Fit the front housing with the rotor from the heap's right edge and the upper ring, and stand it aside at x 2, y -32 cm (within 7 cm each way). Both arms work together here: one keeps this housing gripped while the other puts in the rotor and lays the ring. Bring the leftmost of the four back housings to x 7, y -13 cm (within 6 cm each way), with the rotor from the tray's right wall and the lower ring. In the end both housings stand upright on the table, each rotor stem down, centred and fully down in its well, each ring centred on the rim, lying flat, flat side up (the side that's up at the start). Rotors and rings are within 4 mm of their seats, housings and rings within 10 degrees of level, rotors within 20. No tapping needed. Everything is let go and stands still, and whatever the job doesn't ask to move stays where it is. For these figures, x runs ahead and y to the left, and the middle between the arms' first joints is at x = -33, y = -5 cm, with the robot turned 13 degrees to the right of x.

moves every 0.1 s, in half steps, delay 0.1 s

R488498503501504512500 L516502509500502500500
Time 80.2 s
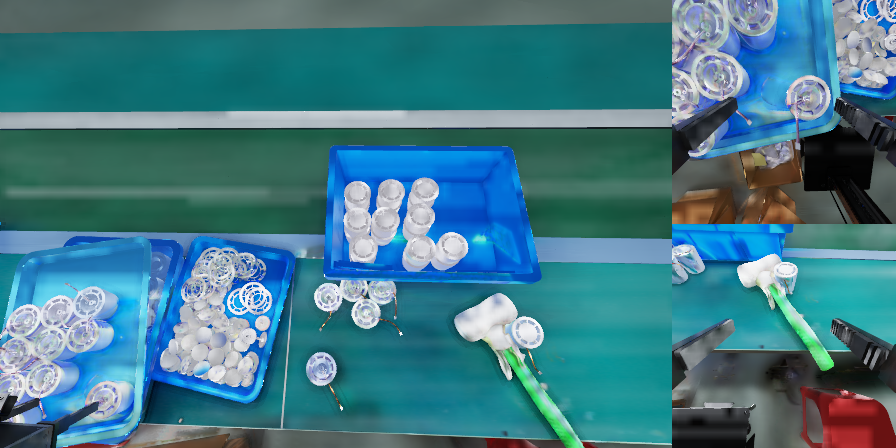C567 R587653208503563577600498497092e596631084 L389642232503597525600499494092e381629186

R473498505501508522500 L535500520503506499500
R448494509500516544488 L562502537504512500490
R428490513501522564488 L582506551504516500490
R411488517502526578483 L595506556505518498486
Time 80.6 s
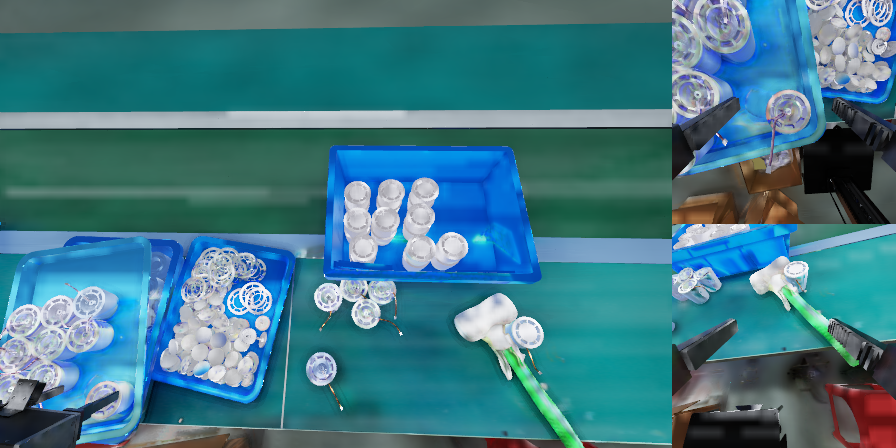C567 R576652209492562578594530486082e586633085 L401644239504596526599499487084e385628188

R402488517503530585487 L601506559507518499489e525484522
R400486518500530588484 L602508560507518499487e525482522
R400486518499528590488 L599512558505518498490
R399490520493526587487 L592518553505518498490
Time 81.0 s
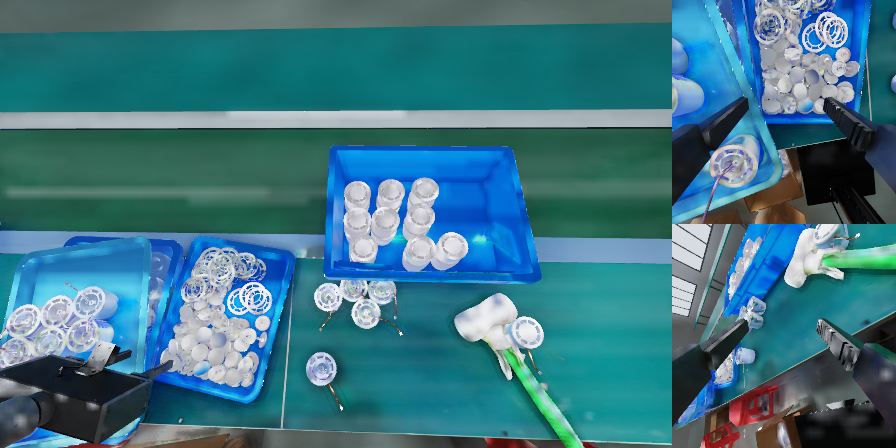C567 R556648214473549583551581469062e565632084 L422647252509595528597498475068e391626192

R398490522489524587491 L589524547506518501493
R397492523484520587491 L583534540507518499495
R396492525481516590494 L578540536505518498500
R396496525477510589495 L567540531505516498500
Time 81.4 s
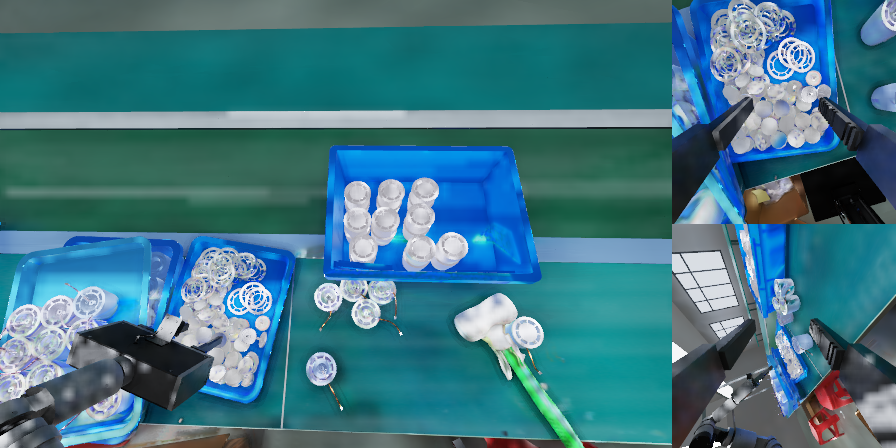C567 R538648217460537584492590456051e547629086 L438653260513594531594499465062e396624194

R395496527475506588500 L561540525504516500500
R395498527472502586500 L541524516504512500500
R395498527471500588500 L523510508503506499500
R403498526474500582500 L511502505
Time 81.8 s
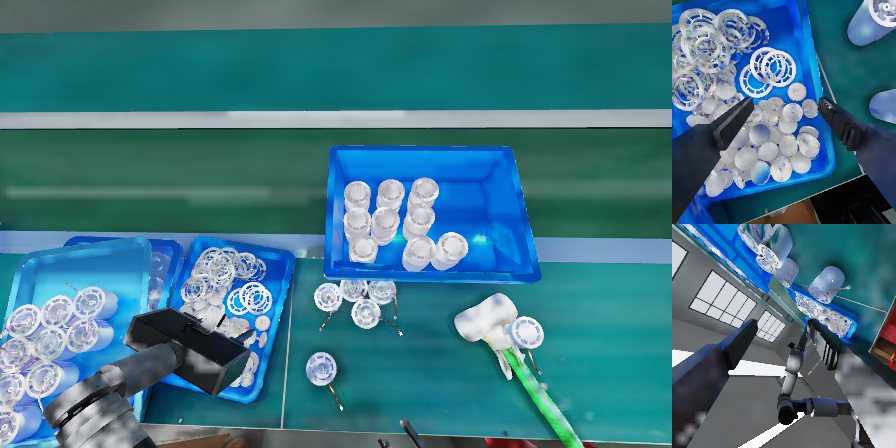C567 R512647224443518580434547442048e533626096 L449661265516594531590500456061e399624193

R408500524473498578500 L505496502
R433500518481498555500e497508521 L504496502
R457496513489498534500e512514508 L501496503
R469500506493498521500 L501494503
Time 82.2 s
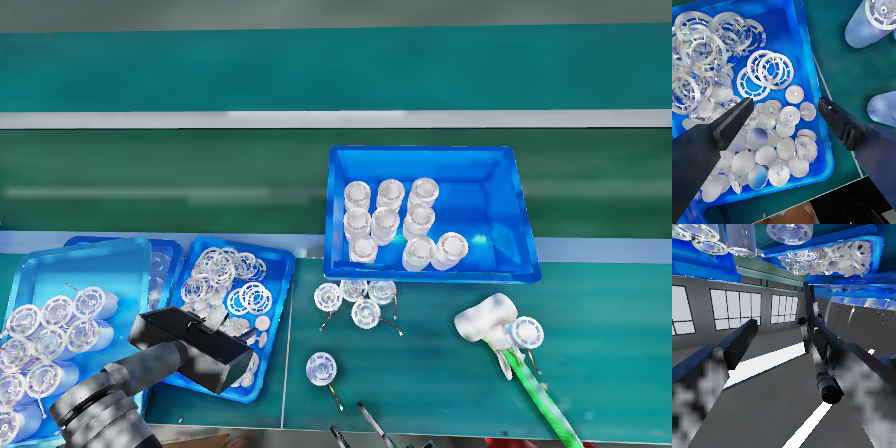C567 R498647228438503578422504438048e528626101 L449662265516594531590499456061e400624193

R481500502497498512500 L502494501
R490498502e511508500
R494498499e512508497
R495500498
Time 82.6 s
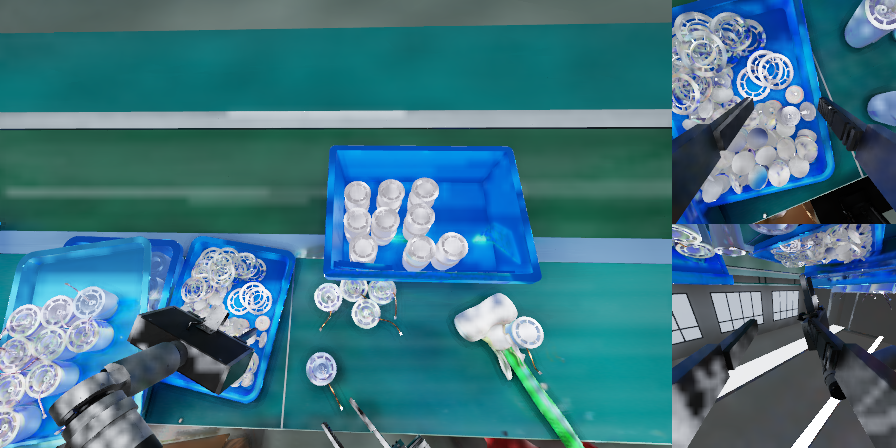C567 R497647229438500578422499438048e529627102 L449662265516594531590500456061e400624193

hold
R496498500
R496498500
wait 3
L501516494496504505463
L500530487490508508463
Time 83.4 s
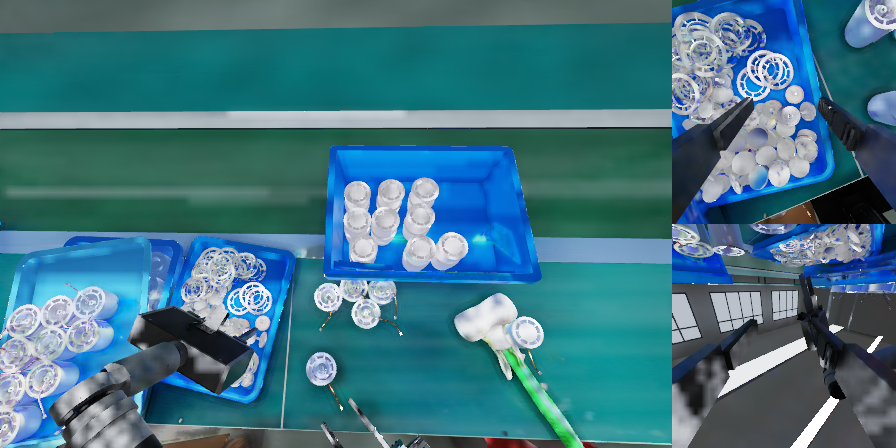C567 R496647229438500578422499438048e530627102 L449663264515594530589500455050e400623194

L498542479483512512466
L498552475479516517479
L500544485483512512492
L501534494490506507500
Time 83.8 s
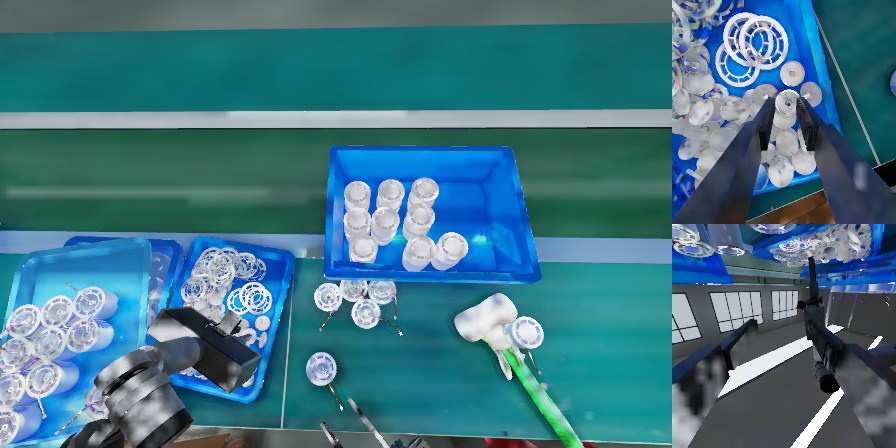C567 R496647229438500578422499438048e530627102 L449672260508598518585502447019e402621195

L503526499
L502522501
L500510500
hold
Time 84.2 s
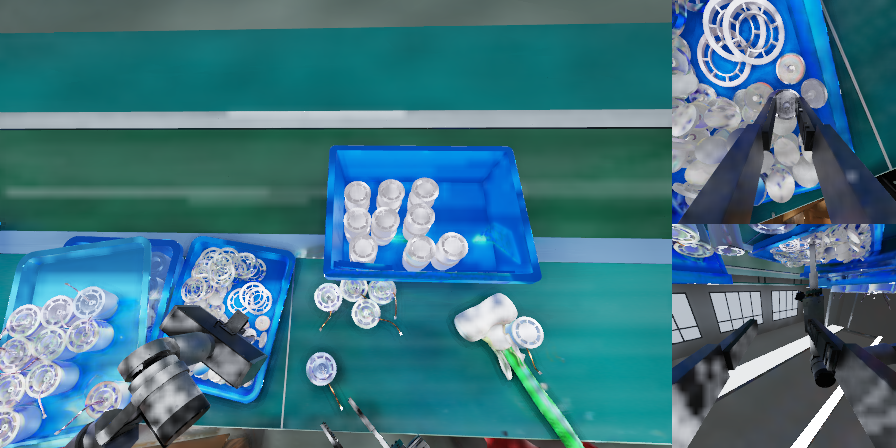C567 R496647229438500578422499438048e530627102 L449677260507599515583502445018e403620196

L500500500500500500483
L502500501500500500483
L501500503500500500493
hold
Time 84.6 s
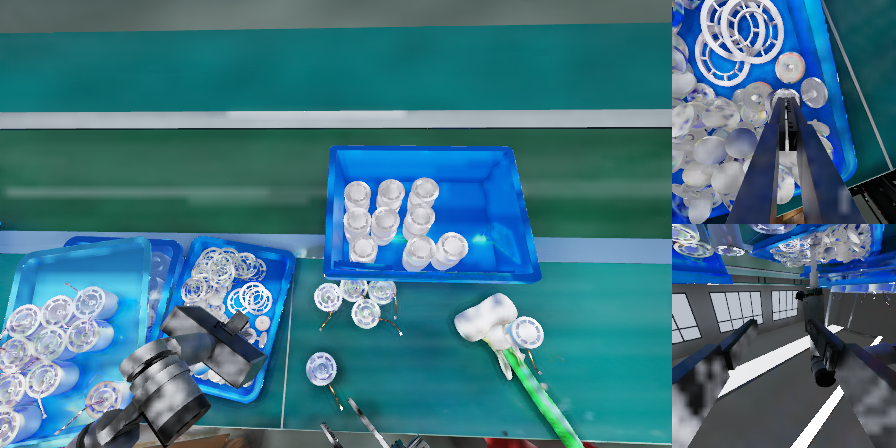C567 R496647229438500578422499438048e530627102 L449677260507599515583502445002e403620196

hold
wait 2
R501498498 L500484500
R503494497 L501466498
R503498499 L502442496
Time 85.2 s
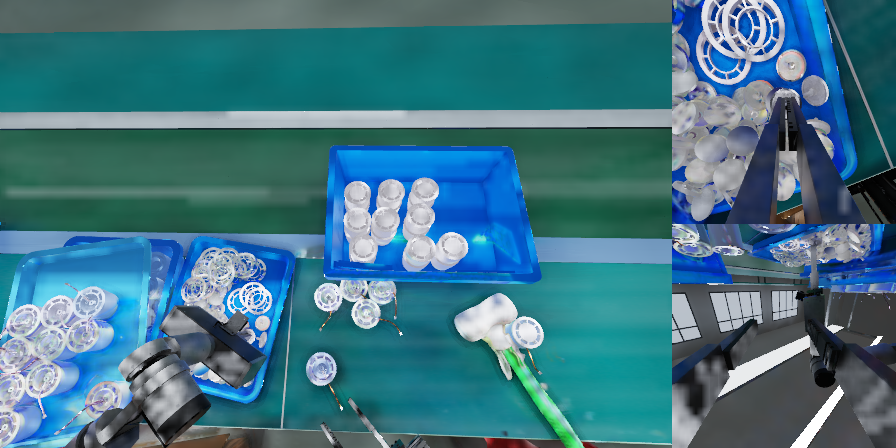C567 R497646229438500578422499438048e530627102 L449674259506599514583503444002e404619197

Re517510492 L505420498
Re519512491 L531426485501506498499
L553440469500512500499
L574454457498514499499
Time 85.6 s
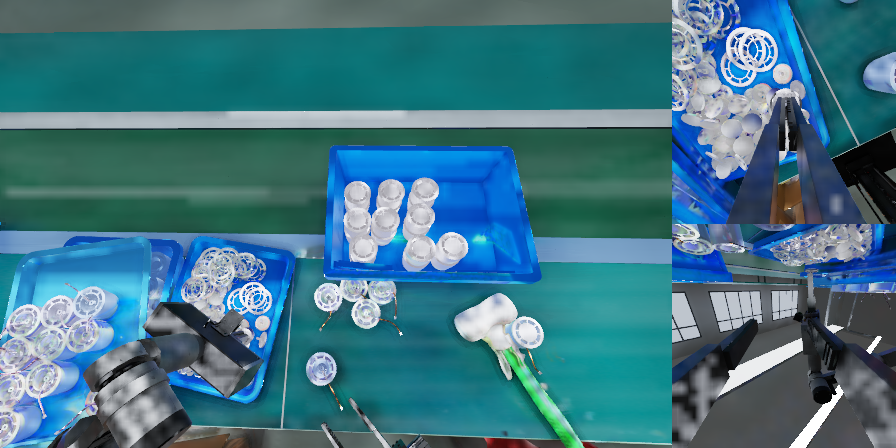C567 R497646229437500578422500437048e532629101 L453660257507599514582502442002e407615200

L585466449498516499499
L591468445498518499499
Re517510492 L591470445497518501499
Re519510493 L588470448497518501499
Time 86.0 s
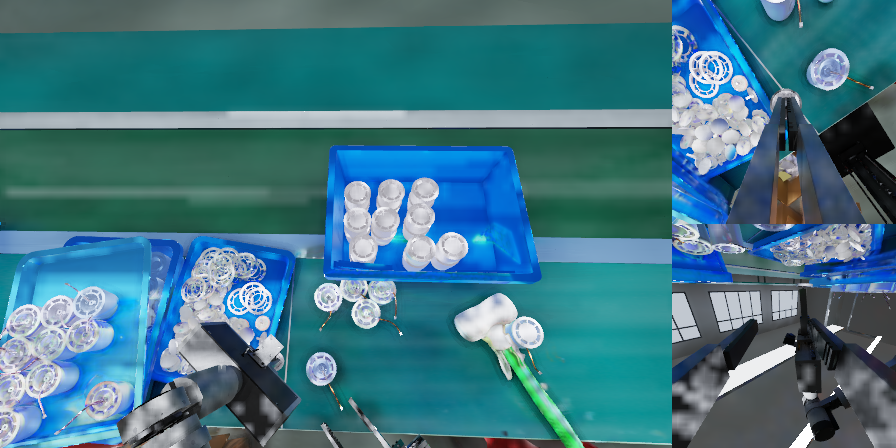C567 R496646229437500578422500437048e532629101 L474652245509599511573501431002e421610198

L587470449498518499499
L569476459498514499499
L554480468498510499499
L534488478498506499499
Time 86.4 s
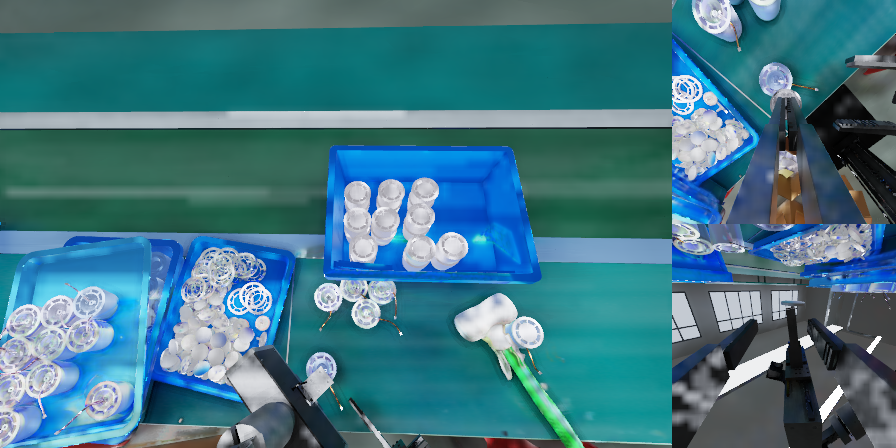C567 R497646229437500578422500437048e534630100 L489647236510599509565500424002e430604197

L518494490e500486511
L508498497e492490512
hold
hold
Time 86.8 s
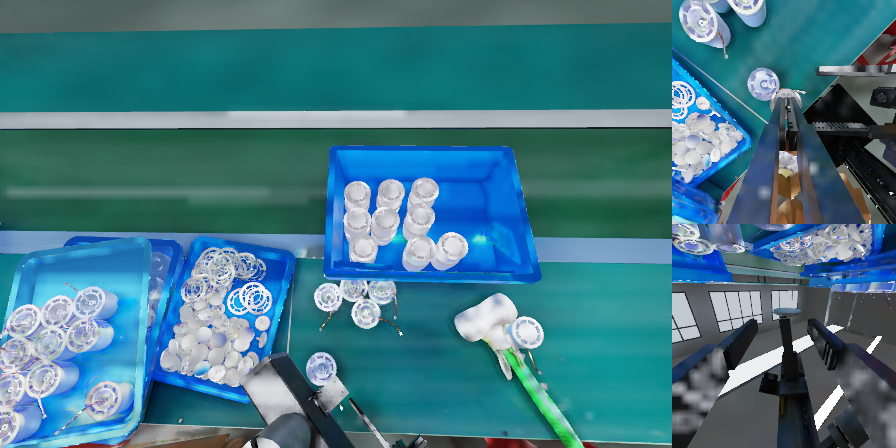C567 R497646229437500578422500437048e534630100 L492646234511599508564499423002e432602197

hold
R490502508
R481504518
R479504521
R477504522
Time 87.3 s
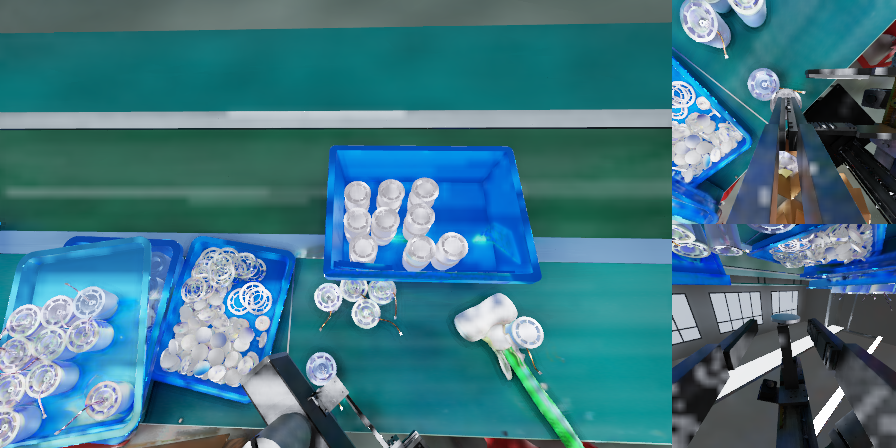C567 R494647231437501578422499437048e534630102 L492646234511599508564499423002e432602197

R478504519
R481504518e505510513
R491502511e510508507
hold
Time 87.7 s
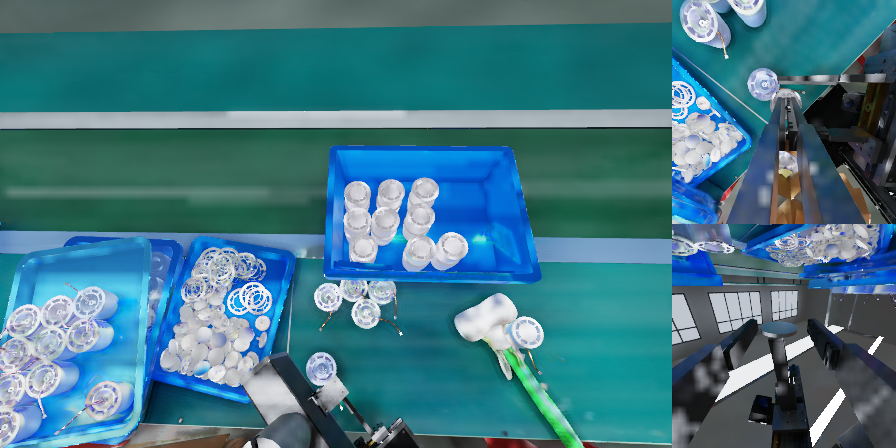C567 R489648235437500578422499437048e533631105 L492646234511599508564499423002e432602197

hold
hold
R509500500
R515500500
R509500500
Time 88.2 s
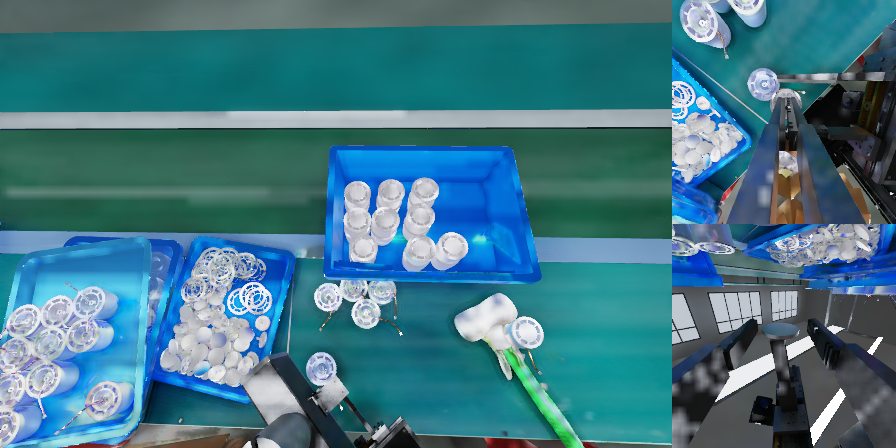C567 R491648235437501578422499437048e534632105 L492646234511599508564499423002e432602197

hold
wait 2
R496498500
R489496500
R494498499
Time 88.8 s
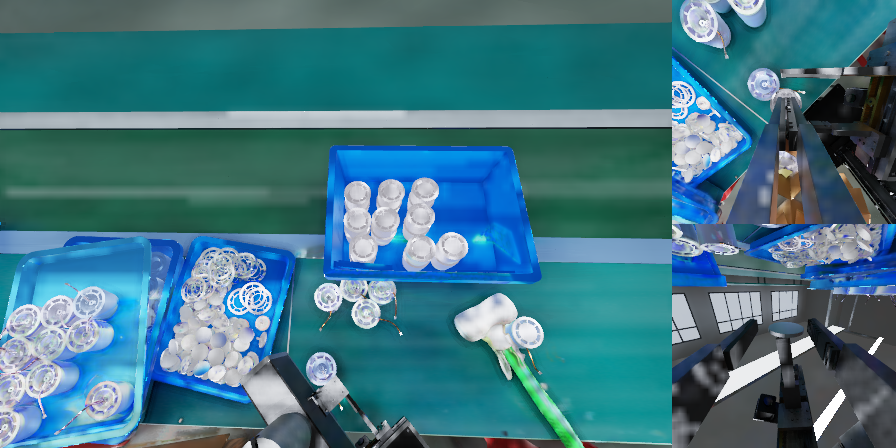C567 R491648235437500578422499437048e534632105 L492646234511599508564499423002e432602197

hold
hold
hold
R500500500500500500460
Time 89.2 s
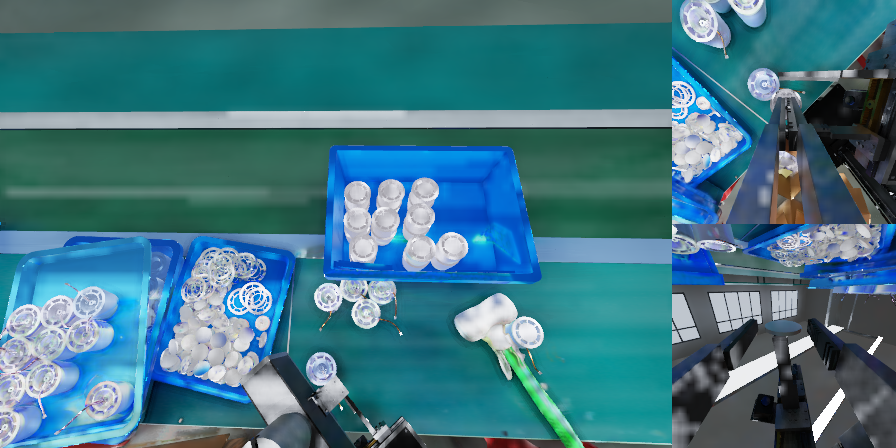C567 R490648235437500578422499437048e534632106 L492646234511599508564499423002e432602197

R499500502500500500460
R499500502500500500463
R500498500500500500472
R500500500500500500472 L500500500500502500515
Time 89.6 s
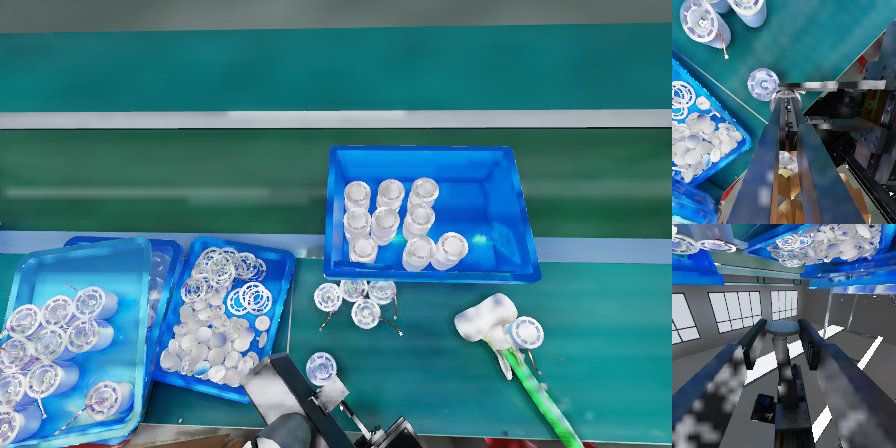C567 R490648235437500578422499437029e534632106 L492646234511599508564499423002e432602198

R500502500500500500472 L498498499500502500515
L498480499498500505522
L500464500493500510514e513444519
R500500500515500482490e515508496 L501462498491500511523e515432520
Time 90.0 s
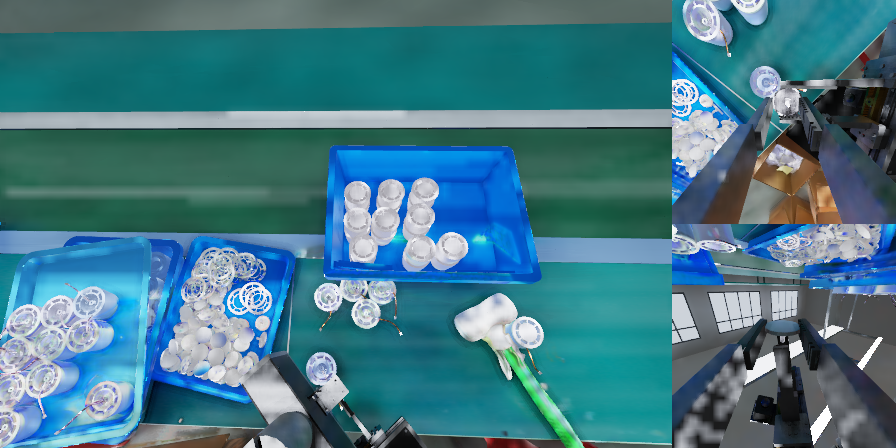C567 R490648235437500578422500437029e535632105 L492642234506600505564500423030e433597199

R500500500529500465490e520512496 L497464501491500511517
R498500499547500440490 L500480500495502506508
R500500500562500423490 L502494501
R501500498568500419490
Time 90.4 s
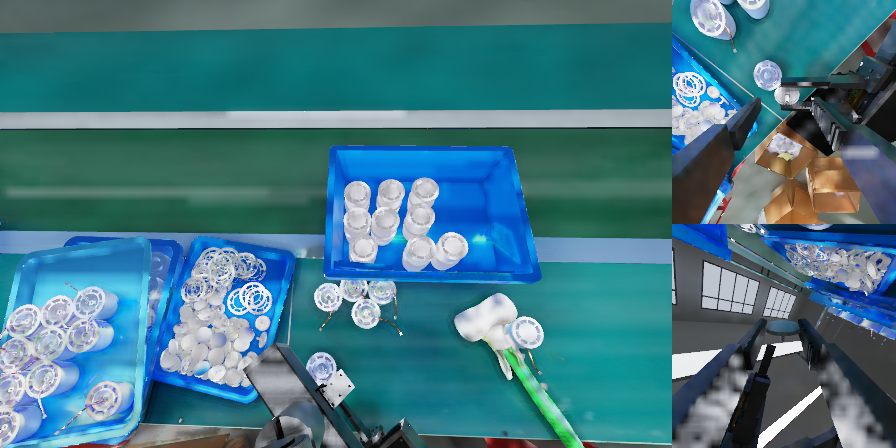C567 R490648235437501578434553447029e538634105 L491638234501600501564500423047e436587201

R500500500569500417490
R500502500567500416490 Le490492508
R502500501567500416490 Le489492510
R500500500567498416490
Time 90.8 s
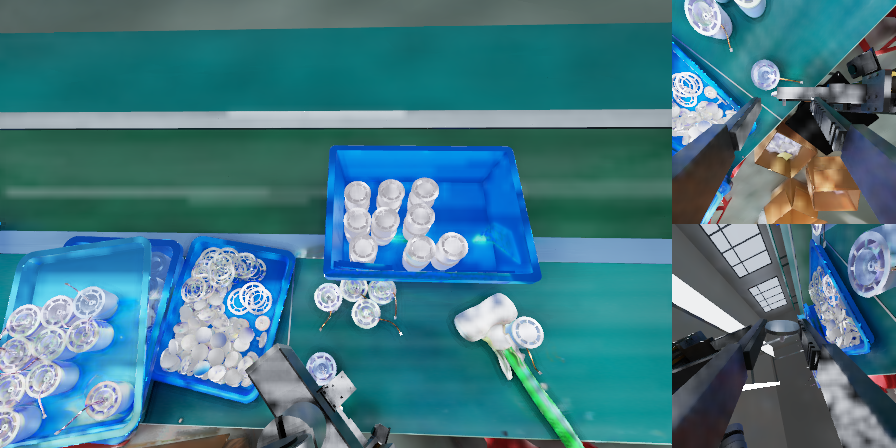C567 R490648235438500578488599490029e542636104 L492638234501600501563500423047e435587201

R500500500567498416490
R500500500569498415490
R500500500567498416490
R502502501567500416490e507502499
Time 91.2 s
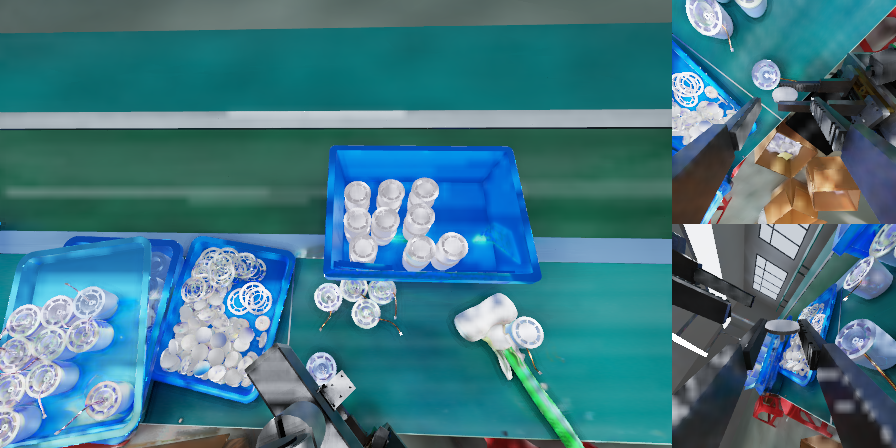C567 R490648235437501578543583534029e545638104 L492638234501600501563500423047e435587202

R502502501568498414490e507502499
R500500500558498425490 L500512500
R501500498551498435490 L500524500
R501500498534500458490 L500528500
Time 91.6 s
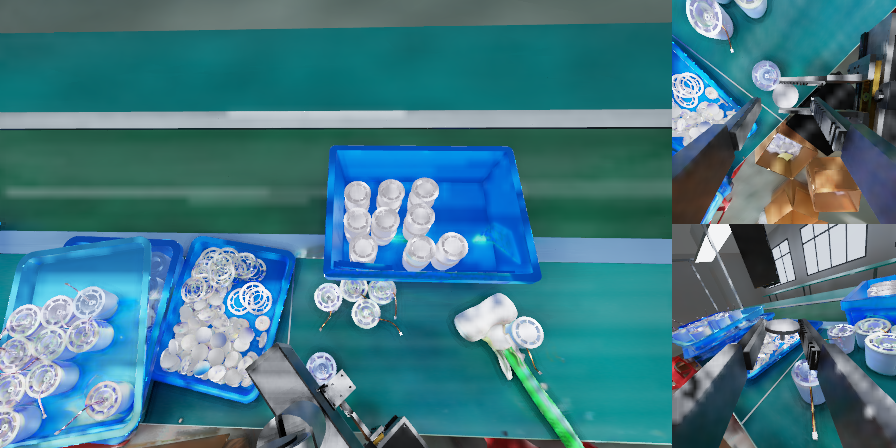C567 R490648235437503578577512562029e548639104 L492640234501600501563500423047e435587202

R500500500516500479490 L500524500
R500500500506500492490 L498514499
L499504497
hold
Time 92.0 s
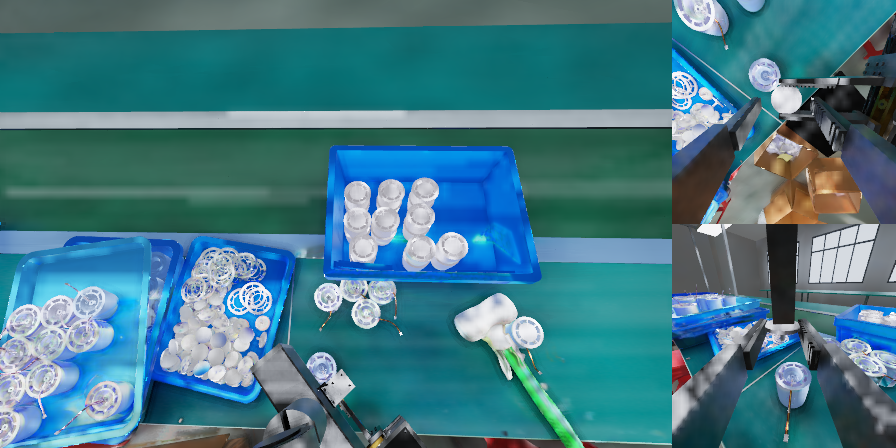C567 R490647235437502578578501563029e549639104 L491644234501600501563500423047e434590201

hold
hold
L502508501
L502516501
L500518500
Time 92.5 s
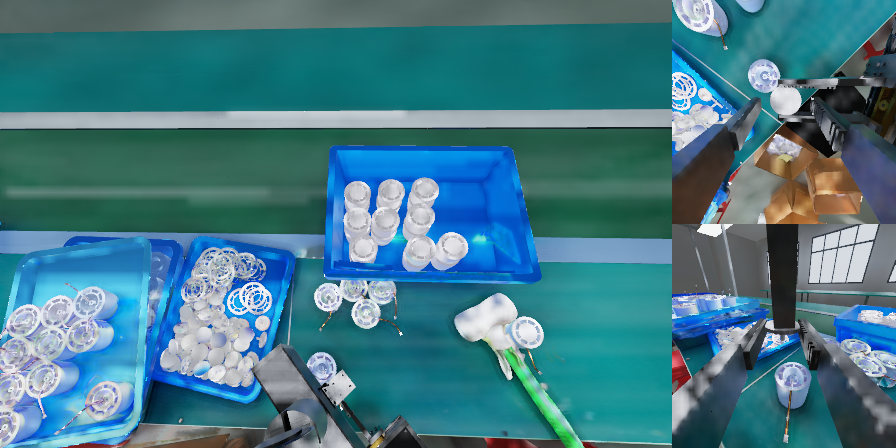C567 R490647235437502578578501563029e549639104 L492645234502600501563500423047e434590201

L500518500
L500510500
hold
hold
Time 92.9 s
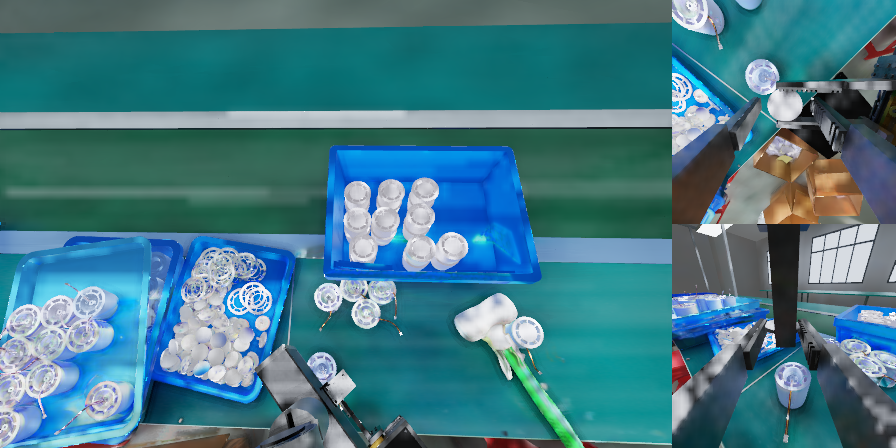C567 R490647235437502578578501563029e549639104 L492647234501600501564500423047e434592201

hold
L497502501
L497504501
hold
hold
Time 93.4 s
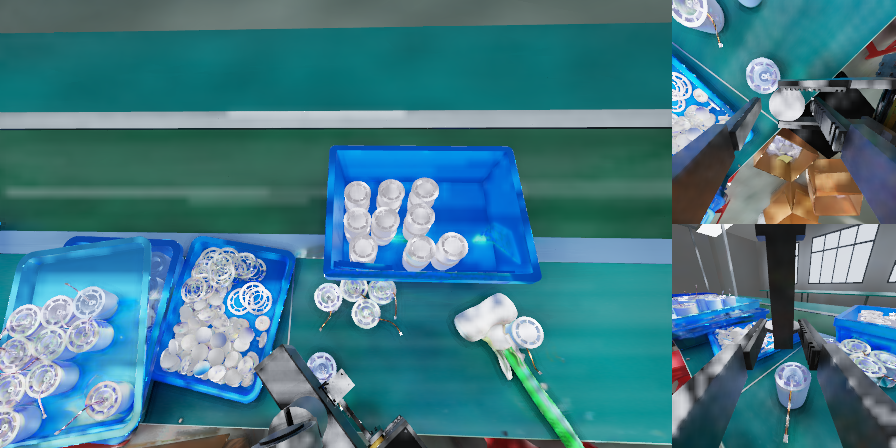C567 R490647235437502578578501563029e549639104 L491648234501600501564500423047e433592201

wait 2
L500500500500500500495
L500500500500500500495
L500500500500500500491
L500500500500500500491
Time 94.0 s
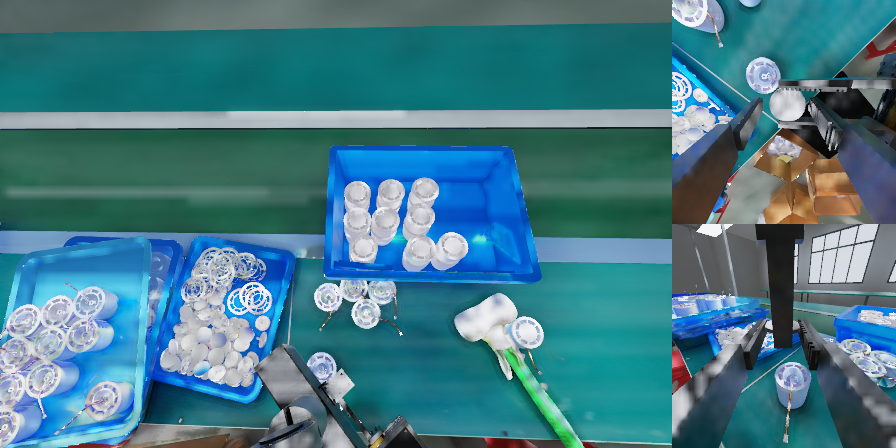C567 R490647235437502578578501563029e549639104 L491648234501600501564500423042e433592201

L500500500500500500491
L500500500500500500491
L501500498500500500491
L500500500500500500491
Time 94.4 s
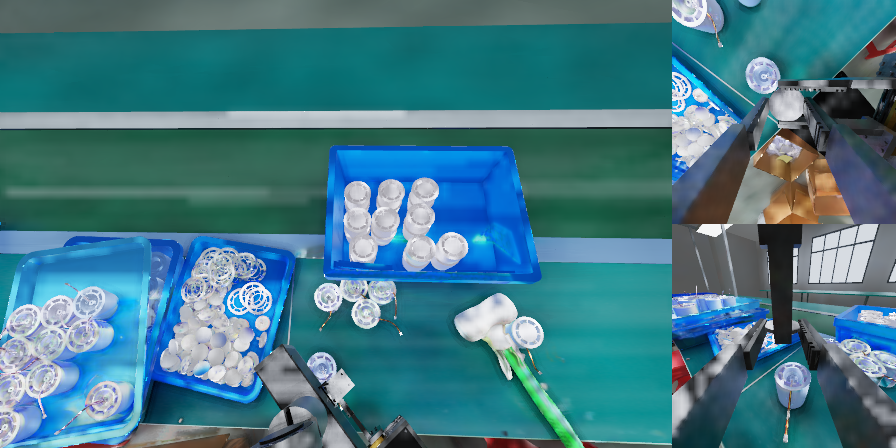C567 R490647235438502578578501562029e549639104 L491648234501600500564500423029e433592201

L500500500500500500493
L500500500500500500495
R500500500500500500517 L500500500500500500495
R500502500500500500517 L500500500500500500506
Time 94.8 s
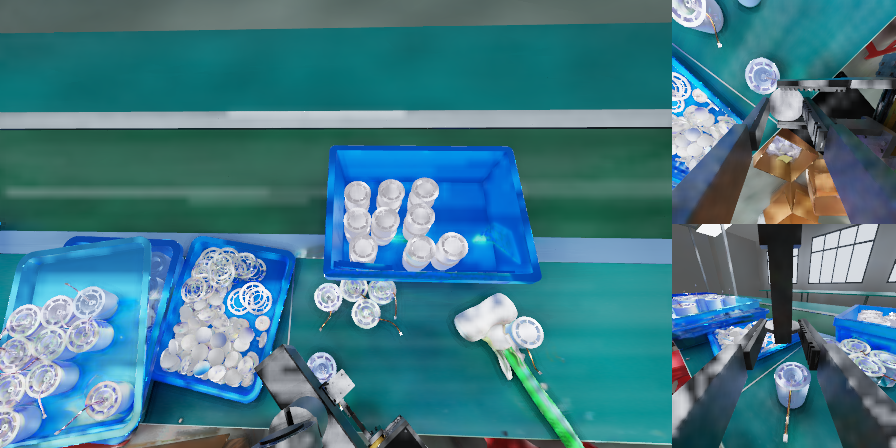C567 R490647235438502578578501562031e549639104 L491648234501600501564500423029e433592201

R500500500500500500513
hold
R509512489
R519524478
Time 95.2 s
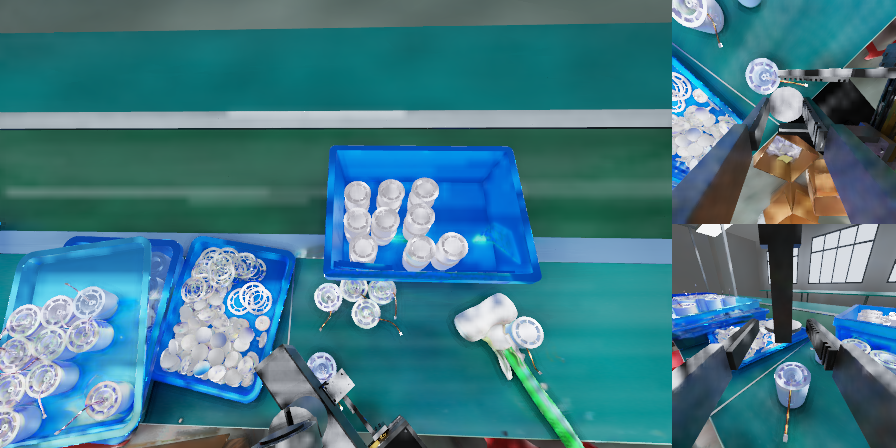C567 R491648234438502578578500562045e550639104 L491648234501600501564500423029e433592201

R517546486485500489513
R513562500474500479513
R508572510469498471522
R506578520465498466517
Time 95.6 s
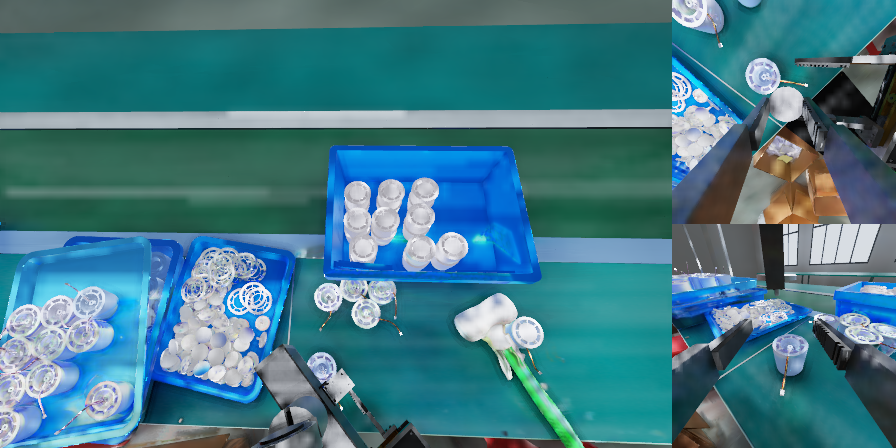C567 R493661232438524575577502563067e551640104 L491648234501600501564500423029e433592201

R502574521475500473514
R500566520483502484507
R493542510492500494500
R495526506
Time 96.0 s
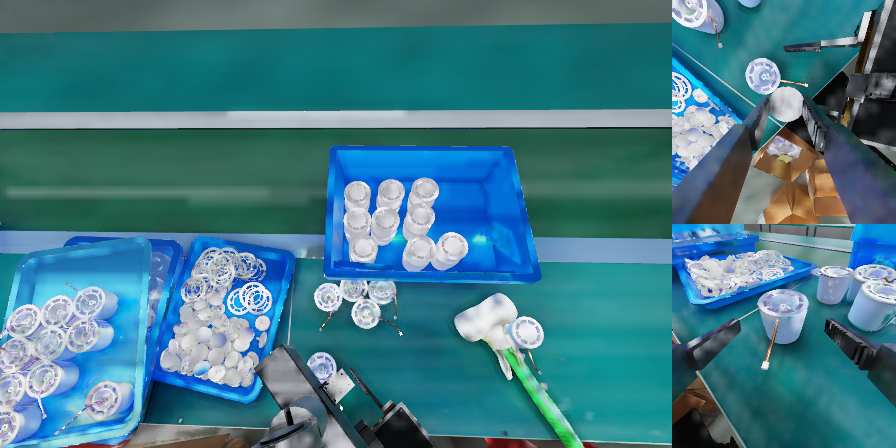C567 R493674236443542571578501563081e546640110 L491648234501600501564500423029e433592201

R498512504
hold
hold
hold
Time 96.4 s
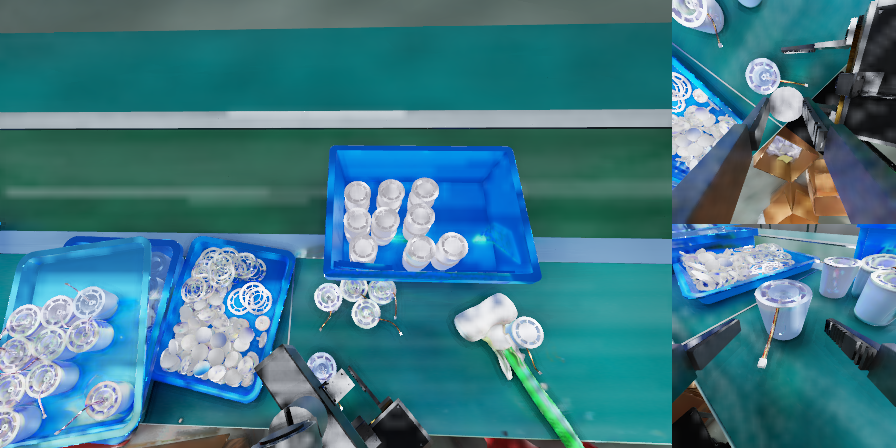C567 R493676237443542570578501563081e546640112 L491648234501600501564500423029e433593201

R492504512 L493514510
R483508523 L486530522
R478510529 L477548536
R475510530 L471560544
R479506526 L481558533
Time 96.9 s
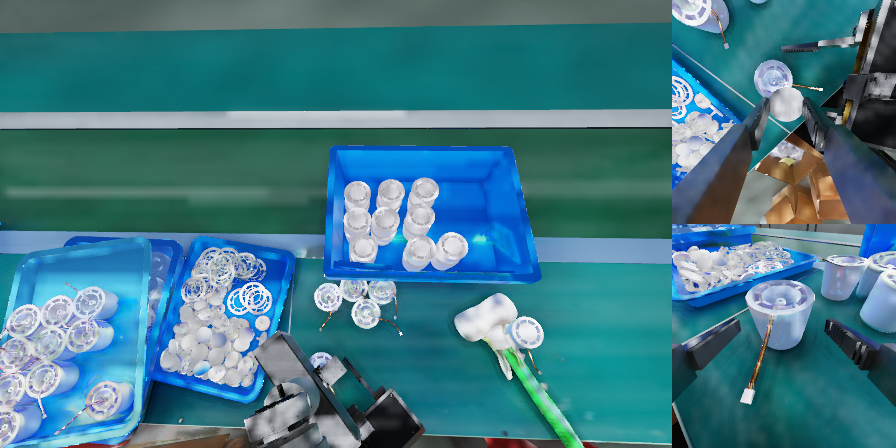C567 R490678242443542571578501562081e545641116 L488655240501600501563500422029e431594202

R485504519 L493550521
R491502509 L500540509
L505532502
R499500502500500500460 L504516500
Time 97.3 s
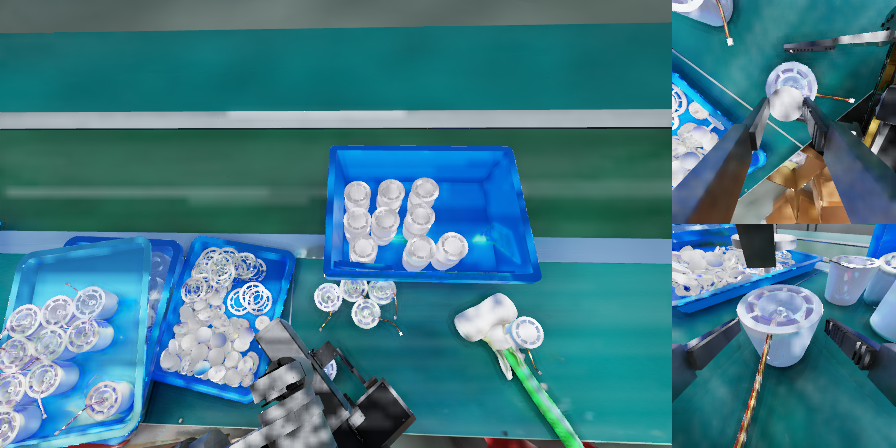C567 R487679245443542571578501563081e544641120 L486667244501600501564500423029e430596202

R499500502500500500460
R500500500500500500460
R500500500500500500460
R500500500500500500460
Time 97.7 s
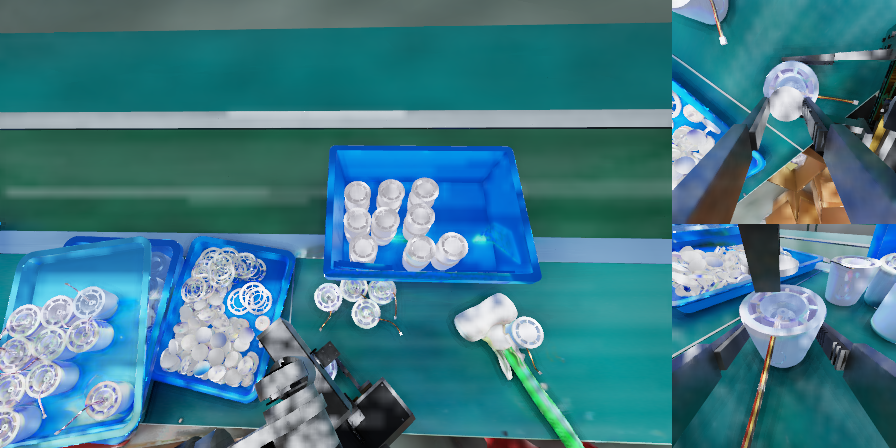C567 R487679245443542571578501563056e544641120 L486667244501600501564500423029e430596201

R500500500500500500460
R500500500500500500460 L503504499
L505508498
L506508501
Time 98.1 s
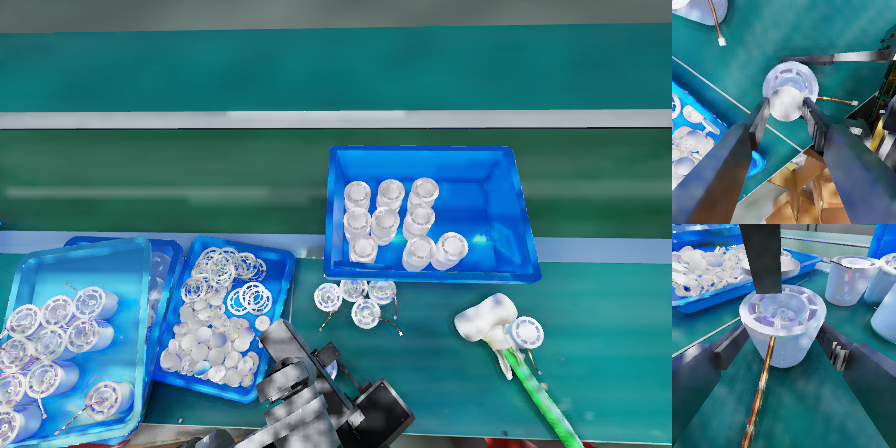C567 R487679245443542571578501563056e544641120 L487668244501600501564500423029e431596201

L506510501
L506510501
L504508500
L504508500
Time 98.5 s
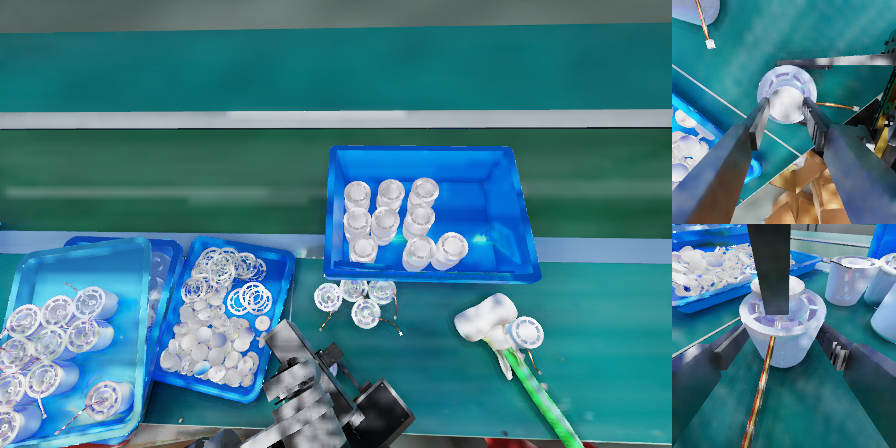C567 R487679245443542571578501563056e544641120 L488670244501600501564500423029e432595200

L506510501
L504504500
hold
hold
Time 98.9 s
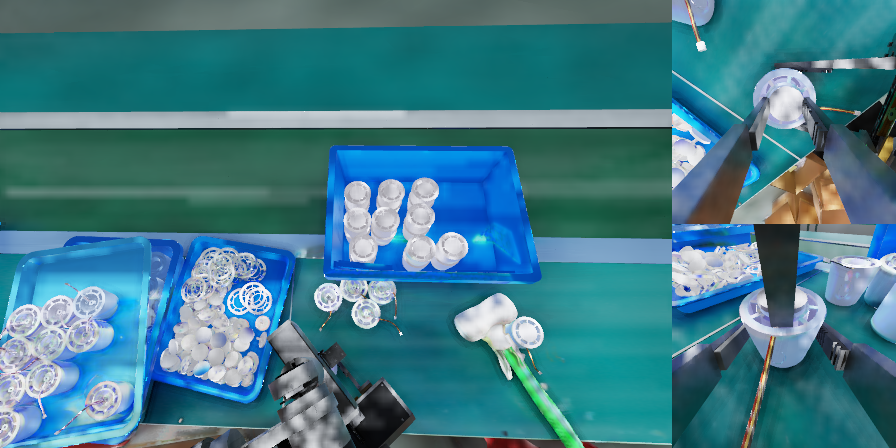C567 R487679245443542571578501563056e544641120 L489672243501600500564500423029e433595200

hold
L499500502
L499498502
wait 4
L499498502
L498498504
hold
hold
hold
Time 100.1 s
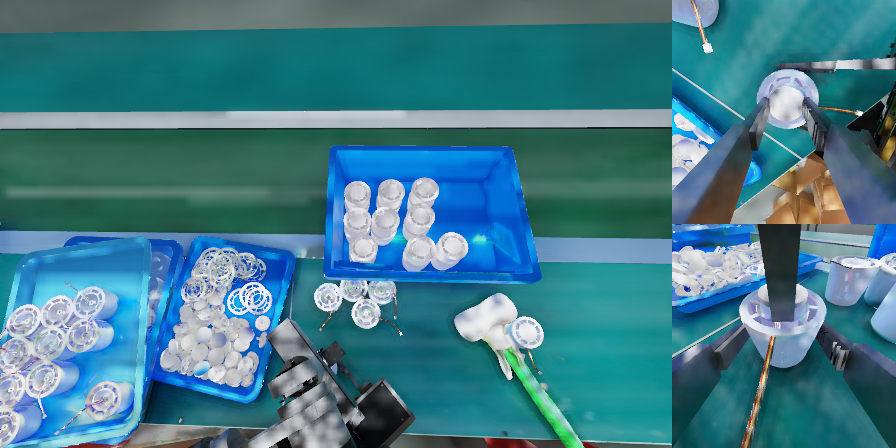C567 R487679245443542571578501563056e544641120 L488671244501600501563500423029e433595200

hold
L503502499
L503502497
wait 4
L497500501
L493502501
L496502500
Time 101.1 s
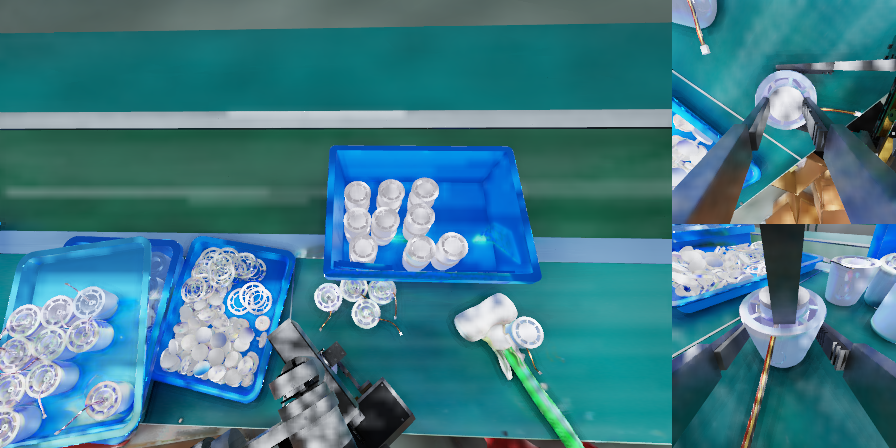C567 R487679245443542571578501563056e544641120 L489671244501600501563500423029e433595200

hold
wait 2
L501500498
L502498496
hold
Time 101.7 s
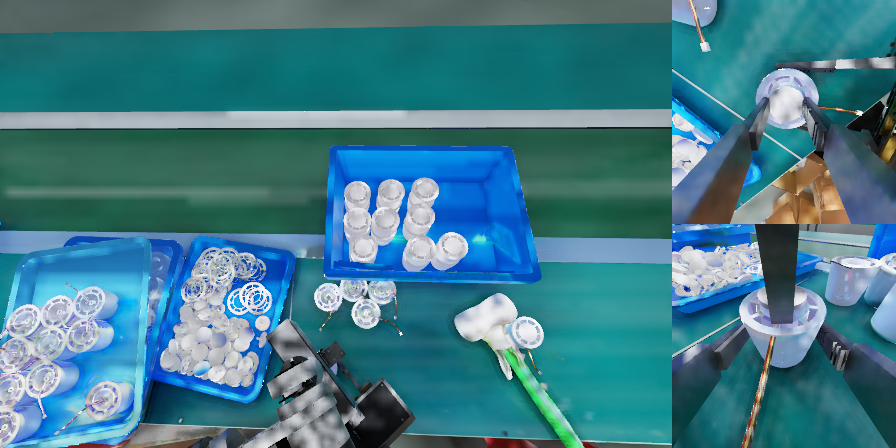C567 R487679245443542571578501563056e544641120 L488671244501600501563500423029e433595200

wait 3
L501500503
L500500504
hold
hold
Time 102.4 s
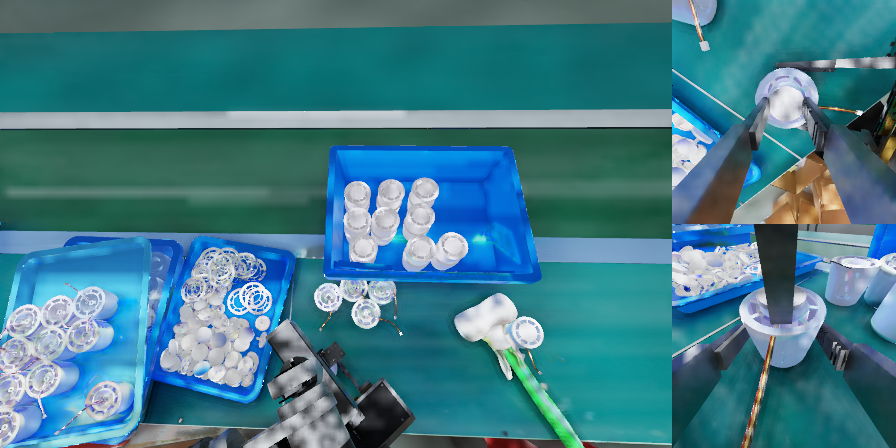C567 R487679245443542571578501563056e544641120 L488671244501600501564500423029e433595200

hold
hold
L503500499
hold
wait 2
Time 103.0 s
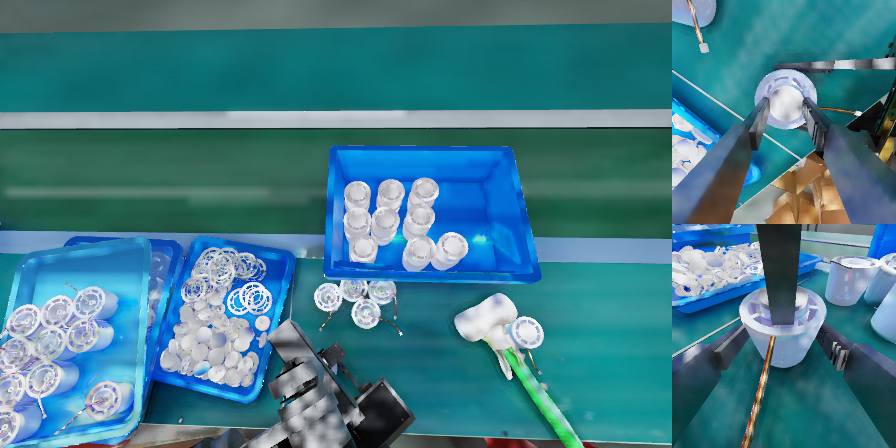C567 R487679245443542571578501563056e544641120 L489671244501600501563500423029e433595200

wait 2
L500500500500500500514
L500500500500500500514
L500500500500500500507
hold
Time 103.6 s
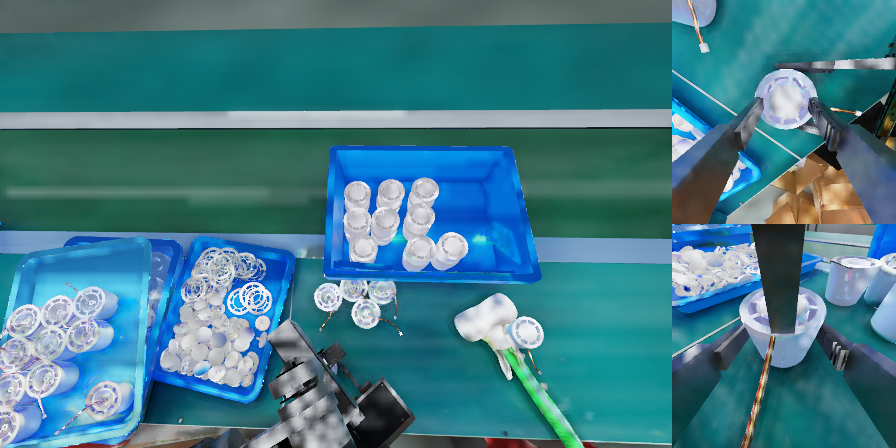C567 R487679245443542571578501563056e544641120 L489671244501600501563500423043e433594200

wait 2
L497482501
L497464503
L467472524507494499500
L436488544512488499500
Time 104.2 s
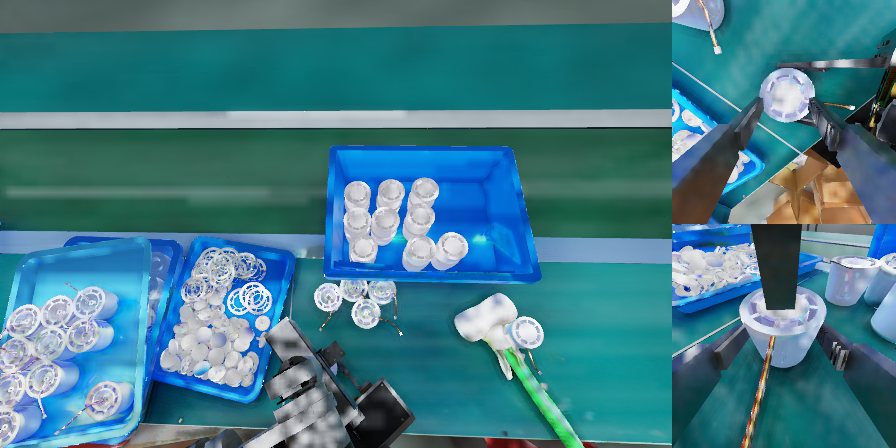C567 R487679245443542571578501563056e544641120 L488666245502600502564501423043e431595201

L418498555513486500495
L403504564515484500495
L403502564516482499491e430546503
L406504563516482499492e435542497
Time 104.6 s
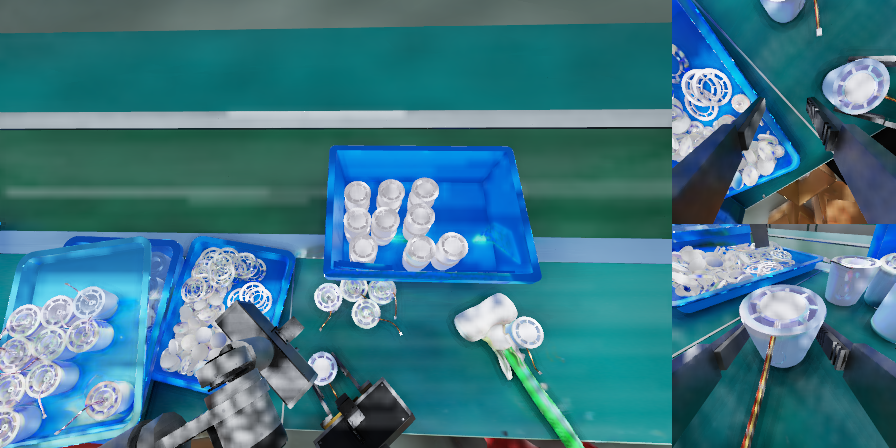C567 R487679245443542571578501563056e544641120 L470665258502599513572508431037e416603205

L406504563516484499492
L406502563516484499494
L420512556513486500494
L436520548509488500495
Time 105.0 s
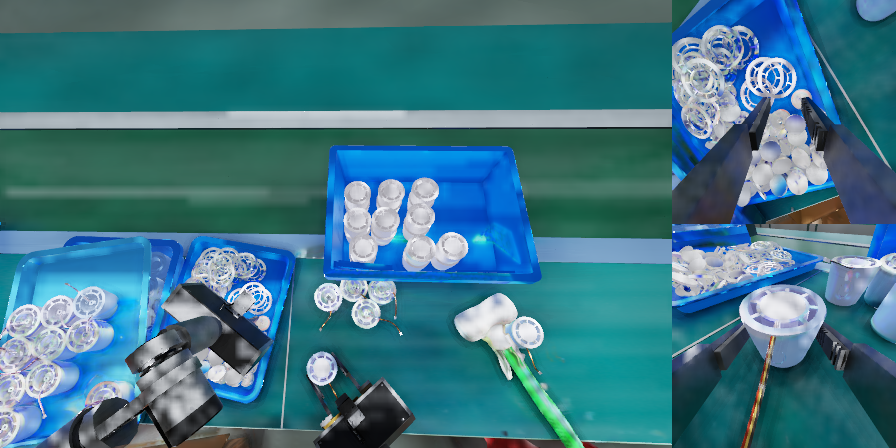C567 R487679245443542571578501563056e544641120 L450666271500597525580515441028e403609205

L472536533504494500500
L499550522
L509540513
L511524514
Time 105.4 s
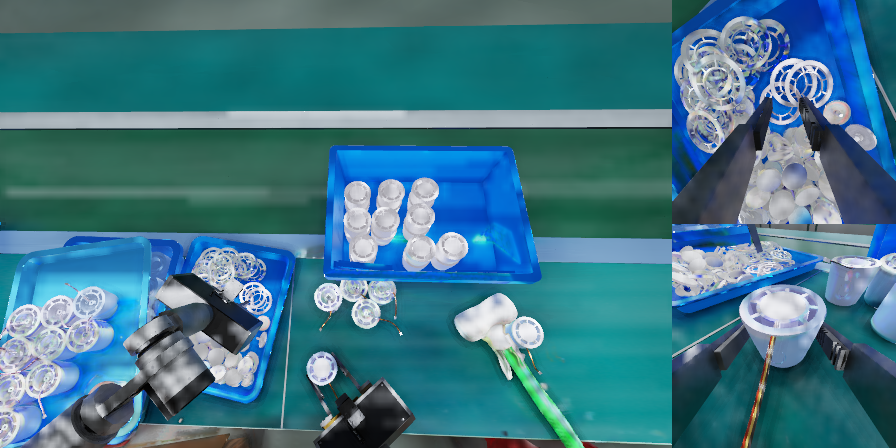C567 R487679245443542571578501563056e544641120 L445675278500596528582516445025e399611204

L507510508
hold
hold
hold
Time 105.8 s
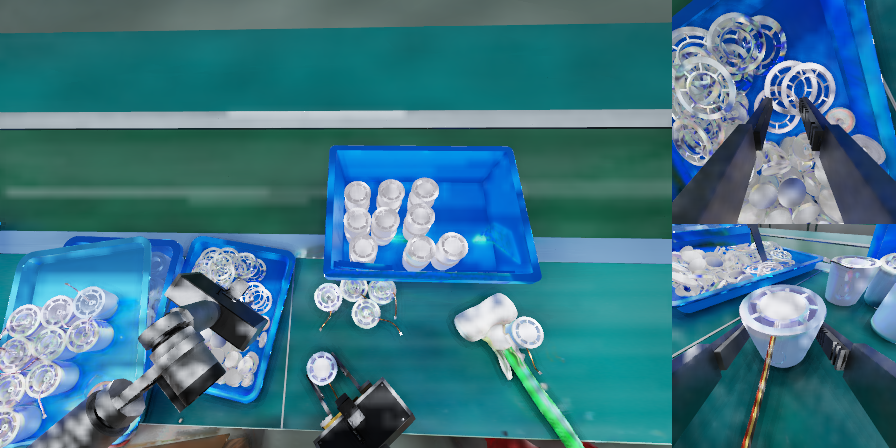C567 R487679245443542571578501563056e544641120 L446677279500596528582516445025e402610204

L503514508
L508526517
L509520515
L507512510
L505506504
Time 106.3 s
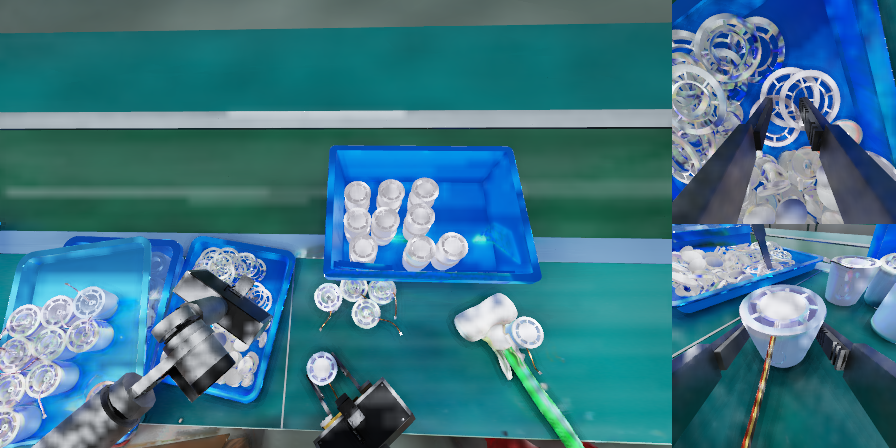C567 R487679245443542571578501563056e544641120 L447681281500596528582516445025e404609205

hold
hold
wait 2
L499502502
hold
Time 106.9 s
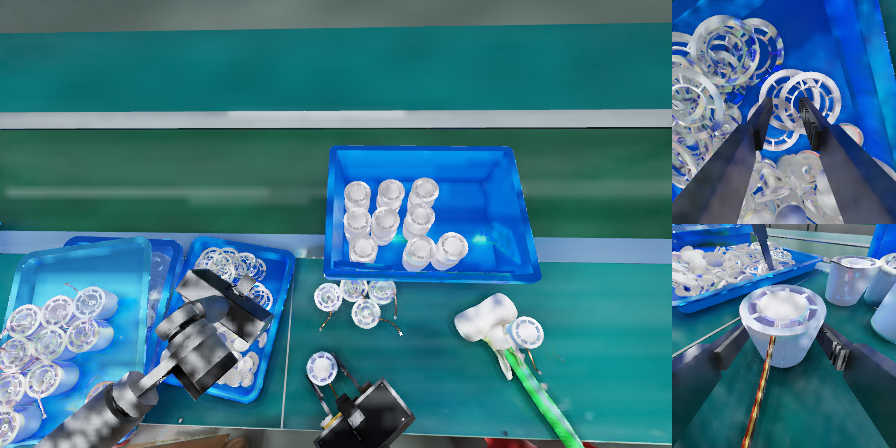C567 R487679245443542571578501563056e544641120 L448681282500596528582516445025e404609205

hold
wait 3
L500502500500500500495
L500502500501500498495
L500500500500500500491
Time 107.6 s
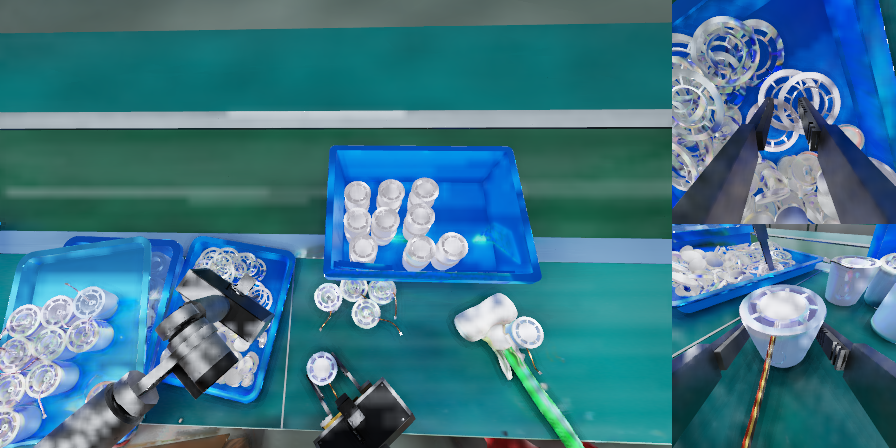C567 R487679245443542571578501563056e544641120 L448681282500596529582516445022e405608205

L500500500500500500491
L500500500500500500492
L500500500500500500493
L500500500500500500494
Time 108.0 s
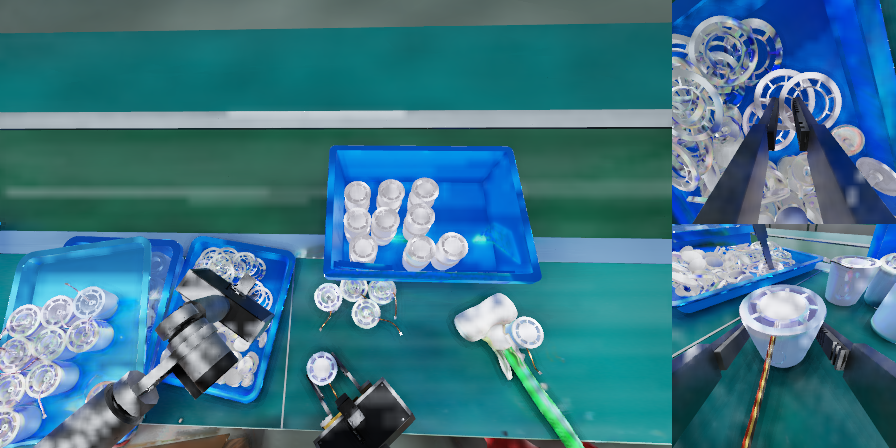C567 R487679245443542571578501563056e544641120 L448681282500596528582516445011e405608205

L500502500500500500495
L500500500500500500495
L500500500500500500495
L500500500500500500506
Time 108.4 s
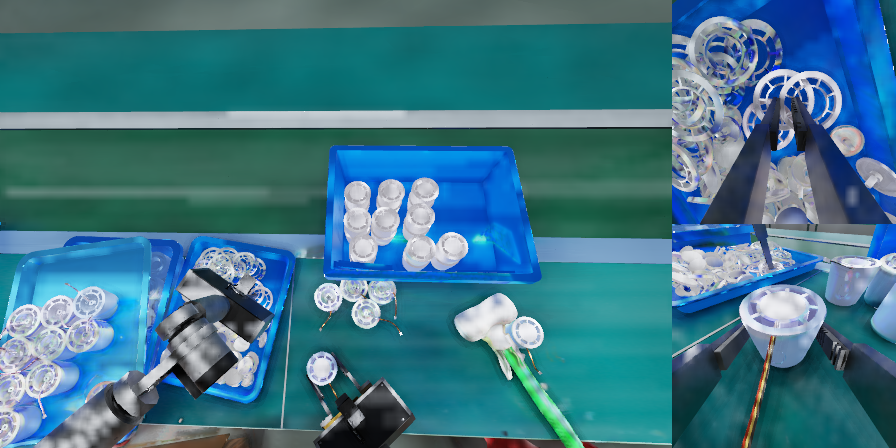C567 R487679245443542571578501563056e544641120 L448681282500596529582516445011e405608205

L500492500
L503482499
L503462497
L503442499
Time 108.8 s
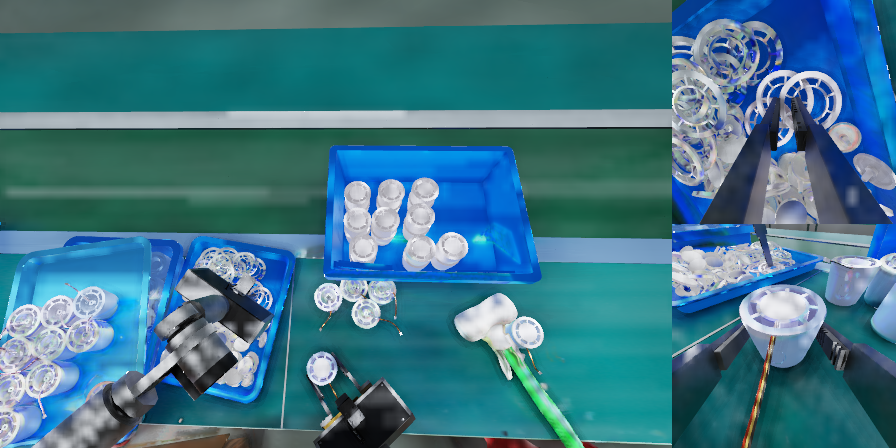C567 R487679245443542571578501563056e544641120 L448679282500596528582517445011e405608205

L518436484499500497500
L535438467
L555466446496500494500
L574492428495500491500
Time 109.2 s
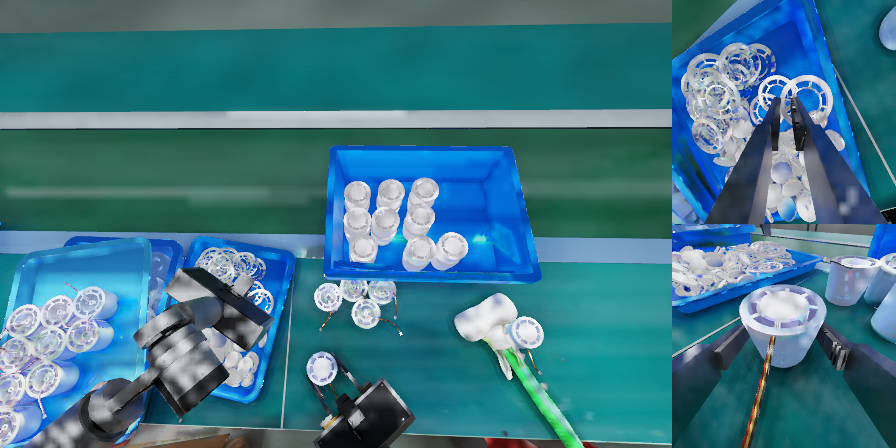C567 R487679245443542571578501563056e544641120 L453666277502596528582514445008e406606206

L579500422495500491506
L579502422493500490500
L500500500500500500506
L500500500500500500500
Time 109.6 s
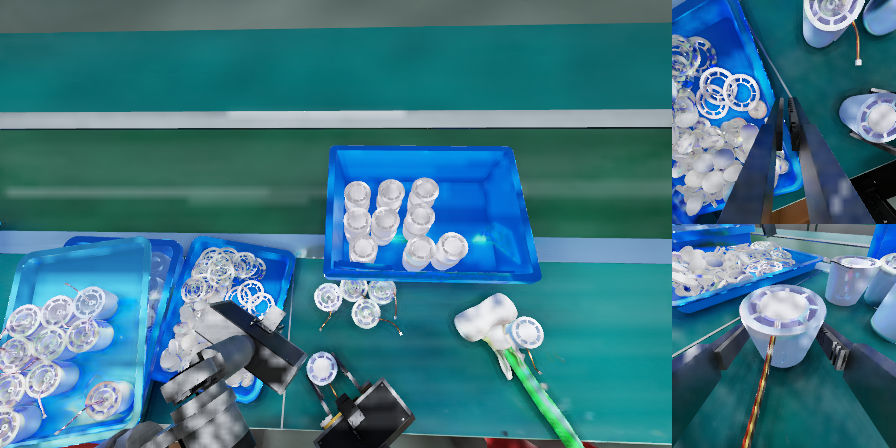C567 R487679245443542571578501563056e544641120 L468665264508597525582508444004e411611202

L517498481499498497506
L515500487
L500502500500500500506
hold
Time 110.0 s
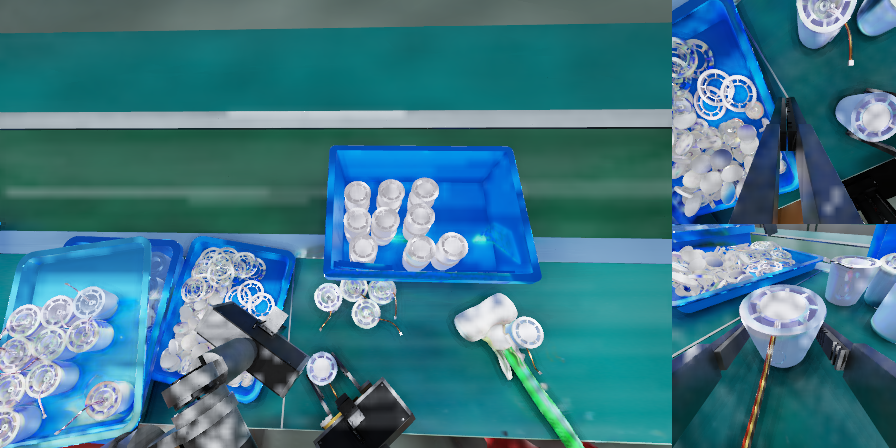C567 R487679245443542571578501563056e544641120 L469665262508597525583507444001e411611201

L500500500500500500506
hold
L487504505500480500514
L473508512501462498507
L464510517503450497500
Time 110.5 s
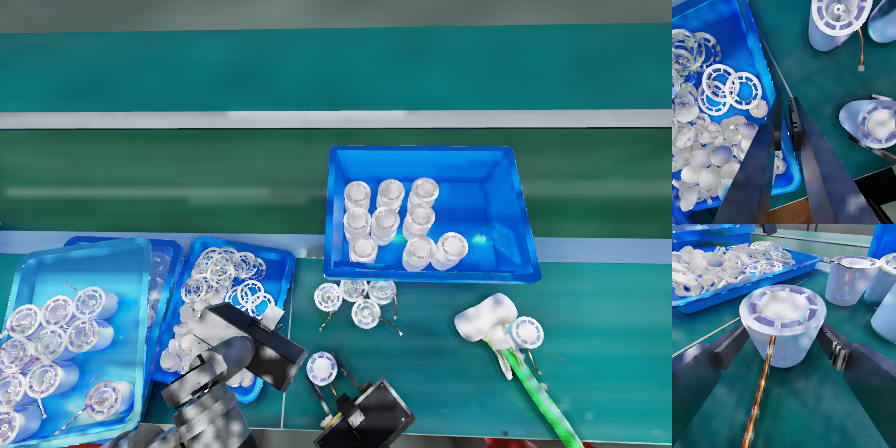C567 R487679245443542571578501563056e544641120 L466665264505596526590507457009e412612201

L459512519503442497500
L457514518502440496510
L457512518502440496510
L459512517503442497510
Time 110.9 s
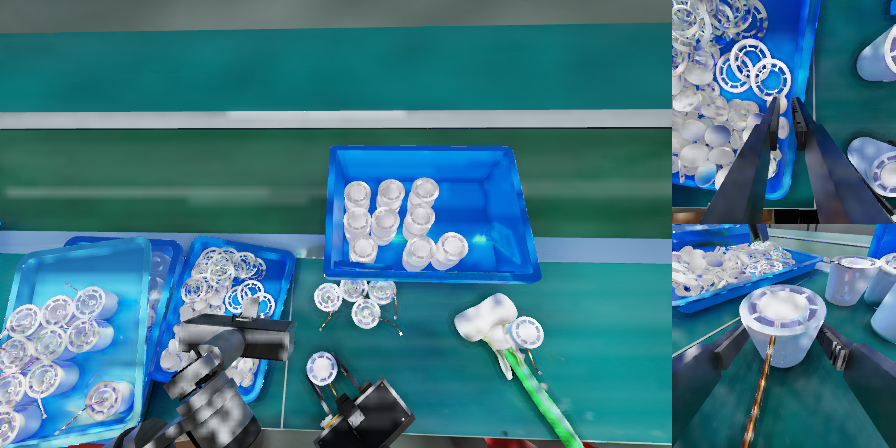C567 R487679245443542571578501563056e544641120 L457668268495596528600505503015e413613199

L461514518503444499506
L468522516501460498500
L476528513501474498500
L488530512502486501500
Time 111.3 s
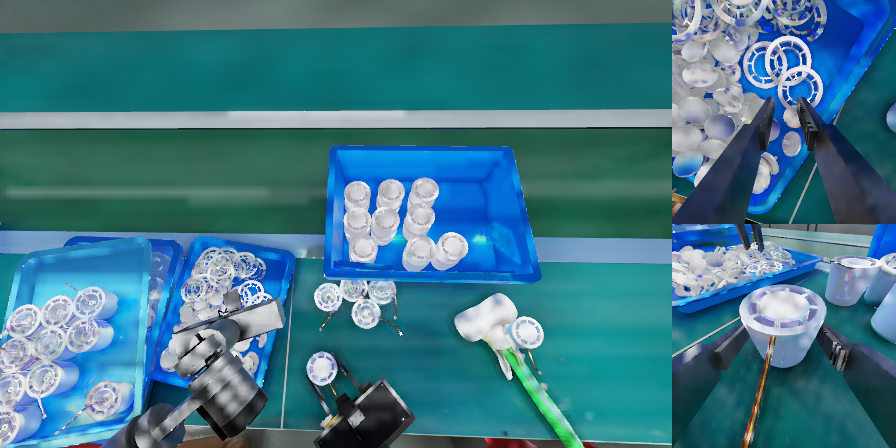C567 R487679245443542571578501563056e544641120 L449673271487596526594503535021e415613199

L495530511
L500516504
hold
hold
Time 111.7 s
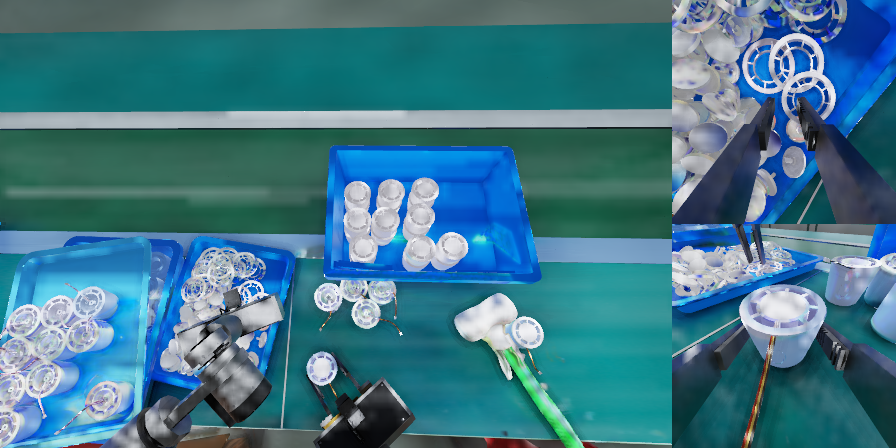C567 R487679245443542571578501563056e544641120 L448677272486595526593504537021e416613199

hold
L499512506
L500526511
L499522508
L500514504
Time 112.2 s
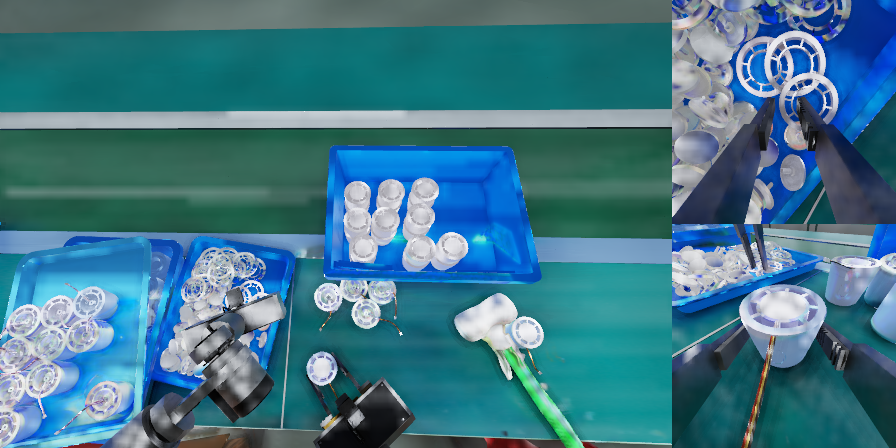C567 R487679245443542571578501563056e544641120 L448681274486595526593504536021e416612199

L501506503
hold
hold
hold
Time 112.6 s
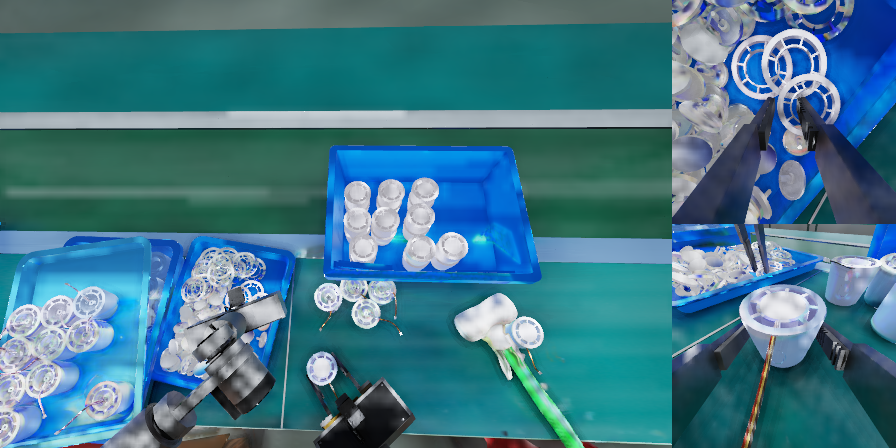C567 R487679245443542571578501563056e544641120 L448682274486595527593504536021e416612199

hold
L500502500
L500504500
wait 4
L500502500500500500495
L498502499500500500495
L500500500500500500491
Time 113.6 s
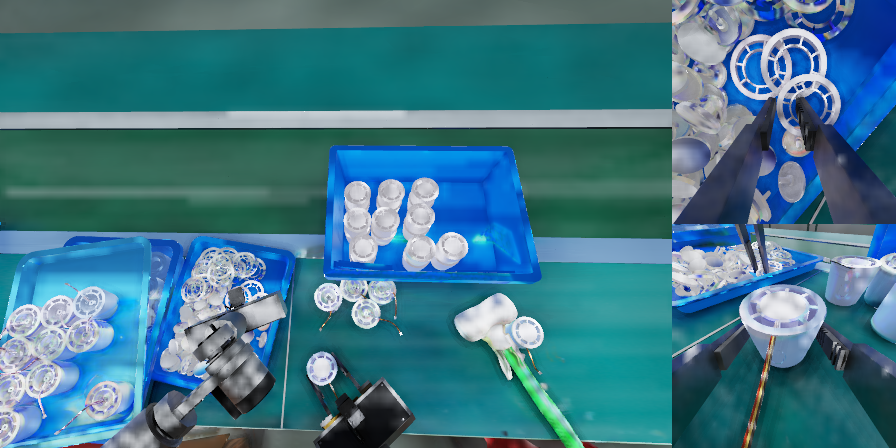C567 R487679245443542571578501563056e544641120 L448682274486595527593504536017e416612199

L500500500500500500492
L500500500500500500494
L500500500500500500495
L500500500500500500495
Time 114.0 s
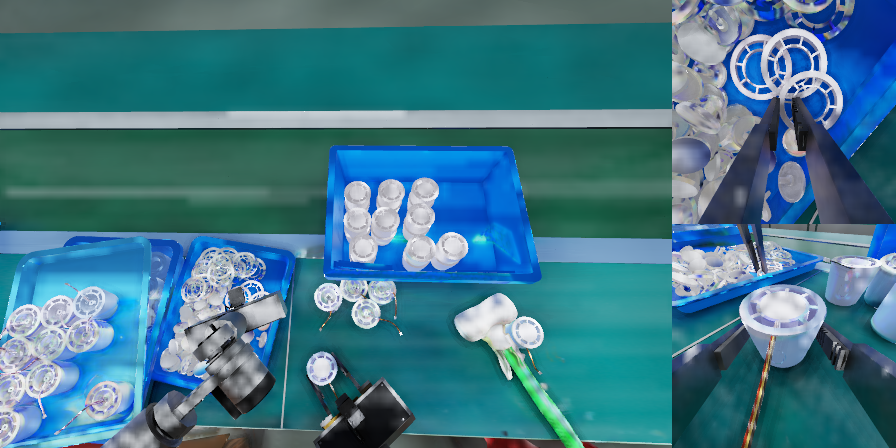C567 R487679245443542571578501563056e544641120 L448682274486595527593504536011e416612199

L501492498500500500495
L500482500500500500506
L500464500
L501448498
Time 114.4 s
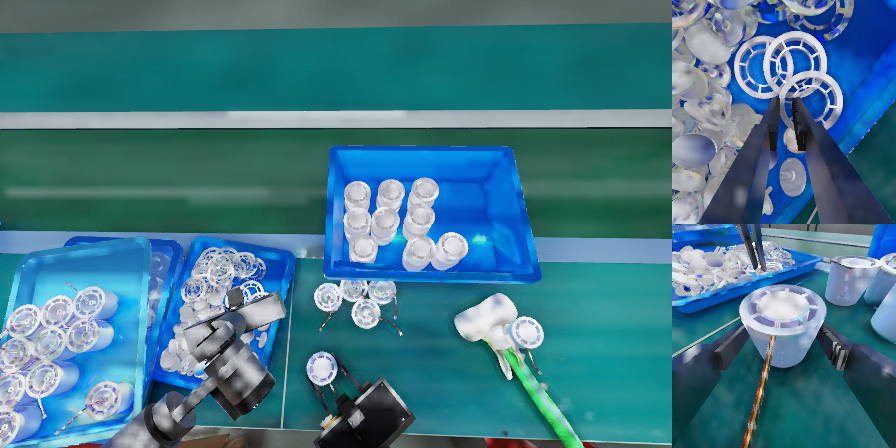C567 R487679245443542571578501563056e544641120 L448680274485595526593504537011e416612199

L506444496501504498500
L512446492498510499500
L526464481498520499500
L537478471498528499500
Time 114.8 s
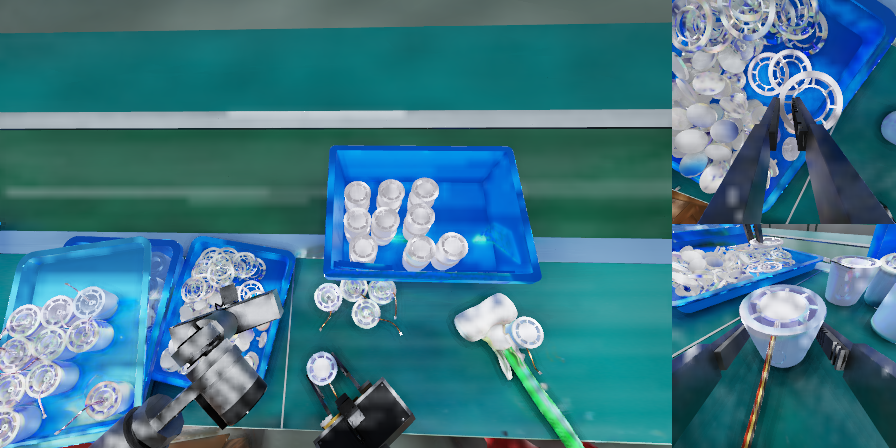C567 R487679245443542571578501563056e544641120 L450668273488596527595503531011e416610200

L549492461498536499500
L555500457498542499500
L556502455496544498500
L556502455496542498500
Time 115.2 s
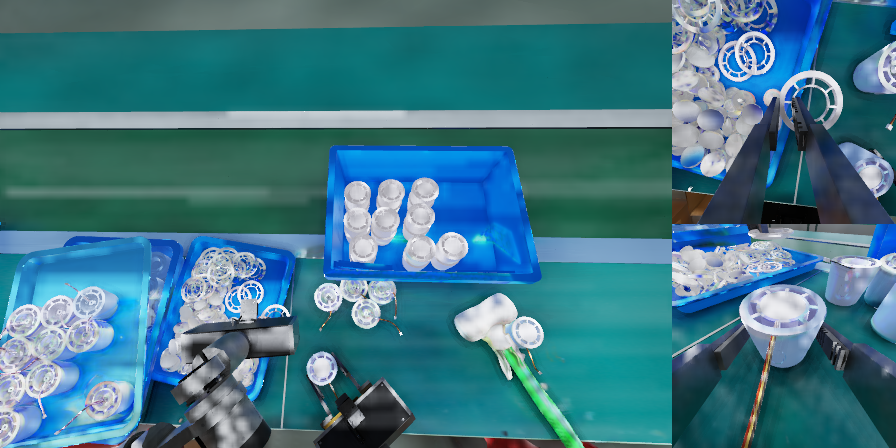C567 R487679245443542571578501563056e544641120 L463666264498596528600502498011e416614198

L556502455498542499500
L557500456498544499500
L557500456496544498500
L557500456496542498500
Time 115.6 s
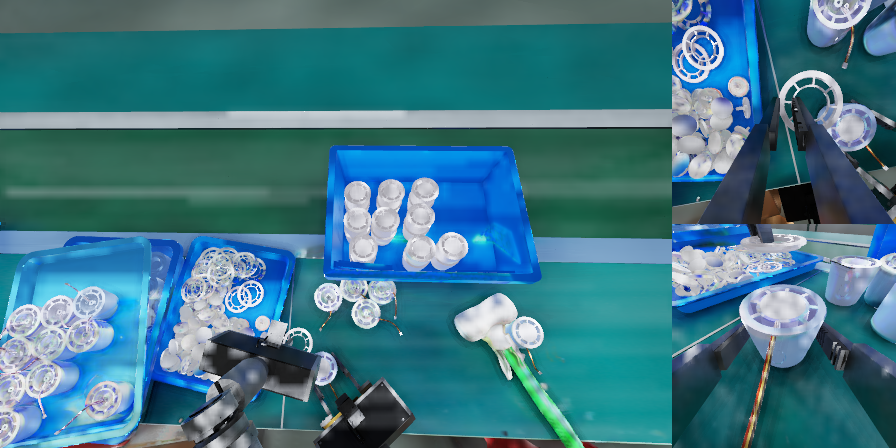C567 R487679245443542571578501563056e544641120 L475666254507597525594502466011e417616196

L549506461498538499500
L542510466498534499500e518510484
L524518482498518499500e515514481
L507522494
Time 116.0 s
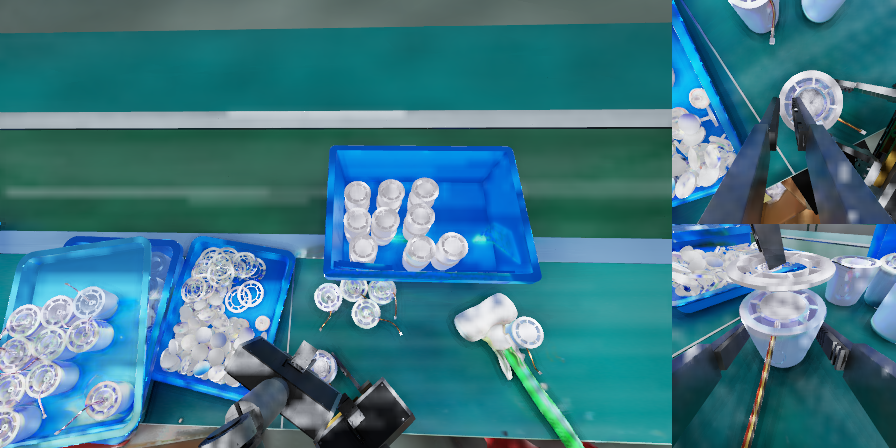C567 R487679245443542571578501563056e544641120 L485667247514597521583500444011e420617194

L501512498
hold
hold
hold
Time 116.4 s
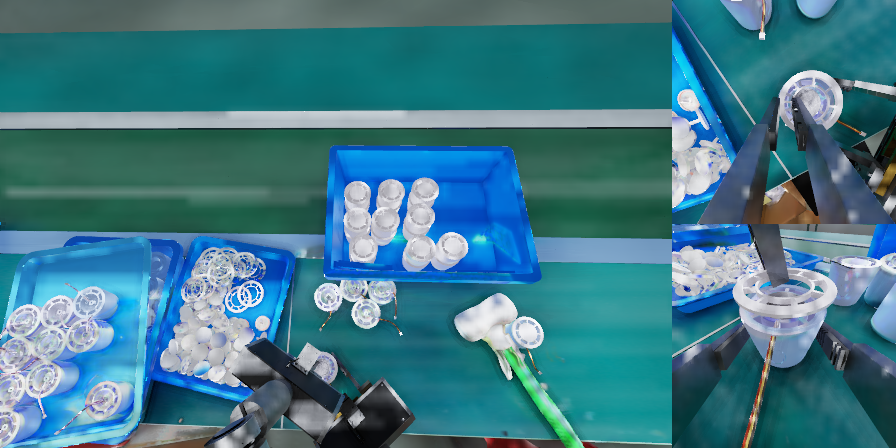C567 R487679245443542571578501563056e544641120 L484669247514597521583500445011e420618193

L500508500
L498514499
L498510499
hold
L500500500500500500514
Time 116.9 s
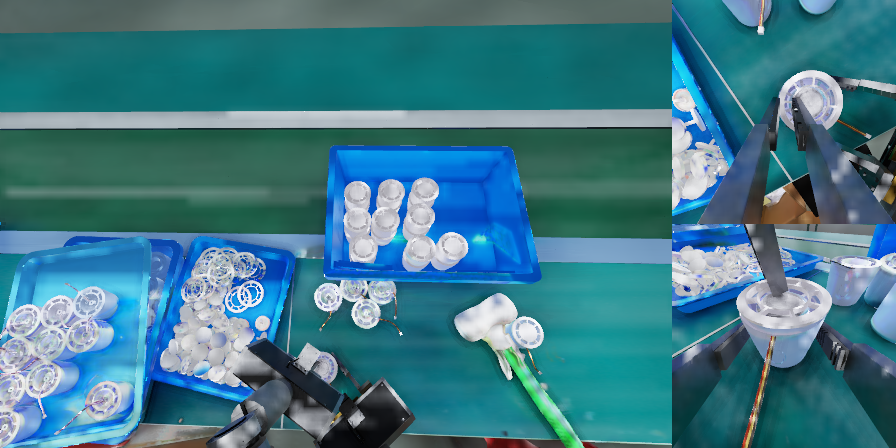C567 R487679245443542571578501563056e544641120 L484671247514597521583500445011e420618192

L500498500500500500511
hold
Le509504491
Le509504491
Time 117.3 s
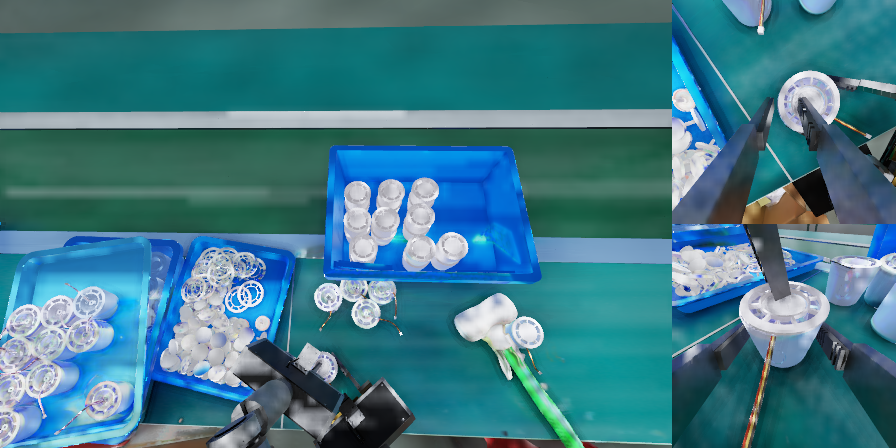C567 R487679245443542571578501563056e544641120 L484671247514597521583500444023e420618192

hold
hold
hold
hold
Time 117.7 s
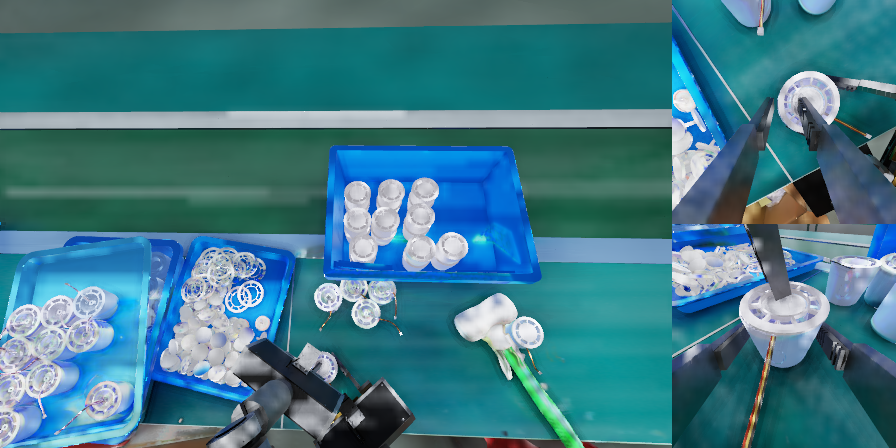C567 R487679245443542571578501563056e544641120 L484671247514597521583500445023e420618192

L500478500
L500458500
L499458522509510491509
L498464539516520483509
L494480557522528477519
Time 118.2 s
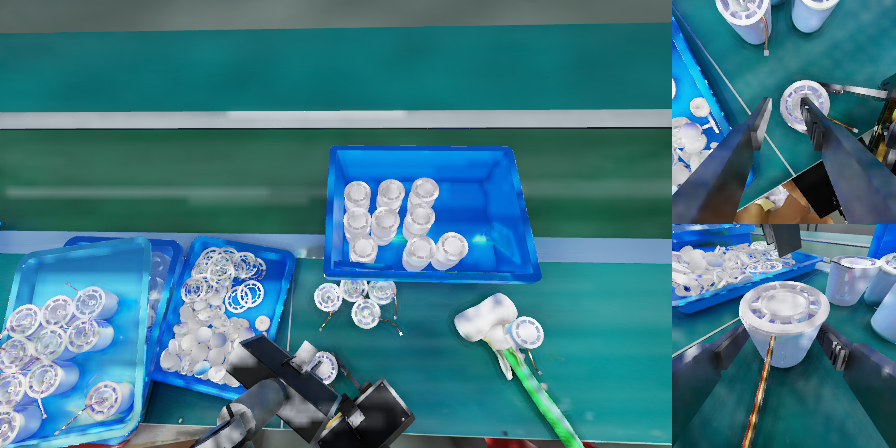C567 R487679245443542571578501563056e544641120 L484664250519595524580499440029e418619193

L493490569527534470516
L493494574528534467522
L490496575527534469516
L492506562525528474516
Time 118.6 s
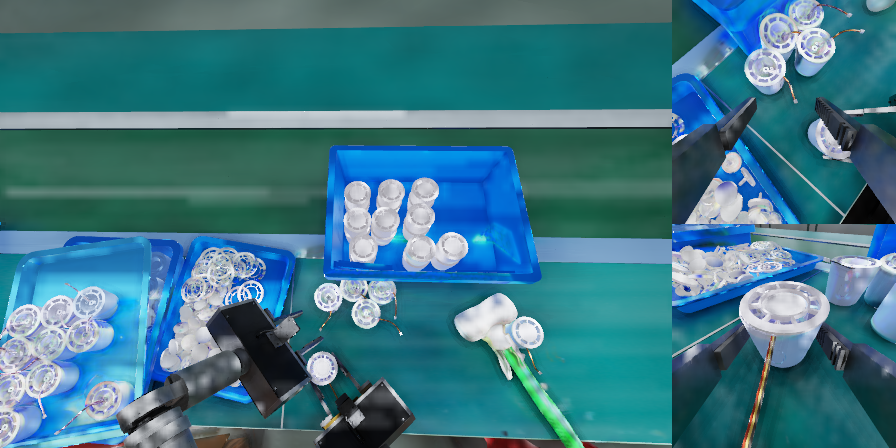C567 R487679245443542571578501563056e544641120 L484660264547582533560497420059e402624193

L496520548519524478510
L496530524509512491500
L498528504
L500516500
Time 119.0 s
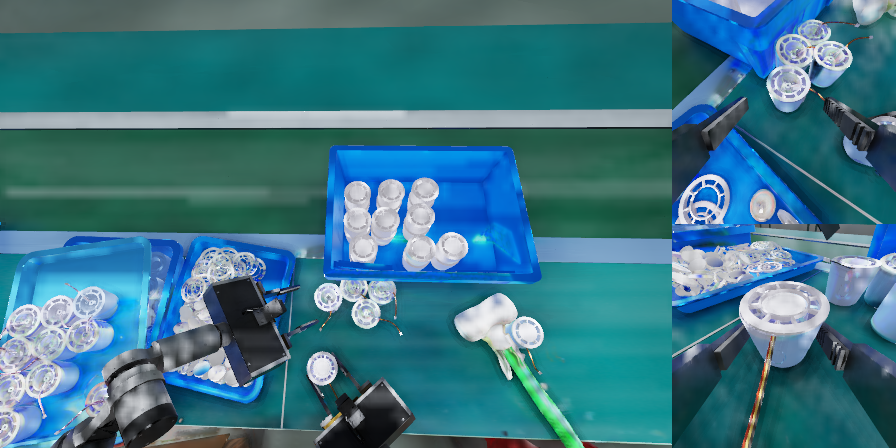C567 R487679245443542571578501563056e544641120 L482665273561571534549500413072e393626192

hold
hold
hold
R503486499
R504470500
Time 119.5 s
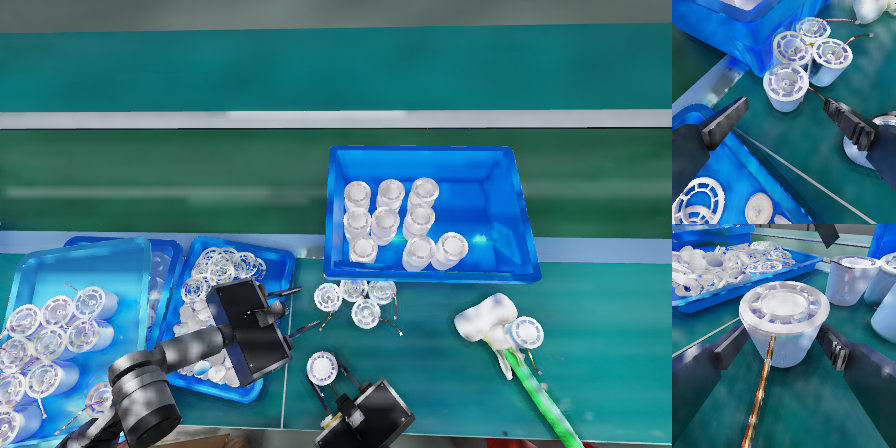C567 R487678245443542571578500563056e544641120 L482666273561571534549500413072e393626191

R528476491
R554488483
R581496476
R598500472
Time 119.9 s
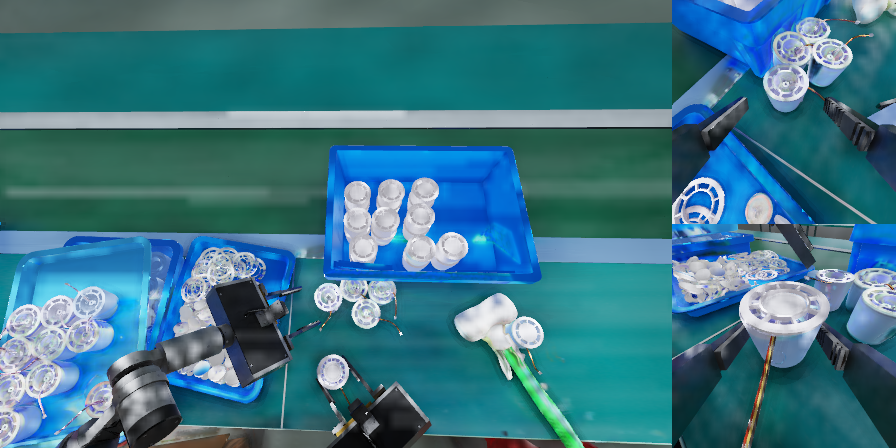C567 R495673243443541571578500563056e546641117 L482666273561571534549500413072e393626191

R604504470 L511512505
R604502468 L521524512
R600502469 L526530514
R597504471e573506476 L530532516
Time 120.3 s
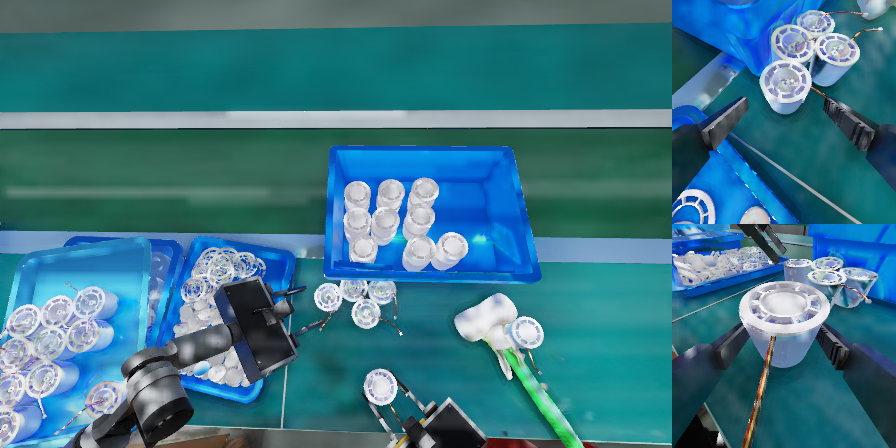C567 R520673236443541571578501563056e560644110 L486671275561571534549499413072e397626192

R568512480e557504482 L530532516
R545522488 L530532516
R520524494 L525526512
R505522498 L522520510
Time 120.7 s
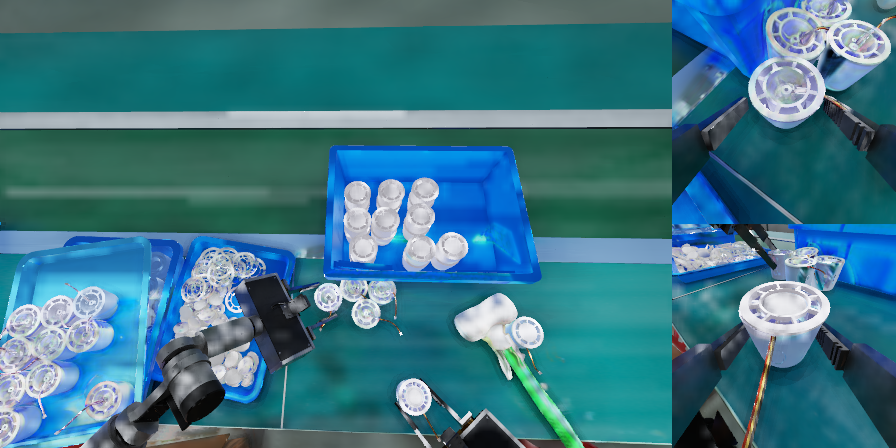C567 R530676233443541571578500563056e569644107 L491678278561572534549500413072e402624193

R500512500 L513510506
hold
R500500500500500500527 L500500500500500500460
R500500500500500500527 L500500500500500500460
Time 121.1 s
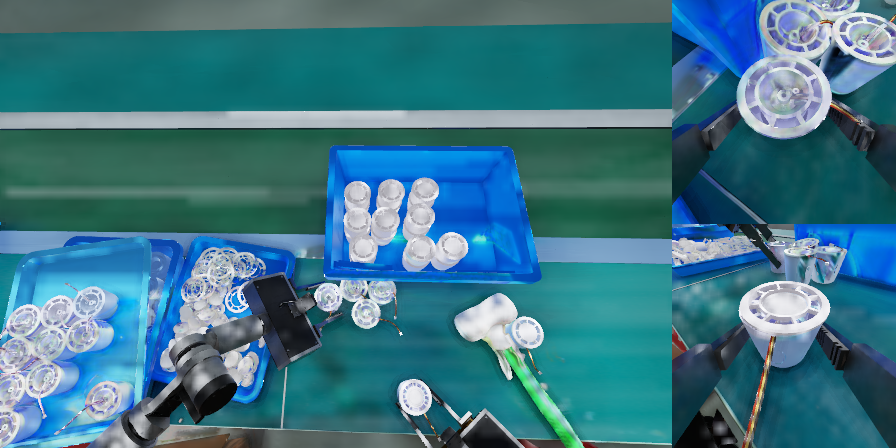C567 R531678232443542571578501563060e569644107 L493680278561572534549500413061e405622194

R500500500500500500521 L500500500500500500460
R500500500500500500508 L500500500498500499460
L500500500500500500460
L500500500500500500460
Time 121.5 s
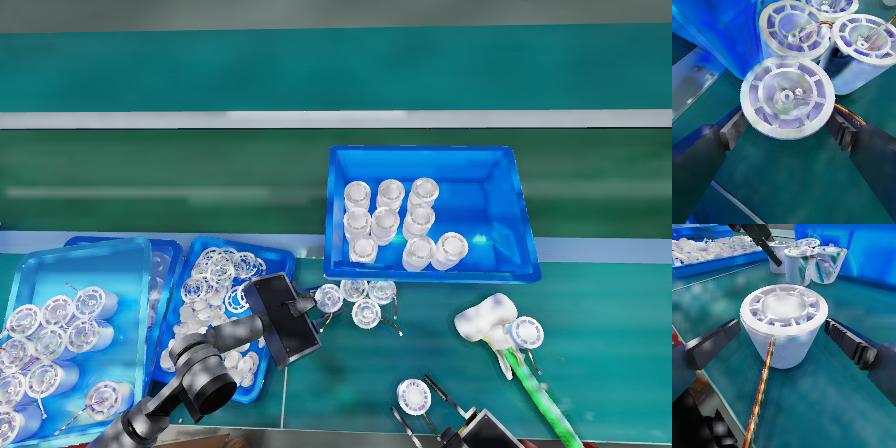C567 R531678232443542571578501563081e569644107 L493680279561572534549500413055e405622194

hold
hold
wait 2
R513492486 L495486496
R524482471 L492470494
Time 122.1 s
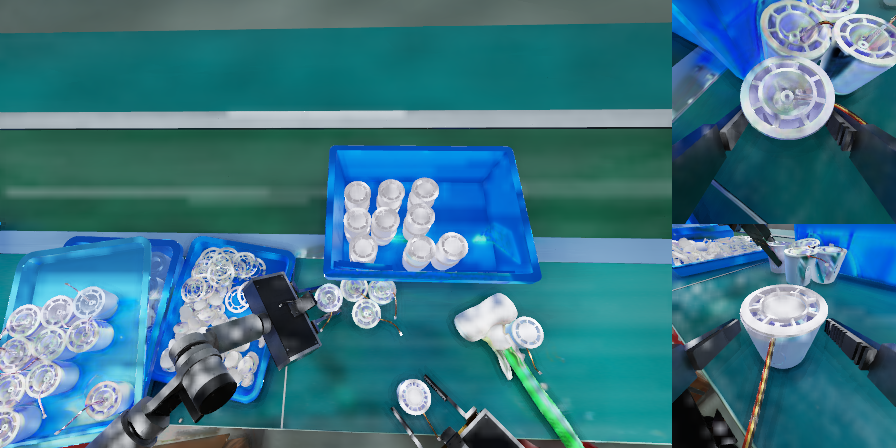C567 R531678232443542571578500563081e570644106 L493679278561572533549499413055e404623194

R531470461502500501500 L485478469
R533462456503500503500 L484488444
R516438465513500515476 L480498418
R497414477522500525476 L475504401
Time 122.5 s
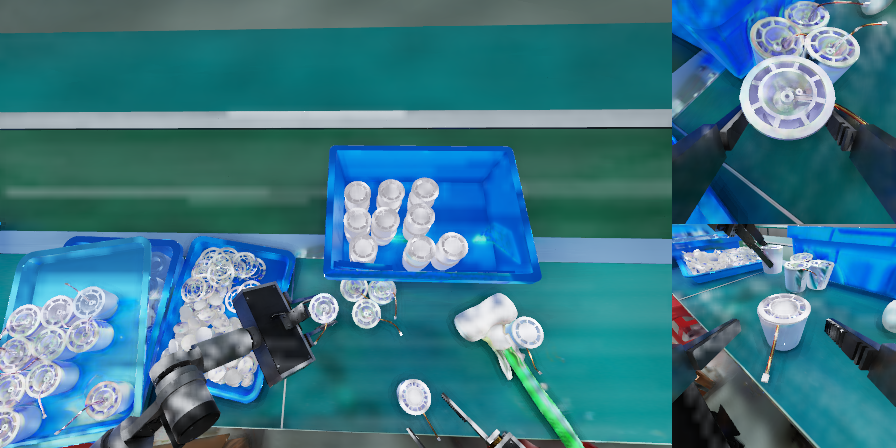C567 R537668224441535573578501563072e572641098 L490673268562571534549499413055e398630187

R479424484502506543477 L473510395
R465446486481510557487 L475506392
R456462486468510567492 L476510403
R449472488459510571495 L480510418
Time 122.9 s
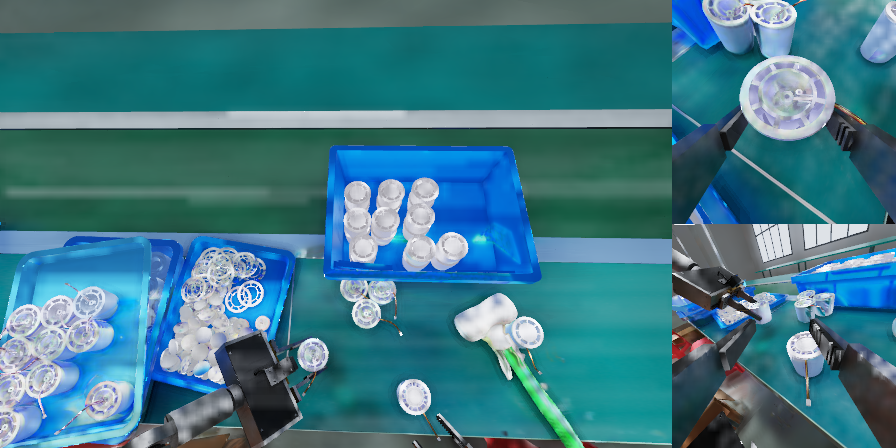C567 R532656221436518575576530557051e568639093 L485674248561571534549499413055e391639174

R446478489454510571500 L486522448e489524447
R446480489453510573500 L494534475e497514463
R444480488453510575500 L498526490
R444480488453508575500 L499516497
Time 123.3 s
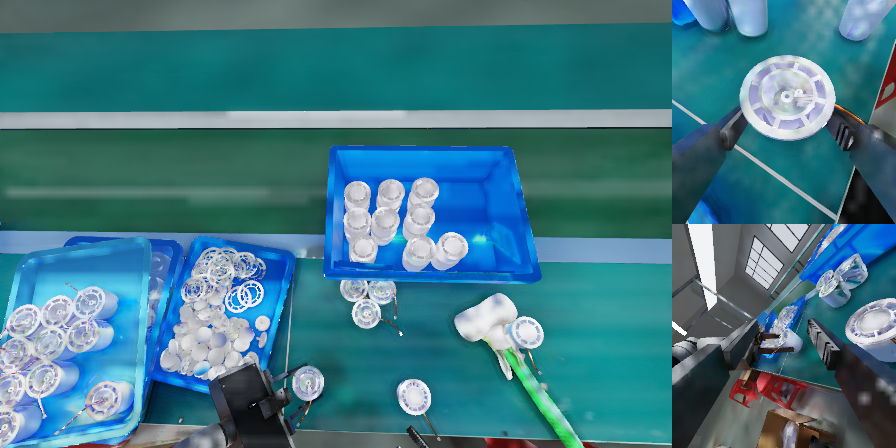C567 R519650218435507576541587527047e555635091 L484678238562571534549499413055e388644164

R454482490460506563500 L500508500
R462486492465506552500
R476492496478504534500
R487496499491502516500
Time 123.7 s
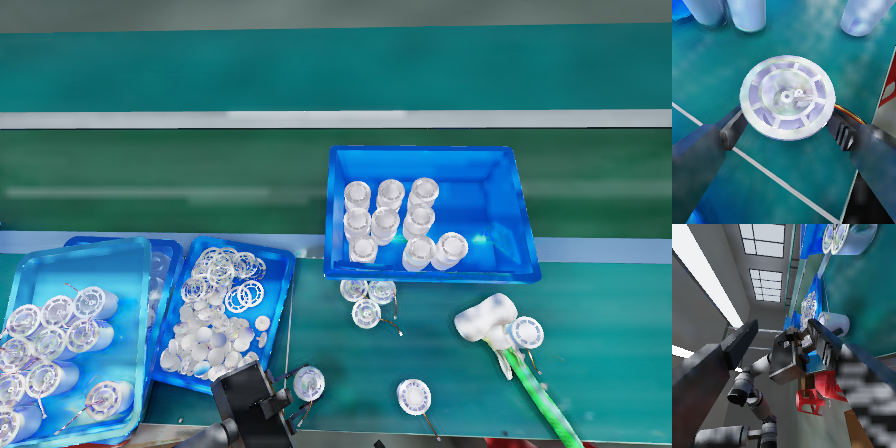C567 R511647216436500577505600504047e546631089 L484679238562571534549499413055e388644164

R496498498495502506500
hold
hold
hold
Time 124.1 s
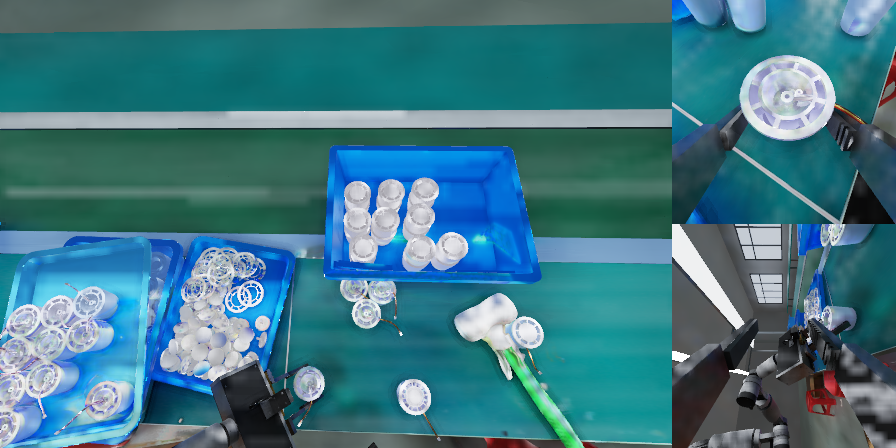C567 R510647216437500578500600500047e544629089 L484679238562571534549499413055e388644164

hold
L500500500500500500522
L499500502500500500522
L500500500500500500517
hold
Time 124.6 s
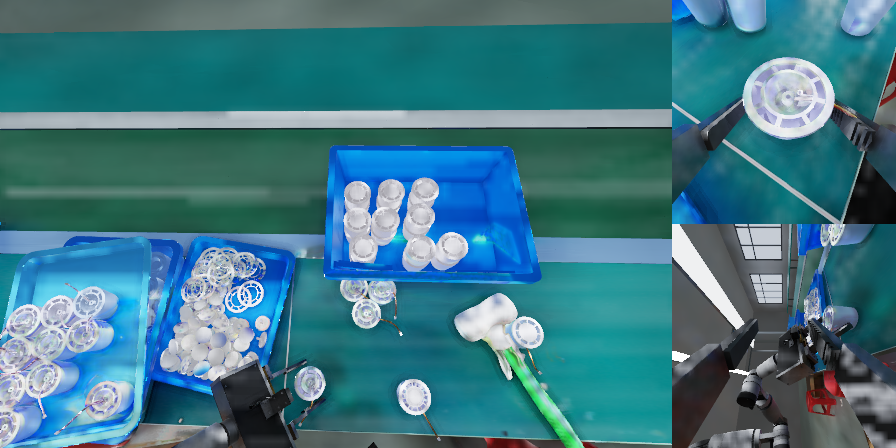C567 R510647216437500578500600500047e544629089 L484679238562571534549499413074e388644164

L491484496
L482470492
L471458487
L463446485500502500500
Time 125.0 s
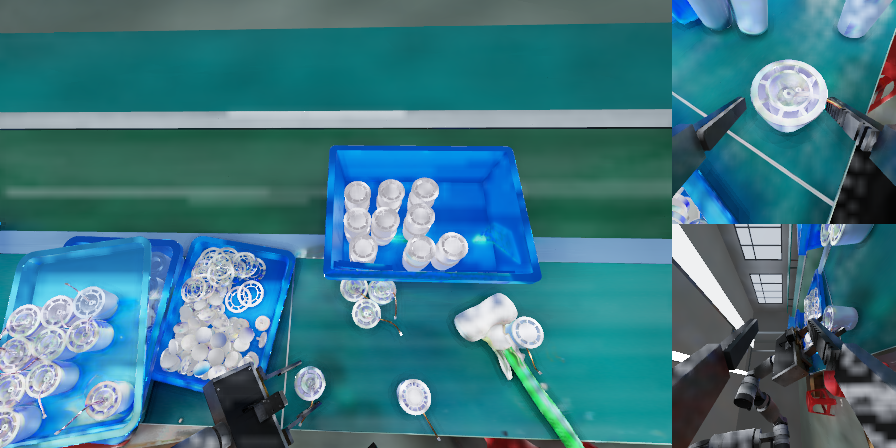C567 R510647216437500578500600500047e544629089 L480674236561571534549499413076e384642166

R492500503488500517500 L455460508501518503487
R484500506474500532500 L448476533500534504487
R476500509461500548500 L439484551498542504476
R469500510450500561500 L432490563500548504480
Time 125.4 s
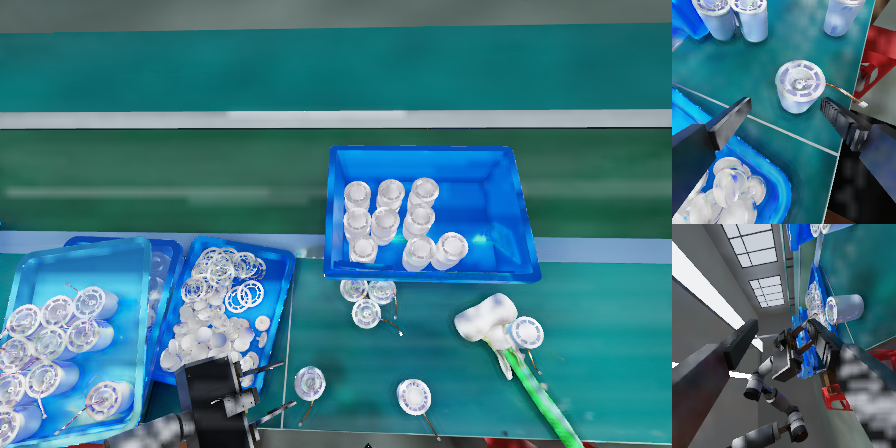C567 R507647217438500578476595481047e542628089 L469668241566573519527500404056e374634178

R467498509447500564500 L434488562498550504472
R466498511448500566500 L436488563498548505479
R468500512448500566500 L443494558496542505476
R468500512446500566500 L447498553498538504483
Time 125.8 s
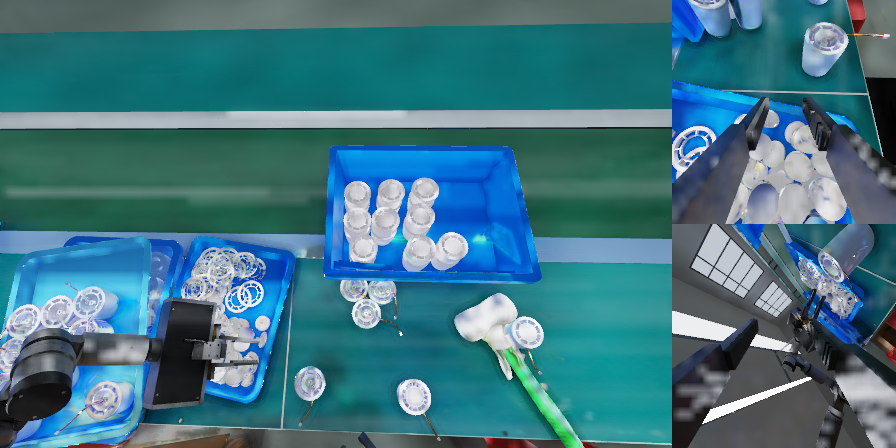C567 R501647219437500578439563451047e537627092 L456668253565576497495500400028e369618195

R468500512446500566500 L471510535499526502489
R466498511448500566500 L487536518499510502494
R469498510450500561500 L498532505
R472500509455500556500 L500524500
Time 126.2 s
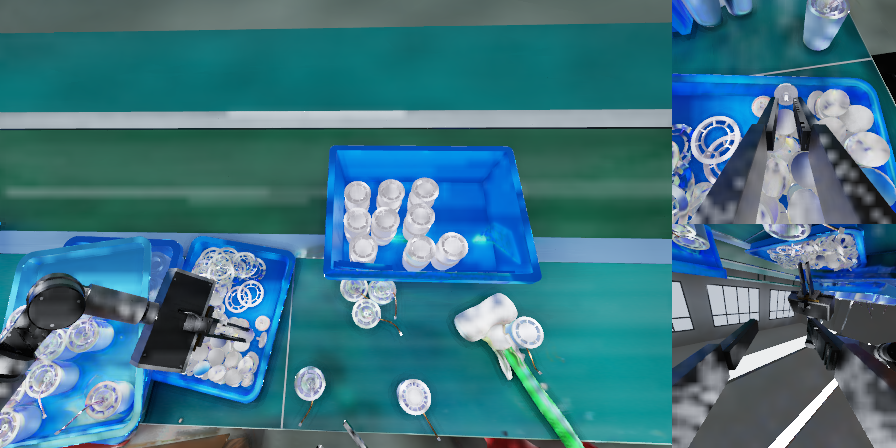C567 R494647221437500578422502437047e531625094 L450672259563576486479499402014e377607205

R481500507469500539500e502504501 L500514500
R489498504484500521500e515510496
R494500499494500508500
hold
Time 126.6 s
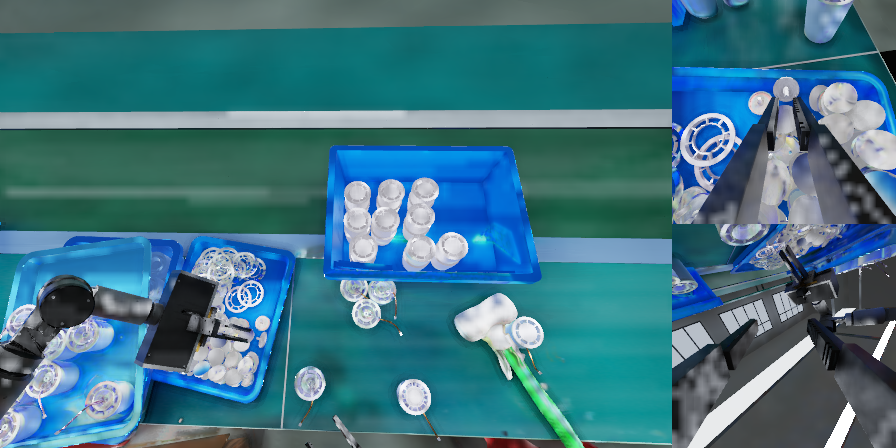C567 R490647222437500578426469441047e530624095 L450674259563577485478499402013e378608205

hold
hold
L511514496
L522528495
L523528493
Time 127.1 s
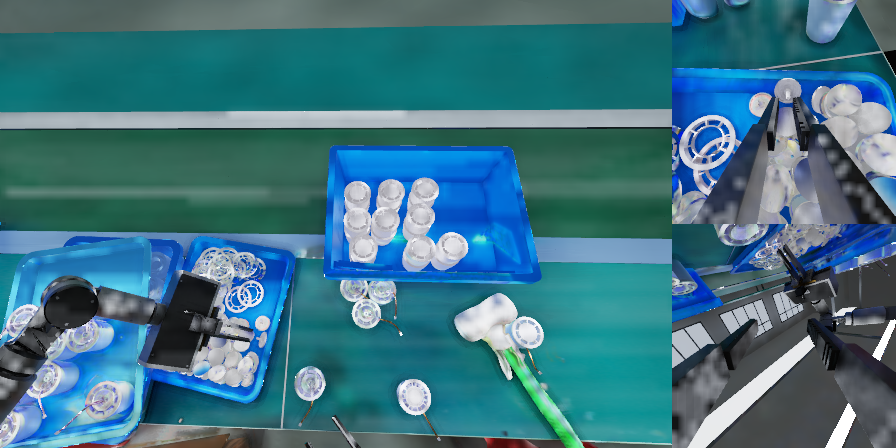C567 R490647222438500578426469441047e530624095 L451676259563576486479500402013e379608205

L520522496
L510512498
hold
L500500500500500500487
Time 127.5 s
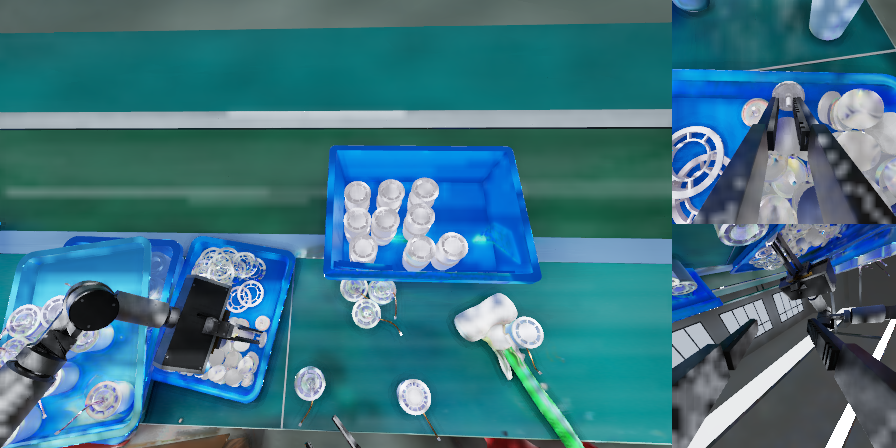C567 R490647222438500578426469441047e530624095 L454679259563576486479499402013e382609205

L500500500500500500487
hold
hold
hold
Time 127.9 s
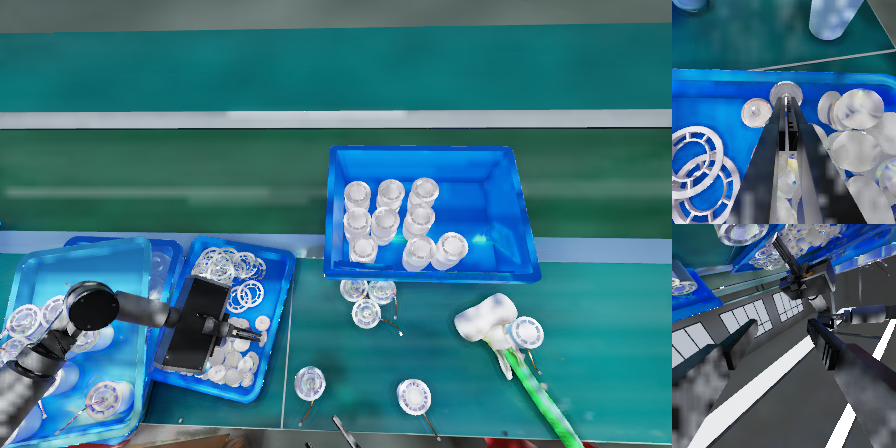C567 R490647222438500578426469441047e530625095 L454679259563576486479499402002e381609205

hold
R500500500513500482500 L497484501
R500500500527500464500 L493466501
R500500500539500454500 L489442500
R502500501545500444500 L488424501499498502499
R500500500535500457500e522514495 L506432487497486512499
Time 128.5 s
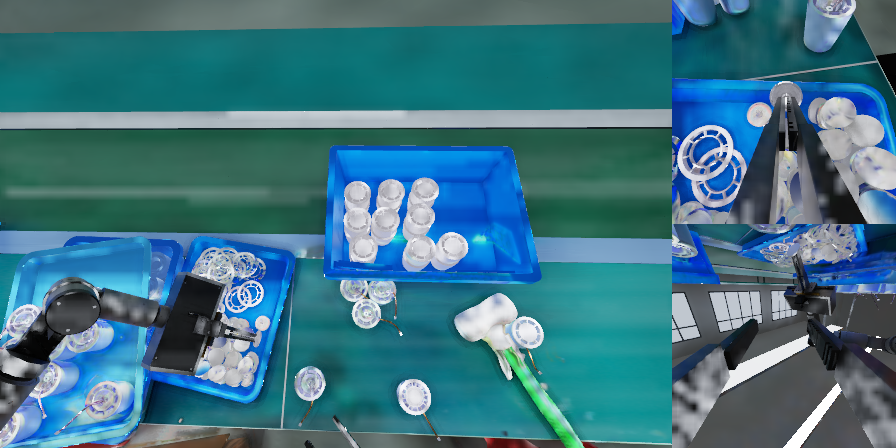C567 R490647222438501578423514438047e532625095 L453669258563577486480498402002e378609204

R500500500524500471500e520512496 L525446470495474520499
R500500500511500485500 L540458456496468524499
R500502500 L549468450494464528499
L553474447495462531499
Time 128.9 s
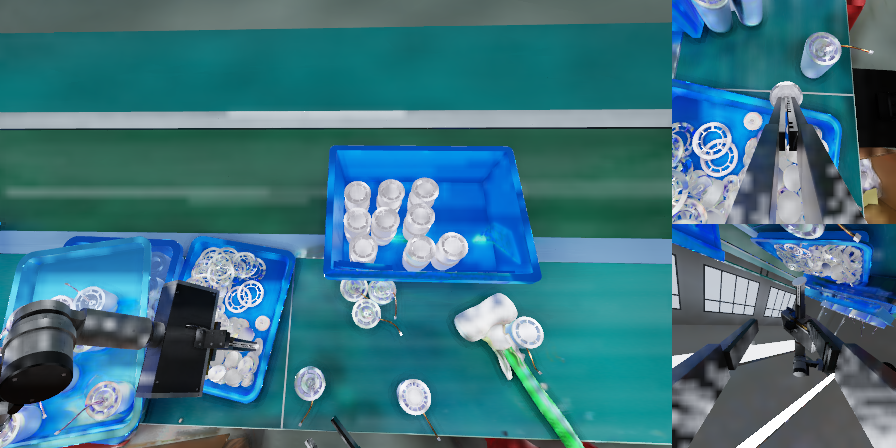C567 R490647222438500578425530441047e534627094 L460658251550587496506492401002e378608205

L555474446495462531499
L555472446495462531499
L555470446495460531499e618492505
L558470445493460530499e637492494
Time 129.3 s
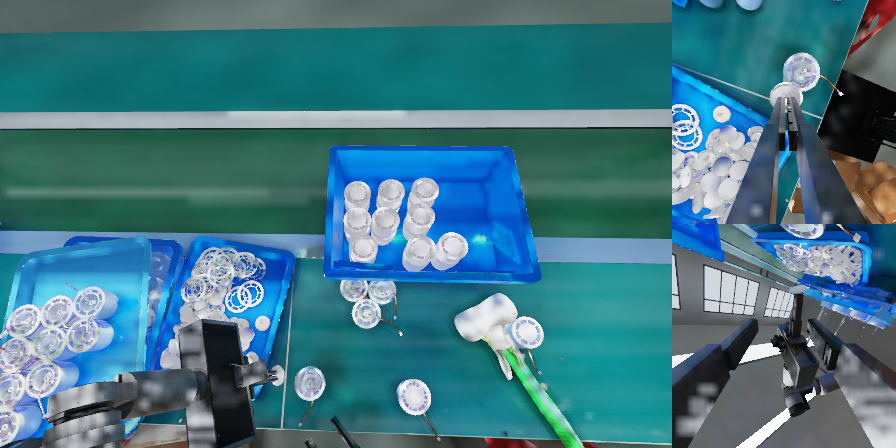C567 R490647222438500578425530441047e534627094 L470654240530595503534492406002e391607207

L561470442493462530499
L549474454495470526499
Re510506498 L542478462495476520499
Re510506498 L526486477497484512499e569496474
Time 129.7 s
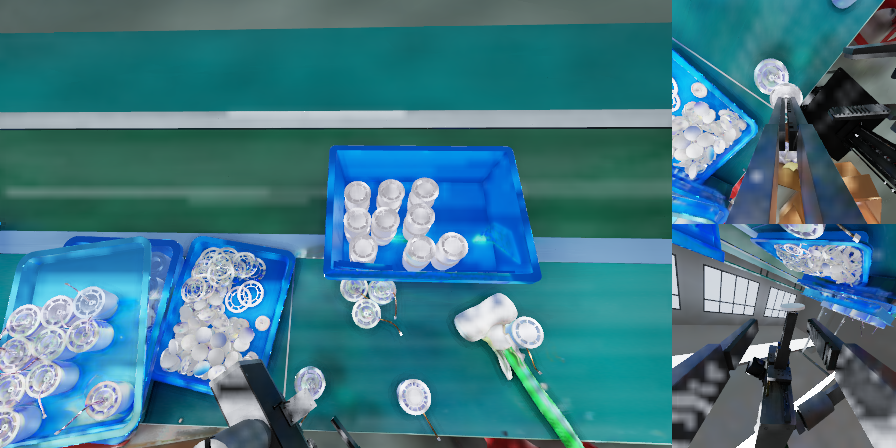C567 R490647222438501578426530441047e535627094 L482648228507600503561498421002e417602205

L514492489499494506499e547508475
L508498493
hold
hold
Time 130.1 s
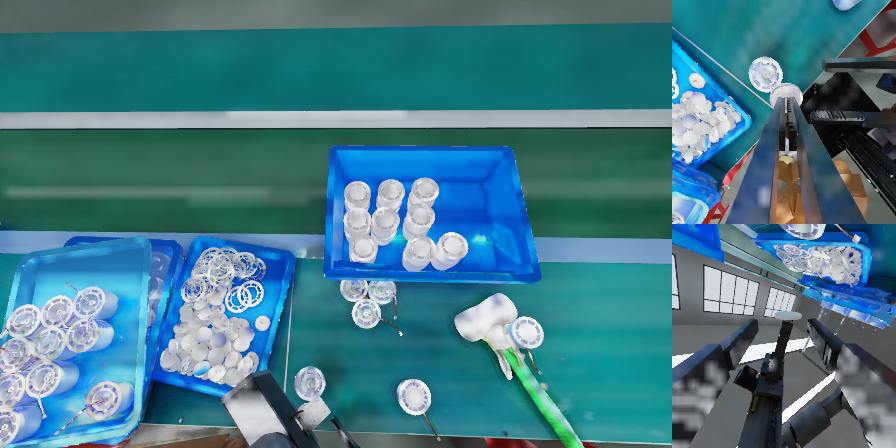C567 R490647222438501578426530441047e535628094 L484647227504600503563500422002e425601202

hold
R490500508
R481502518
R477502521
R477502521
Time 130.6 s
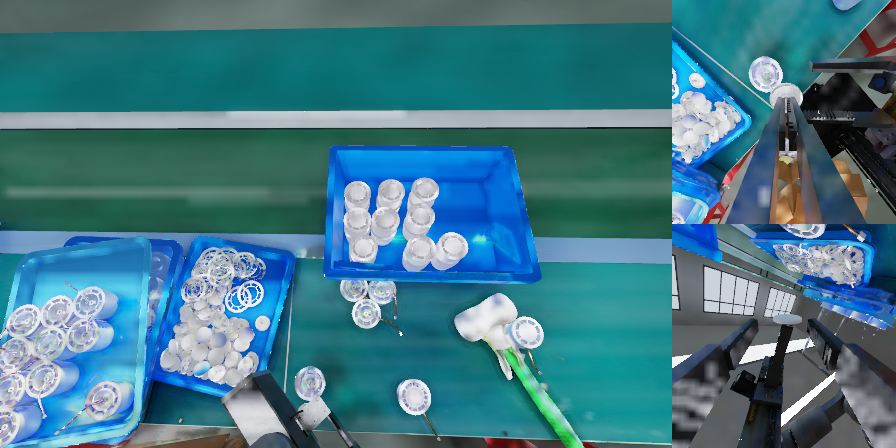C567 R487648225438501578426530441047e534628096 L484647227504600503563500422002e425601202

R480502520
R481502518
R489500510
Re508508501
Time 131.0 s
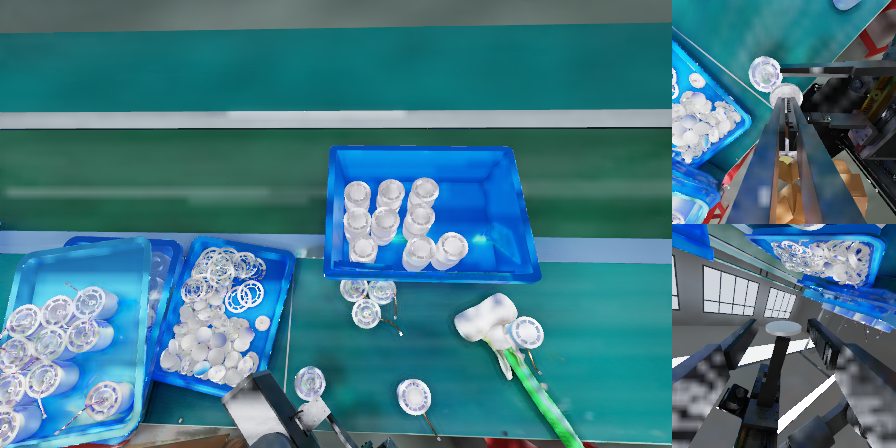C567 R484648229438501578425530441047e533629099 L484647227504600503563500422002e425601202

Re509506500
hold
hold
hold
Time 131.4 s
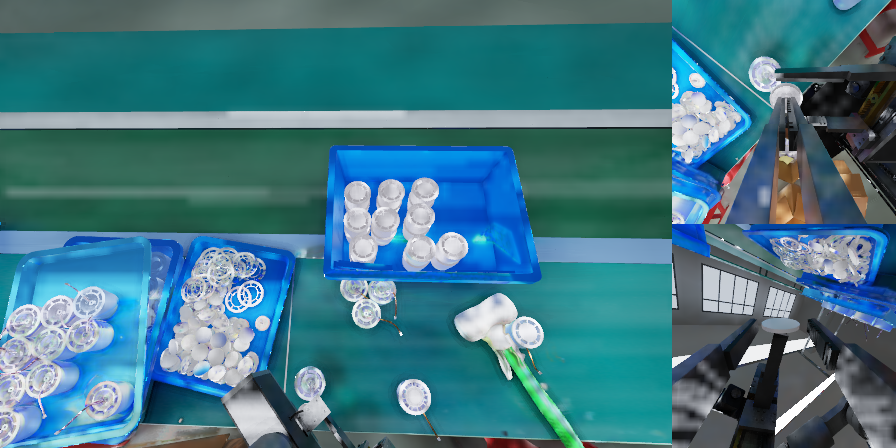C567 R483648229438500578426530440047e534629100 L484647227504600503563500422002e425601202

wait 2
R502500501
R505502502
R504502502500500500460
R502500501500500500460
R500500500500500500464 Le509510491
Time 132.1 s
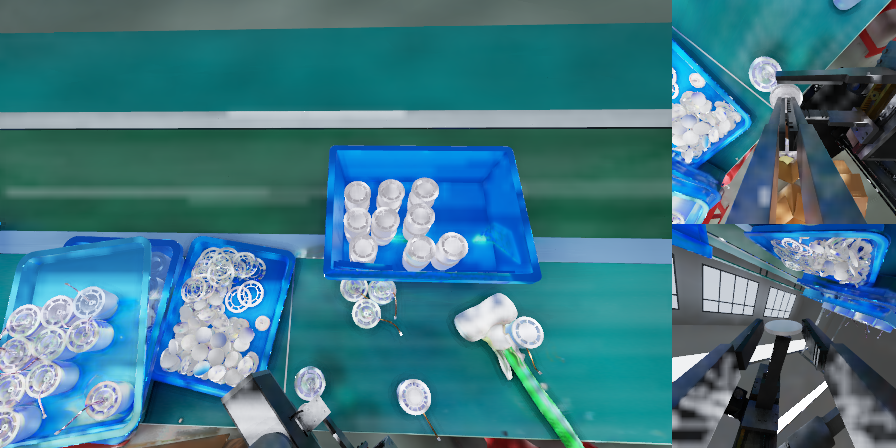C567 R483648229438500578426531440033e534630100 L484647227504600503563500422002e425601202

R500500500500500500472 Le509510491
R500500500500500500472 L501500498500498500515
R500500500500500500472 L500498500500500500515
Re511508500 L500478500499500502522
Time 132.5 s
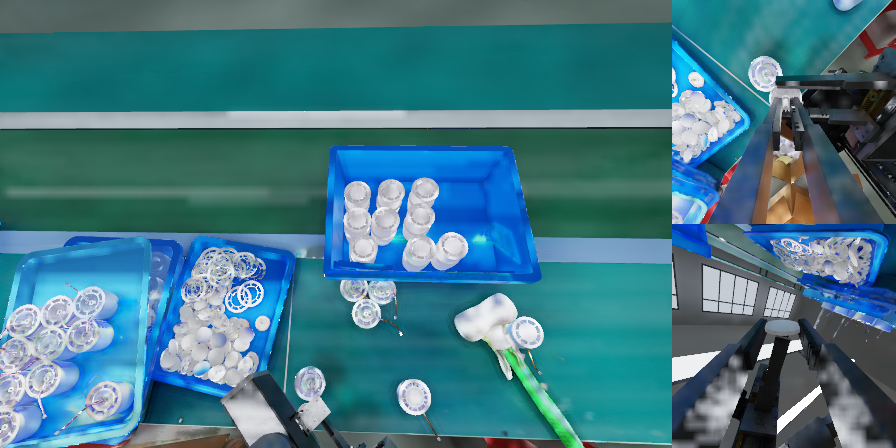C567 R483648229437500578426530440029e534630100 L484646227504600503564500423012e426601201

Re512508499 L500458500497500503514
R502500501514500484490 L502458501496500505523
R500500500525500470490 L502464501495500506517
R500500500541500448490 L502478501498500504508
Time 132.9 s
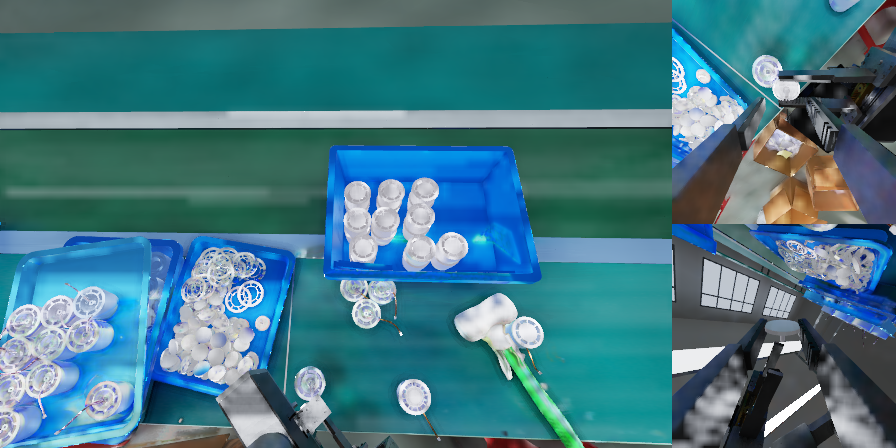C567 R484648229438500578429541443029e535631100 L484640227501600500564500423043e429597202

R500500500556500431490 L500494500
R500500500560500426490
R500500500561498424490
R498500499562498423490
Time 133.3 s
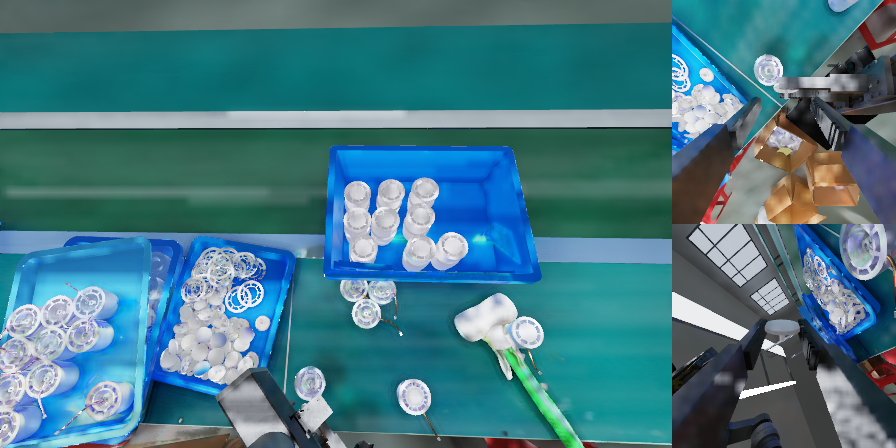C567 R484648229437500578471593477029e538632099 L484638227500600500564500423047e430594202

R500500500562500423490
R501500498561500424490
R501500498561498424490
R500502500562498423490
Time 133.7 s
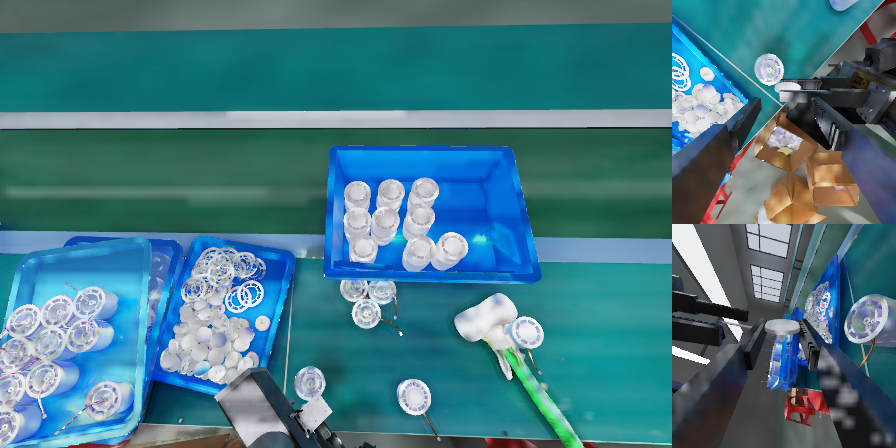C567 R484648229437501578531592524029e540633099 L484638227499600500564500423047e430594202

R500502500561498424490e502502501
R498500499561498424490e503500499
R498500499561498424490
R500502500552500434490 L500512500
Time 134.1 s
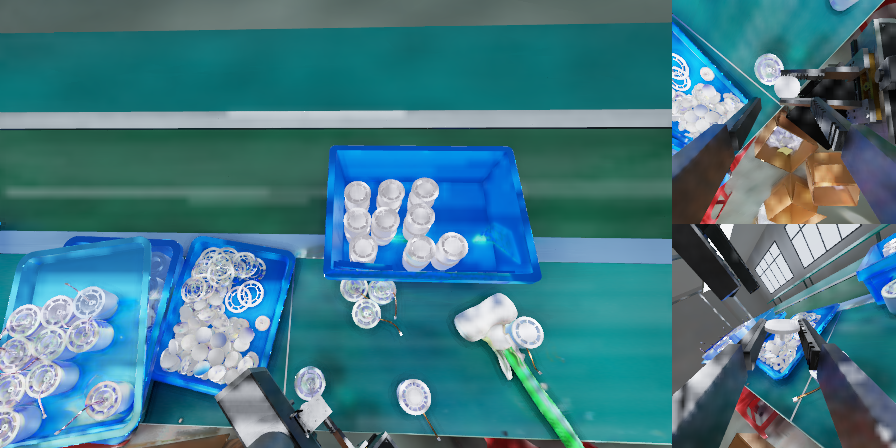C567 R483648229436502577572539558029e542634100 L484638227499600500564500423047e430595202

R500500500546500442490 L500524500
R501500498527500464490 L502526501
R499502497512500483490 L500526500
R500502500506500492490 L500514500
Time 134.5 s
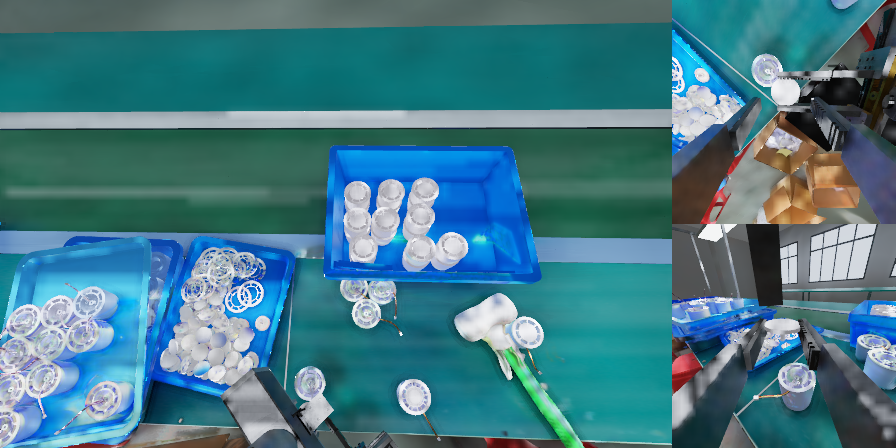C567 R484648229438502578578502562029e543635099 L484643227500600500564500423047e429597202

hold
hold
hold
L502510501
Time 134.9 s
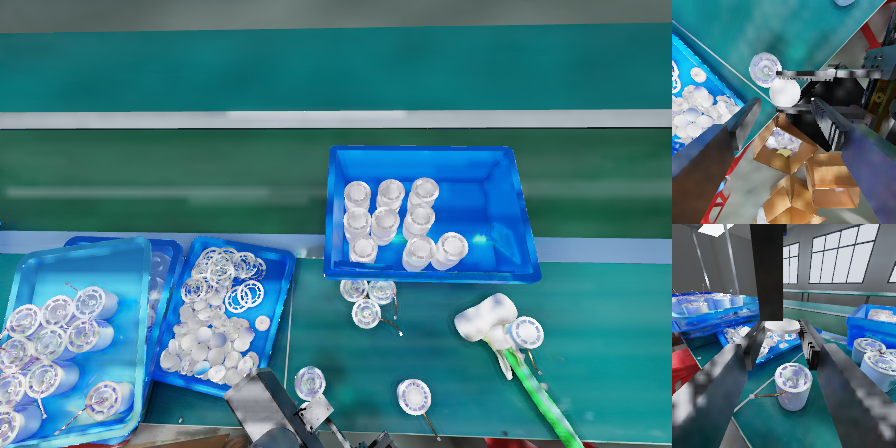C567 R484648229438502578578500562029e543635099 L484644227500600499564500423047e429598201

L505518504
L504520506
L504522506
L503512503
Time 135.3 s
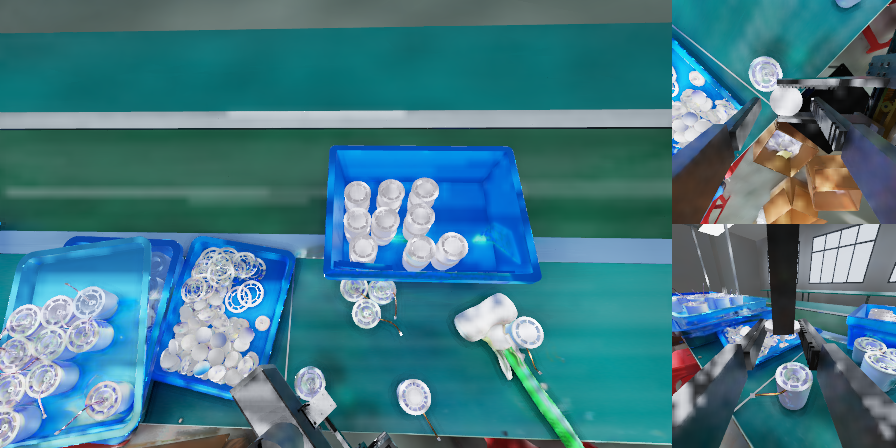C567 R484648229438503578578500562029e544635099 L485647228500600500564500423047e429598201

hold
hold
hold
L499504497
L499506497
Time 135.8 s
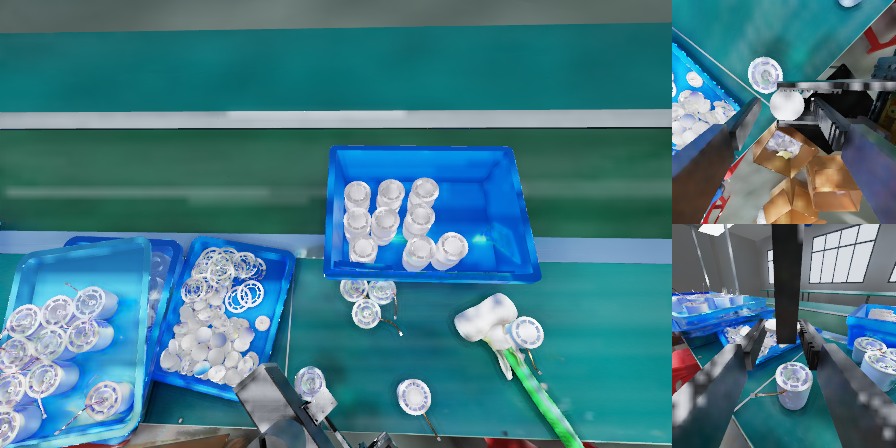C567 R484648229438503578578500562029e544635099 L485648228500600500564500423047e429599201

L499504497
hold
hold
hold
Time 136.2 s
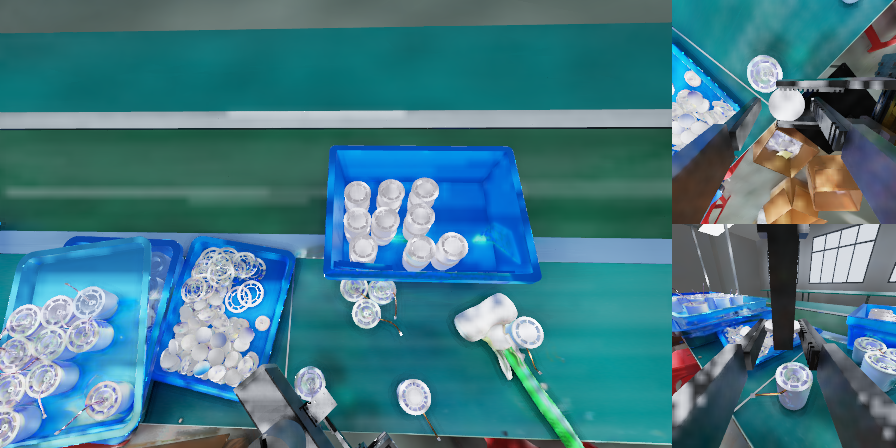C567 R484648229438503578578500562029e544635099 L485649228500600500564500423047e429599201

L500500500500500500495
L500500500500500500495
L500500500500500500491
L500500500500500500491
L500500500500500500491
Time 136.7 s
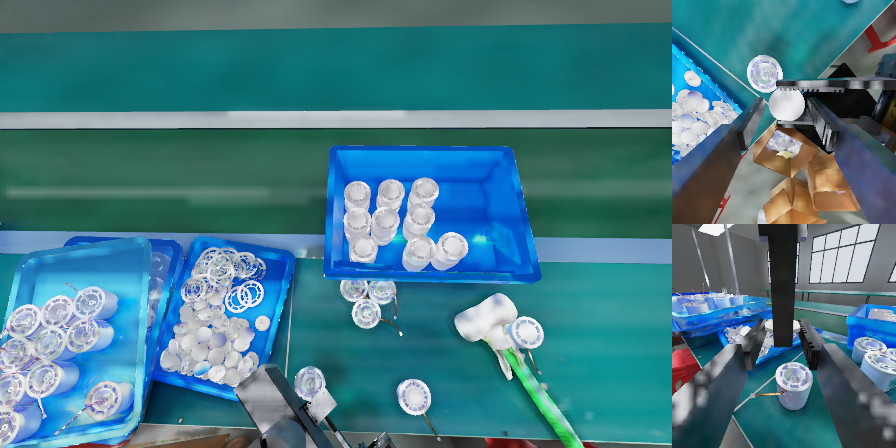C567 R484648229438503578578500562029e544635099 L485649228500600500564500423037e429599201

L500500500500500500491
L500500500500500500491
L500500500500500500491
L500500500500500500493
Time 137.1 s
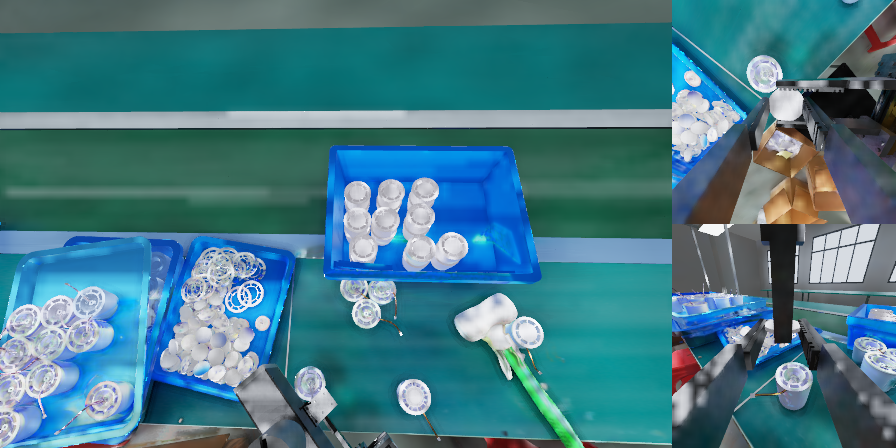C567 R484648229438503578578500562029e544635099 L485649228500600500564500423029e429599201

L500500500500500500495
R500500500500500500518 L500500500500500500495
R501500498500500500518 L500500500500500500506
R501498498500500500513
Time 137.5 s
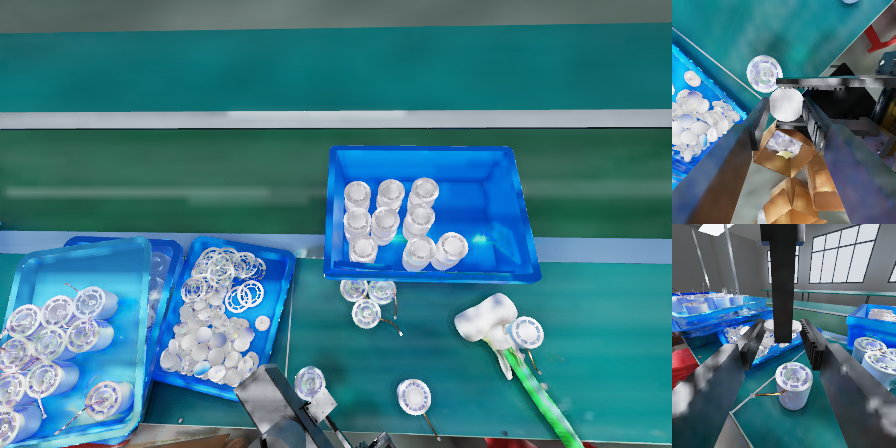C567 R484648229438503578578500562038e544635099 L485649228500600500564500423029e429599201

R500500500
R509512489
R520522476
R518542484487500490513
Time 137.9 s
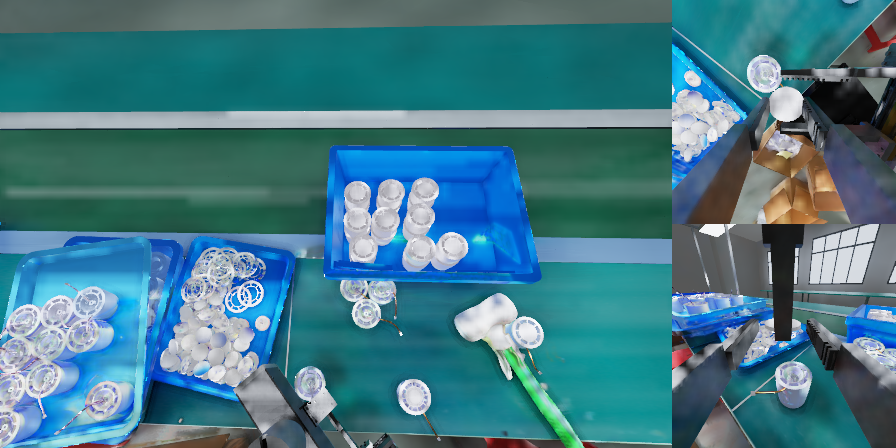C567 R485649228438502578578500562046e544635099 L485649228500600500564500423029e429599201

R517556497474500479513
R512564508469498471521
R510566516465498466516
R504568515472500474514
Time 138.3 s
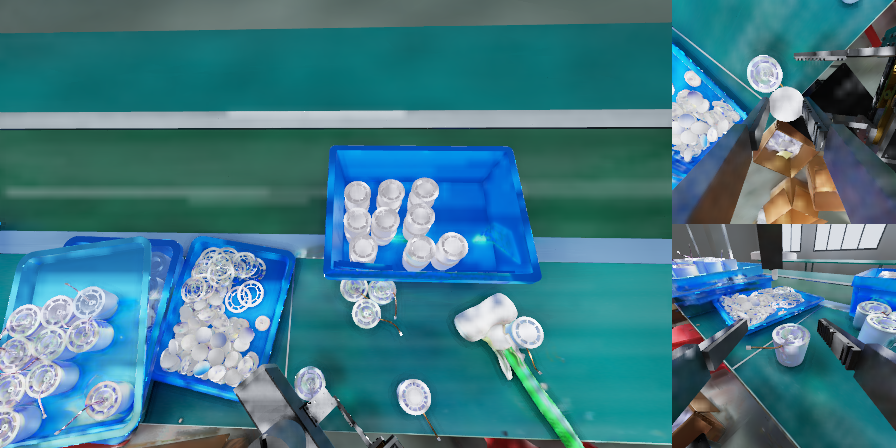C567 R489664228440533573578501563074e545636099 L485649228500600500564500423029e429599201

R505564518484502482507
R497540512493500492500
R497522507
R498512504
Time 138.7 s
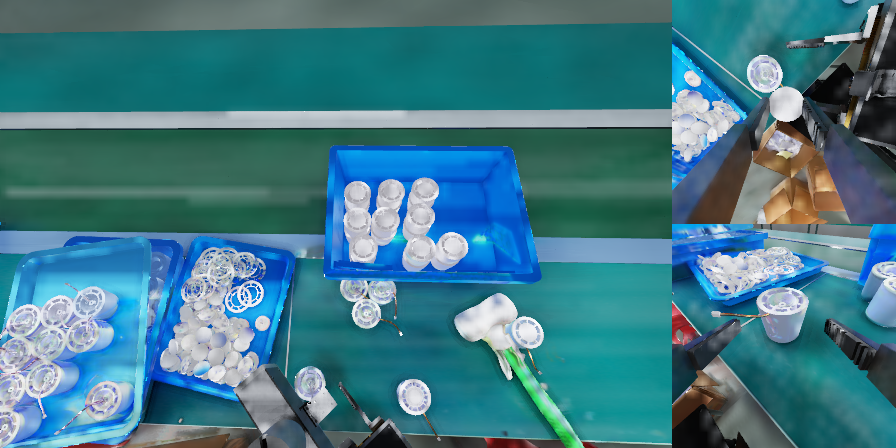C567 R488674230443542571578500563080e539634104 L485649228500600500564500423029e429599201

hold
hold
hold
R491506511 L495514511
R481512522 L488528521
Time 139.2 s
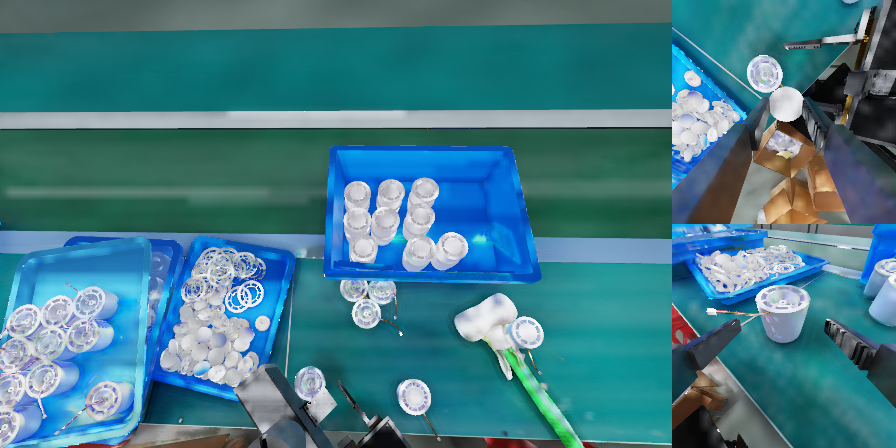C567 R488675231443542571578500563080e539635105 L485649228500600500564500423029e428599201

R479516528 L480546535
R475516530 L474558543
R479512526 L483554532
R484508521 L496548518e504518486
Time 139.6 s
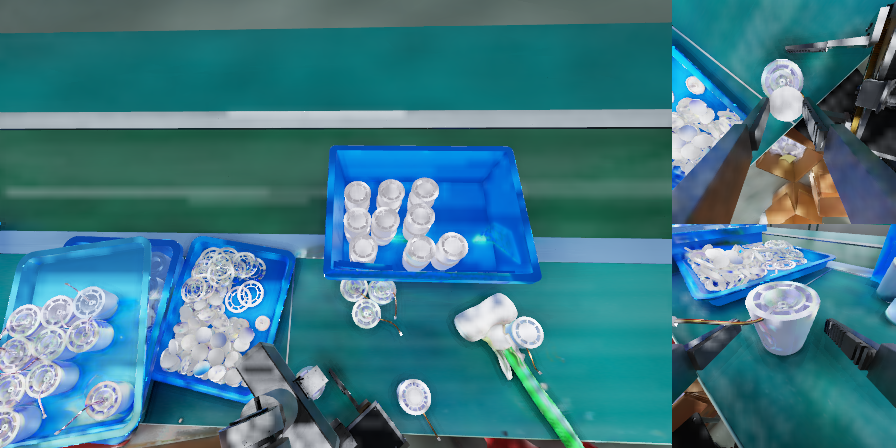C567 R483678236443542571578500563080e538636111 L481659236500600500564500423029e425602201

R491504511 L503540508e512518483
L506532501
R500500500500500500460 L504516500
R500500500500500500460
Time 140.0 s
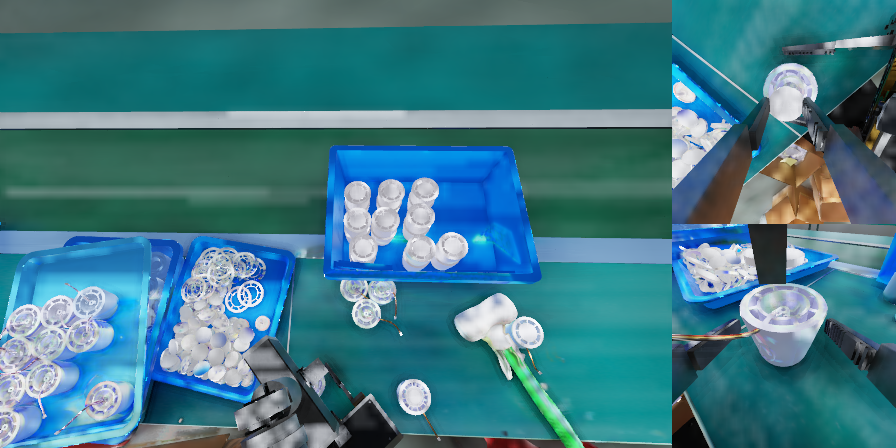C567 R481679238443542571578500563075e537636114 L481667237500600500564500423029e425605200

R499500502500500500460
R500500500500500500460
R500500500500500500460
R500500500500500500460
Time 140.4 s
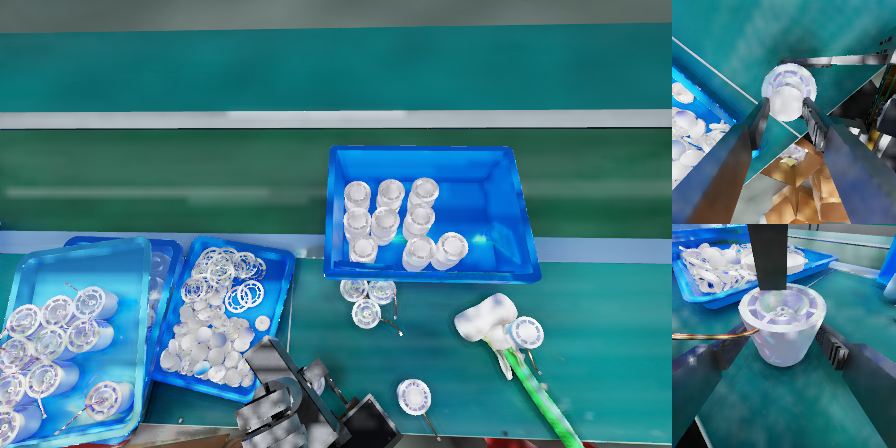C567 R481679238443542571578500563055e537637114 L481667237500600500564500423029e425605199

R500500500500500500460 L500504500
L503508499
L504510500
L503510499
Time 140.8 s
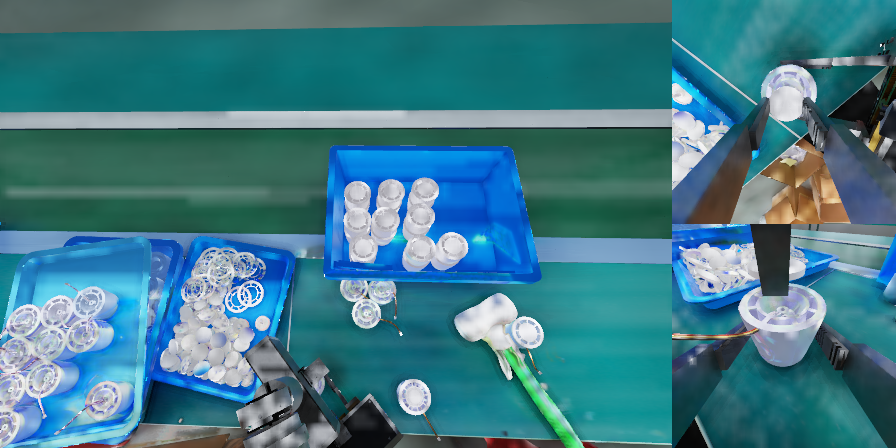C567 R481679238443542571578500563055e537637114 L482668237500600500564500423029e426605199

L502510501
L504510502
L504510500
L503510499e509508489
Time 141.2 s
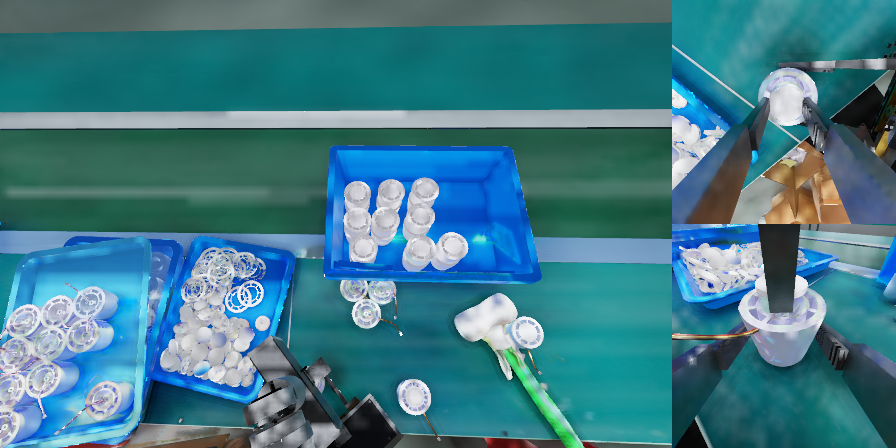C567 R481679238443542571578500563055e537637114 L482671237500600500564500423029e426605199

L500506500e509508491
hold
hold
hold
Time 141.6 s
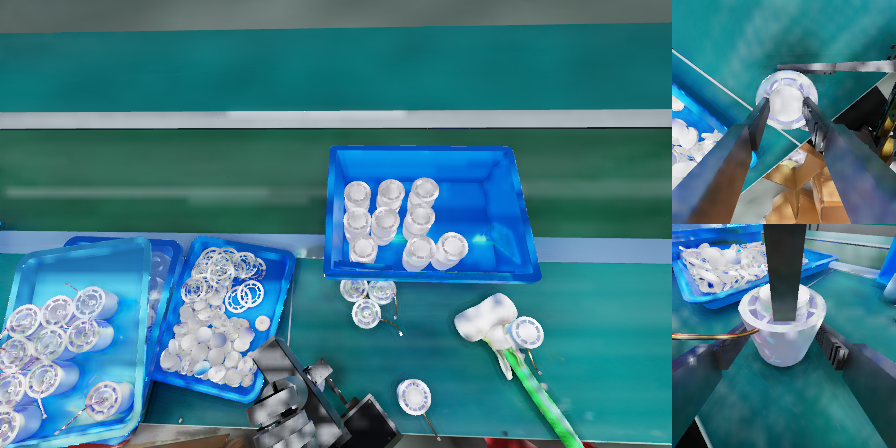C567 R481679238443542571578500563055e537637114 L483671238500600500564500423029e427606198

L499500497
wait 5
L500498500
L502494501
L502496501
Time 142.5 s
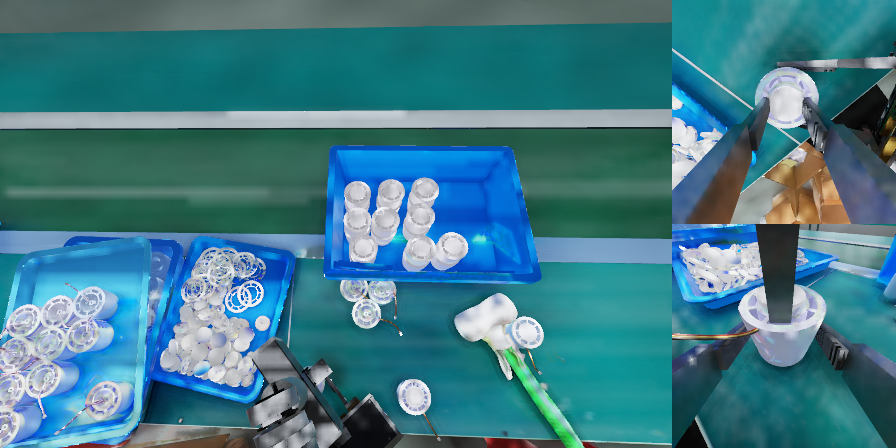C567 R481679238443542571578500563055e537637114 L482672237499600500564500423029e427606197

hold
hold
hold
L502500501
L503500503
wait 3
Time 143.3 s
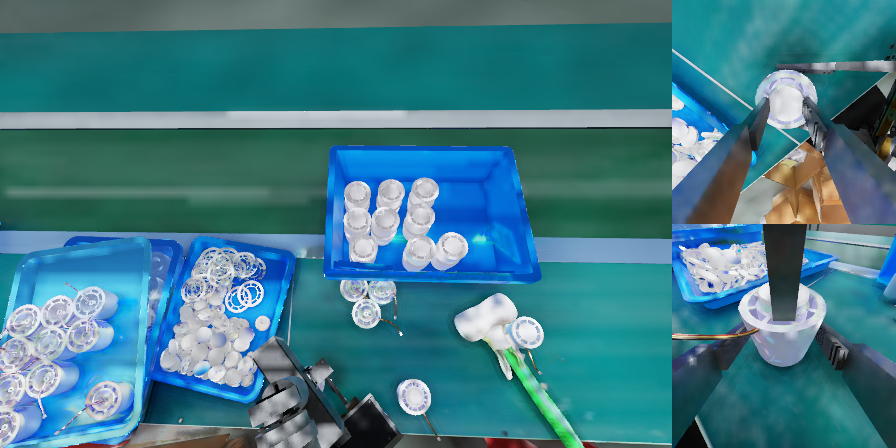C567 R481679238443542571578500563055e537637114 L483671237499600500564500423029e428606197

hold
L500500500500500500514
L500500500500500500514
L500500500500500500507
hold
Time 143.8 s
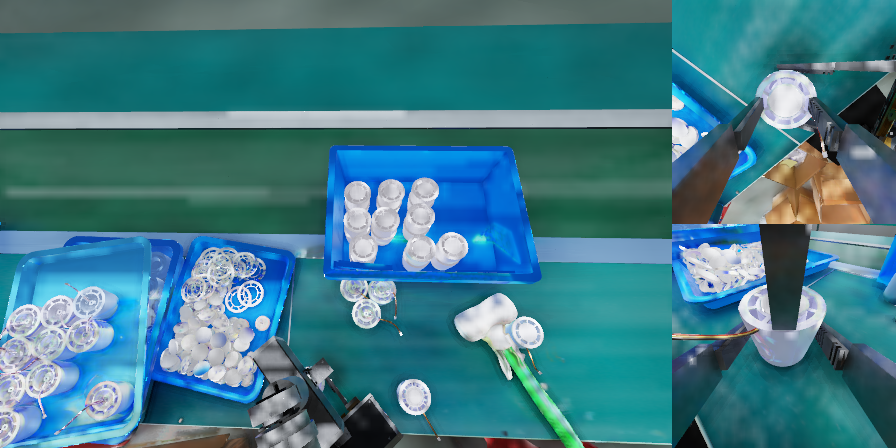C567 R481679238443542571578500563055e537637114 L483671237499600500564500423043e428606198

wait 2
L497482503
L496464505500496500500
L474472532508476497500
L454486558514460493500
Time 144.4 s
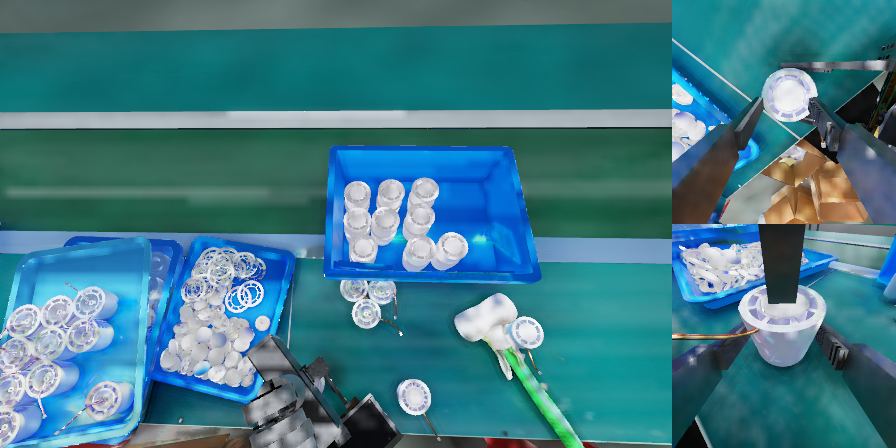C567 R481679238443542571578500563055e537637114 L481667239500600501567501426043e426605198

L441496572517454492495
L437504575517450492495
L437502577517448492491
L437500577517448492492
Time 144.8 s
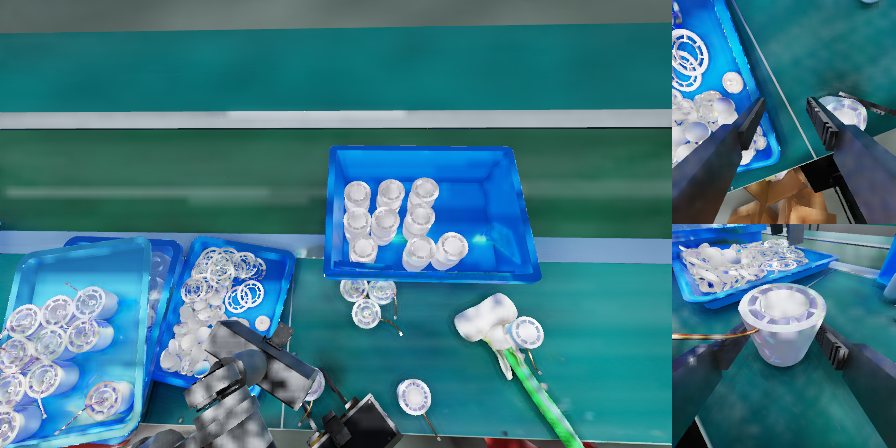C567 R481679238443542571578500563055e537637114 L469665254503599514589504455037e418610200

L437502577519448493491
L436502578519448493493
L450516563513460495494
L462528551511470496500
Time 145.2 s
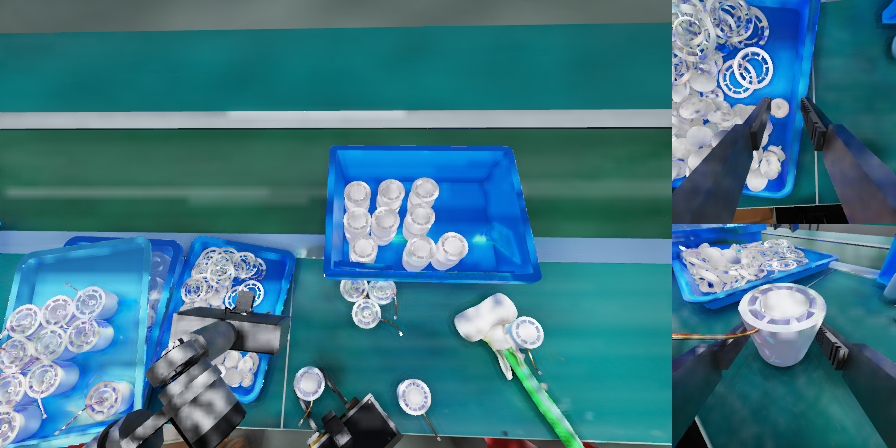C567 R481679238443542571578500563055e537637114 L456666273500596530600501495027e412613200

L481544533505484498500
L495558522
L499544517
L499526517
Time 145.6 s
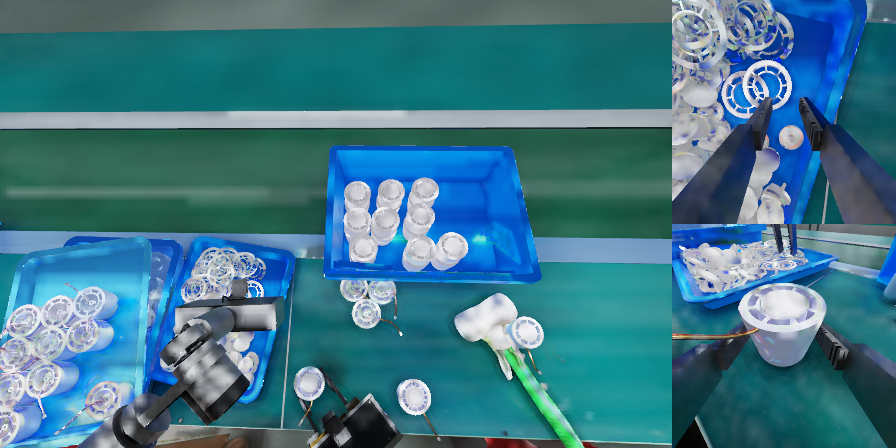C567 R481679238443542571578500563055e537637114 L452677278499595531600500503025e411614200

L500512509
hold
hold
hold
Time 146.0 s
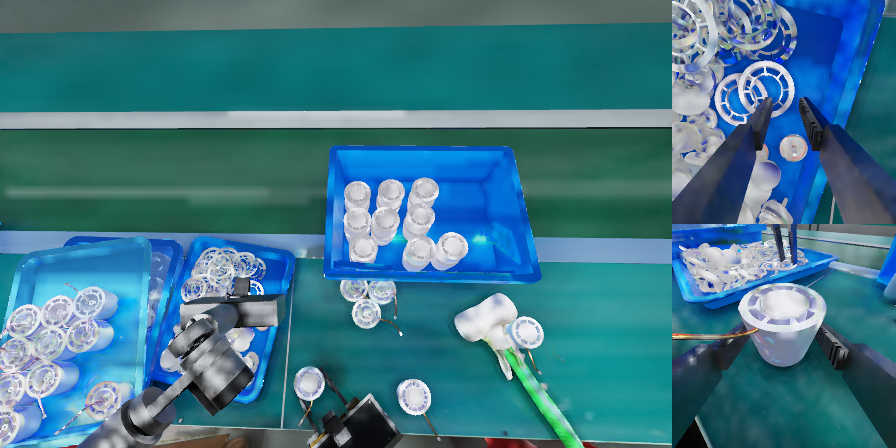C567 R481679238443542571578500563055e537637114 L452679279498595531600501503025e412612200

L501512512
L502522521
L503518517
L503510512
L501504507
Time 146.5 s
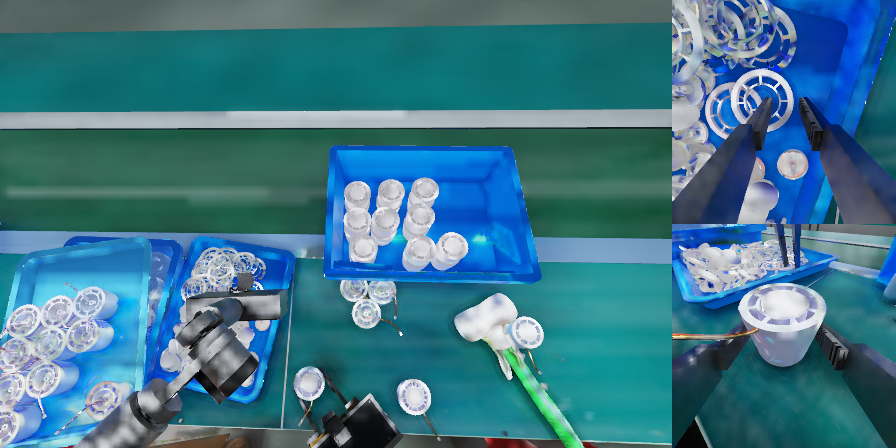C567 R481679238443542571578500563055e537637114 L453682283499595531600501503025e413610201

hold
hold
hold
L500500500500500500495
L500500500500500500495
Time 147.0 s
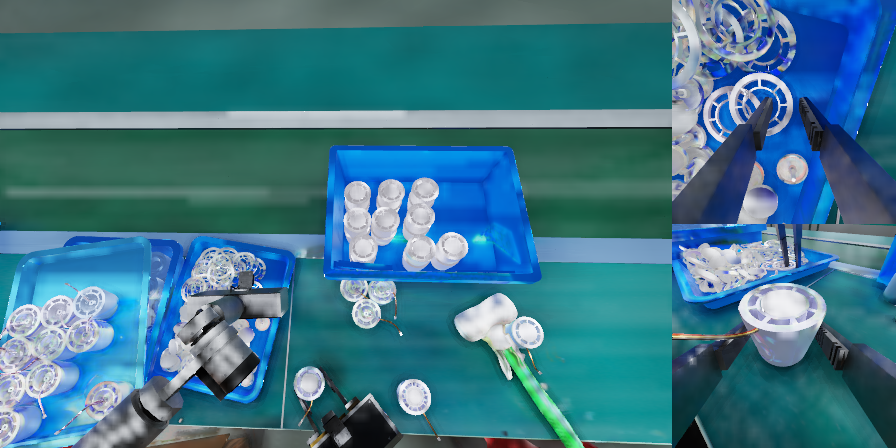C567 R481679238443542571578500563055e537637114 L453682283499595531600501503024e413610201

L501500498500500500491
L500502500500500500491
L500502500500500500492
L500498500500500500493
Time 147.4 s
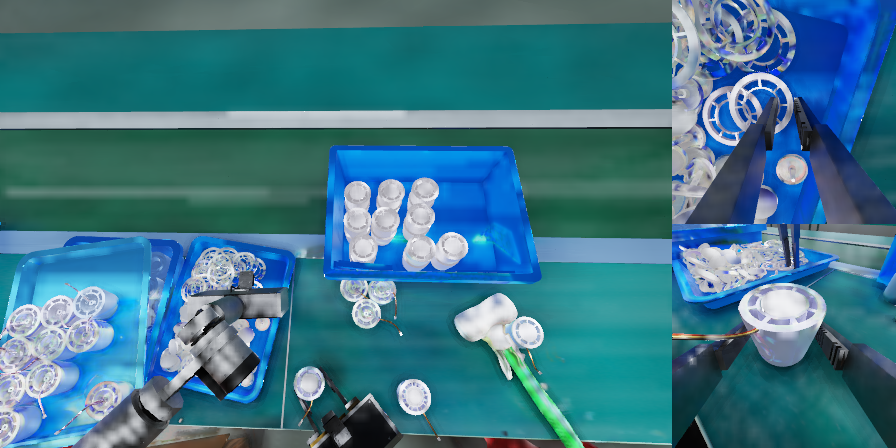C567 R481679238443542571578500563055e537637114 L453682283499595531600501503014e413610201

L500500500500500500494
L500502500500500500495
L500500500500500500495
L500490500500500500495
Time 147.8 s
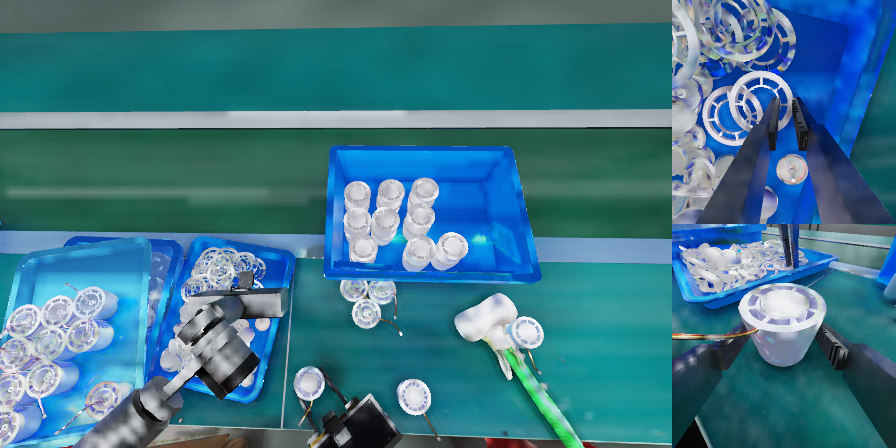C567 R481679238443542571578500563055e537637114 L453682283499595531600501503012e413610202

L498480499500500500506
L501458498
L501440498
L508440488500498500500
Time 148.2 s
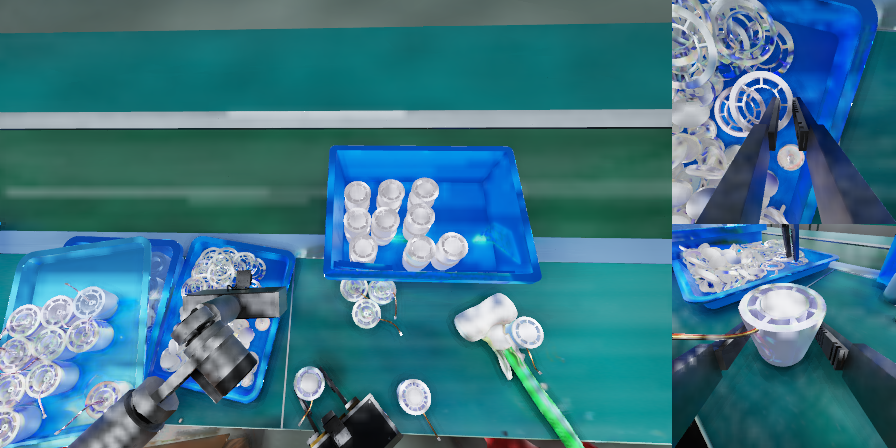C567 R481679238443542571578500563055e537637114 L453676283499595531600501503012e413609202

L516448479500494500500
L533470456498486499500
L551486435496482498500
L563494425496480498500
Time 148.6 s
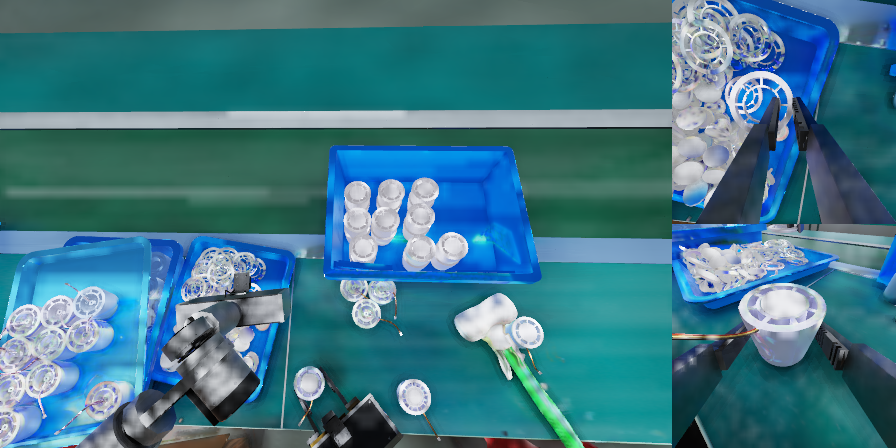C567 R481679238443542571578500563055e537637114 L460666274496595530599500512012e418609200

L562500421496478500500
L565502420496478500500
L565500420498478499500
L565500420498480499500
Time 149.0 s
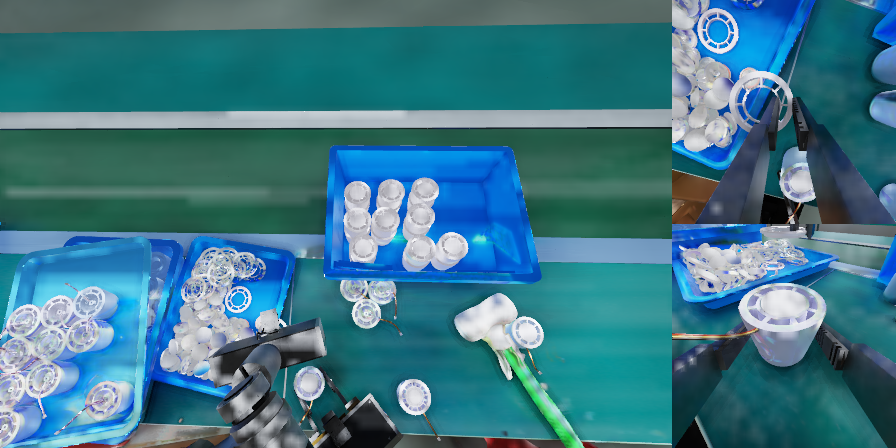C567 R481679238443542571578500563055e537637114 L474666257492596527595500530012e429610193

L566502418496480498500
L558502430496480498500
Re500500500 L530504463498490499500e511488500
L529504465500492500500e508490501
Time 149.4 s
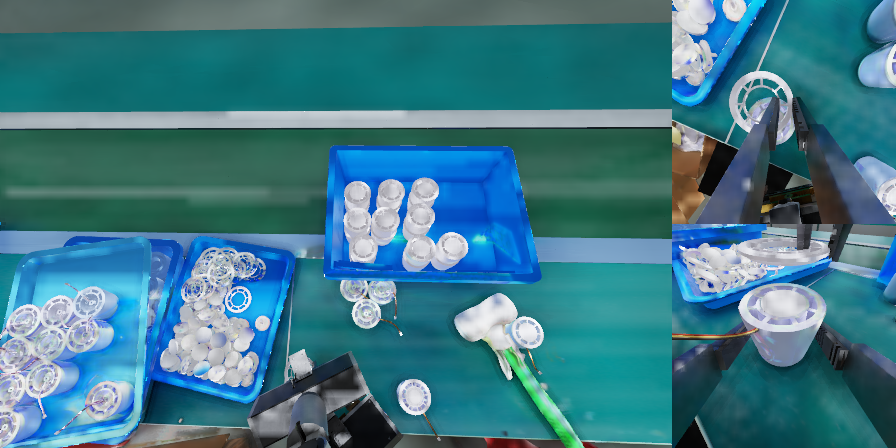C567 R481679238443542571578500563055e537637114 L485666244490597524591500541012e438610187

L521514474499494502500
L509524491
L500516500
hold
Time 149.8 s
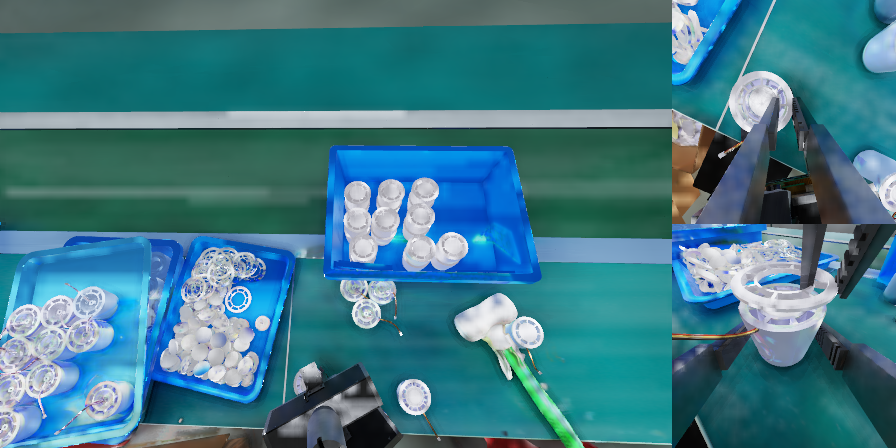C567 R481679238443542571578500563055e537637114 L488669240488597523590500544012e439609186

hold
hold
L498506499
L497512501
L497508501
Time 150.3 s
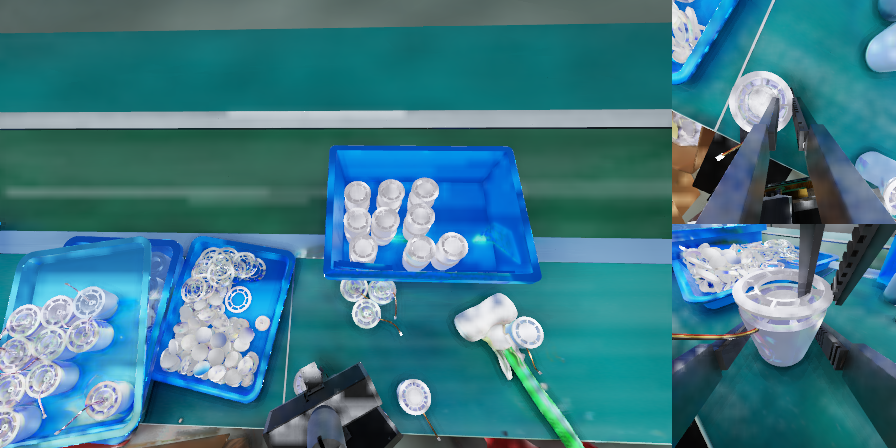C567 R481679238443542571578500563055e537637114 L488670240489597523590500544012e439610186

hold
L500500500500500500514
L500500500500500500511
hold
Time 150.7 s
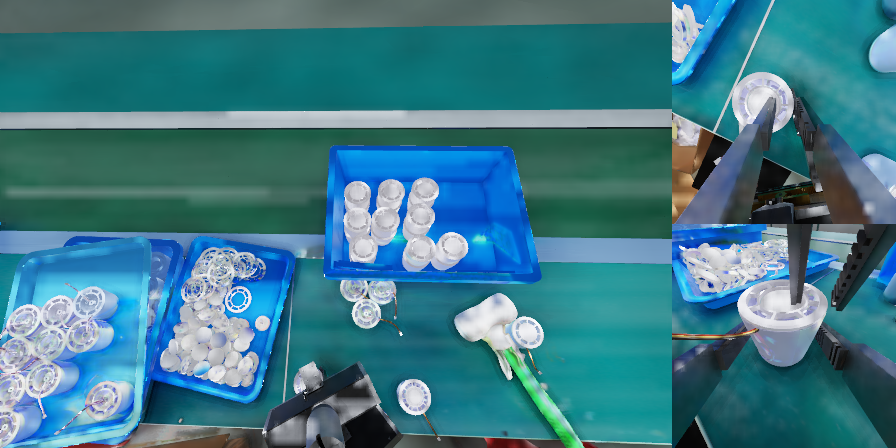C567 R481679238443542571578500563055e537637114 L487671240488597523590500544021e439610186

hold
hold
hold
R500500500500500500528 L500478500
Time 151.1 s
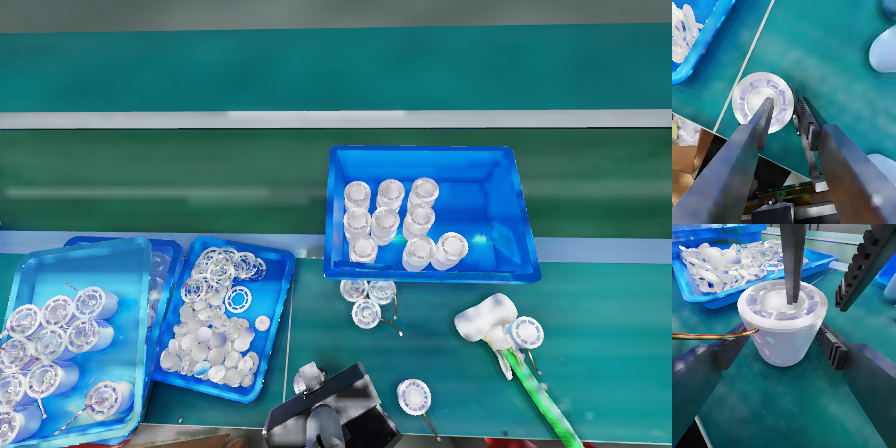C567 R481679238443542571578500563055e537637114 L487671240488597523590500544023e439610186

R500500500500500500528 L500458500
R500500500500500500522 L488438501
R500500500500500500509 L477422503
R510492487 L471420506
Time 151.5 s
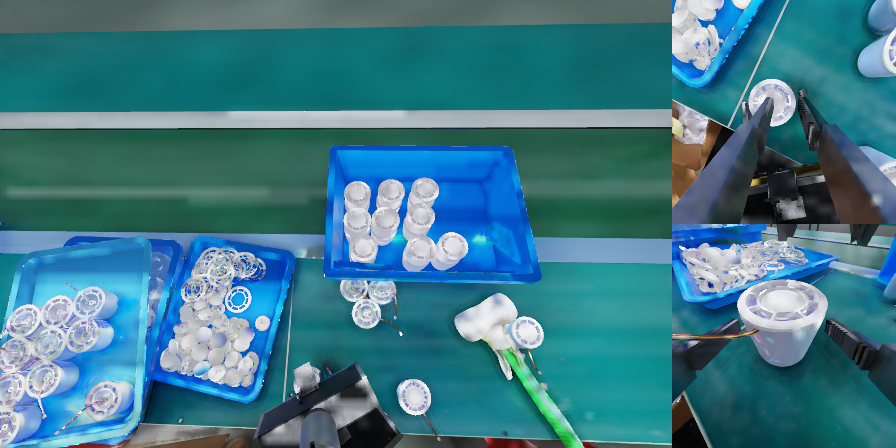C567 R481679238443542571578500563081e537636113 L485661240488597523590501544023e439608188

R520484476 L469426506
R530480463 L477448503e481484527
R536476455 L486470502e482486525
R539474454 L494484504
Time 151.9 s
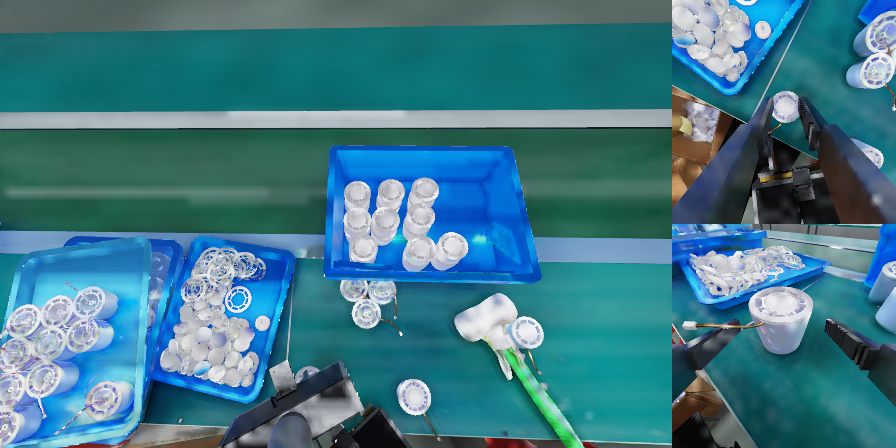C567 R486675233443542571578500562081e538635108 L480647241488597523590501544023e437605192

R536476455 L497496501
R527482469
R517490477
R509494489
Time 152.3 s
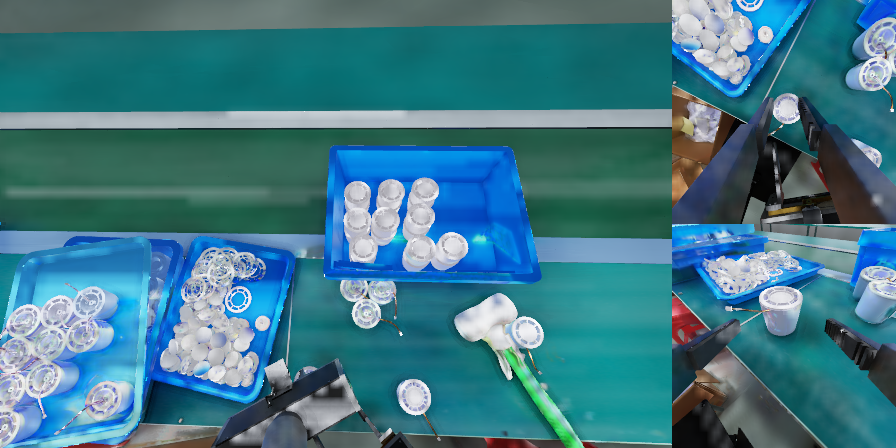C567 R493670225443542571578500562081e540633099 L479646241488597523590501544023e436604193

Le491496509
Le492496507
hold
hold
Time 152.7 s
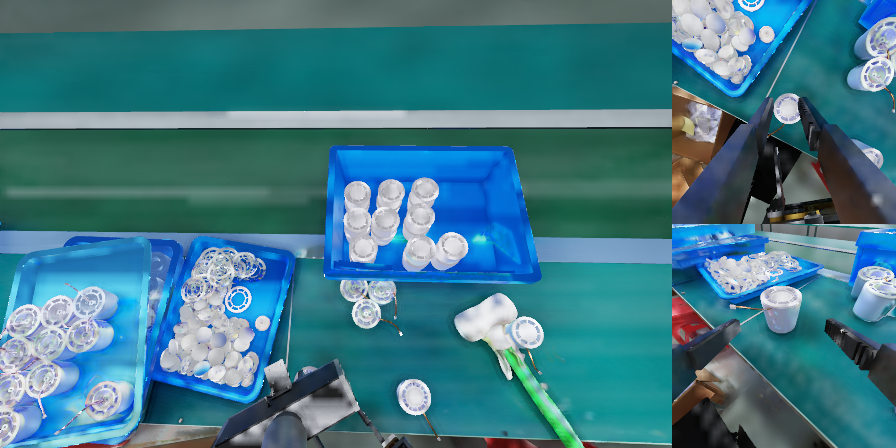C567 R494670224443542571578500562081e541633098 L479646241488597523590501544023e435603194

hold
hold
hold
hold
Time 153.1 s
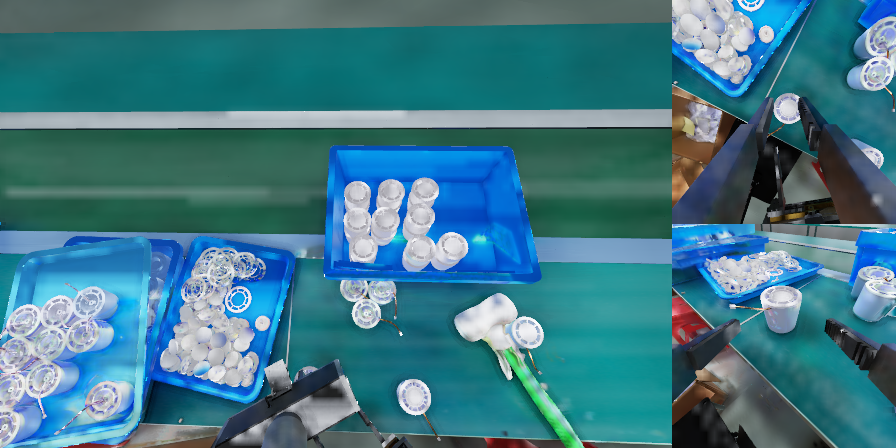C567 R494670224443542571578500562081e541633098 L479646241488597523590501544023e435603194

hold
hold
hold
hold
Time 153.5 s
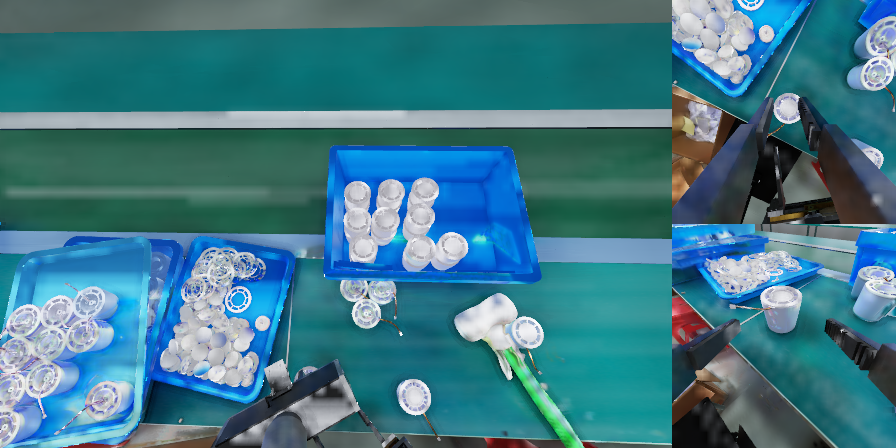C567 R494670224443542571578500562081e541633098 L479646241488597522590501544023e435603194

hold
hold
hold
hold
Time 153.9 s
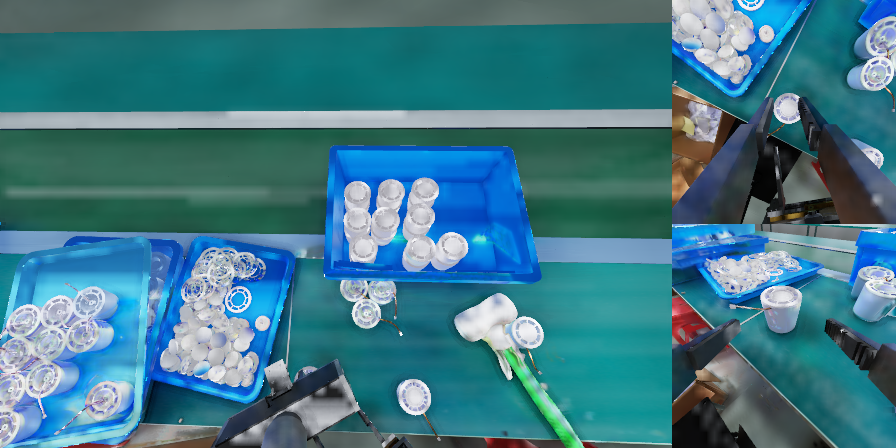C567 R494670224443542571578500562081e541633098 L479646241488597522590501544023e435603194

hold
hold
hold
hold
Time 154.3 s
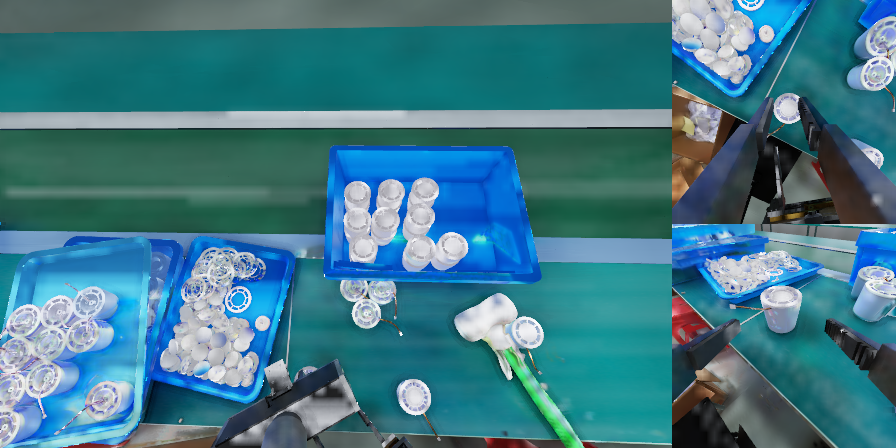C567 R494670224443542571578500562081e541633098 L479646241488597522590501544023e435603194

done
